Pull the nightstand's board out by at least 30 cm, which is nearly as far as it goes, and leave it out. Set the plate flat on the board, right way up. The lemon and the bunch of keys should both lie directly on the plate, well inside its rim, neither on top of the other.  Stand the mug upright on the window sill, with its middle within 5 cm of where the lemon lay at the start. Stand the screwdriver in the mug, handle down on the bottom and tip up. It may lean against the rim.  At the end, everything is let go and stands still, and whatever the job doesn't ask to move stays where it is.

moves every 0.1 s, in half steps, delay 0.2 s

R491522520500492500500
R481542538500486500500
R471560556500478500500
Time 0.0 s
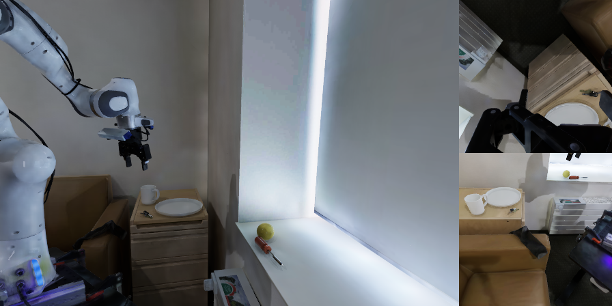C507 R411549516505598517414496550089e356442408

R466574566500474500464
R465578572500474500464
R467576575500474500467
R469572579500474500477
R468570581500472500487
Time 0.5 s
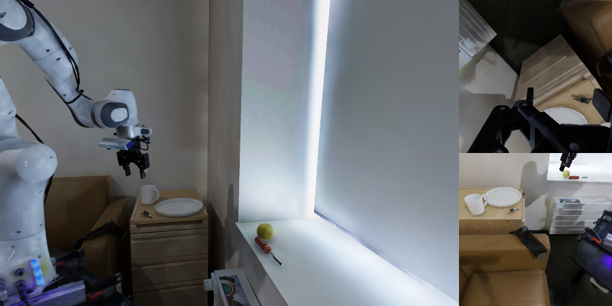C507 R405561525505598518408498538066e362441418

R468570581501472502500
R468572581501472502500
R469574579501474502500
R469574579500474500500
R469574579500474500500
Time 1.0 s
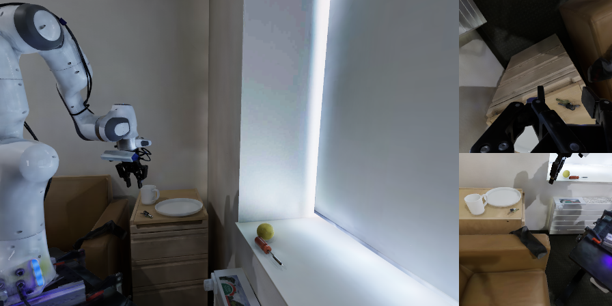C507 R400574537503598519403498523052e369442435

R469576579500472500500
R472576579500472500500
R474580575502472499500
R475582573502472499500
R475584570501472497500
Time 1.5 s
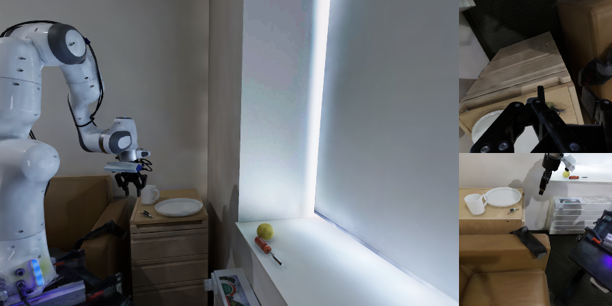C507 R394587548500598519400498509052e374448452

R476588567501472497500
R477590564501472497500
R481588559501474497500
R488568548502478499500
R491558541502482499500
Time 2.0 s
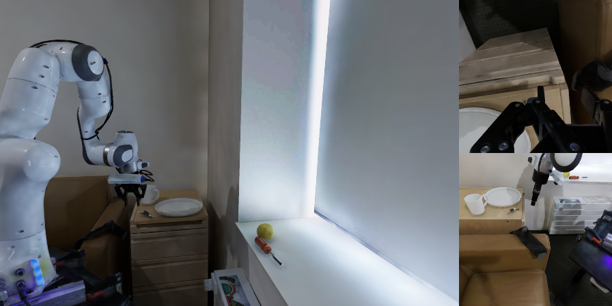C507 R389602557497598518400499493052e378456466

R492548536502482499500
R493542530501484497500
R494538528501486497500
R493534523502488499500
R495528522503488498500
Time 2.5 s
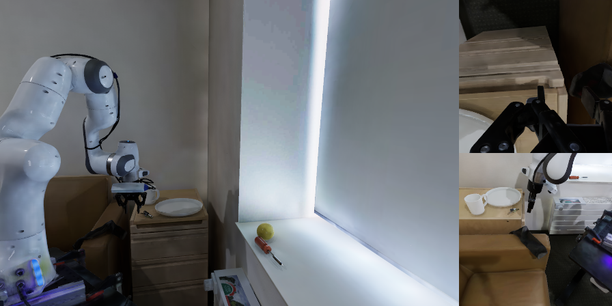C507 R387612562496598518401499485052e381464475

R496524519503490498500
R496522517501490497500
R496520517501490497500
R496520517501490497500
R497514514502492499500
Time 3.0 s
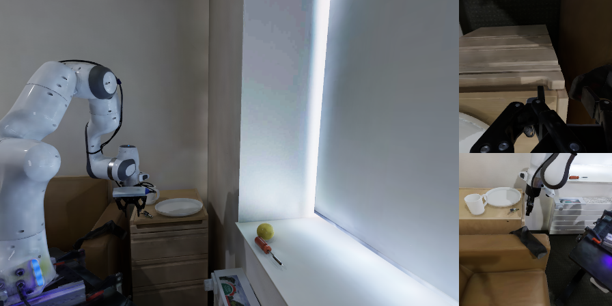C507 R386616564495598518402499481052e382467478

R500510512502494499500
R501506509
R501502509
R500502507
R500502507
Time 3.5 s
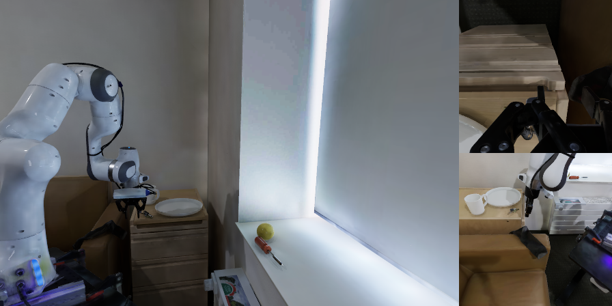C507 R386618565495598518402499480052e382469480

R499502506
R500502504
hold
hold
hold
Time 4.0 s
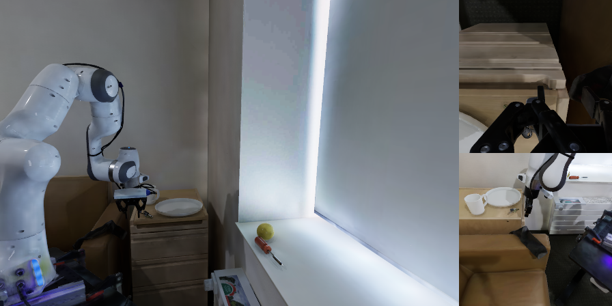C507 R386618566495598518402500478052e382470480

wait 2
R497528507
R495558515
R497556514
R498562515
R501560516
R502548515
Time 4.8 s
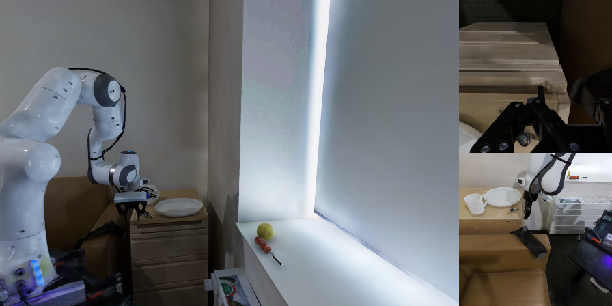C507 R385624567494598518403499477052e383474483

R504540514
R505528511
R505520508
R506512506
R505506504
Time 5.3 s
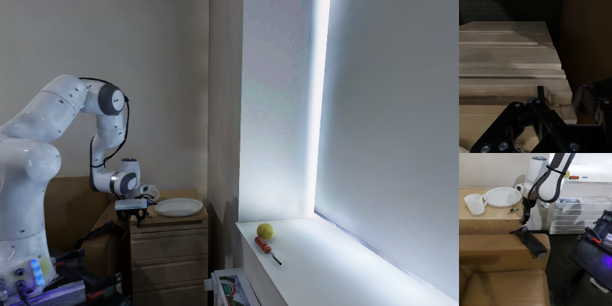C507 R384632569494598519403498477052e384480487

R506504501
R506502501
R504502500
R504502500
R504502500501502497460
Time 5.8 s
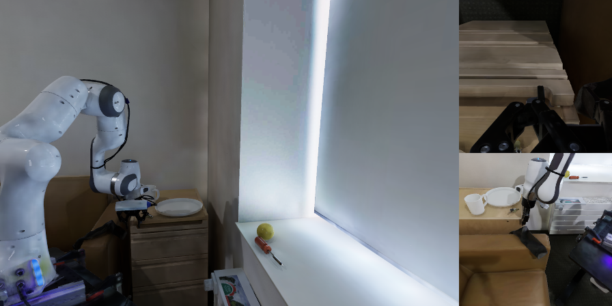C507 R385632569494598519403499477052e384481488

R502502499499502498460
R500500500499502498460
R499500498500502500461
R491498496498502501465
R491498496498502501465
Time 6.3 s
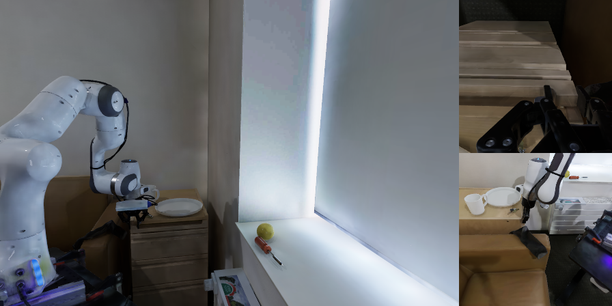C507 R386632569496598519403500477036e383481488

R491498496498502501465
R491498496
R491498496
R491498496
R491498496
R497498476
R501498457
R506496427
R514496399
R518498382
R524498362492500503490
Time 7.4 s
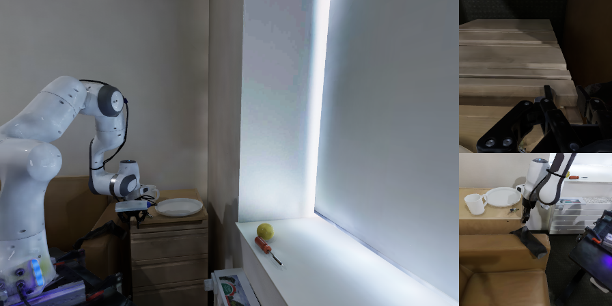C507 R386632568497598522403502478036e383480488

R525498352492500503490
R528498345492500503490
R521498371490498504490
R521498371490498504490
R522498370490498504490
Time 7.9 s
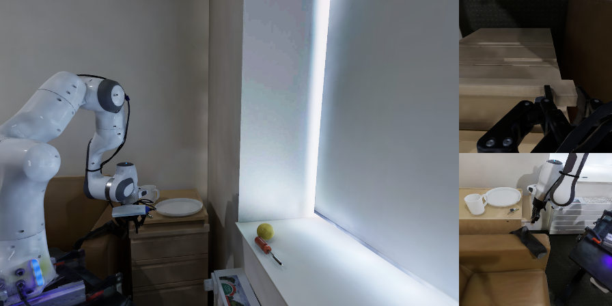C507 R390632552497597522402502478035e386476484

R522498363492498503490
R520498381492498503490
R519498377492498503490
R522498373492498503490
R523496365492498503490
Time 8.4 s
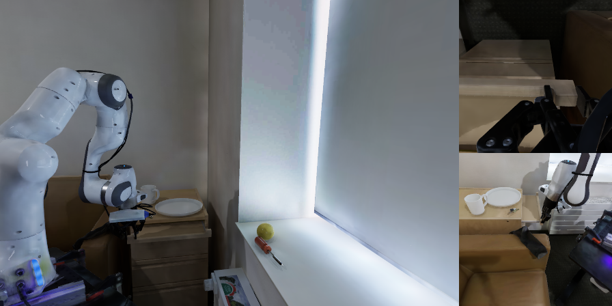C507 R393632538497597522402502478035e391473480

R519498384490498504490
R520496378490498504490
R521496376491498501490
R523496367491500501490
R519498384491500501490
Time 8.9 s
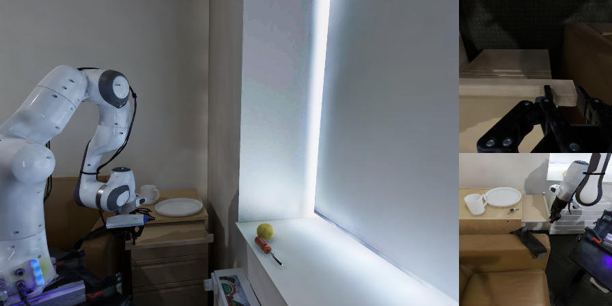C507 R396632524496597522402501478036e395471476

R519498380492498503490
R521498376492498503490
R522498373492498503490
R518498387492498503490
R518498394492498503490
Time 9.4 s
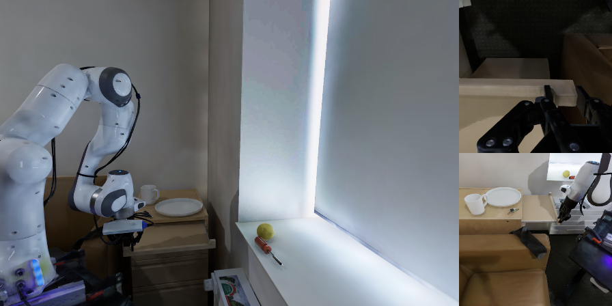C507 R399632509497597522402501478035e400470473

R516498405491498501490
R512498414491498501490
R512498422492498503490
R509498428492498503490
R508498434492500503490
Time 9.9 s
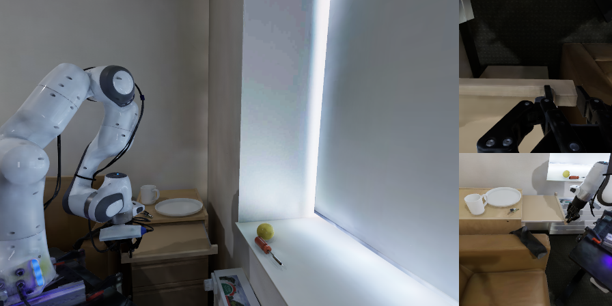C507 R402632498497598522402501478035e404470470

R508498438494500502490
R506498442494500502490
R507498444494500502490
R507498444494500502490
R504498450
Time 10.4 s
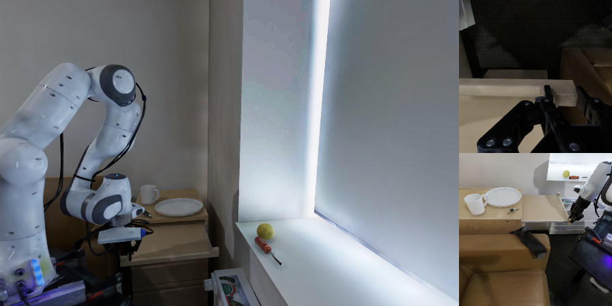C507 R403632493496598521402501478035e406470468

R503498456
R502498461
R502498466
R502498466
R501498468
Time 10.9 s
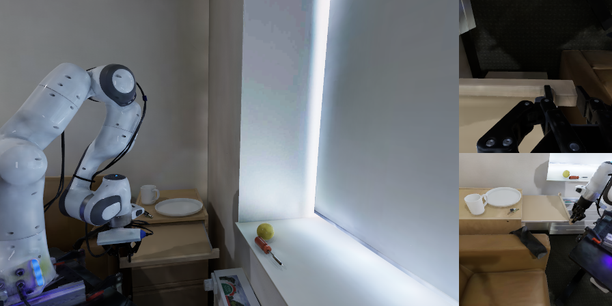C507 R404632491497598521402501478035e407470467

R500498474
R497498483
R495498492
R494498499
R492498503
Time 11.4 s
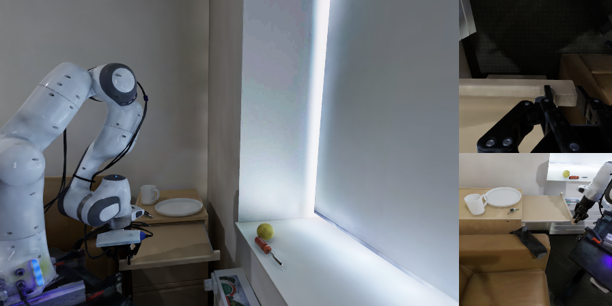C507 R405632487496598519403501478035e408470465

R492498503
R493498504
R493498504
R492498505
R492498505
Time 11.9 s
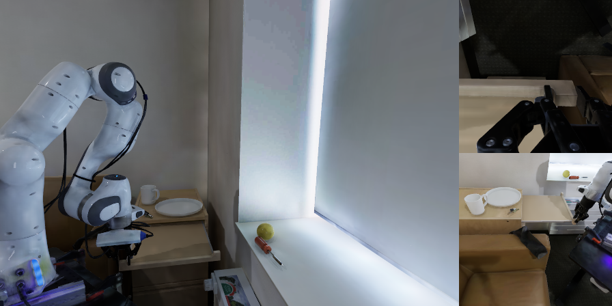C507 R405632486496598518403500477035e408469465

R492498505
R492498505
R492498505501500502517
R492498505501500502517
R492498505501500502517
R500498507502498499510
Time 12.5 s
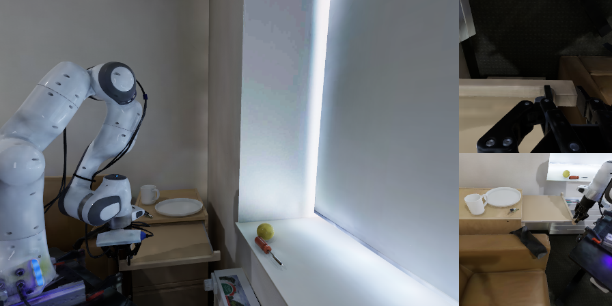C507 R404632486495598518402499479043e408469465

R509496511
R511496510505496497500
R511496510505496497500
R511496510505496497500
R511498510505496497500
R511498510
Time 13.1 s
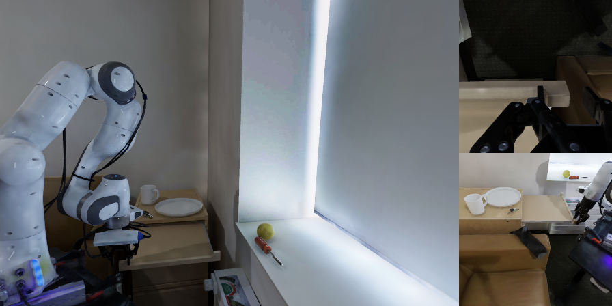C507 R402632486494598517402498479053e407469465

R511498507
R510480505503506501500
R509460504500516504500
R510426512502530511500
R512396519501542516500
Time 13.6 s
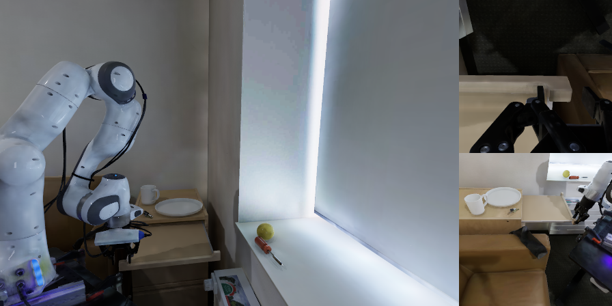C507 R403630488495598520402499479053e407466461

R524396534501546516500
R538408542499546513500
R543432542496540509500
R541458557496540512476
R544478574497540514476
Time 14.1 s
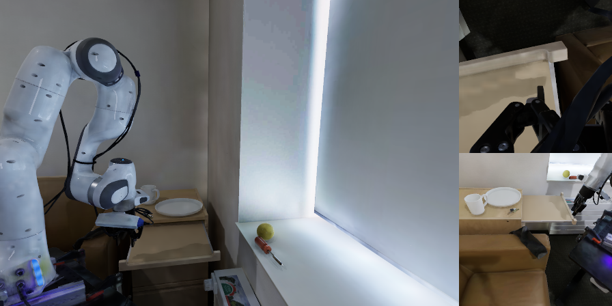C507 R405615496490597524401490501053e406456444

R544490581499538513480
R543496594501540516489
R540502600503542519500
R537504600503540519500
R538506601504542521500
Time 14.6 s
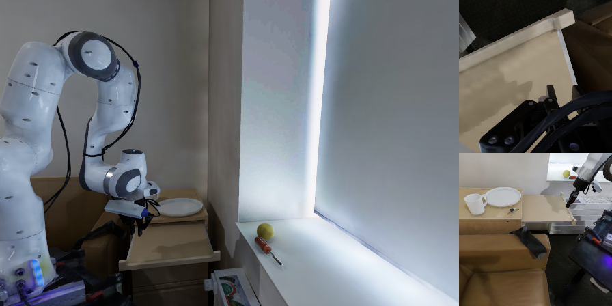C507 R412610508491596525403485521028e407455438

R538506606504542521500
R535506601504542521500
R536506605502542522500
R535506608502542522500
R533506605502540522500
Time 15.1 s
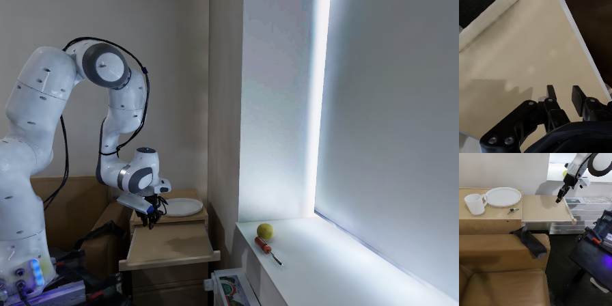C507 R419609523489595530412477541028e413460441

R534506606502540522500
R534508606502542522500
R533508602502540522500
R535510604502542522500
R538512601501542523500
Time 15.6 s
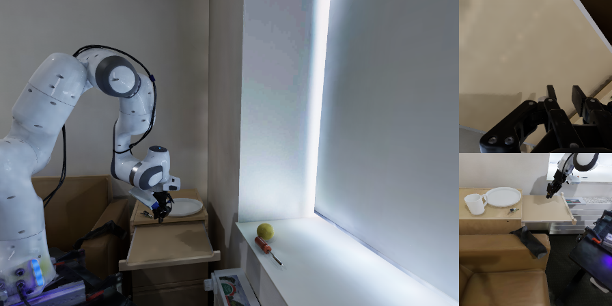C507 R426608540488593535425469558028e417465445

R539514596499542522500
R540514598499542522500
R541516599499542522500
R540516593501540521500
R542518597501542521500
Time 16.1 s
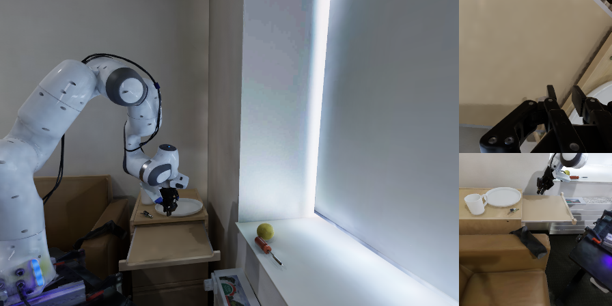C507 R432606556488591540442462571028e419470452

R543520594499542522500
R539522589499540522500
R531522568497530518500
R527524558499528517500
R525526548498526515500
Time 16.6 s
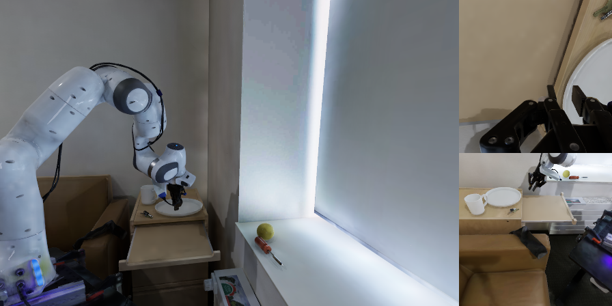C507 R438605571490589544459456580028e419475459

R525526543498526515500
R522526538497522514500
R519526533497520514500
R516526530497518514500
R516526525497518514500
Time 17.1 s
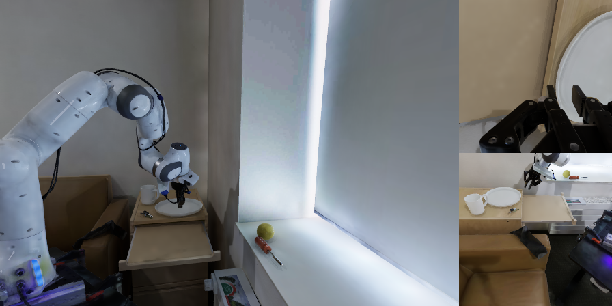C507 R441604578491588546469454583028e419479463

R515528524496516512500
R514528522497516511500
R512528519497516511500
R509528514497514511500
R509528506496512509500
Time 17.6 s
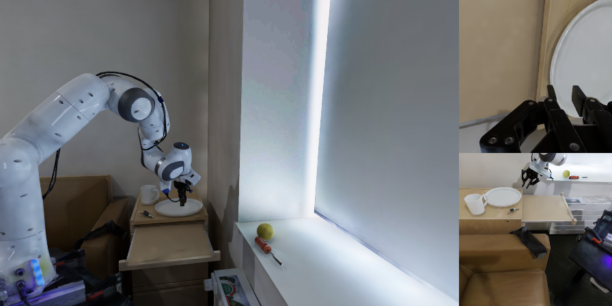C507 R443604582491588547474453584028e419480465

R508528505496510509500
R508528502496510509500
R506528501496510509500
R506526501497506507500
R502518503498504504500
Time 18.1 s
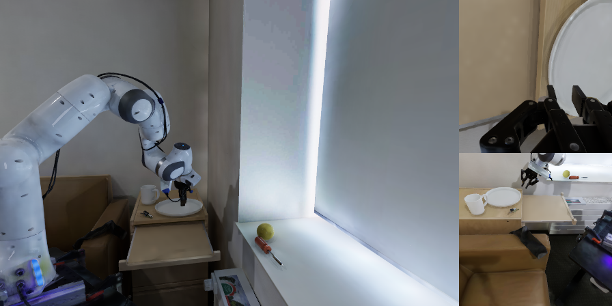C507 R443605583490588546478453585028e419482466

R502508503
hold
hold
R499496498
R500498496
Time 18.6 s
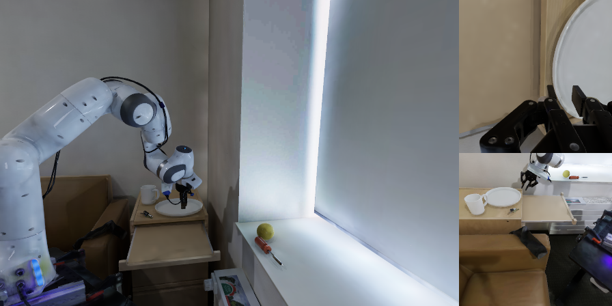C507 R444608584490588546481453586028e419484468

R498498494
R498498494
R498498494
R498498494
R498498494
R498498494
R486508497
R476520499
R471534506
R474542514
R483536518
R491538523
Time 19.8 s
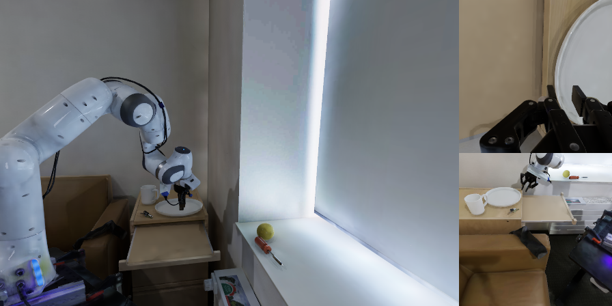C507 R440611583489589544479455587028e419485469

R500536526
R505534530504504500500
R506532532504504500500
R508524531506504498500
R505524530506504498500
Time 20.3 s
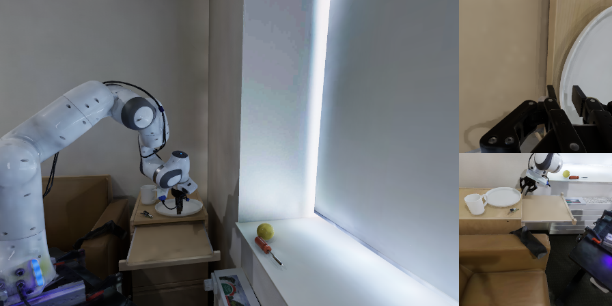C507 R438616584489590543479455587028e418487472

R506524529506504498500
R505526530506504498500
R505526530506502498500
R505522527504502500500
R506518525504502500500
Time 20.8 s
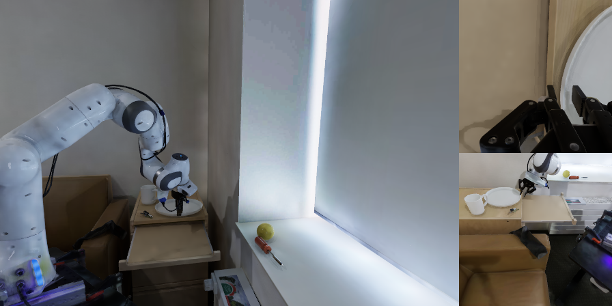C507 R438619585489589543479455587028e418490473

R508514521504502500500
R507512519504502500500
R506510517
R505510516
R503508512
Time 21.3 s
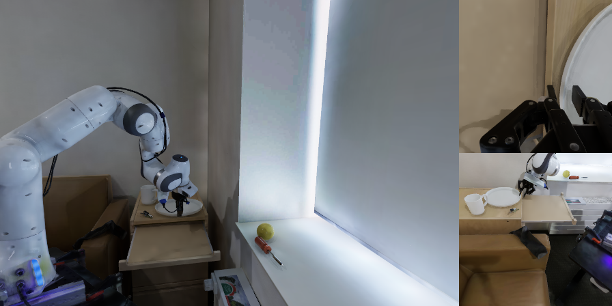C507 R438620587489589544480455587028e418492474

R501504509
hold
hold
R501496497
R500496496
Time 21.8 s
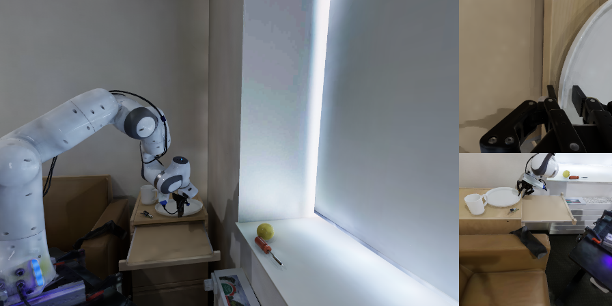C507 R439621589489589545480453586028e418494475

R500496496
R500498496
R500498496
R500498496
R500498496
R498498497
R498498497500500500472
R500498496500500500472
R498498497500500500476
R498498497500500500486
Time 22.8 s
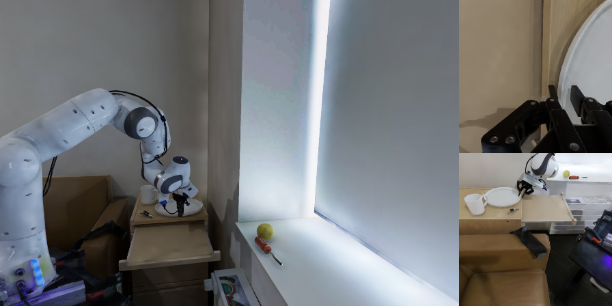C507 R439621589489588545480453586015e418494475

R500498496500500500495
R500498496500500500495
R500498496500500500495
R498498497
R498498497
R498498497
R498498497
R501498487
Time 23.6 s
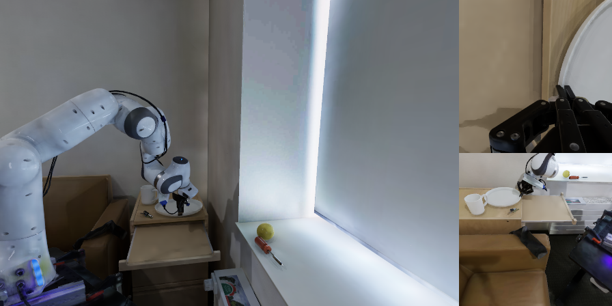C507 R439621589490588546481453586006e419494475

R503498479
R508498467
R509498461
R510498460
R508498471
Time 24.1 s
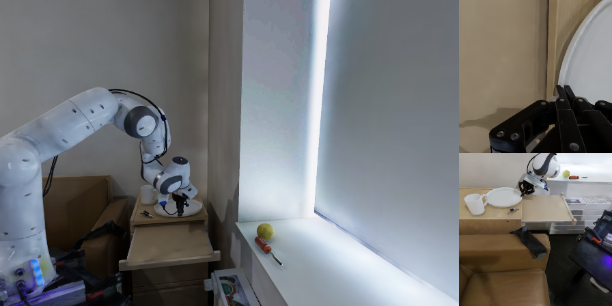C507 R439621585490588546481453586006e419493473

R507498477
R504498481
R504498483
R505498482
R507498481
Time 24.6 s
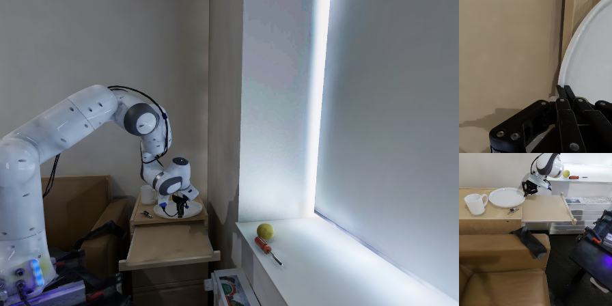C507 R440621580489588545481453586006e421491470

R505496482
R507496489
R506496494
R504496500
R504496502
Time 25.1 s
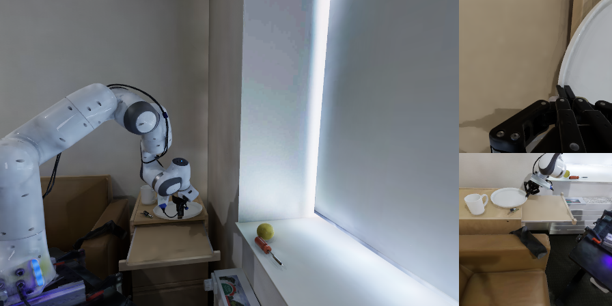C507 R441621577489589545481454586006e422490469

R502496503
R502496503
R502496503
R502496503
R502498503
R502498503
R502498503
R502498503
R502498503
R502498503500500500533
R502498503500500500533
R502498503500500500531
R501504502500500500521
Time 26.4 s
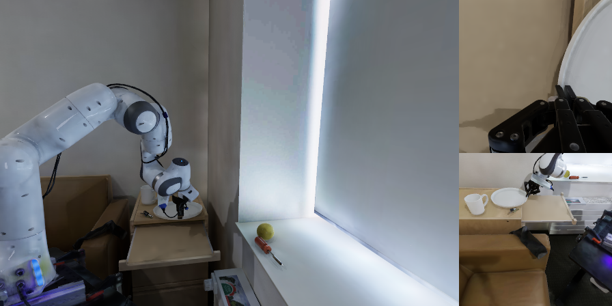C507 R441620577490588546480453586017e422489468

R497510499498500501512
R496512498
R496512498
R496512498
R496512498
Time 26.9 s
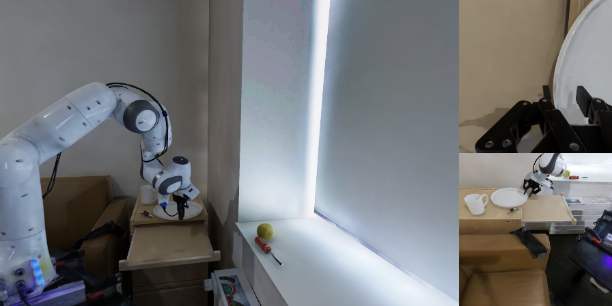C507 R442619578490588546480453586039e422489468

R497510499
R500506500
hold
hold
R499502506514500503500
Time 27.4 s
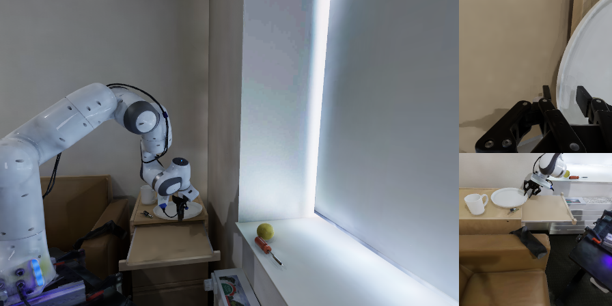C507 R441621577489588545480453586039e423490468

R495506508530500507500
R494508509544500510500
R494512506552502512500
R497510507555504513500
R496504512557504511500
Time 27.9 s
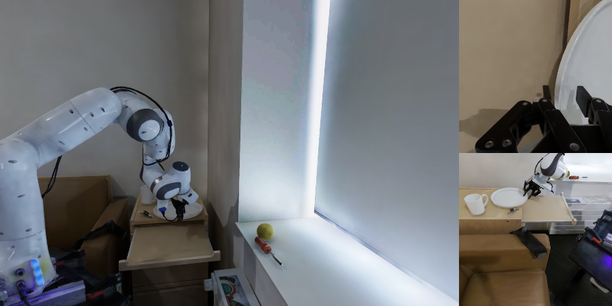C507 R439623577485581556481442579039e430498461

R499494517543506508500
R503486519531506504500
R506478520520506502500
R507474519512506500500
R511474517508506497500
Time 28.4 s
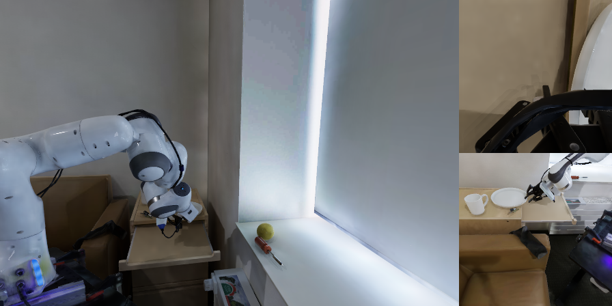C507 R437627577480567572485426565039e442516447

R516474514508506497500
R513482509505504497500
R509490504
R506498498
R502500496
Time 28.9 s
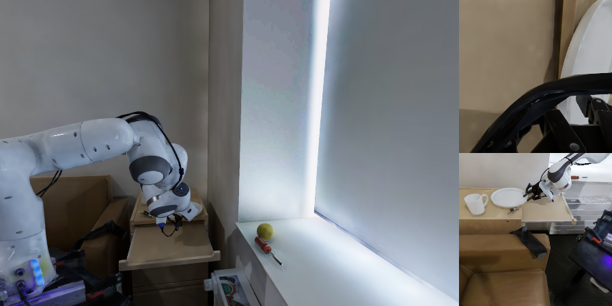C507 R438623579483565574486424563039e442517446

hold
hold
R497502499
R497502499
hold
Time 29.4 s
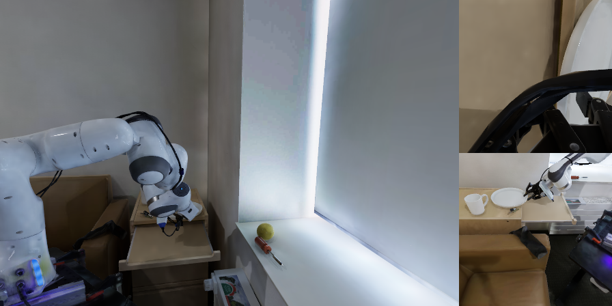C507 R439623579483565574486424563039e442517446

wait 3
R499500498500500500461
R499500498500500500462
R499500498500500500465
R499500498500500500475
R499500498500500500485
R498498501500500500488
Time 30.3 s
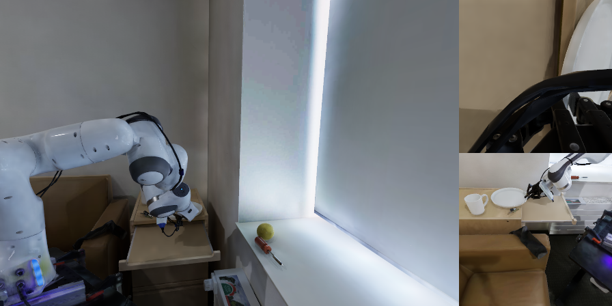C507 R439624579483565574486424563013e442518446

R498498501500500500488
R498498501500500500488
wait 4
R501488497
R502478496
R502462492
R505446490
R509418485
R514394482
R514404484
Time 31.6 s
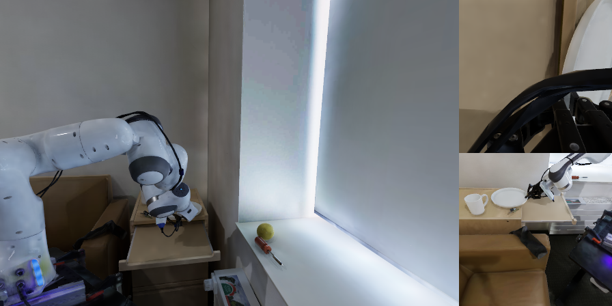C507 R438622578483564575486423563013e443516444

R509428487
R503454489
R500470496
R500476500
R503476501
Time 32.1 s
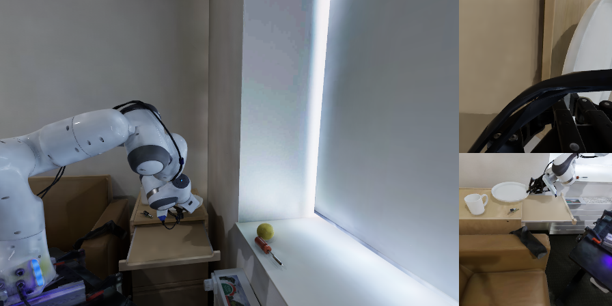C507 R440613576483564575484423562013e443509441

R507474503
R506478501
R503486501
R500496500
hold
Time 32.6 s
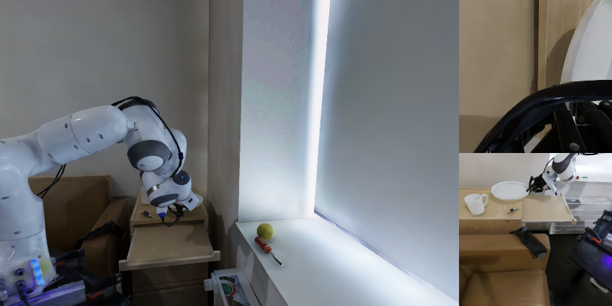C507 R440610576483565574486424563013e442506441

R500506500
R501506502
R503506501
R503504501
R503504501
R503504501
R502504503
R500504504
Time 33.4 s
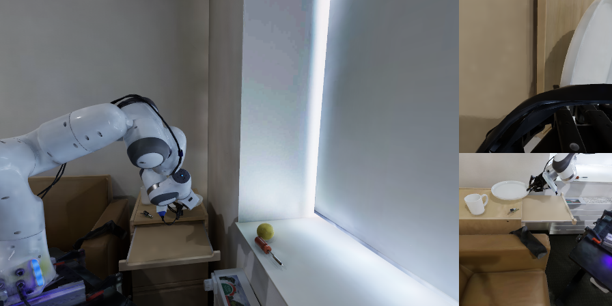C507 R440609575483565574486424563013e442505440

R500502504
R500502504
R502500503
R503500505
R503500505
R506498475
R505498445
R504498431
R501496412
R496490403
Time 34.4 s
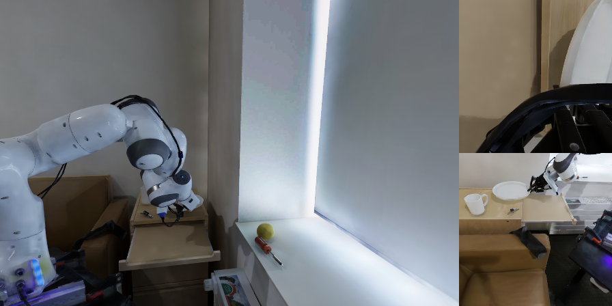C507 R442611571483565574487424564013e443505437

R492486397
R487484419
R485482417
R486482414
R485480405498498497490
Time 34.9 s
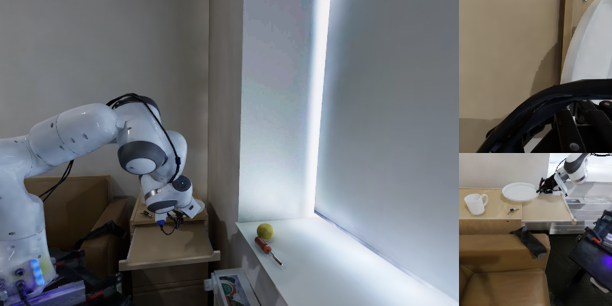C507 R444612555483565574488424563013e444505423

R488482420
R486482414
R486482410
R485482398498496497490
R484482415498494497490
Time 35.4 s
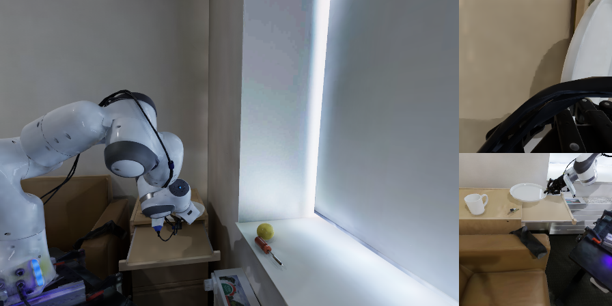C507 R445612542484564575488424563013e443504410

R483484409496494498490
R481484406497494499490
R479484400496494500490
R478484417496494500490
R478492420497494499490
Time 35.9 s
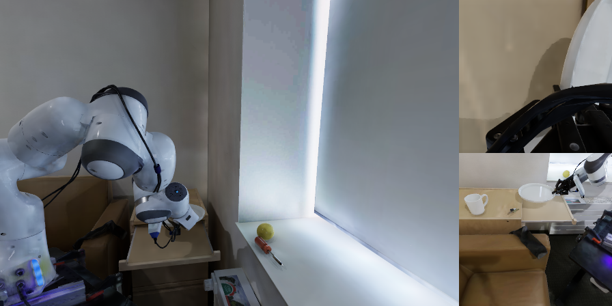C507 R446612526485564575488424563013e440502396

R477502422496494498490
R476526435497492499490
R475550445496494500490
R475544464496494500490
R474546485498494501490
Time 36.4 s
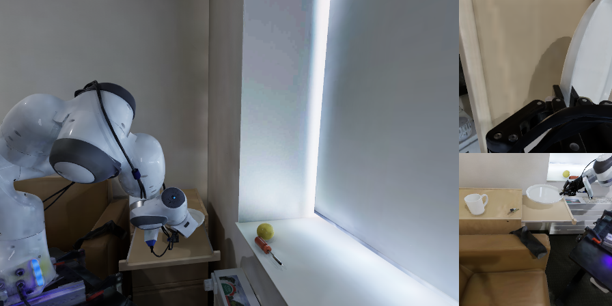C507 R447615513485566574487425564013e436502386

R478542502
R480544510
R484544512
R485540514
R487528513
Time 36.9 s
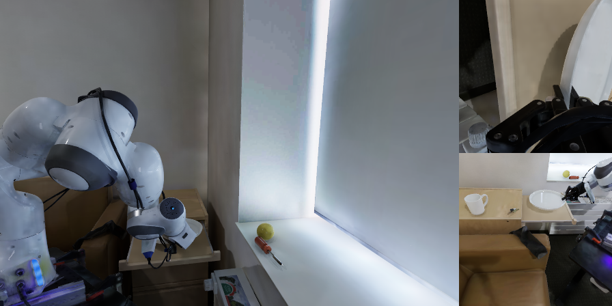C507 R445623510484567573487426565013e436506385

R487524513
R486520511
R488520510
R485522510
R485522510
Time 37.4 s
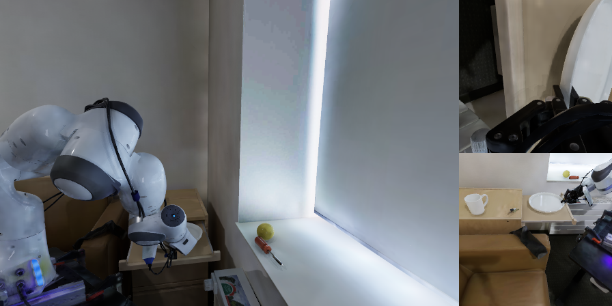C507 R445628511483566573487425565013e438510386

R484516508
R484510508
R484504508
R484502508
R483500506
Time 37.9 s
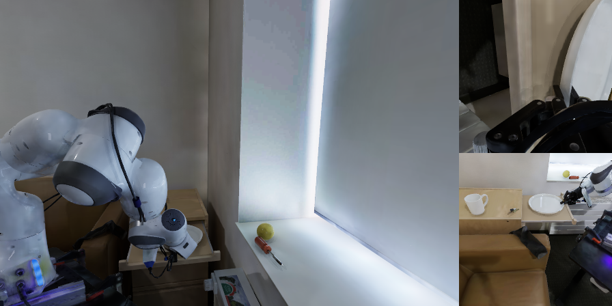C507 R446630511483566573487425565013e439513387

R484500505
R488500503
R491498501
R494498499
R496496498
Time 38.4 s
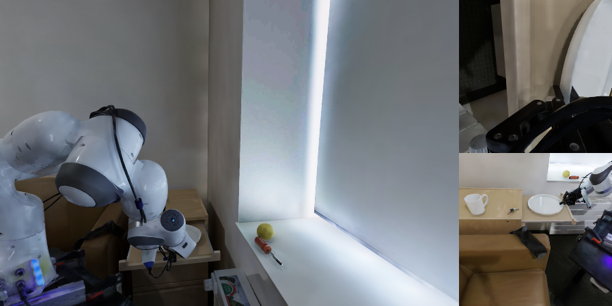C507 R444631512483566573485425564013e439514388

R498498497
R500498496
R501498497
R501498497
R501498497
R501498497
R501498497
R501498497
hold
R501498497500500500514
R501498497500500500510
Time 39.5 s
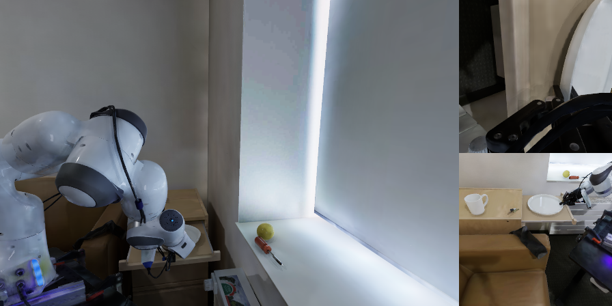C507 R443631512483566573486425564013e439514387

R501498497500500500509
hold
R500506496
R501508497
R501508497
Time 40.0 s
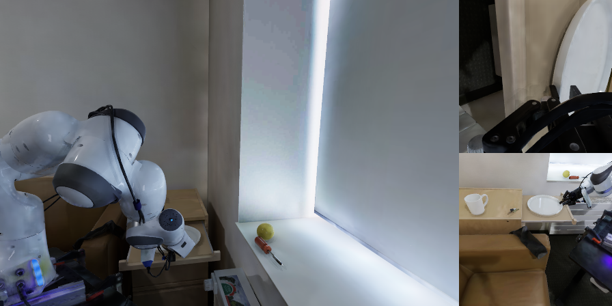C507 R443629512483565574486424564022e438513386

R501508497
R501508497
R501508497
R501508497
R501508497
R504492483
R507476470
R516444450496498498500
R521414432496496498500
R535382440487490491500
R548366449479482482500
R563362465470478474500
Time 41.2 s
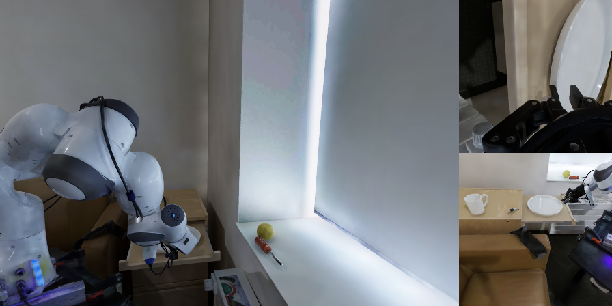C507 R448621506484566573483425564022e434504384

R576368474463474471500
R582398479463476471500
R589426480465480475500
R597448481472484478500
R580466488480488484500
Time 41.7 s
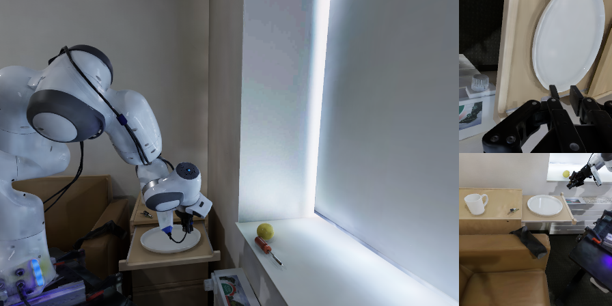C507 R461599503487580559462441571022e426480387

R584472494483490485540
R591476497483488485540
R603478499482486483540
R589484496485486484540
R594490495484484482540
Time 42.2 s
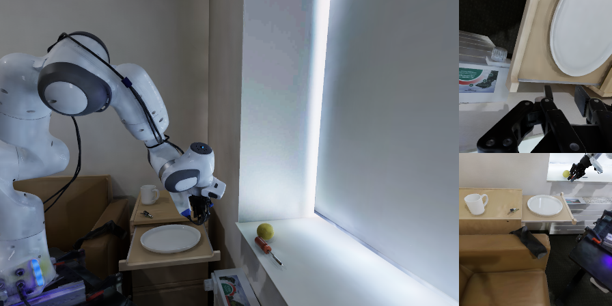C507 R475594503491587548451454574044e424471397

R599494492481484481535
R608498491480482480526
R591498490483484485517
R593500491483484485507
R597502489482482483500
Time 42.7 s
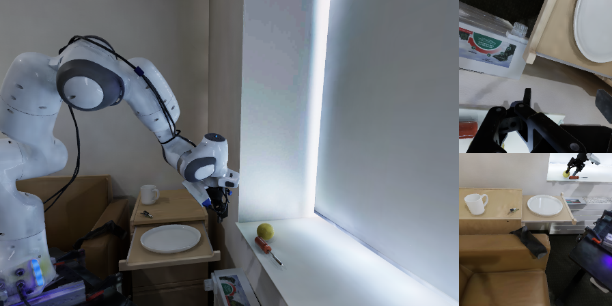C507 R491591504498592539441468574089e426470406

R607506487481482481500
R587508488484484486500
R590510488484484486500
R592514489483482487500
R600520489482482486500
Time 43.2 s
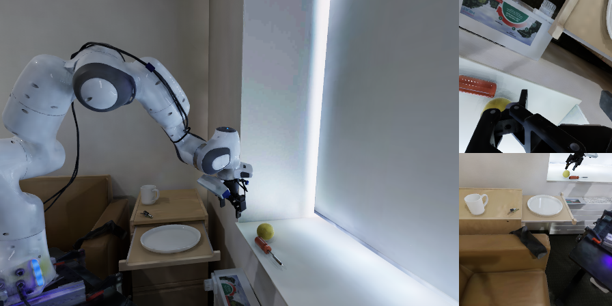C507 R506588505506595529432482571089e428471414

R586524491485484491500
R578530493487486491500
R569536490490486495500
R564540488490488495500
R555542486492488498500
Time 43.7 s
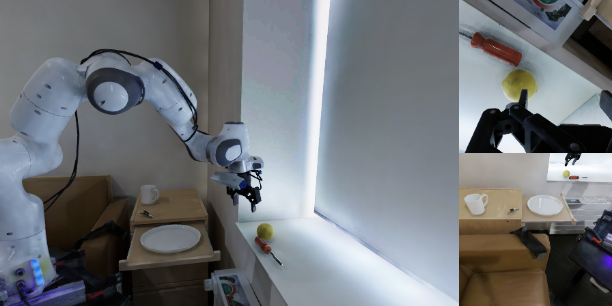C507 R520585506515597520426497567089e430474421

R548544486492490498500
R541544486493492500500
R535544485494492502500
R530544484494492502500
R529544482495492503500
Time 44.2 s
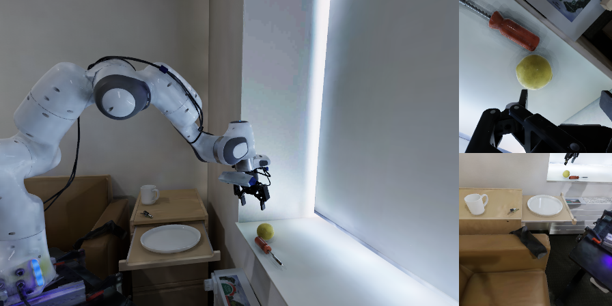C507 R527585506519597517424503564089e432476424

R529546482494492502500
R525548480495494503500
R519548481496494505500
R512548481497496507500
R509548480497496507500
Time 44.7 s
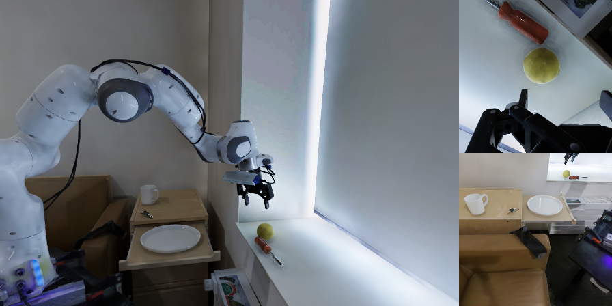C507 R531584507520597516422506563089e433478426

R508548479497496507500
R508548479497496507500
R507544484499496506500
R506532491
R503516498
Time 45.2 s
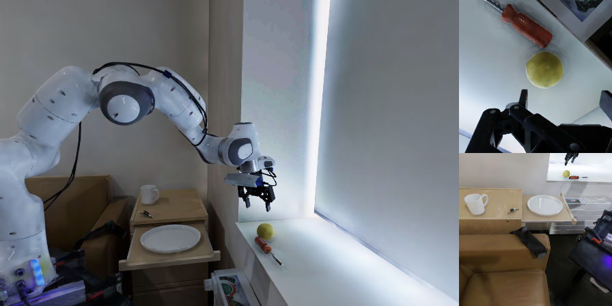C507 R532588504518597514421506562089e434480426

hold
R500492500
R498490501
R496490500
R493494500
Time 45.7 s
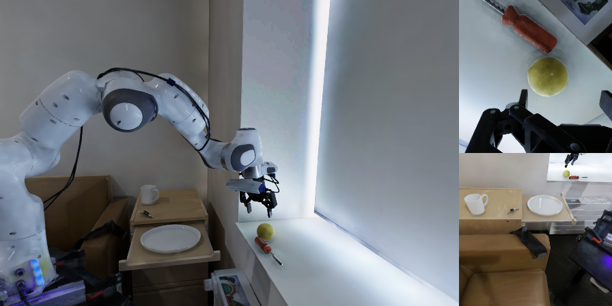C507 R533591504517597515421505561089e436483425

R493494497
R495496496
R495496496
R495496496
R495498496
R495498496
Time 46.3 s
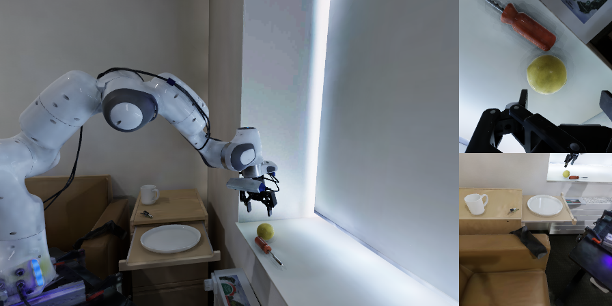C507 R533591505517597515421505561089e436483425

R493500497
R493502497
R496502498
hold
hold
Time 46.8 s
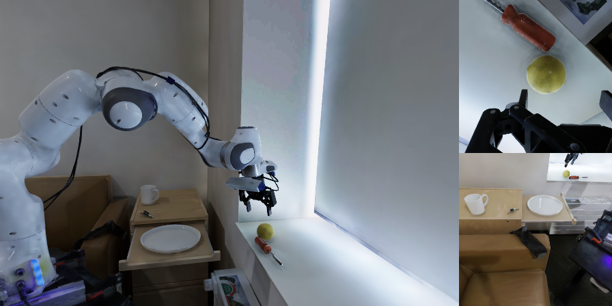C507 R532590505517597515420505560089e436482425

hold
hold
hold
hold
hold
hold
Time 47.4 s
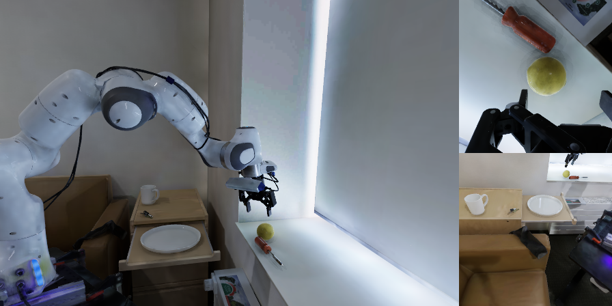C507 R532590504517597514421505561089e436483425

R510514496499494498500
R521530492498488497500
R529552494498480497500
R533566500497476495500
R532562510500480496500
R534562521501486497500
R533558526502490496500
R533554526502492496500
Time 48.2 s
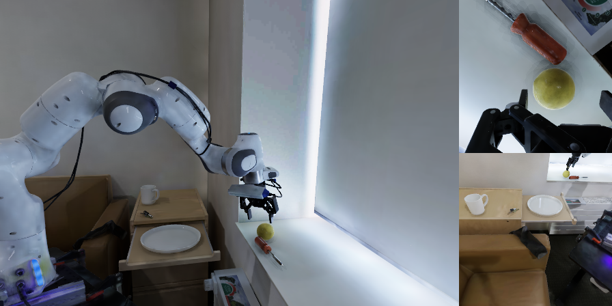C507 R533598500516598513416507554089e437486425

R530550526502492496500
R528540522502494496500
R529534520502494496500
R528532518502494496500
R528534518502494496500
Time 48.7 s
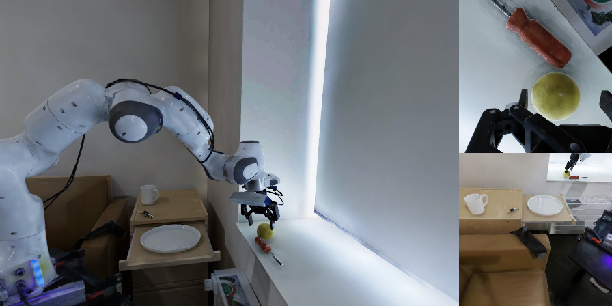C507 R535604502516598514416506554089e440490427

R526536519501494497500
R524538520501494497500
R523534518501494497500
R522528517502494496500
R521524515502494496500
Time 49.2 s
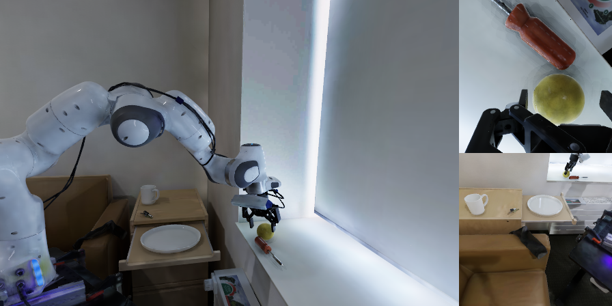C507 R536606502516598514416506554089e440492428

R521520515501494494500
R520520513500494496500
R518520514501494497500
R517518513
R514512510
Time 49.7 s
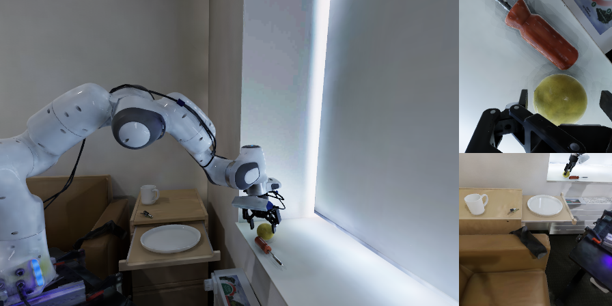C507 R536608503517598514415507552089e441494429

R510506505
R506500501
R502496499
R499494498
R496496498
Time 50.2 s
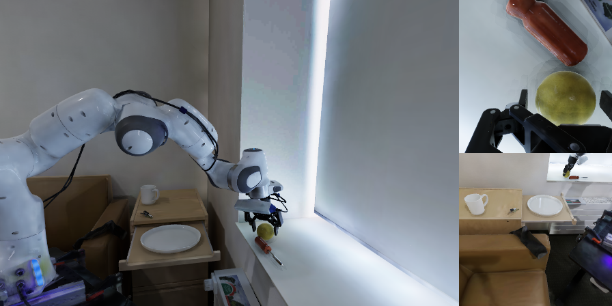C507 R539610504517597515414507551089e442498430

R494496499
R494498499
R494498499
R494498499
R494498499
R494498499
R494498499500500500460
R494498499500500500460
R494498499500500500460
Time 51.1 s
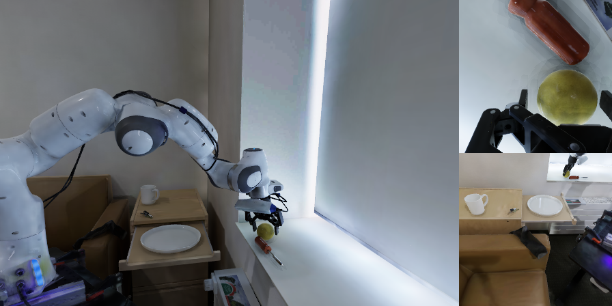C507 R539610504518597515414508551086e442498430

R494498499500500500460
R493498497500500500460
R495500496500502500460
R495500496500502500460
R496500498500502500460
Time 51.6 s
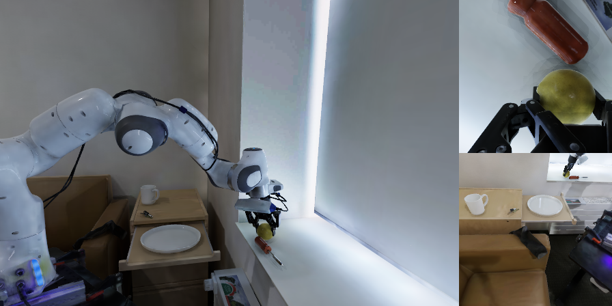C507 R539609505518597515414508551062e442497430

R498500497
hold
hold
hold
R502486499
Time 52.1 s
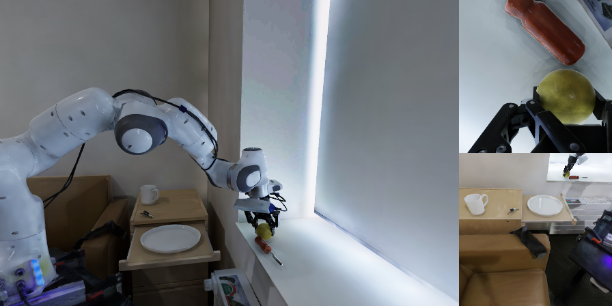C507 R538609505517597515414507551062e442497429

R500470500
R498440504
R495412508
R494422509
R492444505
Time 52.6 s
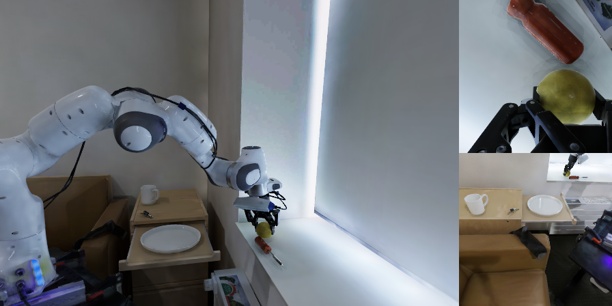C507 R538605505519597515415509552062e441494429

R490470504
R490488504
R493494504
R496494505
R499490506
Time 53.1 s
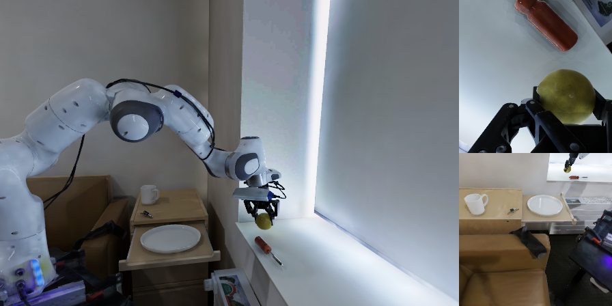C507 R537599504519597514415509552062e439489429

R502490506
R503492505
R507496503
R506498501
R507500500
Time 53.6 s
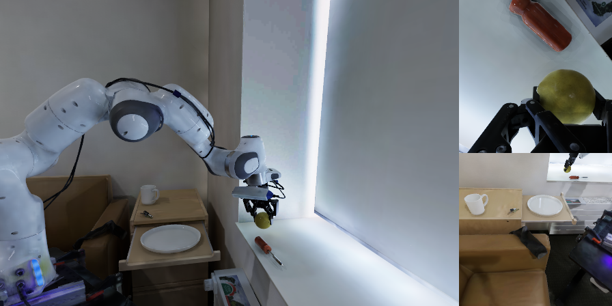C507 R536598505518597515415507553062e439489428

R506502501
R504504502
R504504502
R501504502
R501504502
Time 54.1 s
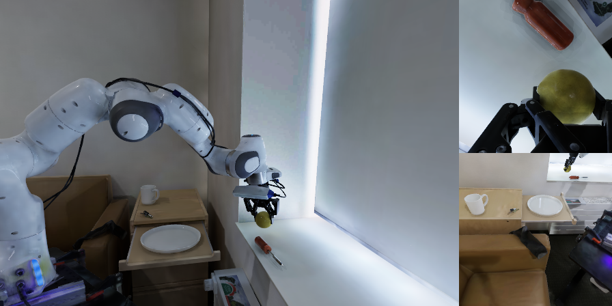C507 R537597505518597515415508552062e439489429

R501504502
R501504502
R473506510500508500490
R444506516500516500490
R432506519500518500490
R415500518499522498490
R405492510498526497490
R397488506497530495490
R415484497496524493490
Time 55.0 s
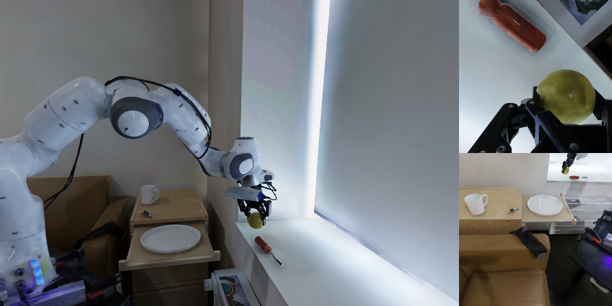C507 R527601511516598515419505559062e437486431

R411484494496524493490
R409484494496526493490
R399488497496528493490
R414488495496524493490
R412486499497524492490
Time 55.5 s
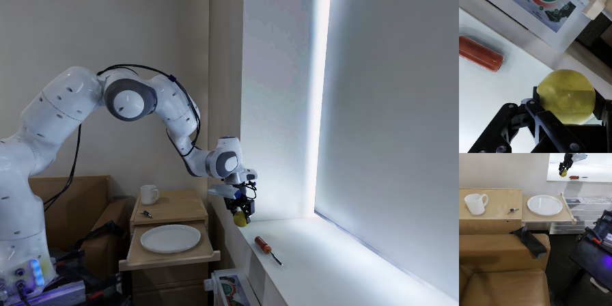C507 R513601514517598511429505570062e431477435

R409486498498524494490
R401486501498526494490
R415486497498522494490
R413486498497522492490
R410486500499524491490
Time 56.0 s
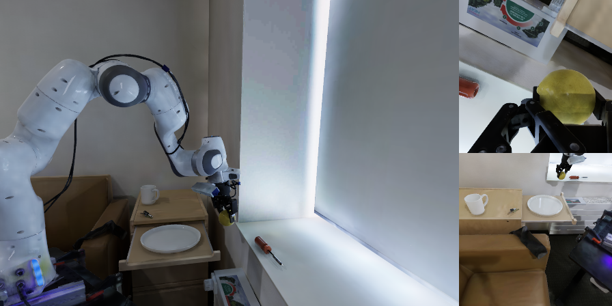C507 R498601518518598507439505579062e424470441

R400488502500526493490
R415488499500522493490
R412488499500522493490
R410486500500524493490
R402488502501526494490
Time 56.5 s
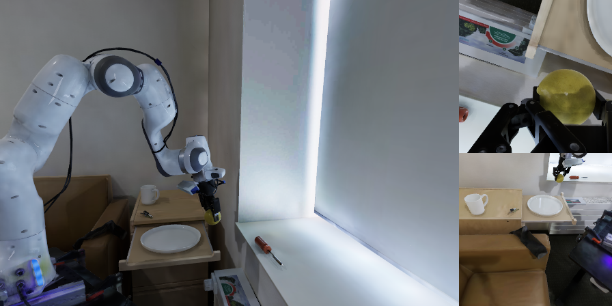C507 R483601522520598503451507587062e417465446

R417488500501520494490
R415488499501520494490
R412488499501524494490
R402490502501526494490
R418490497500520493490
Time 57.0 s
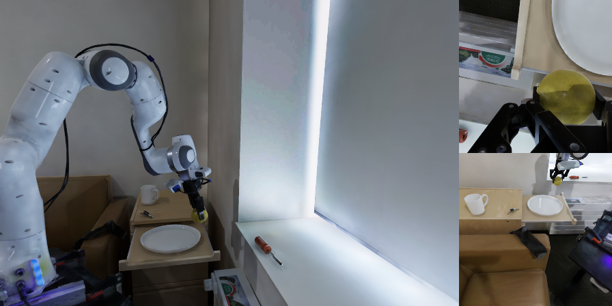C507 R469601525520598501463507593062e411462450

R416490498498520494490
R414490495498524494490
R406492498498526494490
R420492494498522494490
R419498495497522495490
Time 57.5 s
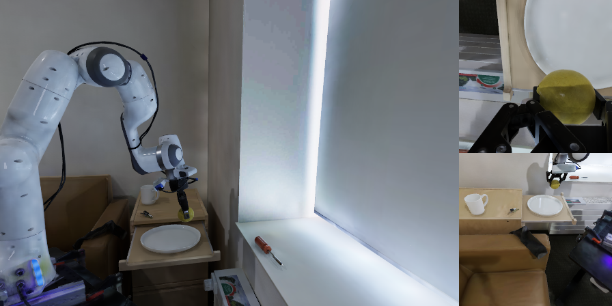C507 R454602529520598499477506597062e405459454

R418504493497524495490
R411510494497526495490
R426508492498522494490
R440528491498522494490
R453550489498524494490
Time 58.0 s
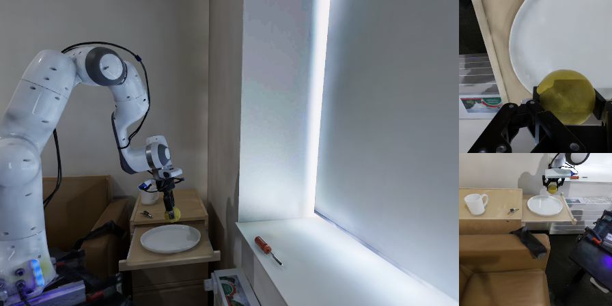C507 R438604533520598495490507599062e400459458

R459570488500526496490
R469564489499520498490
R481566496501516497490
R492560503503514498490
R499558506503512498490
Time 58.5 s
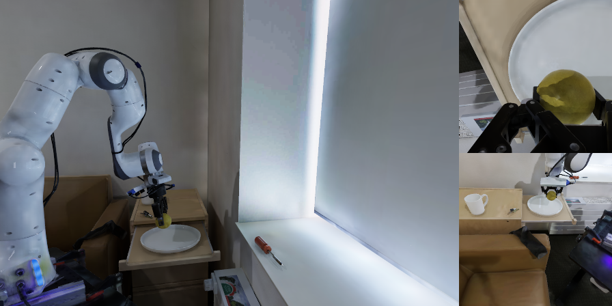C507 R431613531520597490504509599062e399462463

R497554507503510498490
R497548507503508498490
R495538508503504498490
R494532506
R494528506
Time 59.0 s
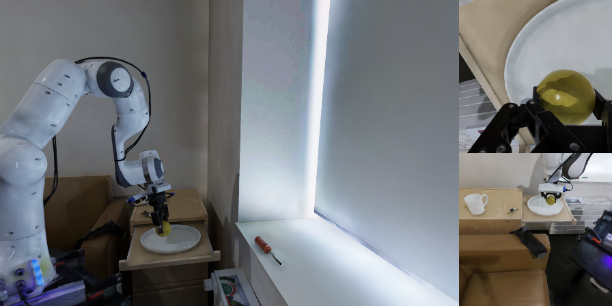C507 R432621531520597488510510599062e401467468

R493528504
R493528504
R492528503
R492524503
R490518504
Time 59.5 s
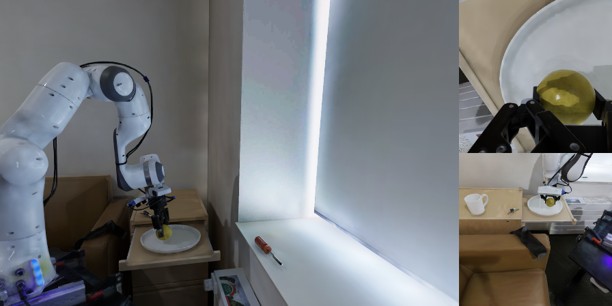C507 R432625531520597488510510599062e402469470

R490512504
R490508504
R492508503
R492508503
R493508500
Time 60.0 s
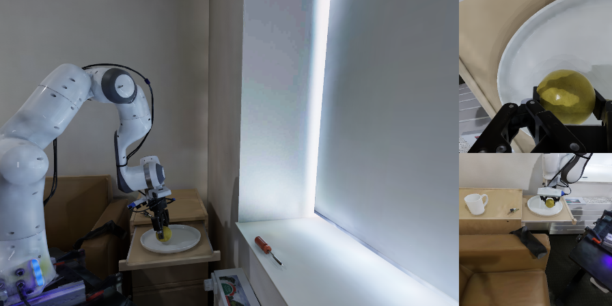C507 R432626532520597489510510599062e402471471

R493506497
R495502496
R497500495
R497498495
R498496497
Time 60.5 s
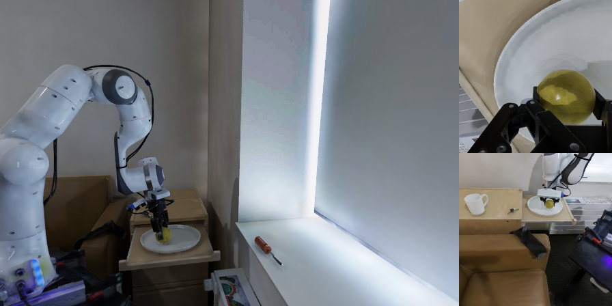C507 R431627532521597490510508599062e403471472

R498496497
R499496498
R499496498
R499494498
R499494498
R500494500
R500494500500500500524
R502494499500500500524
R501496497500500500524
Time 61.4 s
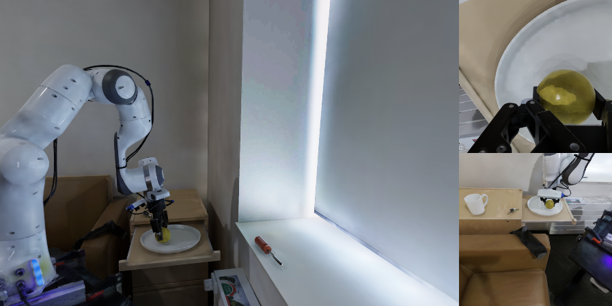C507 R431627532520597490510508599062e403471472

R499498498500500500517
R498502497500500500508
R498504497
R499504498
hold
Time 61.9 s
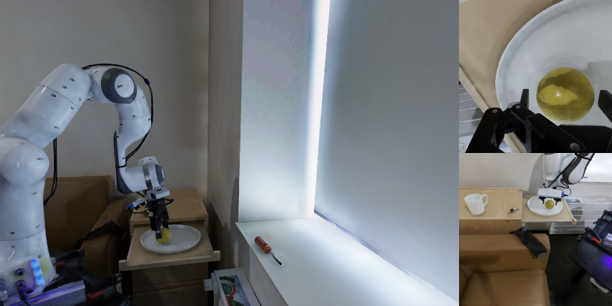C507 R431626532521597490510508599086e402470471

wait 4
R495482503501504502500
R492462505502508503500
R482426509503514505500
R473392510504518507500
R463378521504520510500
R455376530502520511500
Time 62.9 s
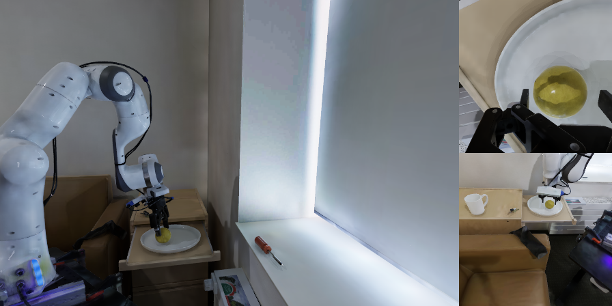C507 R430621535519598492516505599086e400467469

R452410544501518509500
R448446556499516510500
R452476559499514510500
R453496572499516510500
R455506583499518510500
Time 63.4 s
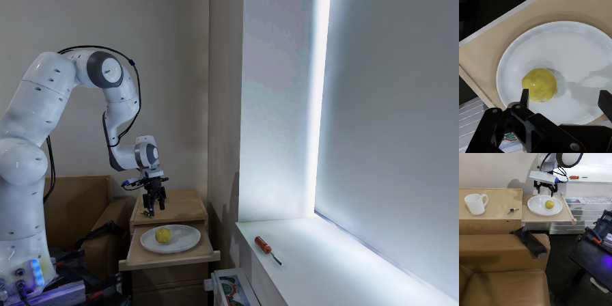C507 R421604544514599495527501596086e394460464

R453512594500518512500
R463516576499514510500
R464518577499514510460
R463518580499516510460
R458516590500518512460
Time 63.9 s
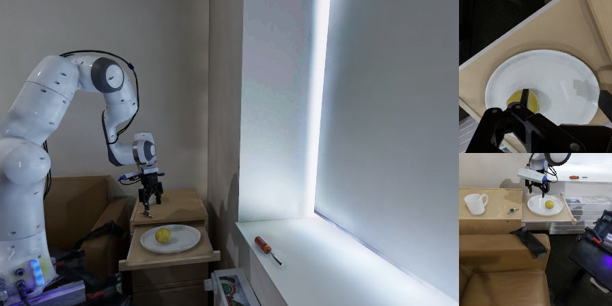C507 R414603557511599497535499594084e393463469

R465514576497516511465
R462516578499516513475
R461516584499518513485
R458516588500518512495
R463516576499516510500
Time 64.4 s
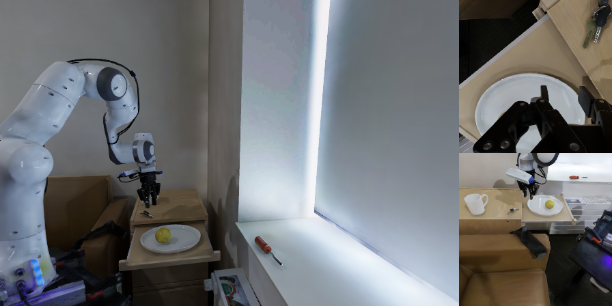C507 R407604569507600499543498590038e392469475

R465518569499514510500
R472518560497512511500
R478516554496512509500
R482514547496510509500
R483514541496510509500
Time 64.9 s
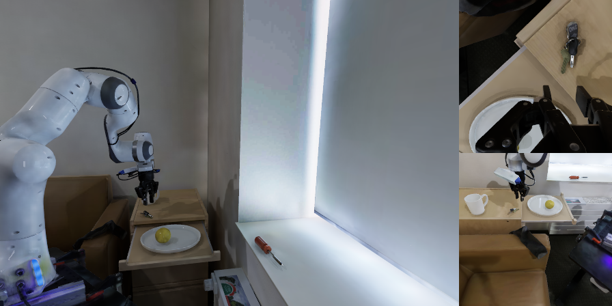C507 R401604581505600501549497587038e391474481

R485514533496508509500
R488512529495508508500
R488512526495508508500
R487512525495508508500
R487512525497508507500
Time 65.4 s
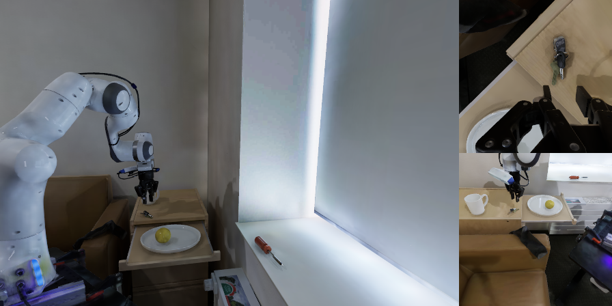C507 R399605586503600501552497585038e390477484

R490512518497506507500
R494512513495506508500
R498512508495504508500
R499512506494504506500
R499512506494504506500
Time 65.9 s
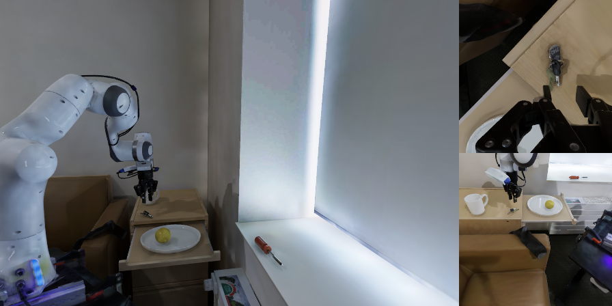C507 R397605589503600502553497585038e390479485

R499510503494504506500
R499510506496502505500
R499506506
R498504504
hold
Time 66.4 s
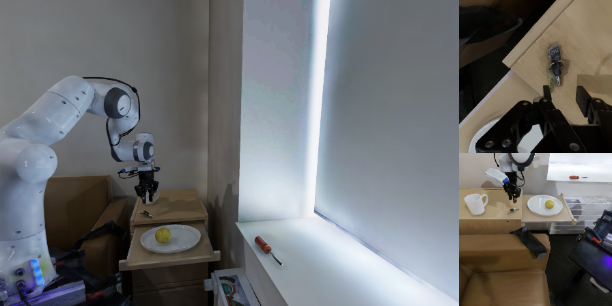C507 R398606589501600500555500583038e390481486

hold
R499496498
R499496498
R501498497
R501498497
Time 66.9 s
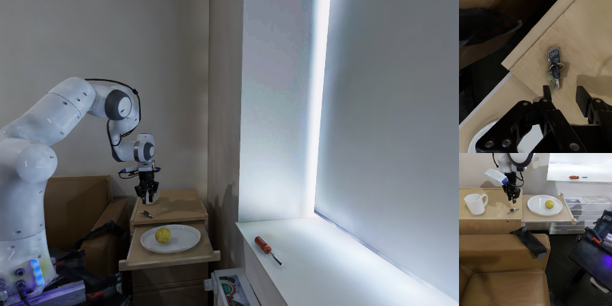C507 R397607590500600499555500584038e390482487

R502498496
R502498496
R502498496
R503524493
R506544491
R507560489
R507554493
R507552500
R506544506
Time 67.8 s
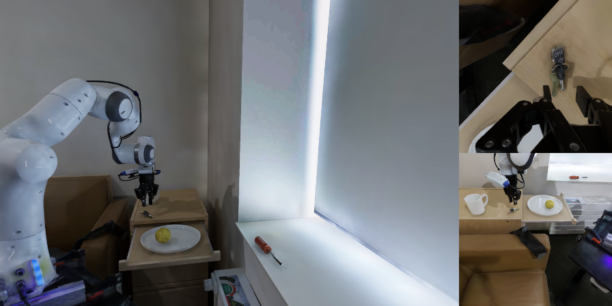C507 R397612588499600497555503584038e391484488

R505540508505500497500
R505536511505500497500
R505528511505498497500
R506524513505498497500
R507524515507498496500
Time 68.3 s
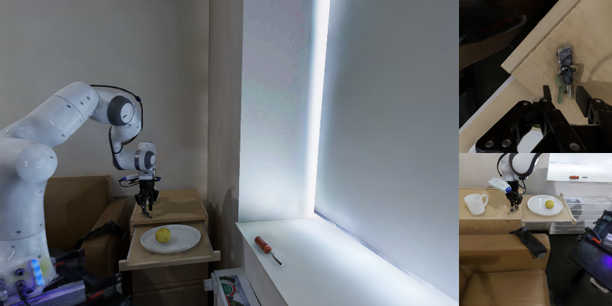C507 R397618586498600497555503583038e392487489

R507526515507500496500
R507528515506500494500
R506526513504500495500
R505520516504498495500
R505516516504500495500
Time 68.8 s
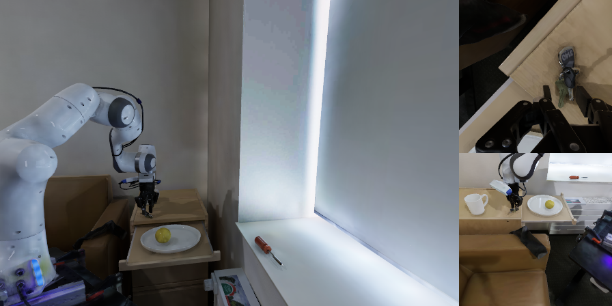C507 R397621586498600498555503583038e392488490

R505512516504500495500
R507510515504500495500
R507510515504500495500
R506510513504500495500
R505510511504500495500
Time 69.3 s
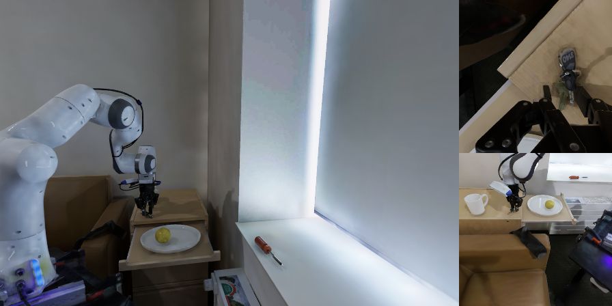C507 R397621587498600498555503584038e392489490

R503508508
R503504505
R504500502
R504498500
hold
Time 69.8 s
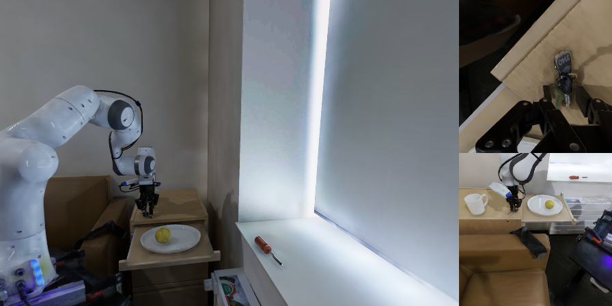C507 R398623588500600500554500584038e391490491

hold
hold
hold
R499498498501500502462
R499498498501500502462
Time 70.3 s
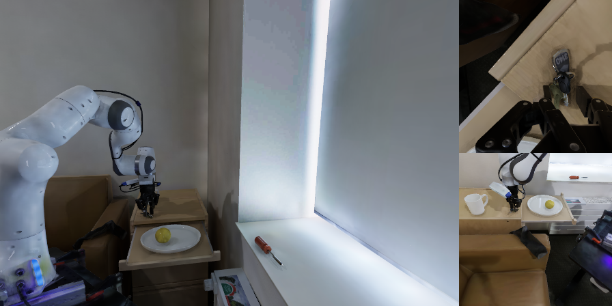C507 R398623589501600500555500584038e391491491

R499498498500500500465
R500498496498500501475
R500498496498500501485
R500498496498500501488
R500498496498500501488
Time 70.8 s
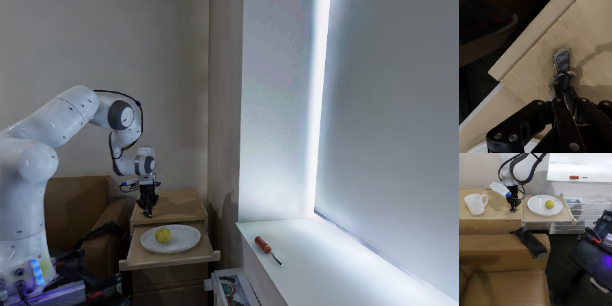C507 R398623589501600500555500584013e391490491

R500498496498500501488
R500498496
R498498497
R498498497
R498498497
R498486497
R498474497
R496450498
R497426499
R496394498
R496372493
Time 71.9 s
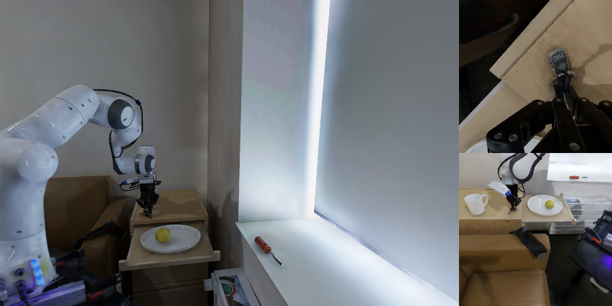C507 R398619589501600499555500583013e391488490

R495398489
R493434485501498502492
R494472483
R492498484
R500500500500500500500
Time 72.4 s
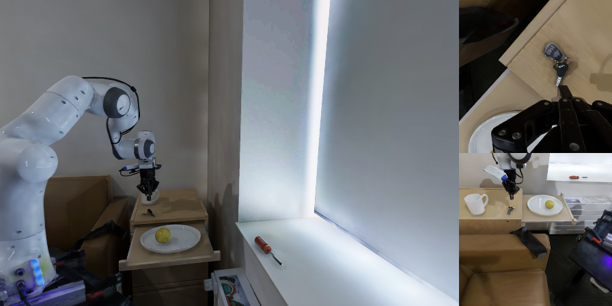C507 R399603590502600500556499583000e389480486

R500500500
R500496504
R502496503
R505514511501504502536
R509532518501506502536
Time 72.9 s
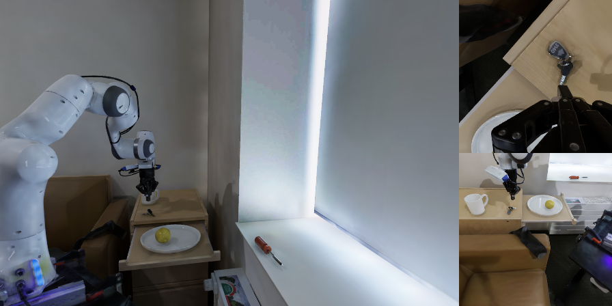C507 R398603589502600499556500583000e389480486

R512556523501508502533
R512572530504510502523
R510576539506510501514
R506560539506508501505
R503552538504506500500
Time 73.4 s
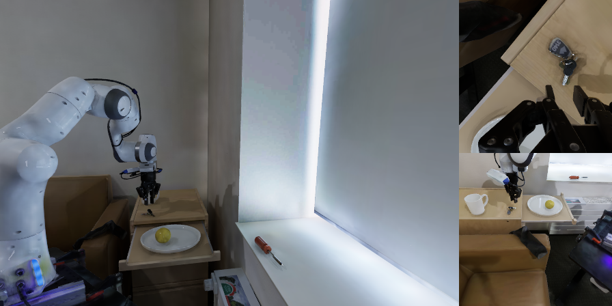C507 R400610588500600498558502581037e390483487

R501542535506504498500
R500538533505504497500
R500536531505504497500
R501532528505504497500
R502530529505502497500
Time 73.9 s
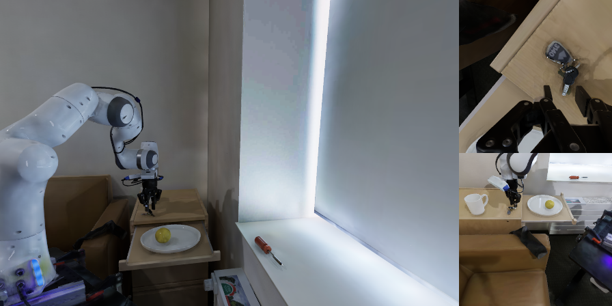C507 R400617589499600498559502581037e391488490

R503528527505502497500
R503530527505502497500
R503528527505502497500
R503522527505502497500
R503516527505502497500
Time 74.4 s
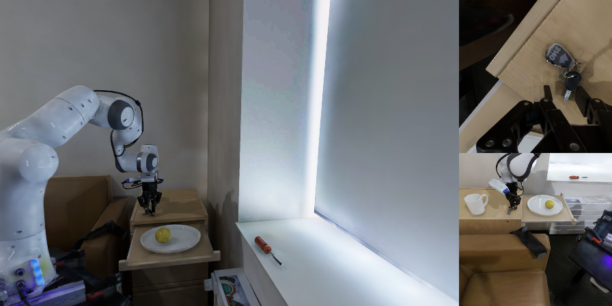C507 R400621589499600498559502580037e391491491

R503512527505502497500
R504510526505502497500
R501510521
R500508514
R500506507
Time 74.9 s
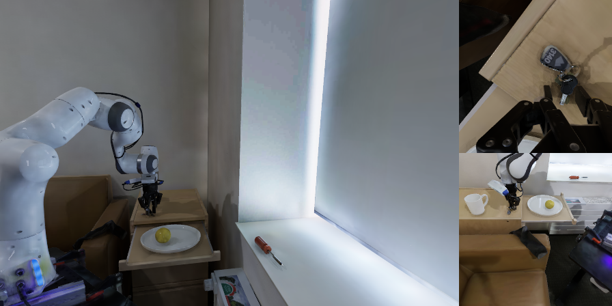C507 R401622592500600499560500580037e390493492

hold
hold
hold
R501498497
R498498497
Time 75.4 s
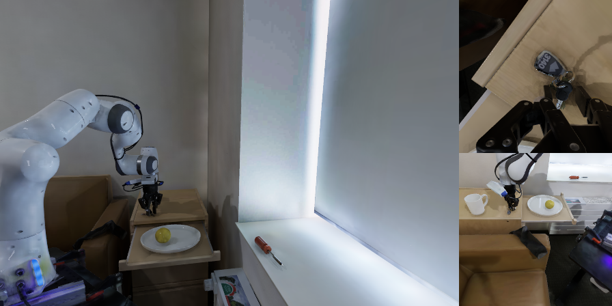C507 R401623593501600500560500580037e390494493

R498498497
R498498497
R498498497
R498498497
R498498497
R496498490498500501492
R494500483499500503492
R494500483499500503466
R495498484498500501472
R497494488500500500476
R498494489500500500482
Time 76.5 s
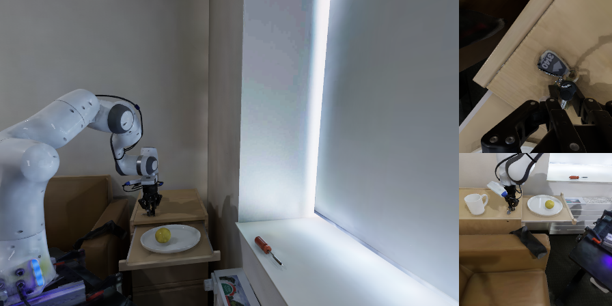C507 R400624592500600500560500580019e390494493

R498494489500500500482
R498494489500500500482
R498494489
R499494491
R501494494
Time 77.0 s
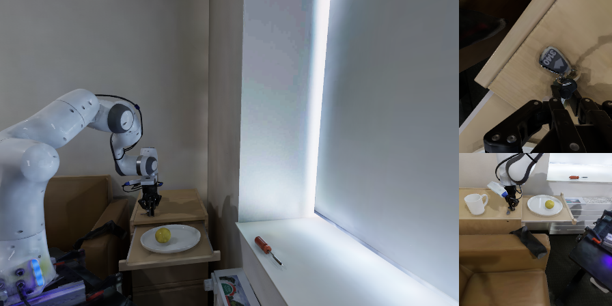C507 R400624592500600500560500580019e390494493

R503494498
R503488501
R501482502
R499470503
R498458501
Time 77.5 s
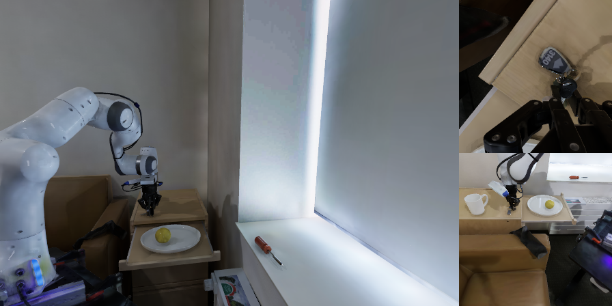C507 R400622591500600500561500580019e389491492

R497442499
R495430496
R496420493
R495416492
R494440490
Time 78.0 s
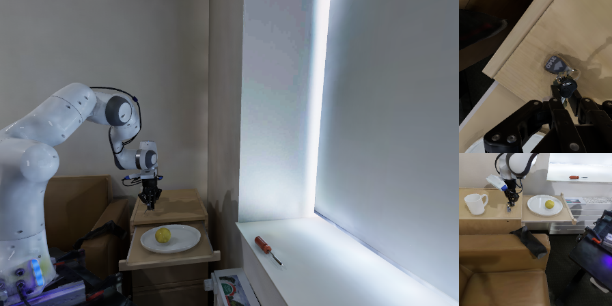C507 R401613592501600502561498579019e389486490

R494466490495498503490
R494490490495496503490
R495502492495496503490
R497506495495496503490
R496502498
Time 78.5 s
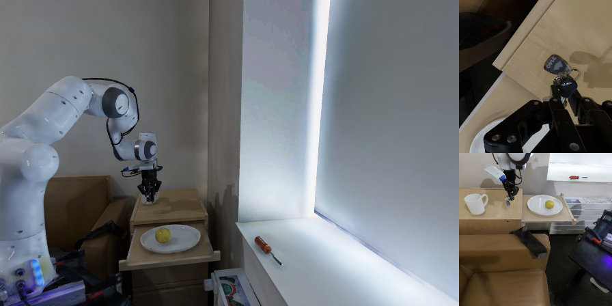C507 R400605591501600501562498579019e388481487

hold
R499500506
R500500507
R501500509
R501502509
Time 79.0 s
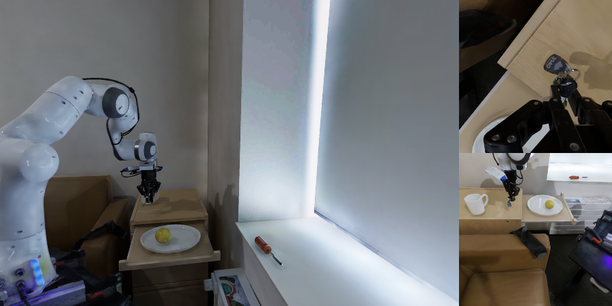C507 R400605590500600499560501580019e388481487

R502504506
R502506506
R500506504
R499506503
R499504503
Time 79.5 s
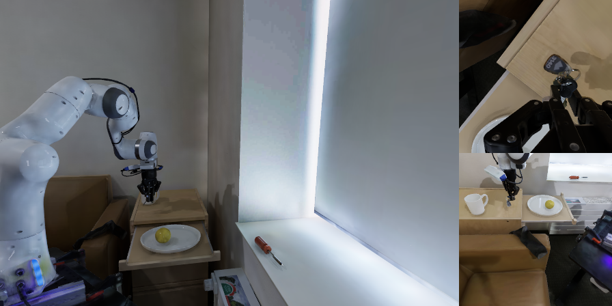C507 R400605591500600499560501580019e388481487

hold
hold
hold
hold
hold
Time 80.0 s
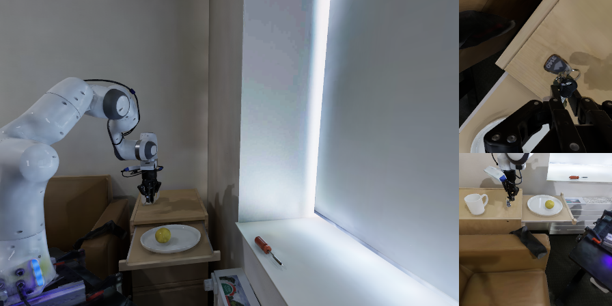C507 R400605591500600500560501580019e389482487

hold
R522500479
R545500460
R552500451
R565500438
R568494429
R571490422
R553488434
R553486431
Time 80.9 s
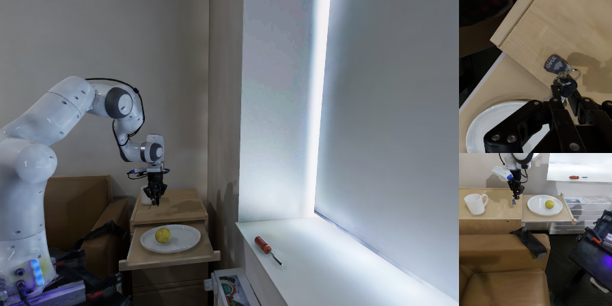C507 R412607584499600498560502580019e393480485

R554486428
R561488421
R550488433
R553488431
R555488430
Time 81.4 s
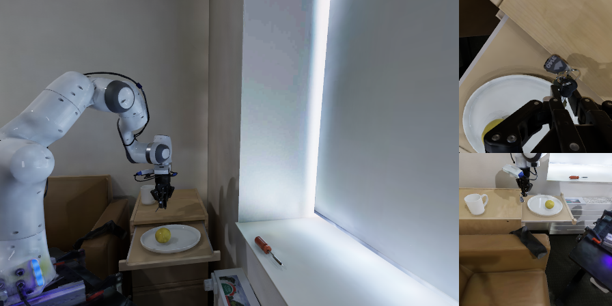C507 R423608574499600498560502580019e397476480

R561488424
R548488437
R550488433
R553486431
R559488425
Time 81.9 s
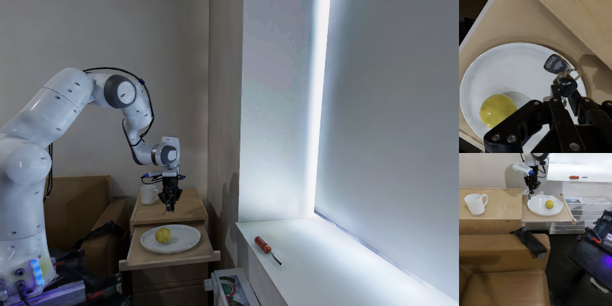C507 R434608564499600498560502580019e401473475

R564492422505500497490
R566498421505500497490
R553520431
R541540441
R520560461
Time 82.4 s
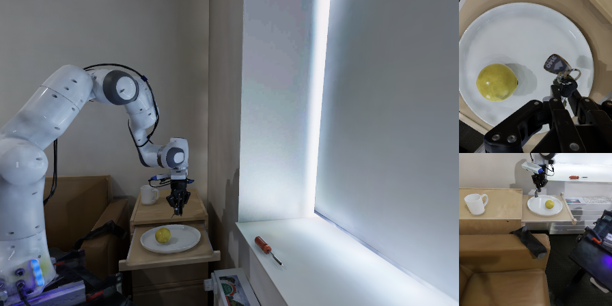C507 R446609553499600499560502580018e404472471

R506572480
R499574491
R500554496
R503544498
R508534502503500493490
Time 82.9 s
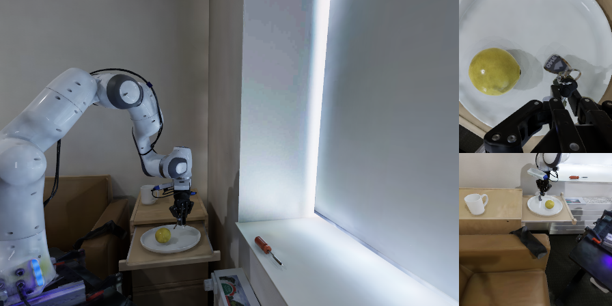C507 R448620548498600499561502580018e407476472

R509530504503498493490
R508522505501498494490
R508522505
R510520505
R509522504501500494484
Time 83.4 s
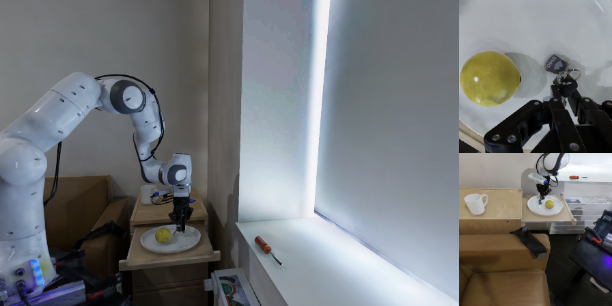C507 R448626548498600499561502580017e409479474

R509524504503500493486
R509524504503500493486
R500500500500500500486
R500500500
R500496500
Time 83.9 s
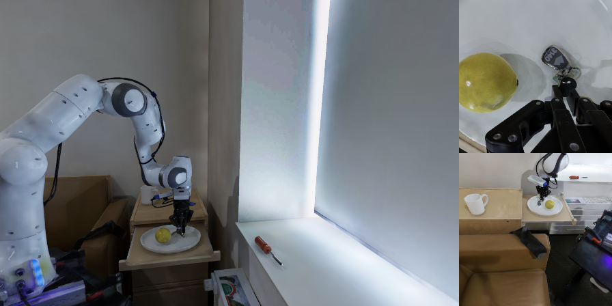C507 R448629548498600499561502580015e409481475

hold
hold
hold
R498498497500500500518
R499498498500500500518
R499478498502500499518
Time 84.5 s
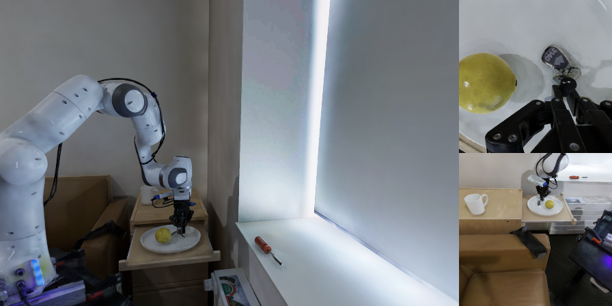C507 R448628548498600499561502579015e409481475

R499456498503502501509
R497416499507504503500
R494380499508506505500
R482354505510506505500
R468340509511506507500
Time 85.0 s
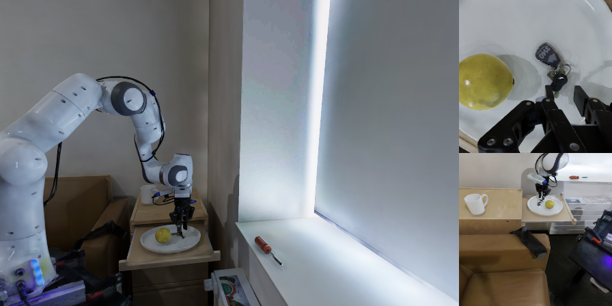C507 R449622551497600502562500578033e408477473

R443358529511508507500
R422380549511508507500
R418422557509508506500
R420458557508508505500
R427482558505510504500
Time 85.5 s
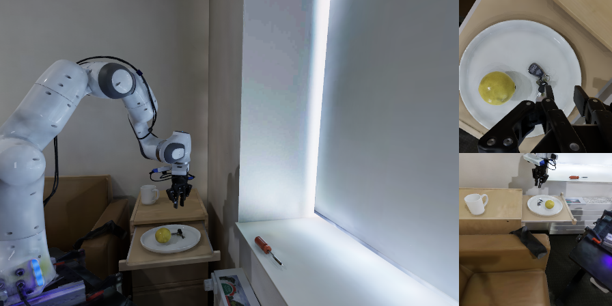C507 R440597561492599511564497577033e402467467

R453494542504510502500
R460496549506510501500
R462496560507512503500
R454498574508512502500
R464502563508510502500
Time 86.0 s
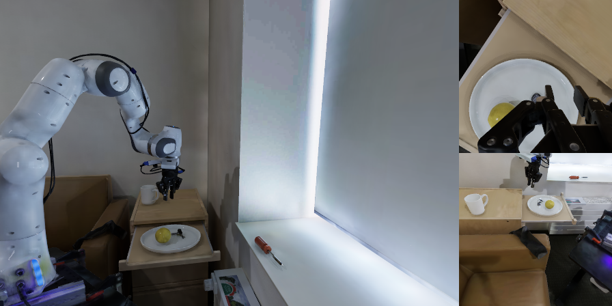C507 R428594569489599513566497575033e398465469

R460506568508510502500
R460506572508512502500
R455506583511512503500
R467506571508512502500
R463506573508512502500
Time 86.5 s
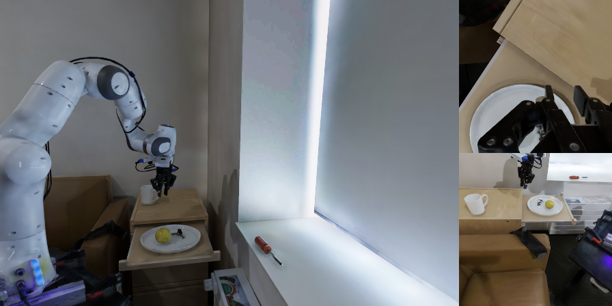C507 R418593580487598517568496574033e395468473

R463506576509512504500
R456506584511512503500
R467506571510512501500
R463506573510512501500
R461506577511512503500
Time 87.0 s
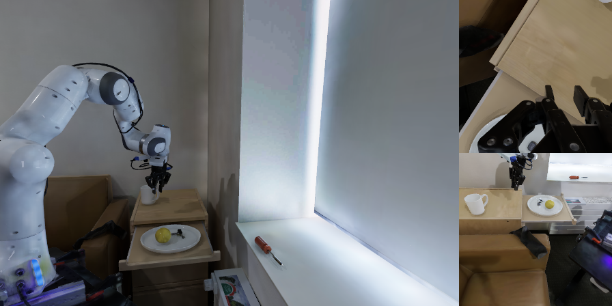C507 R408592592485597521569495572033e393472478

R456506584511514503500
R469506571508512502500
R466508573508512502500
R464506577509512504500
R459506585511514503500
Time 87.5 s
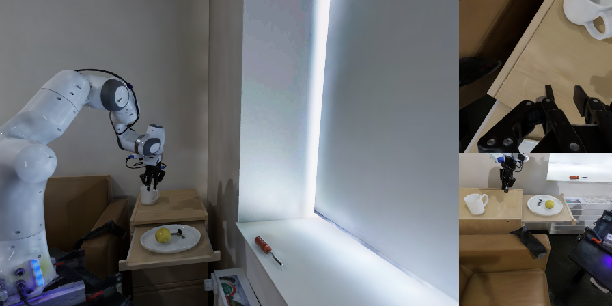C507 R398592603484595525571494570033e390476483

R469508571508512502500
R469508574508512502500
R466508578508514502500
R464508582511514503500
R472508572508512502500
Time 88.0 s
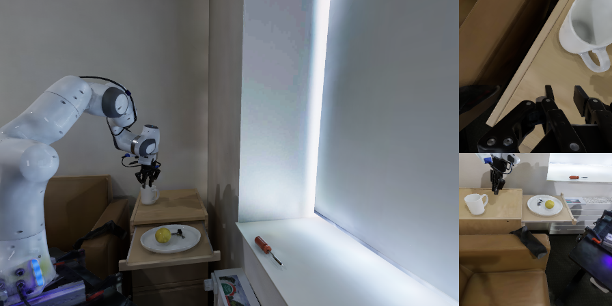C507 R389591614482594529573493568033e386482488

R475508565507512500500
R483508560507512500500
R487508555506512501500
R490508549506510501500
R493508542504510500500
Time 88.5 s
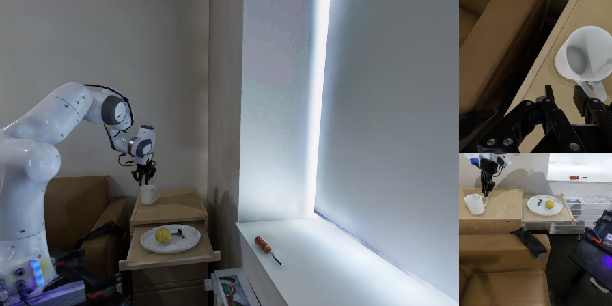C507 R381591623481592533575492566033e383488492

R498510534503510501500
R500508531502510499500
R501508528502510499500
R502508525502510499500
R501508523500508500500
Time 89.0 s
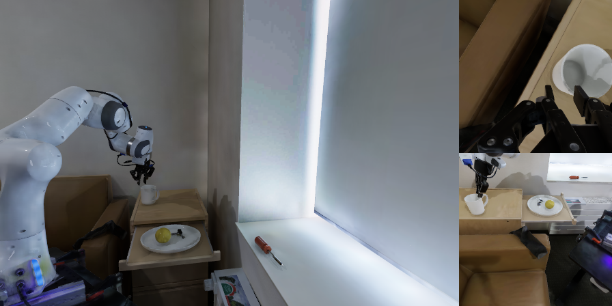C507 R377591629481591536576491564033e381492494

R503508519500508500500
R508508516500508500500
R512508511500508500500
R513510509499508498500
R513510506499508498500
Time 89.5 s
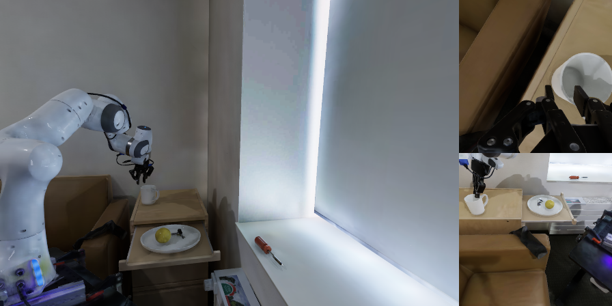C507 R376591631480591537576491564033e380494495

R513508506499508498500
R510508505499506498500
R508506505
R504502502
hold
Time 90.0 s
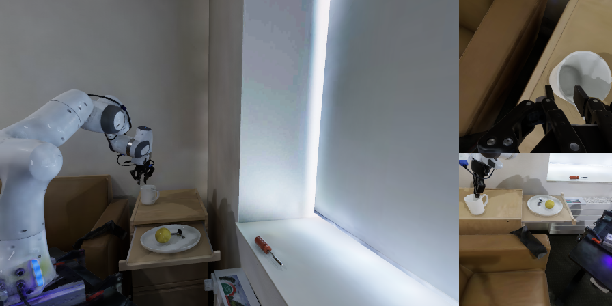C507 R377592632482591537578491562033e380495496

hold
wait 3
R493524507
R487542513
R481554519
R486546518
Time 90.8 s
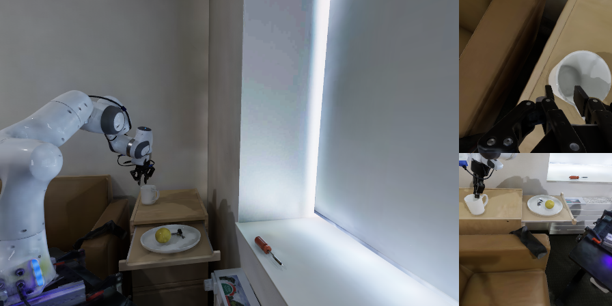C507 R377593632482591536578491562033e379497497

R491542523
R496532524
R499528522
R498526520
R501518516
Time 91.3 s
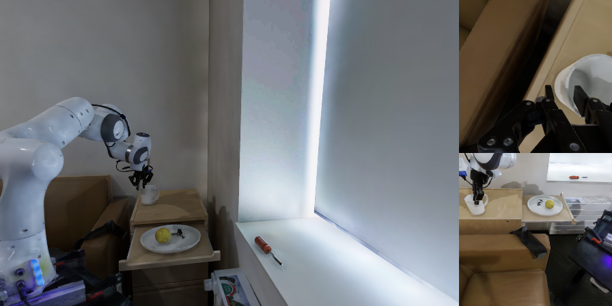C507 R374601634482592536578491562033e378504499

R500516514
R501516513
R500516512
R500518512
R500516512
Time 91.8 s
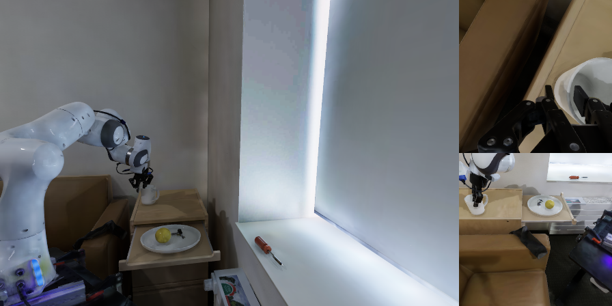C507 R373604636482591536578491562033e377509500

R501512509
R503506508
R503504505
R503502505
R504502502
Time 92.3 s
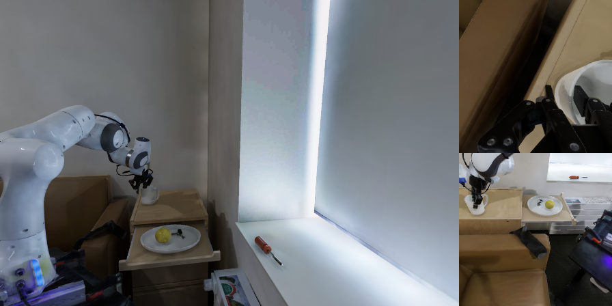C507 R373606637482591536578491562033e376511501

R504502502
hold
hold
hold
hold
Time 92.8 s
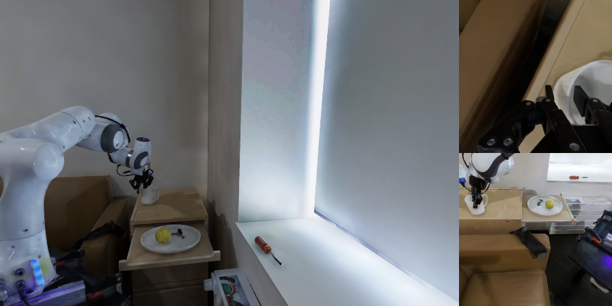C507 R373607637482591537578491562033e376512501

hold
hold
R499500498501500502468
R499500498501500502468
R499500498501500502472
R499500498501500502481
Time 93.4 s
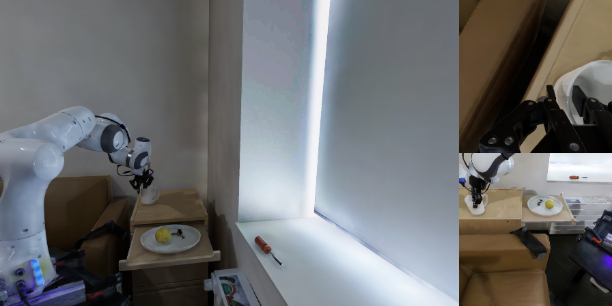C507 R373607637482591537578490562019e376512501

R499500498501500502491
R499500498501500502493
R499500498501500502493
R499500498500500500493
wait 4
R500490496
R500482493
R502466485
R503450479
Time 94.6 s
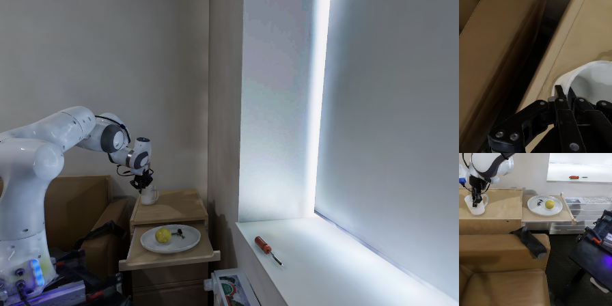C507 R374607637482591537578490561008e377511500

R507424470
R508398464
R504408469
R503428475
R497454481
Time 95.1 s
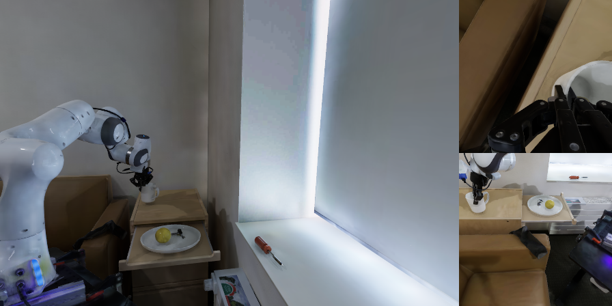C507 R375599634483591537578490561008e378504499

R497474488
R497480492
R499478498
R501476502
R501478502
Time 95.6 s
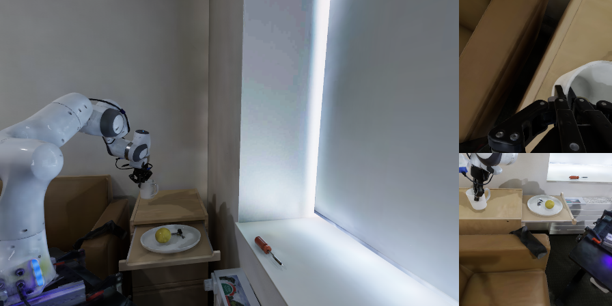C507 R374596632482592536578491561008e378498497

R501486502
R502496499
hold
R502506499
R501506502
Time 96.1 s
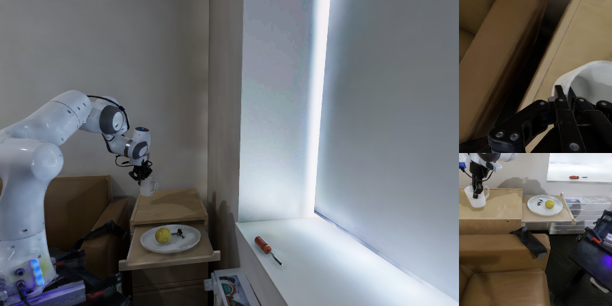C507 R374593632482591537579491561008e378495496

R502502503
R502502503
R502502503
R500502504
hold
R499502503
R499502503
R516498480
R534494457500502500493
R546492438
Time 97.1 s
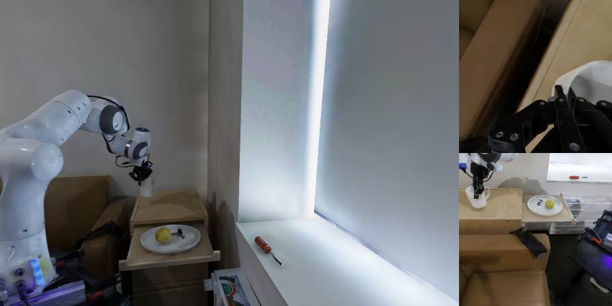C507 R375593631482591537578491562008e379494496

R558486419500504500493
R556480405
R552476399
R531476414
R527476412500502500493
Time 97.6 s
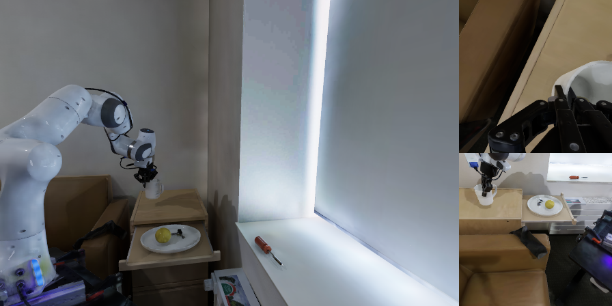C507 R387594622483591538580490560008e383487492

R529476411
R535478405
R527480419
R530478417
R532476416501502502493
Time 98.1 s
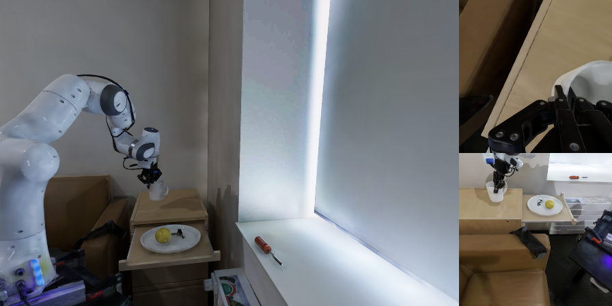C507 R395592609484591537581490558008e387478485

R536474411
R529476425
R532474423
R534474422502500499493
R537474415
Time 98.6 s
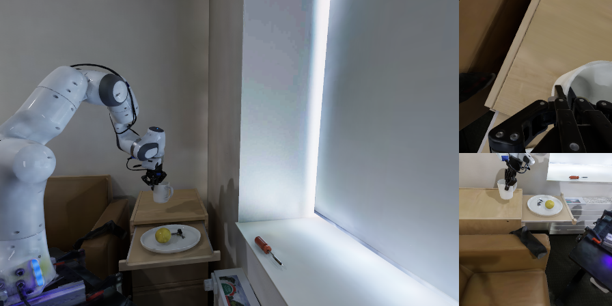C507 R404591597483591537582492557008e391470477

R527476431502502499493
R531476429
R535476428
R541476422503502498493
R532476435
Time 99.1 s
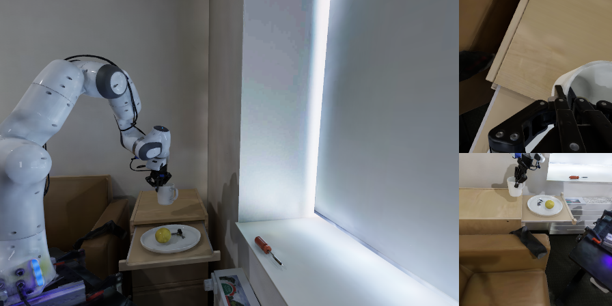C507 R413589585484591537582492556008e394465470

R536476433
R538476433
R544474427501500497493
R534476441
R537476439502502499493
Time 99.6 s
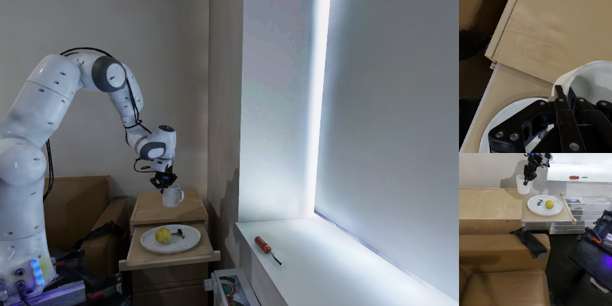C507 R423588574484591538583491555008e396461464

R536476437
R544476432
R535478443
R536478442500500500493
R538478440
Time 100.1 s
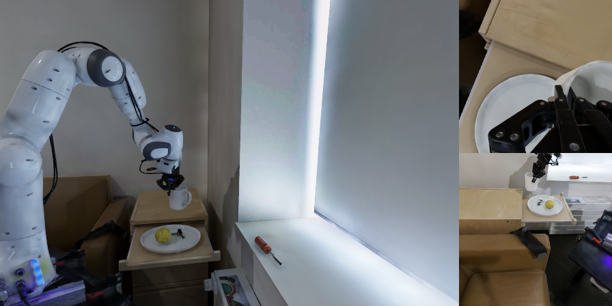C507 R434587563486591539584490553008e398458458

R545478436
R532478446
R539478445500500500493
R541478446
R550480440
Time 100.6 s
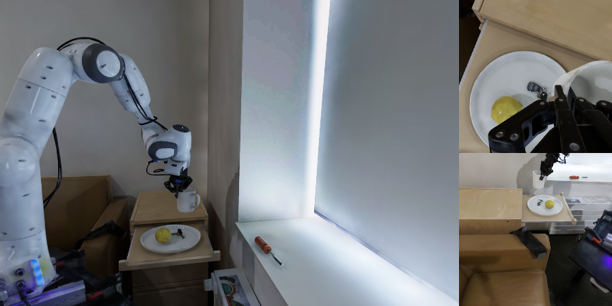C507 R445587553487591540585490551008e400456453

R539480449
R545482448
R548482449498500501493
R556482446
R544480458
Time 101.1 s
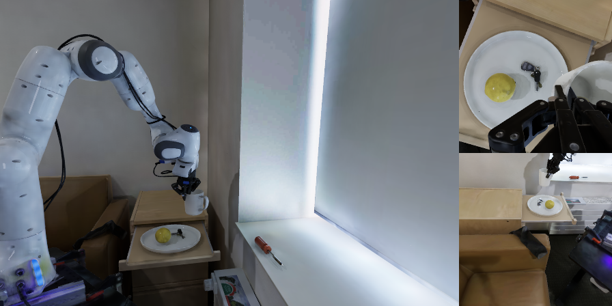C507 R455587543488591539586489551008e402456449

R550480459
R554480459501500502493
R566480454
R553482464
R556484465
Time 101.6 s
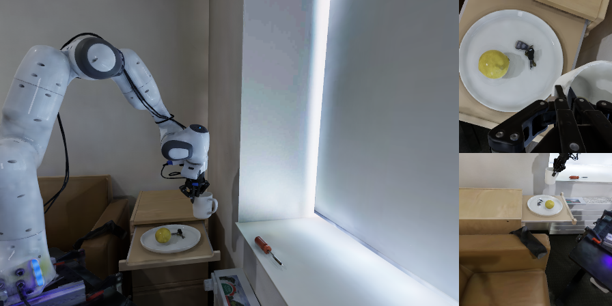C507 R466586533489591539587490549008e404456446

R561488466501500502493
R570490461
R557494471
R565498471
R569500471499498503493
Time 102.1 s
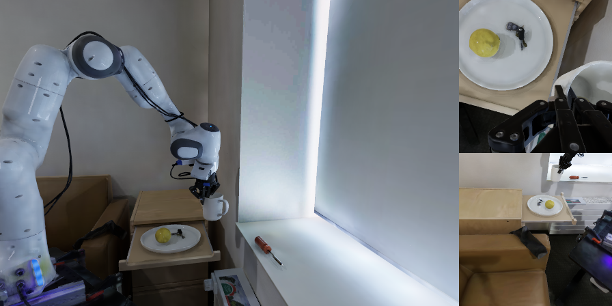C507 R478584524490591540588489547008e407456443

R579500467
R567502475
R571502474499498503493
R576504474
R585504470
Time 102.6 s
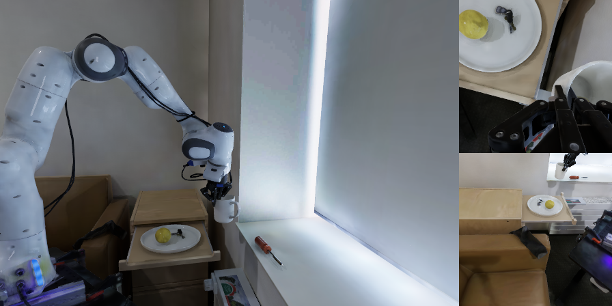C507 R490584517490591541588489546008e411459442

R571504477
R577506480498498501493
R583508481
R592508480
R576508485
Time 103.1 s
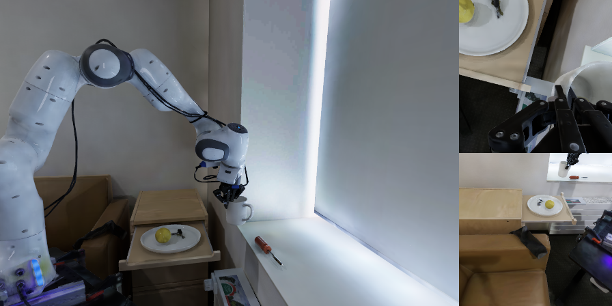C507 R503584511491591541589489544008e417463441

R581508487497498502493
R587510488
R599508488497500502493
R582510491
R579518490
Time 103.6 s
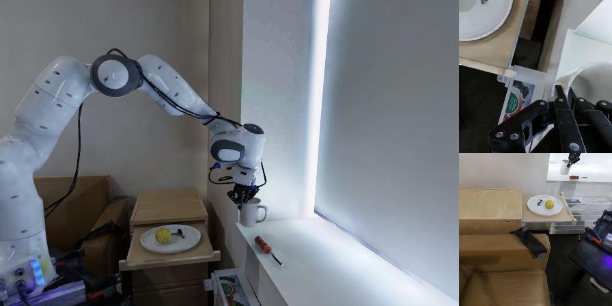C507 R517584508491591541589488544008e424470441

R570524491
R555522494
R543532497
R531538497
R524540497
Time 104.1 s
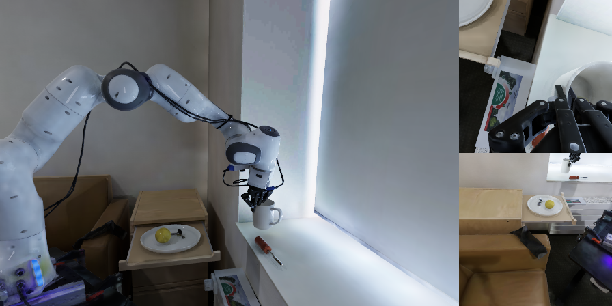C507 R528586506492590542589488544008e430478441

R519538497
R517528497
R512524497
R510522496
R507522496
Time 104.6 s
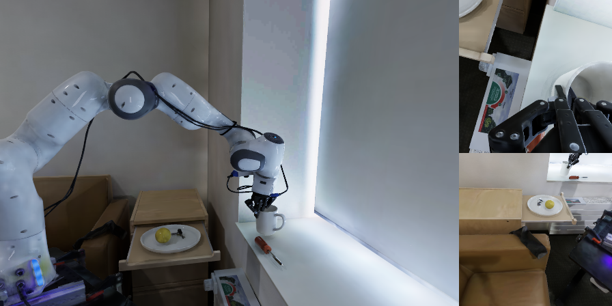C507 R530592506491590542589488544008e433483442

R507524496
R507526496
R508522495
R508516495
R510512496
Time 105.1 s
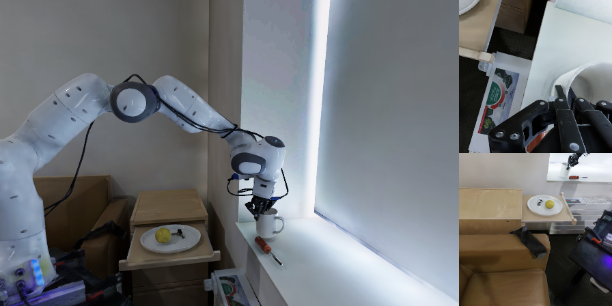C507 R530594506490590542589489544008e434485442

R510508496
R510508496
R510508496
R508508497
R504506500
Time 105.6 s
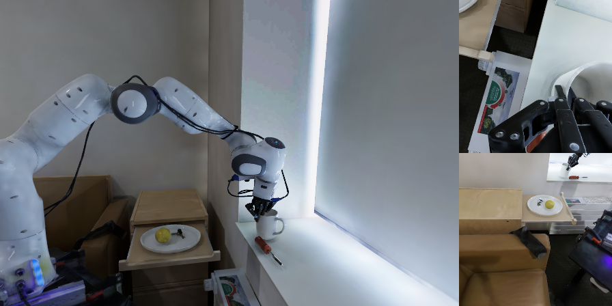C507 R531595506491591541589489545008e434486442

hold
hold
R497496502
R496496500
R496498500
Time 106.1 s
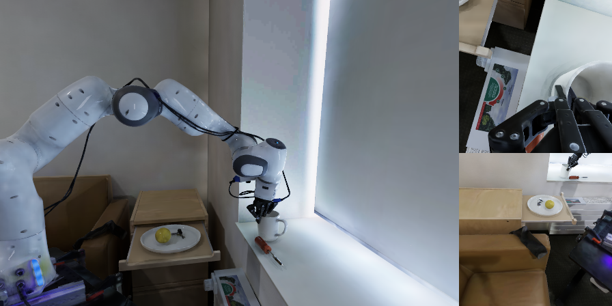C507 R532596505491591540589489544008e435487443

R496498500
R497498499
hold
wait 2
R497498499500502500523
R497498499500502500523
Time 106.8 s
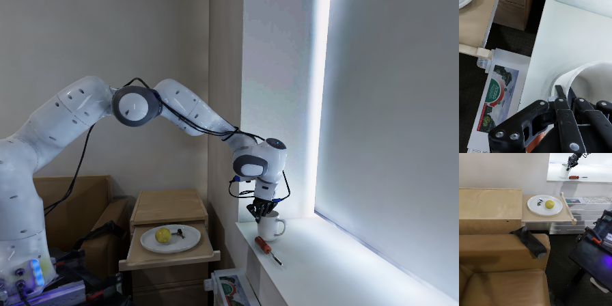C507 R532596506490591540589490544008e435487442

R497498499500502500521
R496502498500500500512
R493504497
R493506497
R493506497
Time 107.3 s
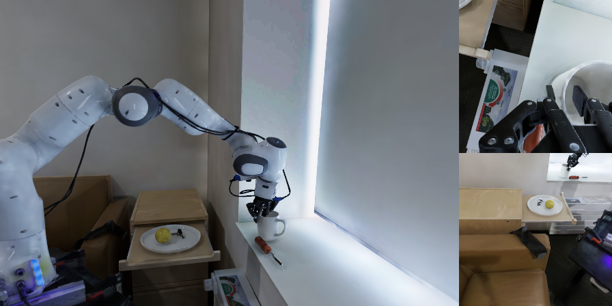C507 R532595506491591541589489544031e435487442

R493506497
R493504497
R496502498
hold
hold
R504480491
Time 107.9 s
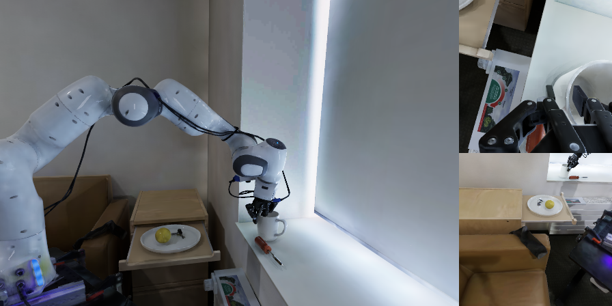C507 R531596506490591540589490544031e435486442

R505462485
R508436471
R506416461
R504418450
R503430444499500503500
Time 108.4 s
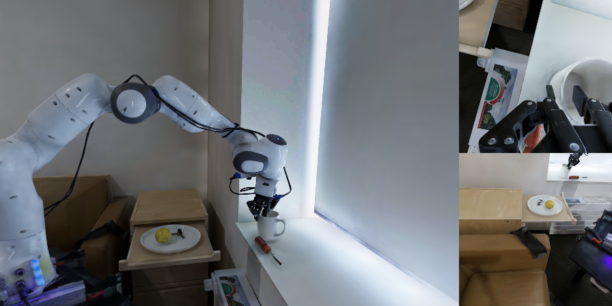C507 R533590503492591541590489543031e434484440

R506462430502500506500
R506488420504502510500
R511514413507504512500
R516530412510504512500
R520536416513504513500
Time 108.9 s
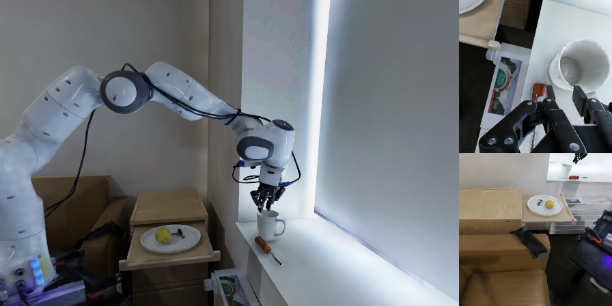C507 R535581490490590542591491541031e433479435

R525548423513504513500
R529556430513506513500
R534556441514504510500
R532546461511502507500
R531542471510502505500
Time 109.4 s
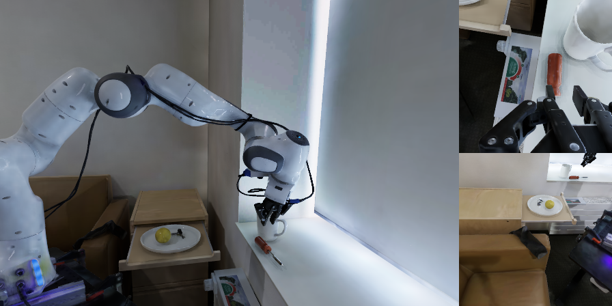C507 R536587472485587547593497535031e436483427

R529536479508502505500
R529532482508500505500
R527530483508500505500
R525528484507500503500
R525526487507500503500
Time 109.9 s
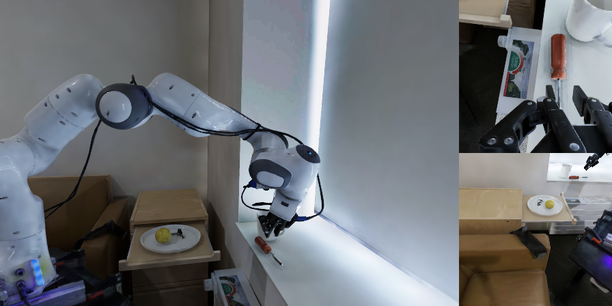C507 R538593466483584551594499533031e439489423

R522524491507500503500
R521522492506498501500
R521520492506498501500
R521520492
R518518495
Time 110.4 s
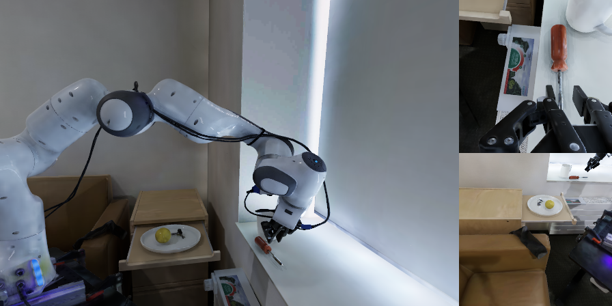C507 R539596462482583552595501532031e441492421

R518514498
R515512502
R515510505
R515510505
R514510503
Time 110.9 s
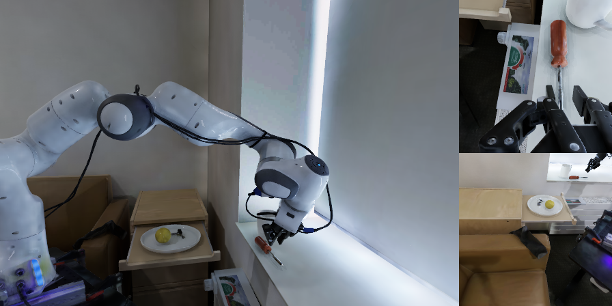C507 R540596461482583553595501532031e441494421

R515510502
R515506502
R514498503
R509494504
R504492502
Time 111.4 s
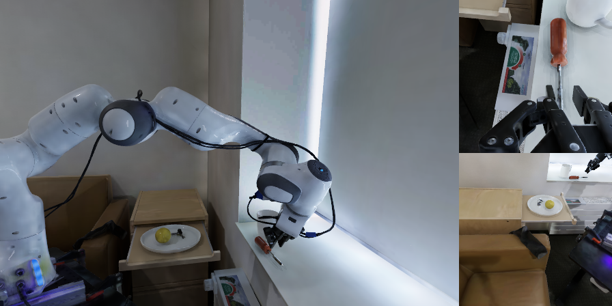C507 R541599461481582554595501533031e442497421

R500494500
hold
R496500498
R496500498
R494500499
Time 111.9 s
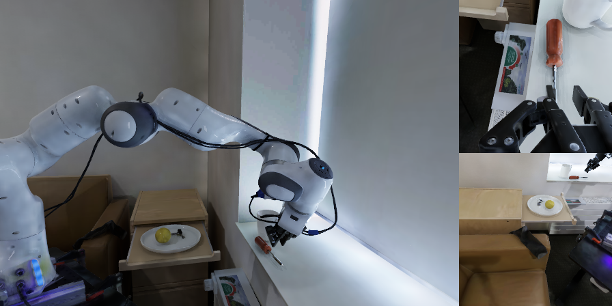C507 R542598462481582554594500533031e443498421

R496500500
R496500500
R496500500
R496500500
R496500500
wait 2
R499496498
R500496500
R500496500
R492518514
R487536527500502500500
R485550536
R490542532
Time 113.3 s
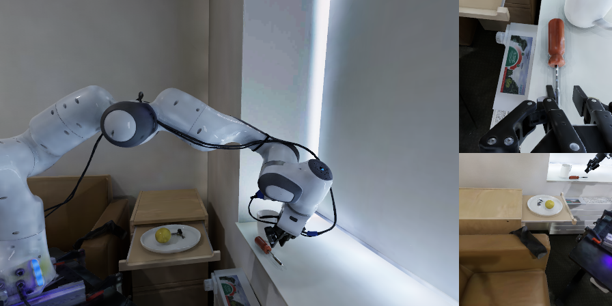C507 R540599463480582554594501533031e443498422

R495540529
R502536525
R505536523
R507536522
R509530518
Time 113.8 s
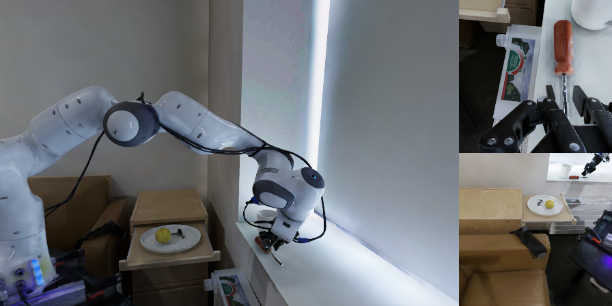C507 R537605467480582554595502532031e443498424

R510530515
R510528515
R511530517
R509530518
R510530520
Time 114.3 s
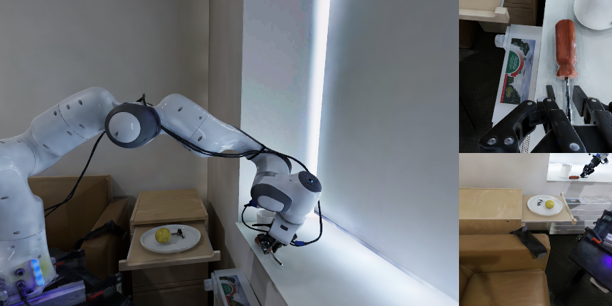C507 R536608469480582553595502532031e443499425

R511526514
R512522511
R514518508
R514516508
R514514508
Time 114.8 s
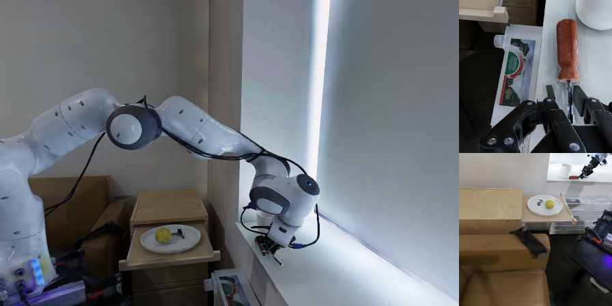C507 R536610471480582553595502532031e443500425

R514514508
R511514507
R510510505
R509506504
R508500502
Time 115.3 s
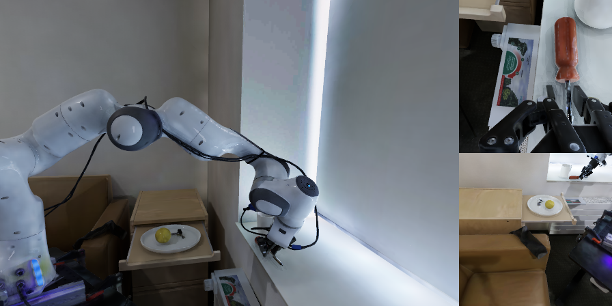C507 R537612471481582554595501532031e443501425

R507498500
R503498501
hold
hold
hold
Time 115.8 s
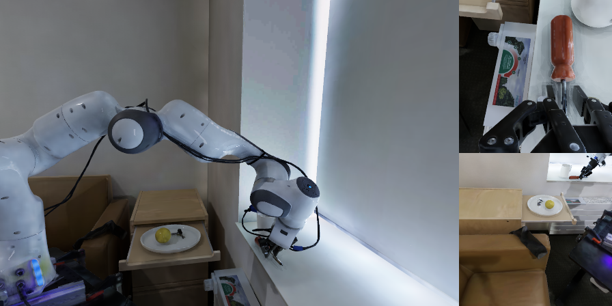C507 R538612471482582554595500532031e444502425

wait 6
R497498499501500502470
R497498499501500502470
R499498498501500502473
R501498497500502500483
R501498497500502500493
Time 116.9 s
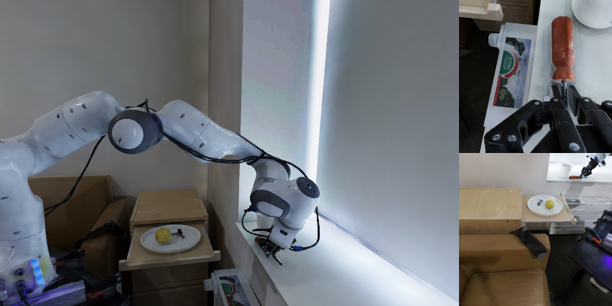C507 R538612472481582554595500532008e444502425

R501498497500502500494
R501498497500502500494
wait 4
R499486498
R496472498
R493446497
R490420495
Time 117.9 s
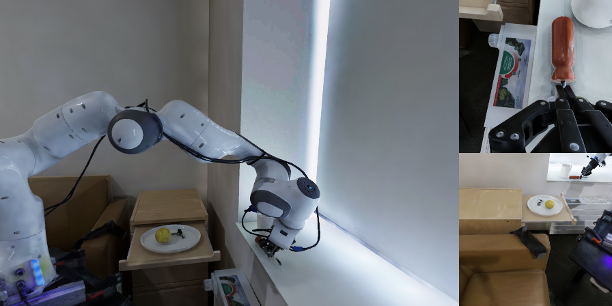C507 R538612472482582555595500532007e443501425

R480384491
R471358488
R471386488
R470426490
R471468492
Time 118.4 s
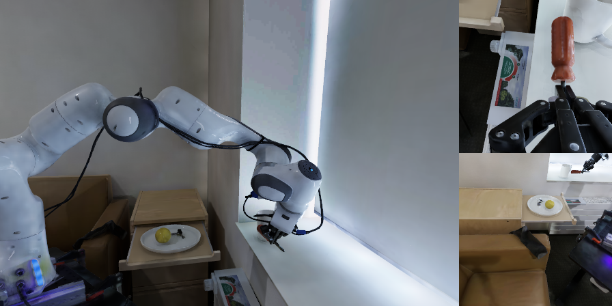C507 R539595471483582555595498532007e441494425

R473494495
R477502498
R485498498
R489492497
R494488499
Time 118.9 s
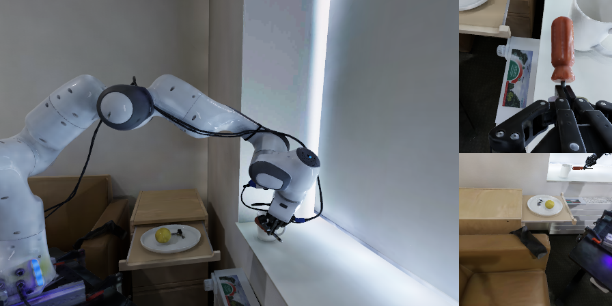C507 R536592470482582555595500532007e439488424

R497490499
R498494501
hold
hold
R502504499
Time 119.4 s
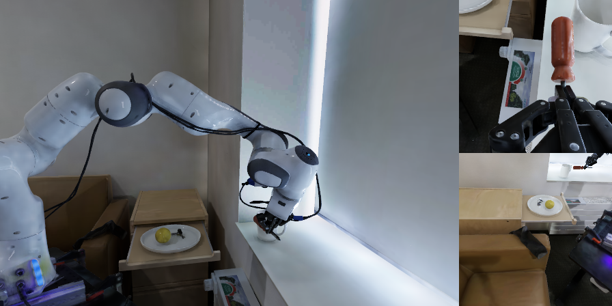C507 R535590470482582554595500531007e438486425

R503504501
R503504501
R503502501
R503502501
R503502501
R503502501
R504490510494488490494
R505476518487480480494
R504464526479470471494
R504454528476466466494
R498450527473462465494
R495450522472462463494
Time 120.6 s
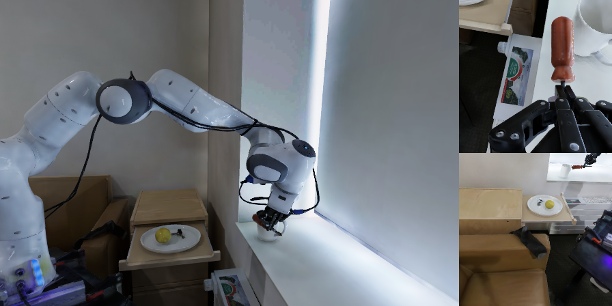C507 R537587474485586548591494541007e436483428

R495454518472462463494
R495458518474462462494
R495460518475462464494
R496460519475462464494
R498460520475462464494
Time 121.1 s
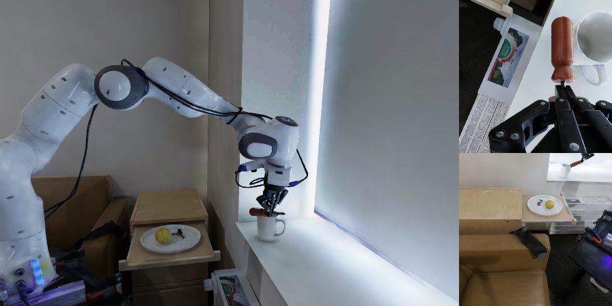C507 R537578481495594532578483560007e430475435

R501458523474462462494
R502460525472460463494
R503460527473460465494
R505462530473460465494
R509462532475460464494
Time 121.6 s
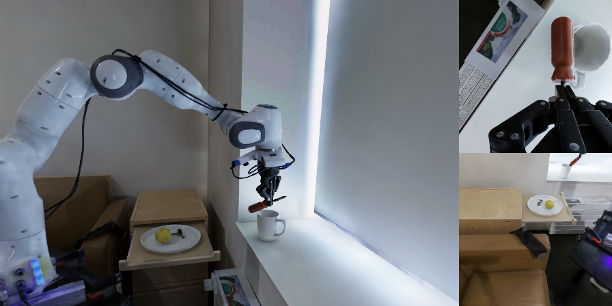C507 R539571487510598519559479578007e424470440

R511464533475460464494
R512466535475460464494
R515468535475460464494
R517470539475460464494
R518472540473458465494
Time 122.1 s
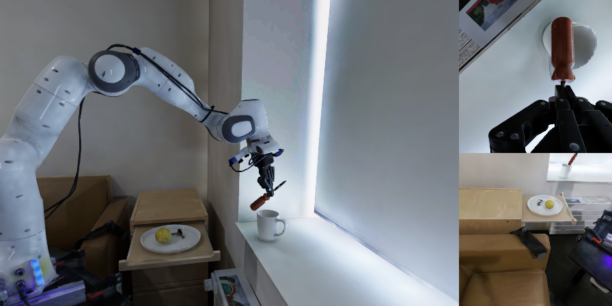C507 R541565494528596509537481591007e419467445

R521474544473458465494
R519478542474460467494
R520482539478464469494
R519488533481468474494
R515492524486476481494
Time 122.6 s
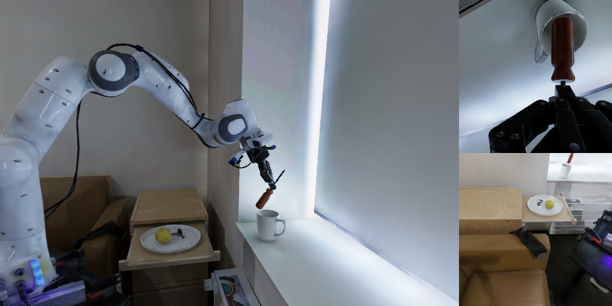C507 R545561502545589503515489598007e416466449

R514496522488480484494
R517498523488480484494
R517498527488480484494
R516500530488480484494
R516500530488480484494
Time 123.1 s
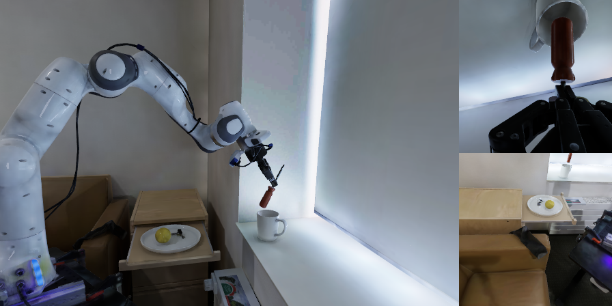C507 R547559504553585502505495600007e415466452

R515500528489482486494
R513502525493486488494
R510502520495488492494
R511502517496490493494
R510502515496492493494
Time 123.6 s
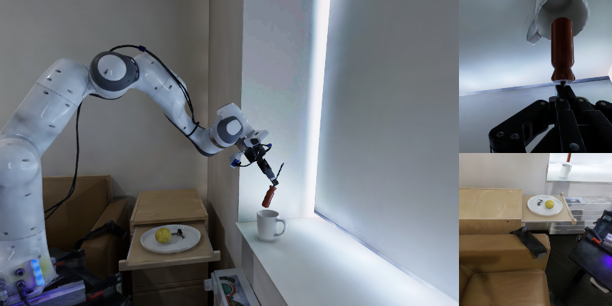C507 R548559507557582502499498600007e415467453

R510502515497492495494
R507504515497494495494
R506502510
R507500507
R507498503
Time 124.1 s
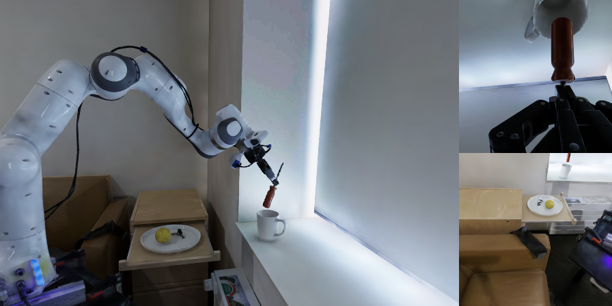C507 R548560508558581503495500600007e415468454

R506496501
R503498501
hold
hold
hold
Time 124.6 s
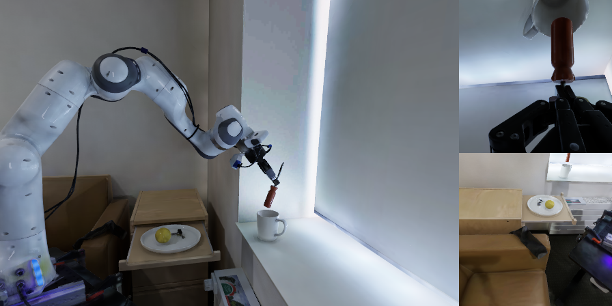C507 R549559509559581503495500600007e416469455

hold
R499530498
R499560498
R499576498
R499592498
R499590498
R499580498
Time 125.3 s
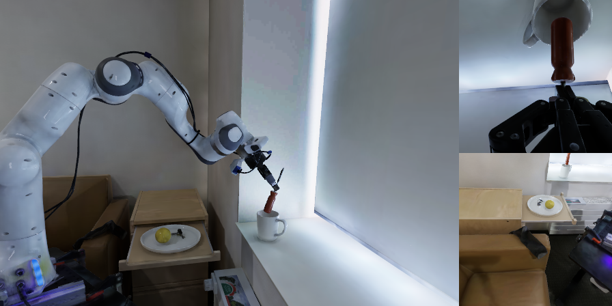C507 R549568508559581502495501600007e418472457

R500556500
R502542499
R503532501
R503528501
R503526501
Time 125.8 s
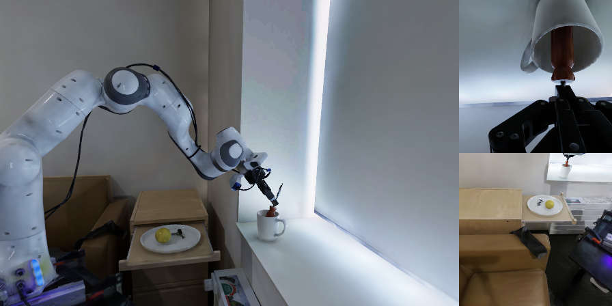C507 R549581508559581502495501600007e420478460

R503524501
R503516501
R503514501
R503514501
R503516501
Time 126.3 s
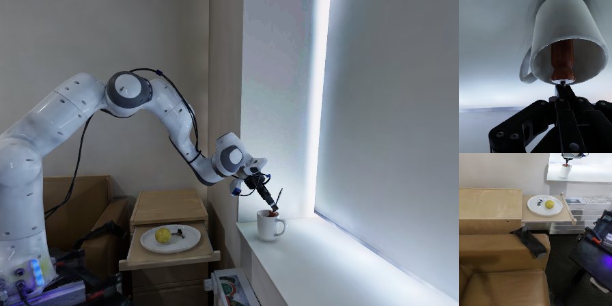C507 R549585508559581502495501600007e422480461

R502518499
R502512499
R503508498
hold
hold
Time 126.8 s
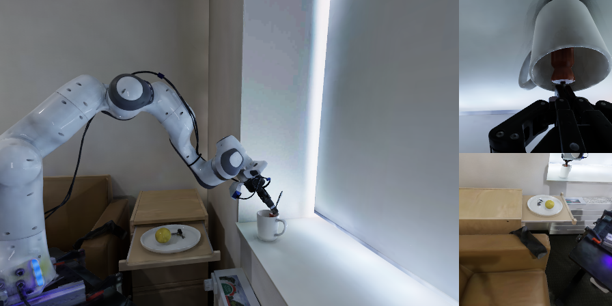C507 R549588508559581502495501600007e422482462

hold
hold
hold
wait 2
R500500500501500502518
R500500500501500502518
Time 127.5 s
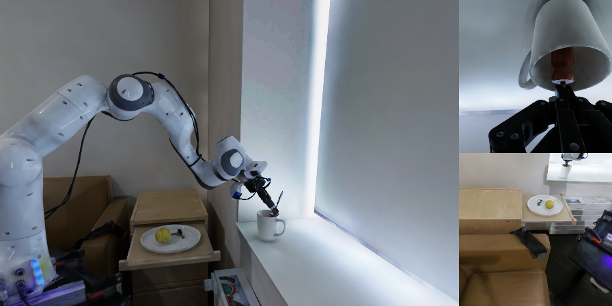C507 R549588508559581502495501600007e422482462

R500500500501500502517
R497502499501500502507
R497502499
R496502500
R496502500
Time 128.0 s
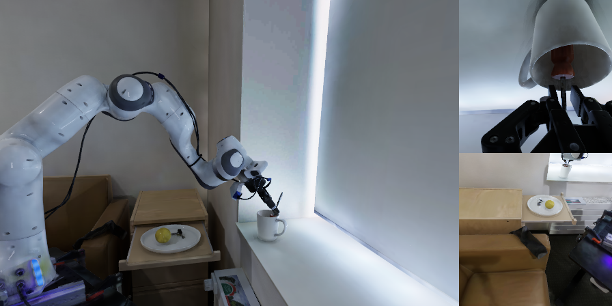C507 R550587508559580503495500600025e422482462

hold
hold
hold
hold
R487488499
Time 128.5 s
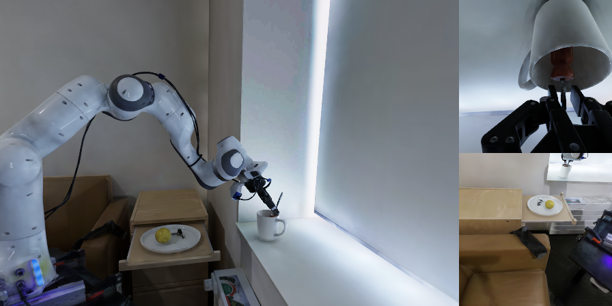C507 R549588508559581503495500600025e422481462

R477478498
R457462496
R437446495
R419434492
R406424486
R401422482498500501540
R396422478498502501540
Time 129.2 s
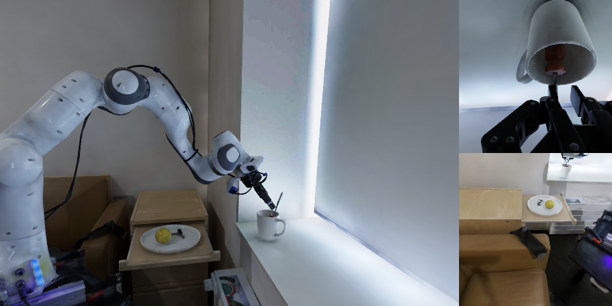C507 R543580510559581504494500600025e417475461

R419444476498504501540
R440466476499504503540
R460486478499504503540
R476496477498504501533
R484498482498504501524
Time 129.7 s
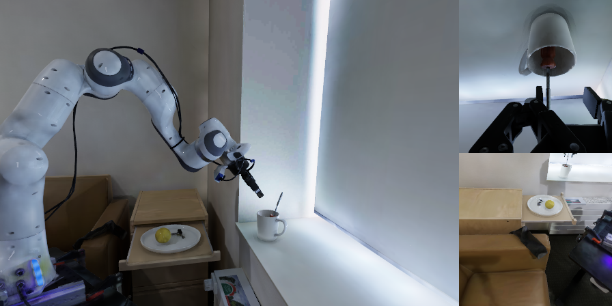C507 R533571509559581505493499600065e408465459

R487496487498504501515
R487494491500502500505
R490492495
R493494497
R499496498
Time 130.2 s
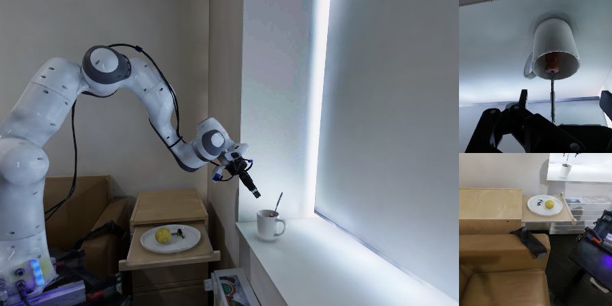C507 R531571507559581503494500600089e407463458

hold
hold
R503502501
R503502501
R503502501
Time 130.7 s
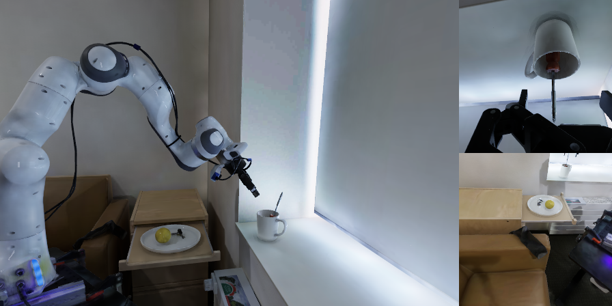C507 R530570507559581504495500600089e406463458

R503502501
R503502501
R503502501
R503502501
R503502501
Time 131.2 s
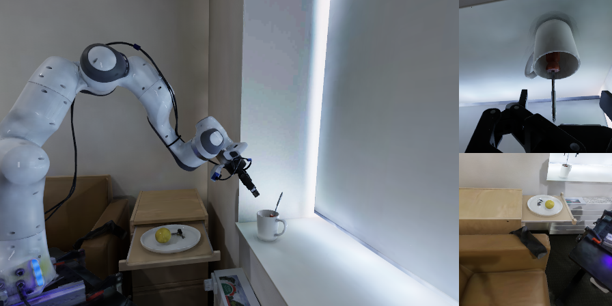C507 R530570507559581504495500600089e406463458

R503502501
R503502501
R503502501
hold
hold
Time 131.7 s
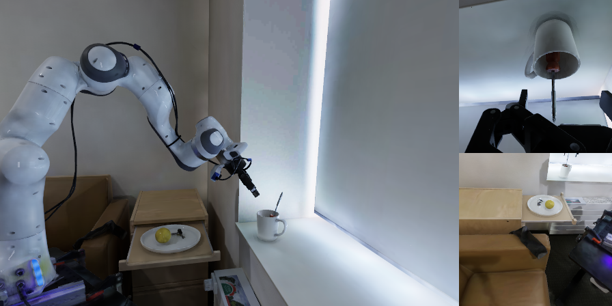C507 R530570507559581503495500600089e406463458

done
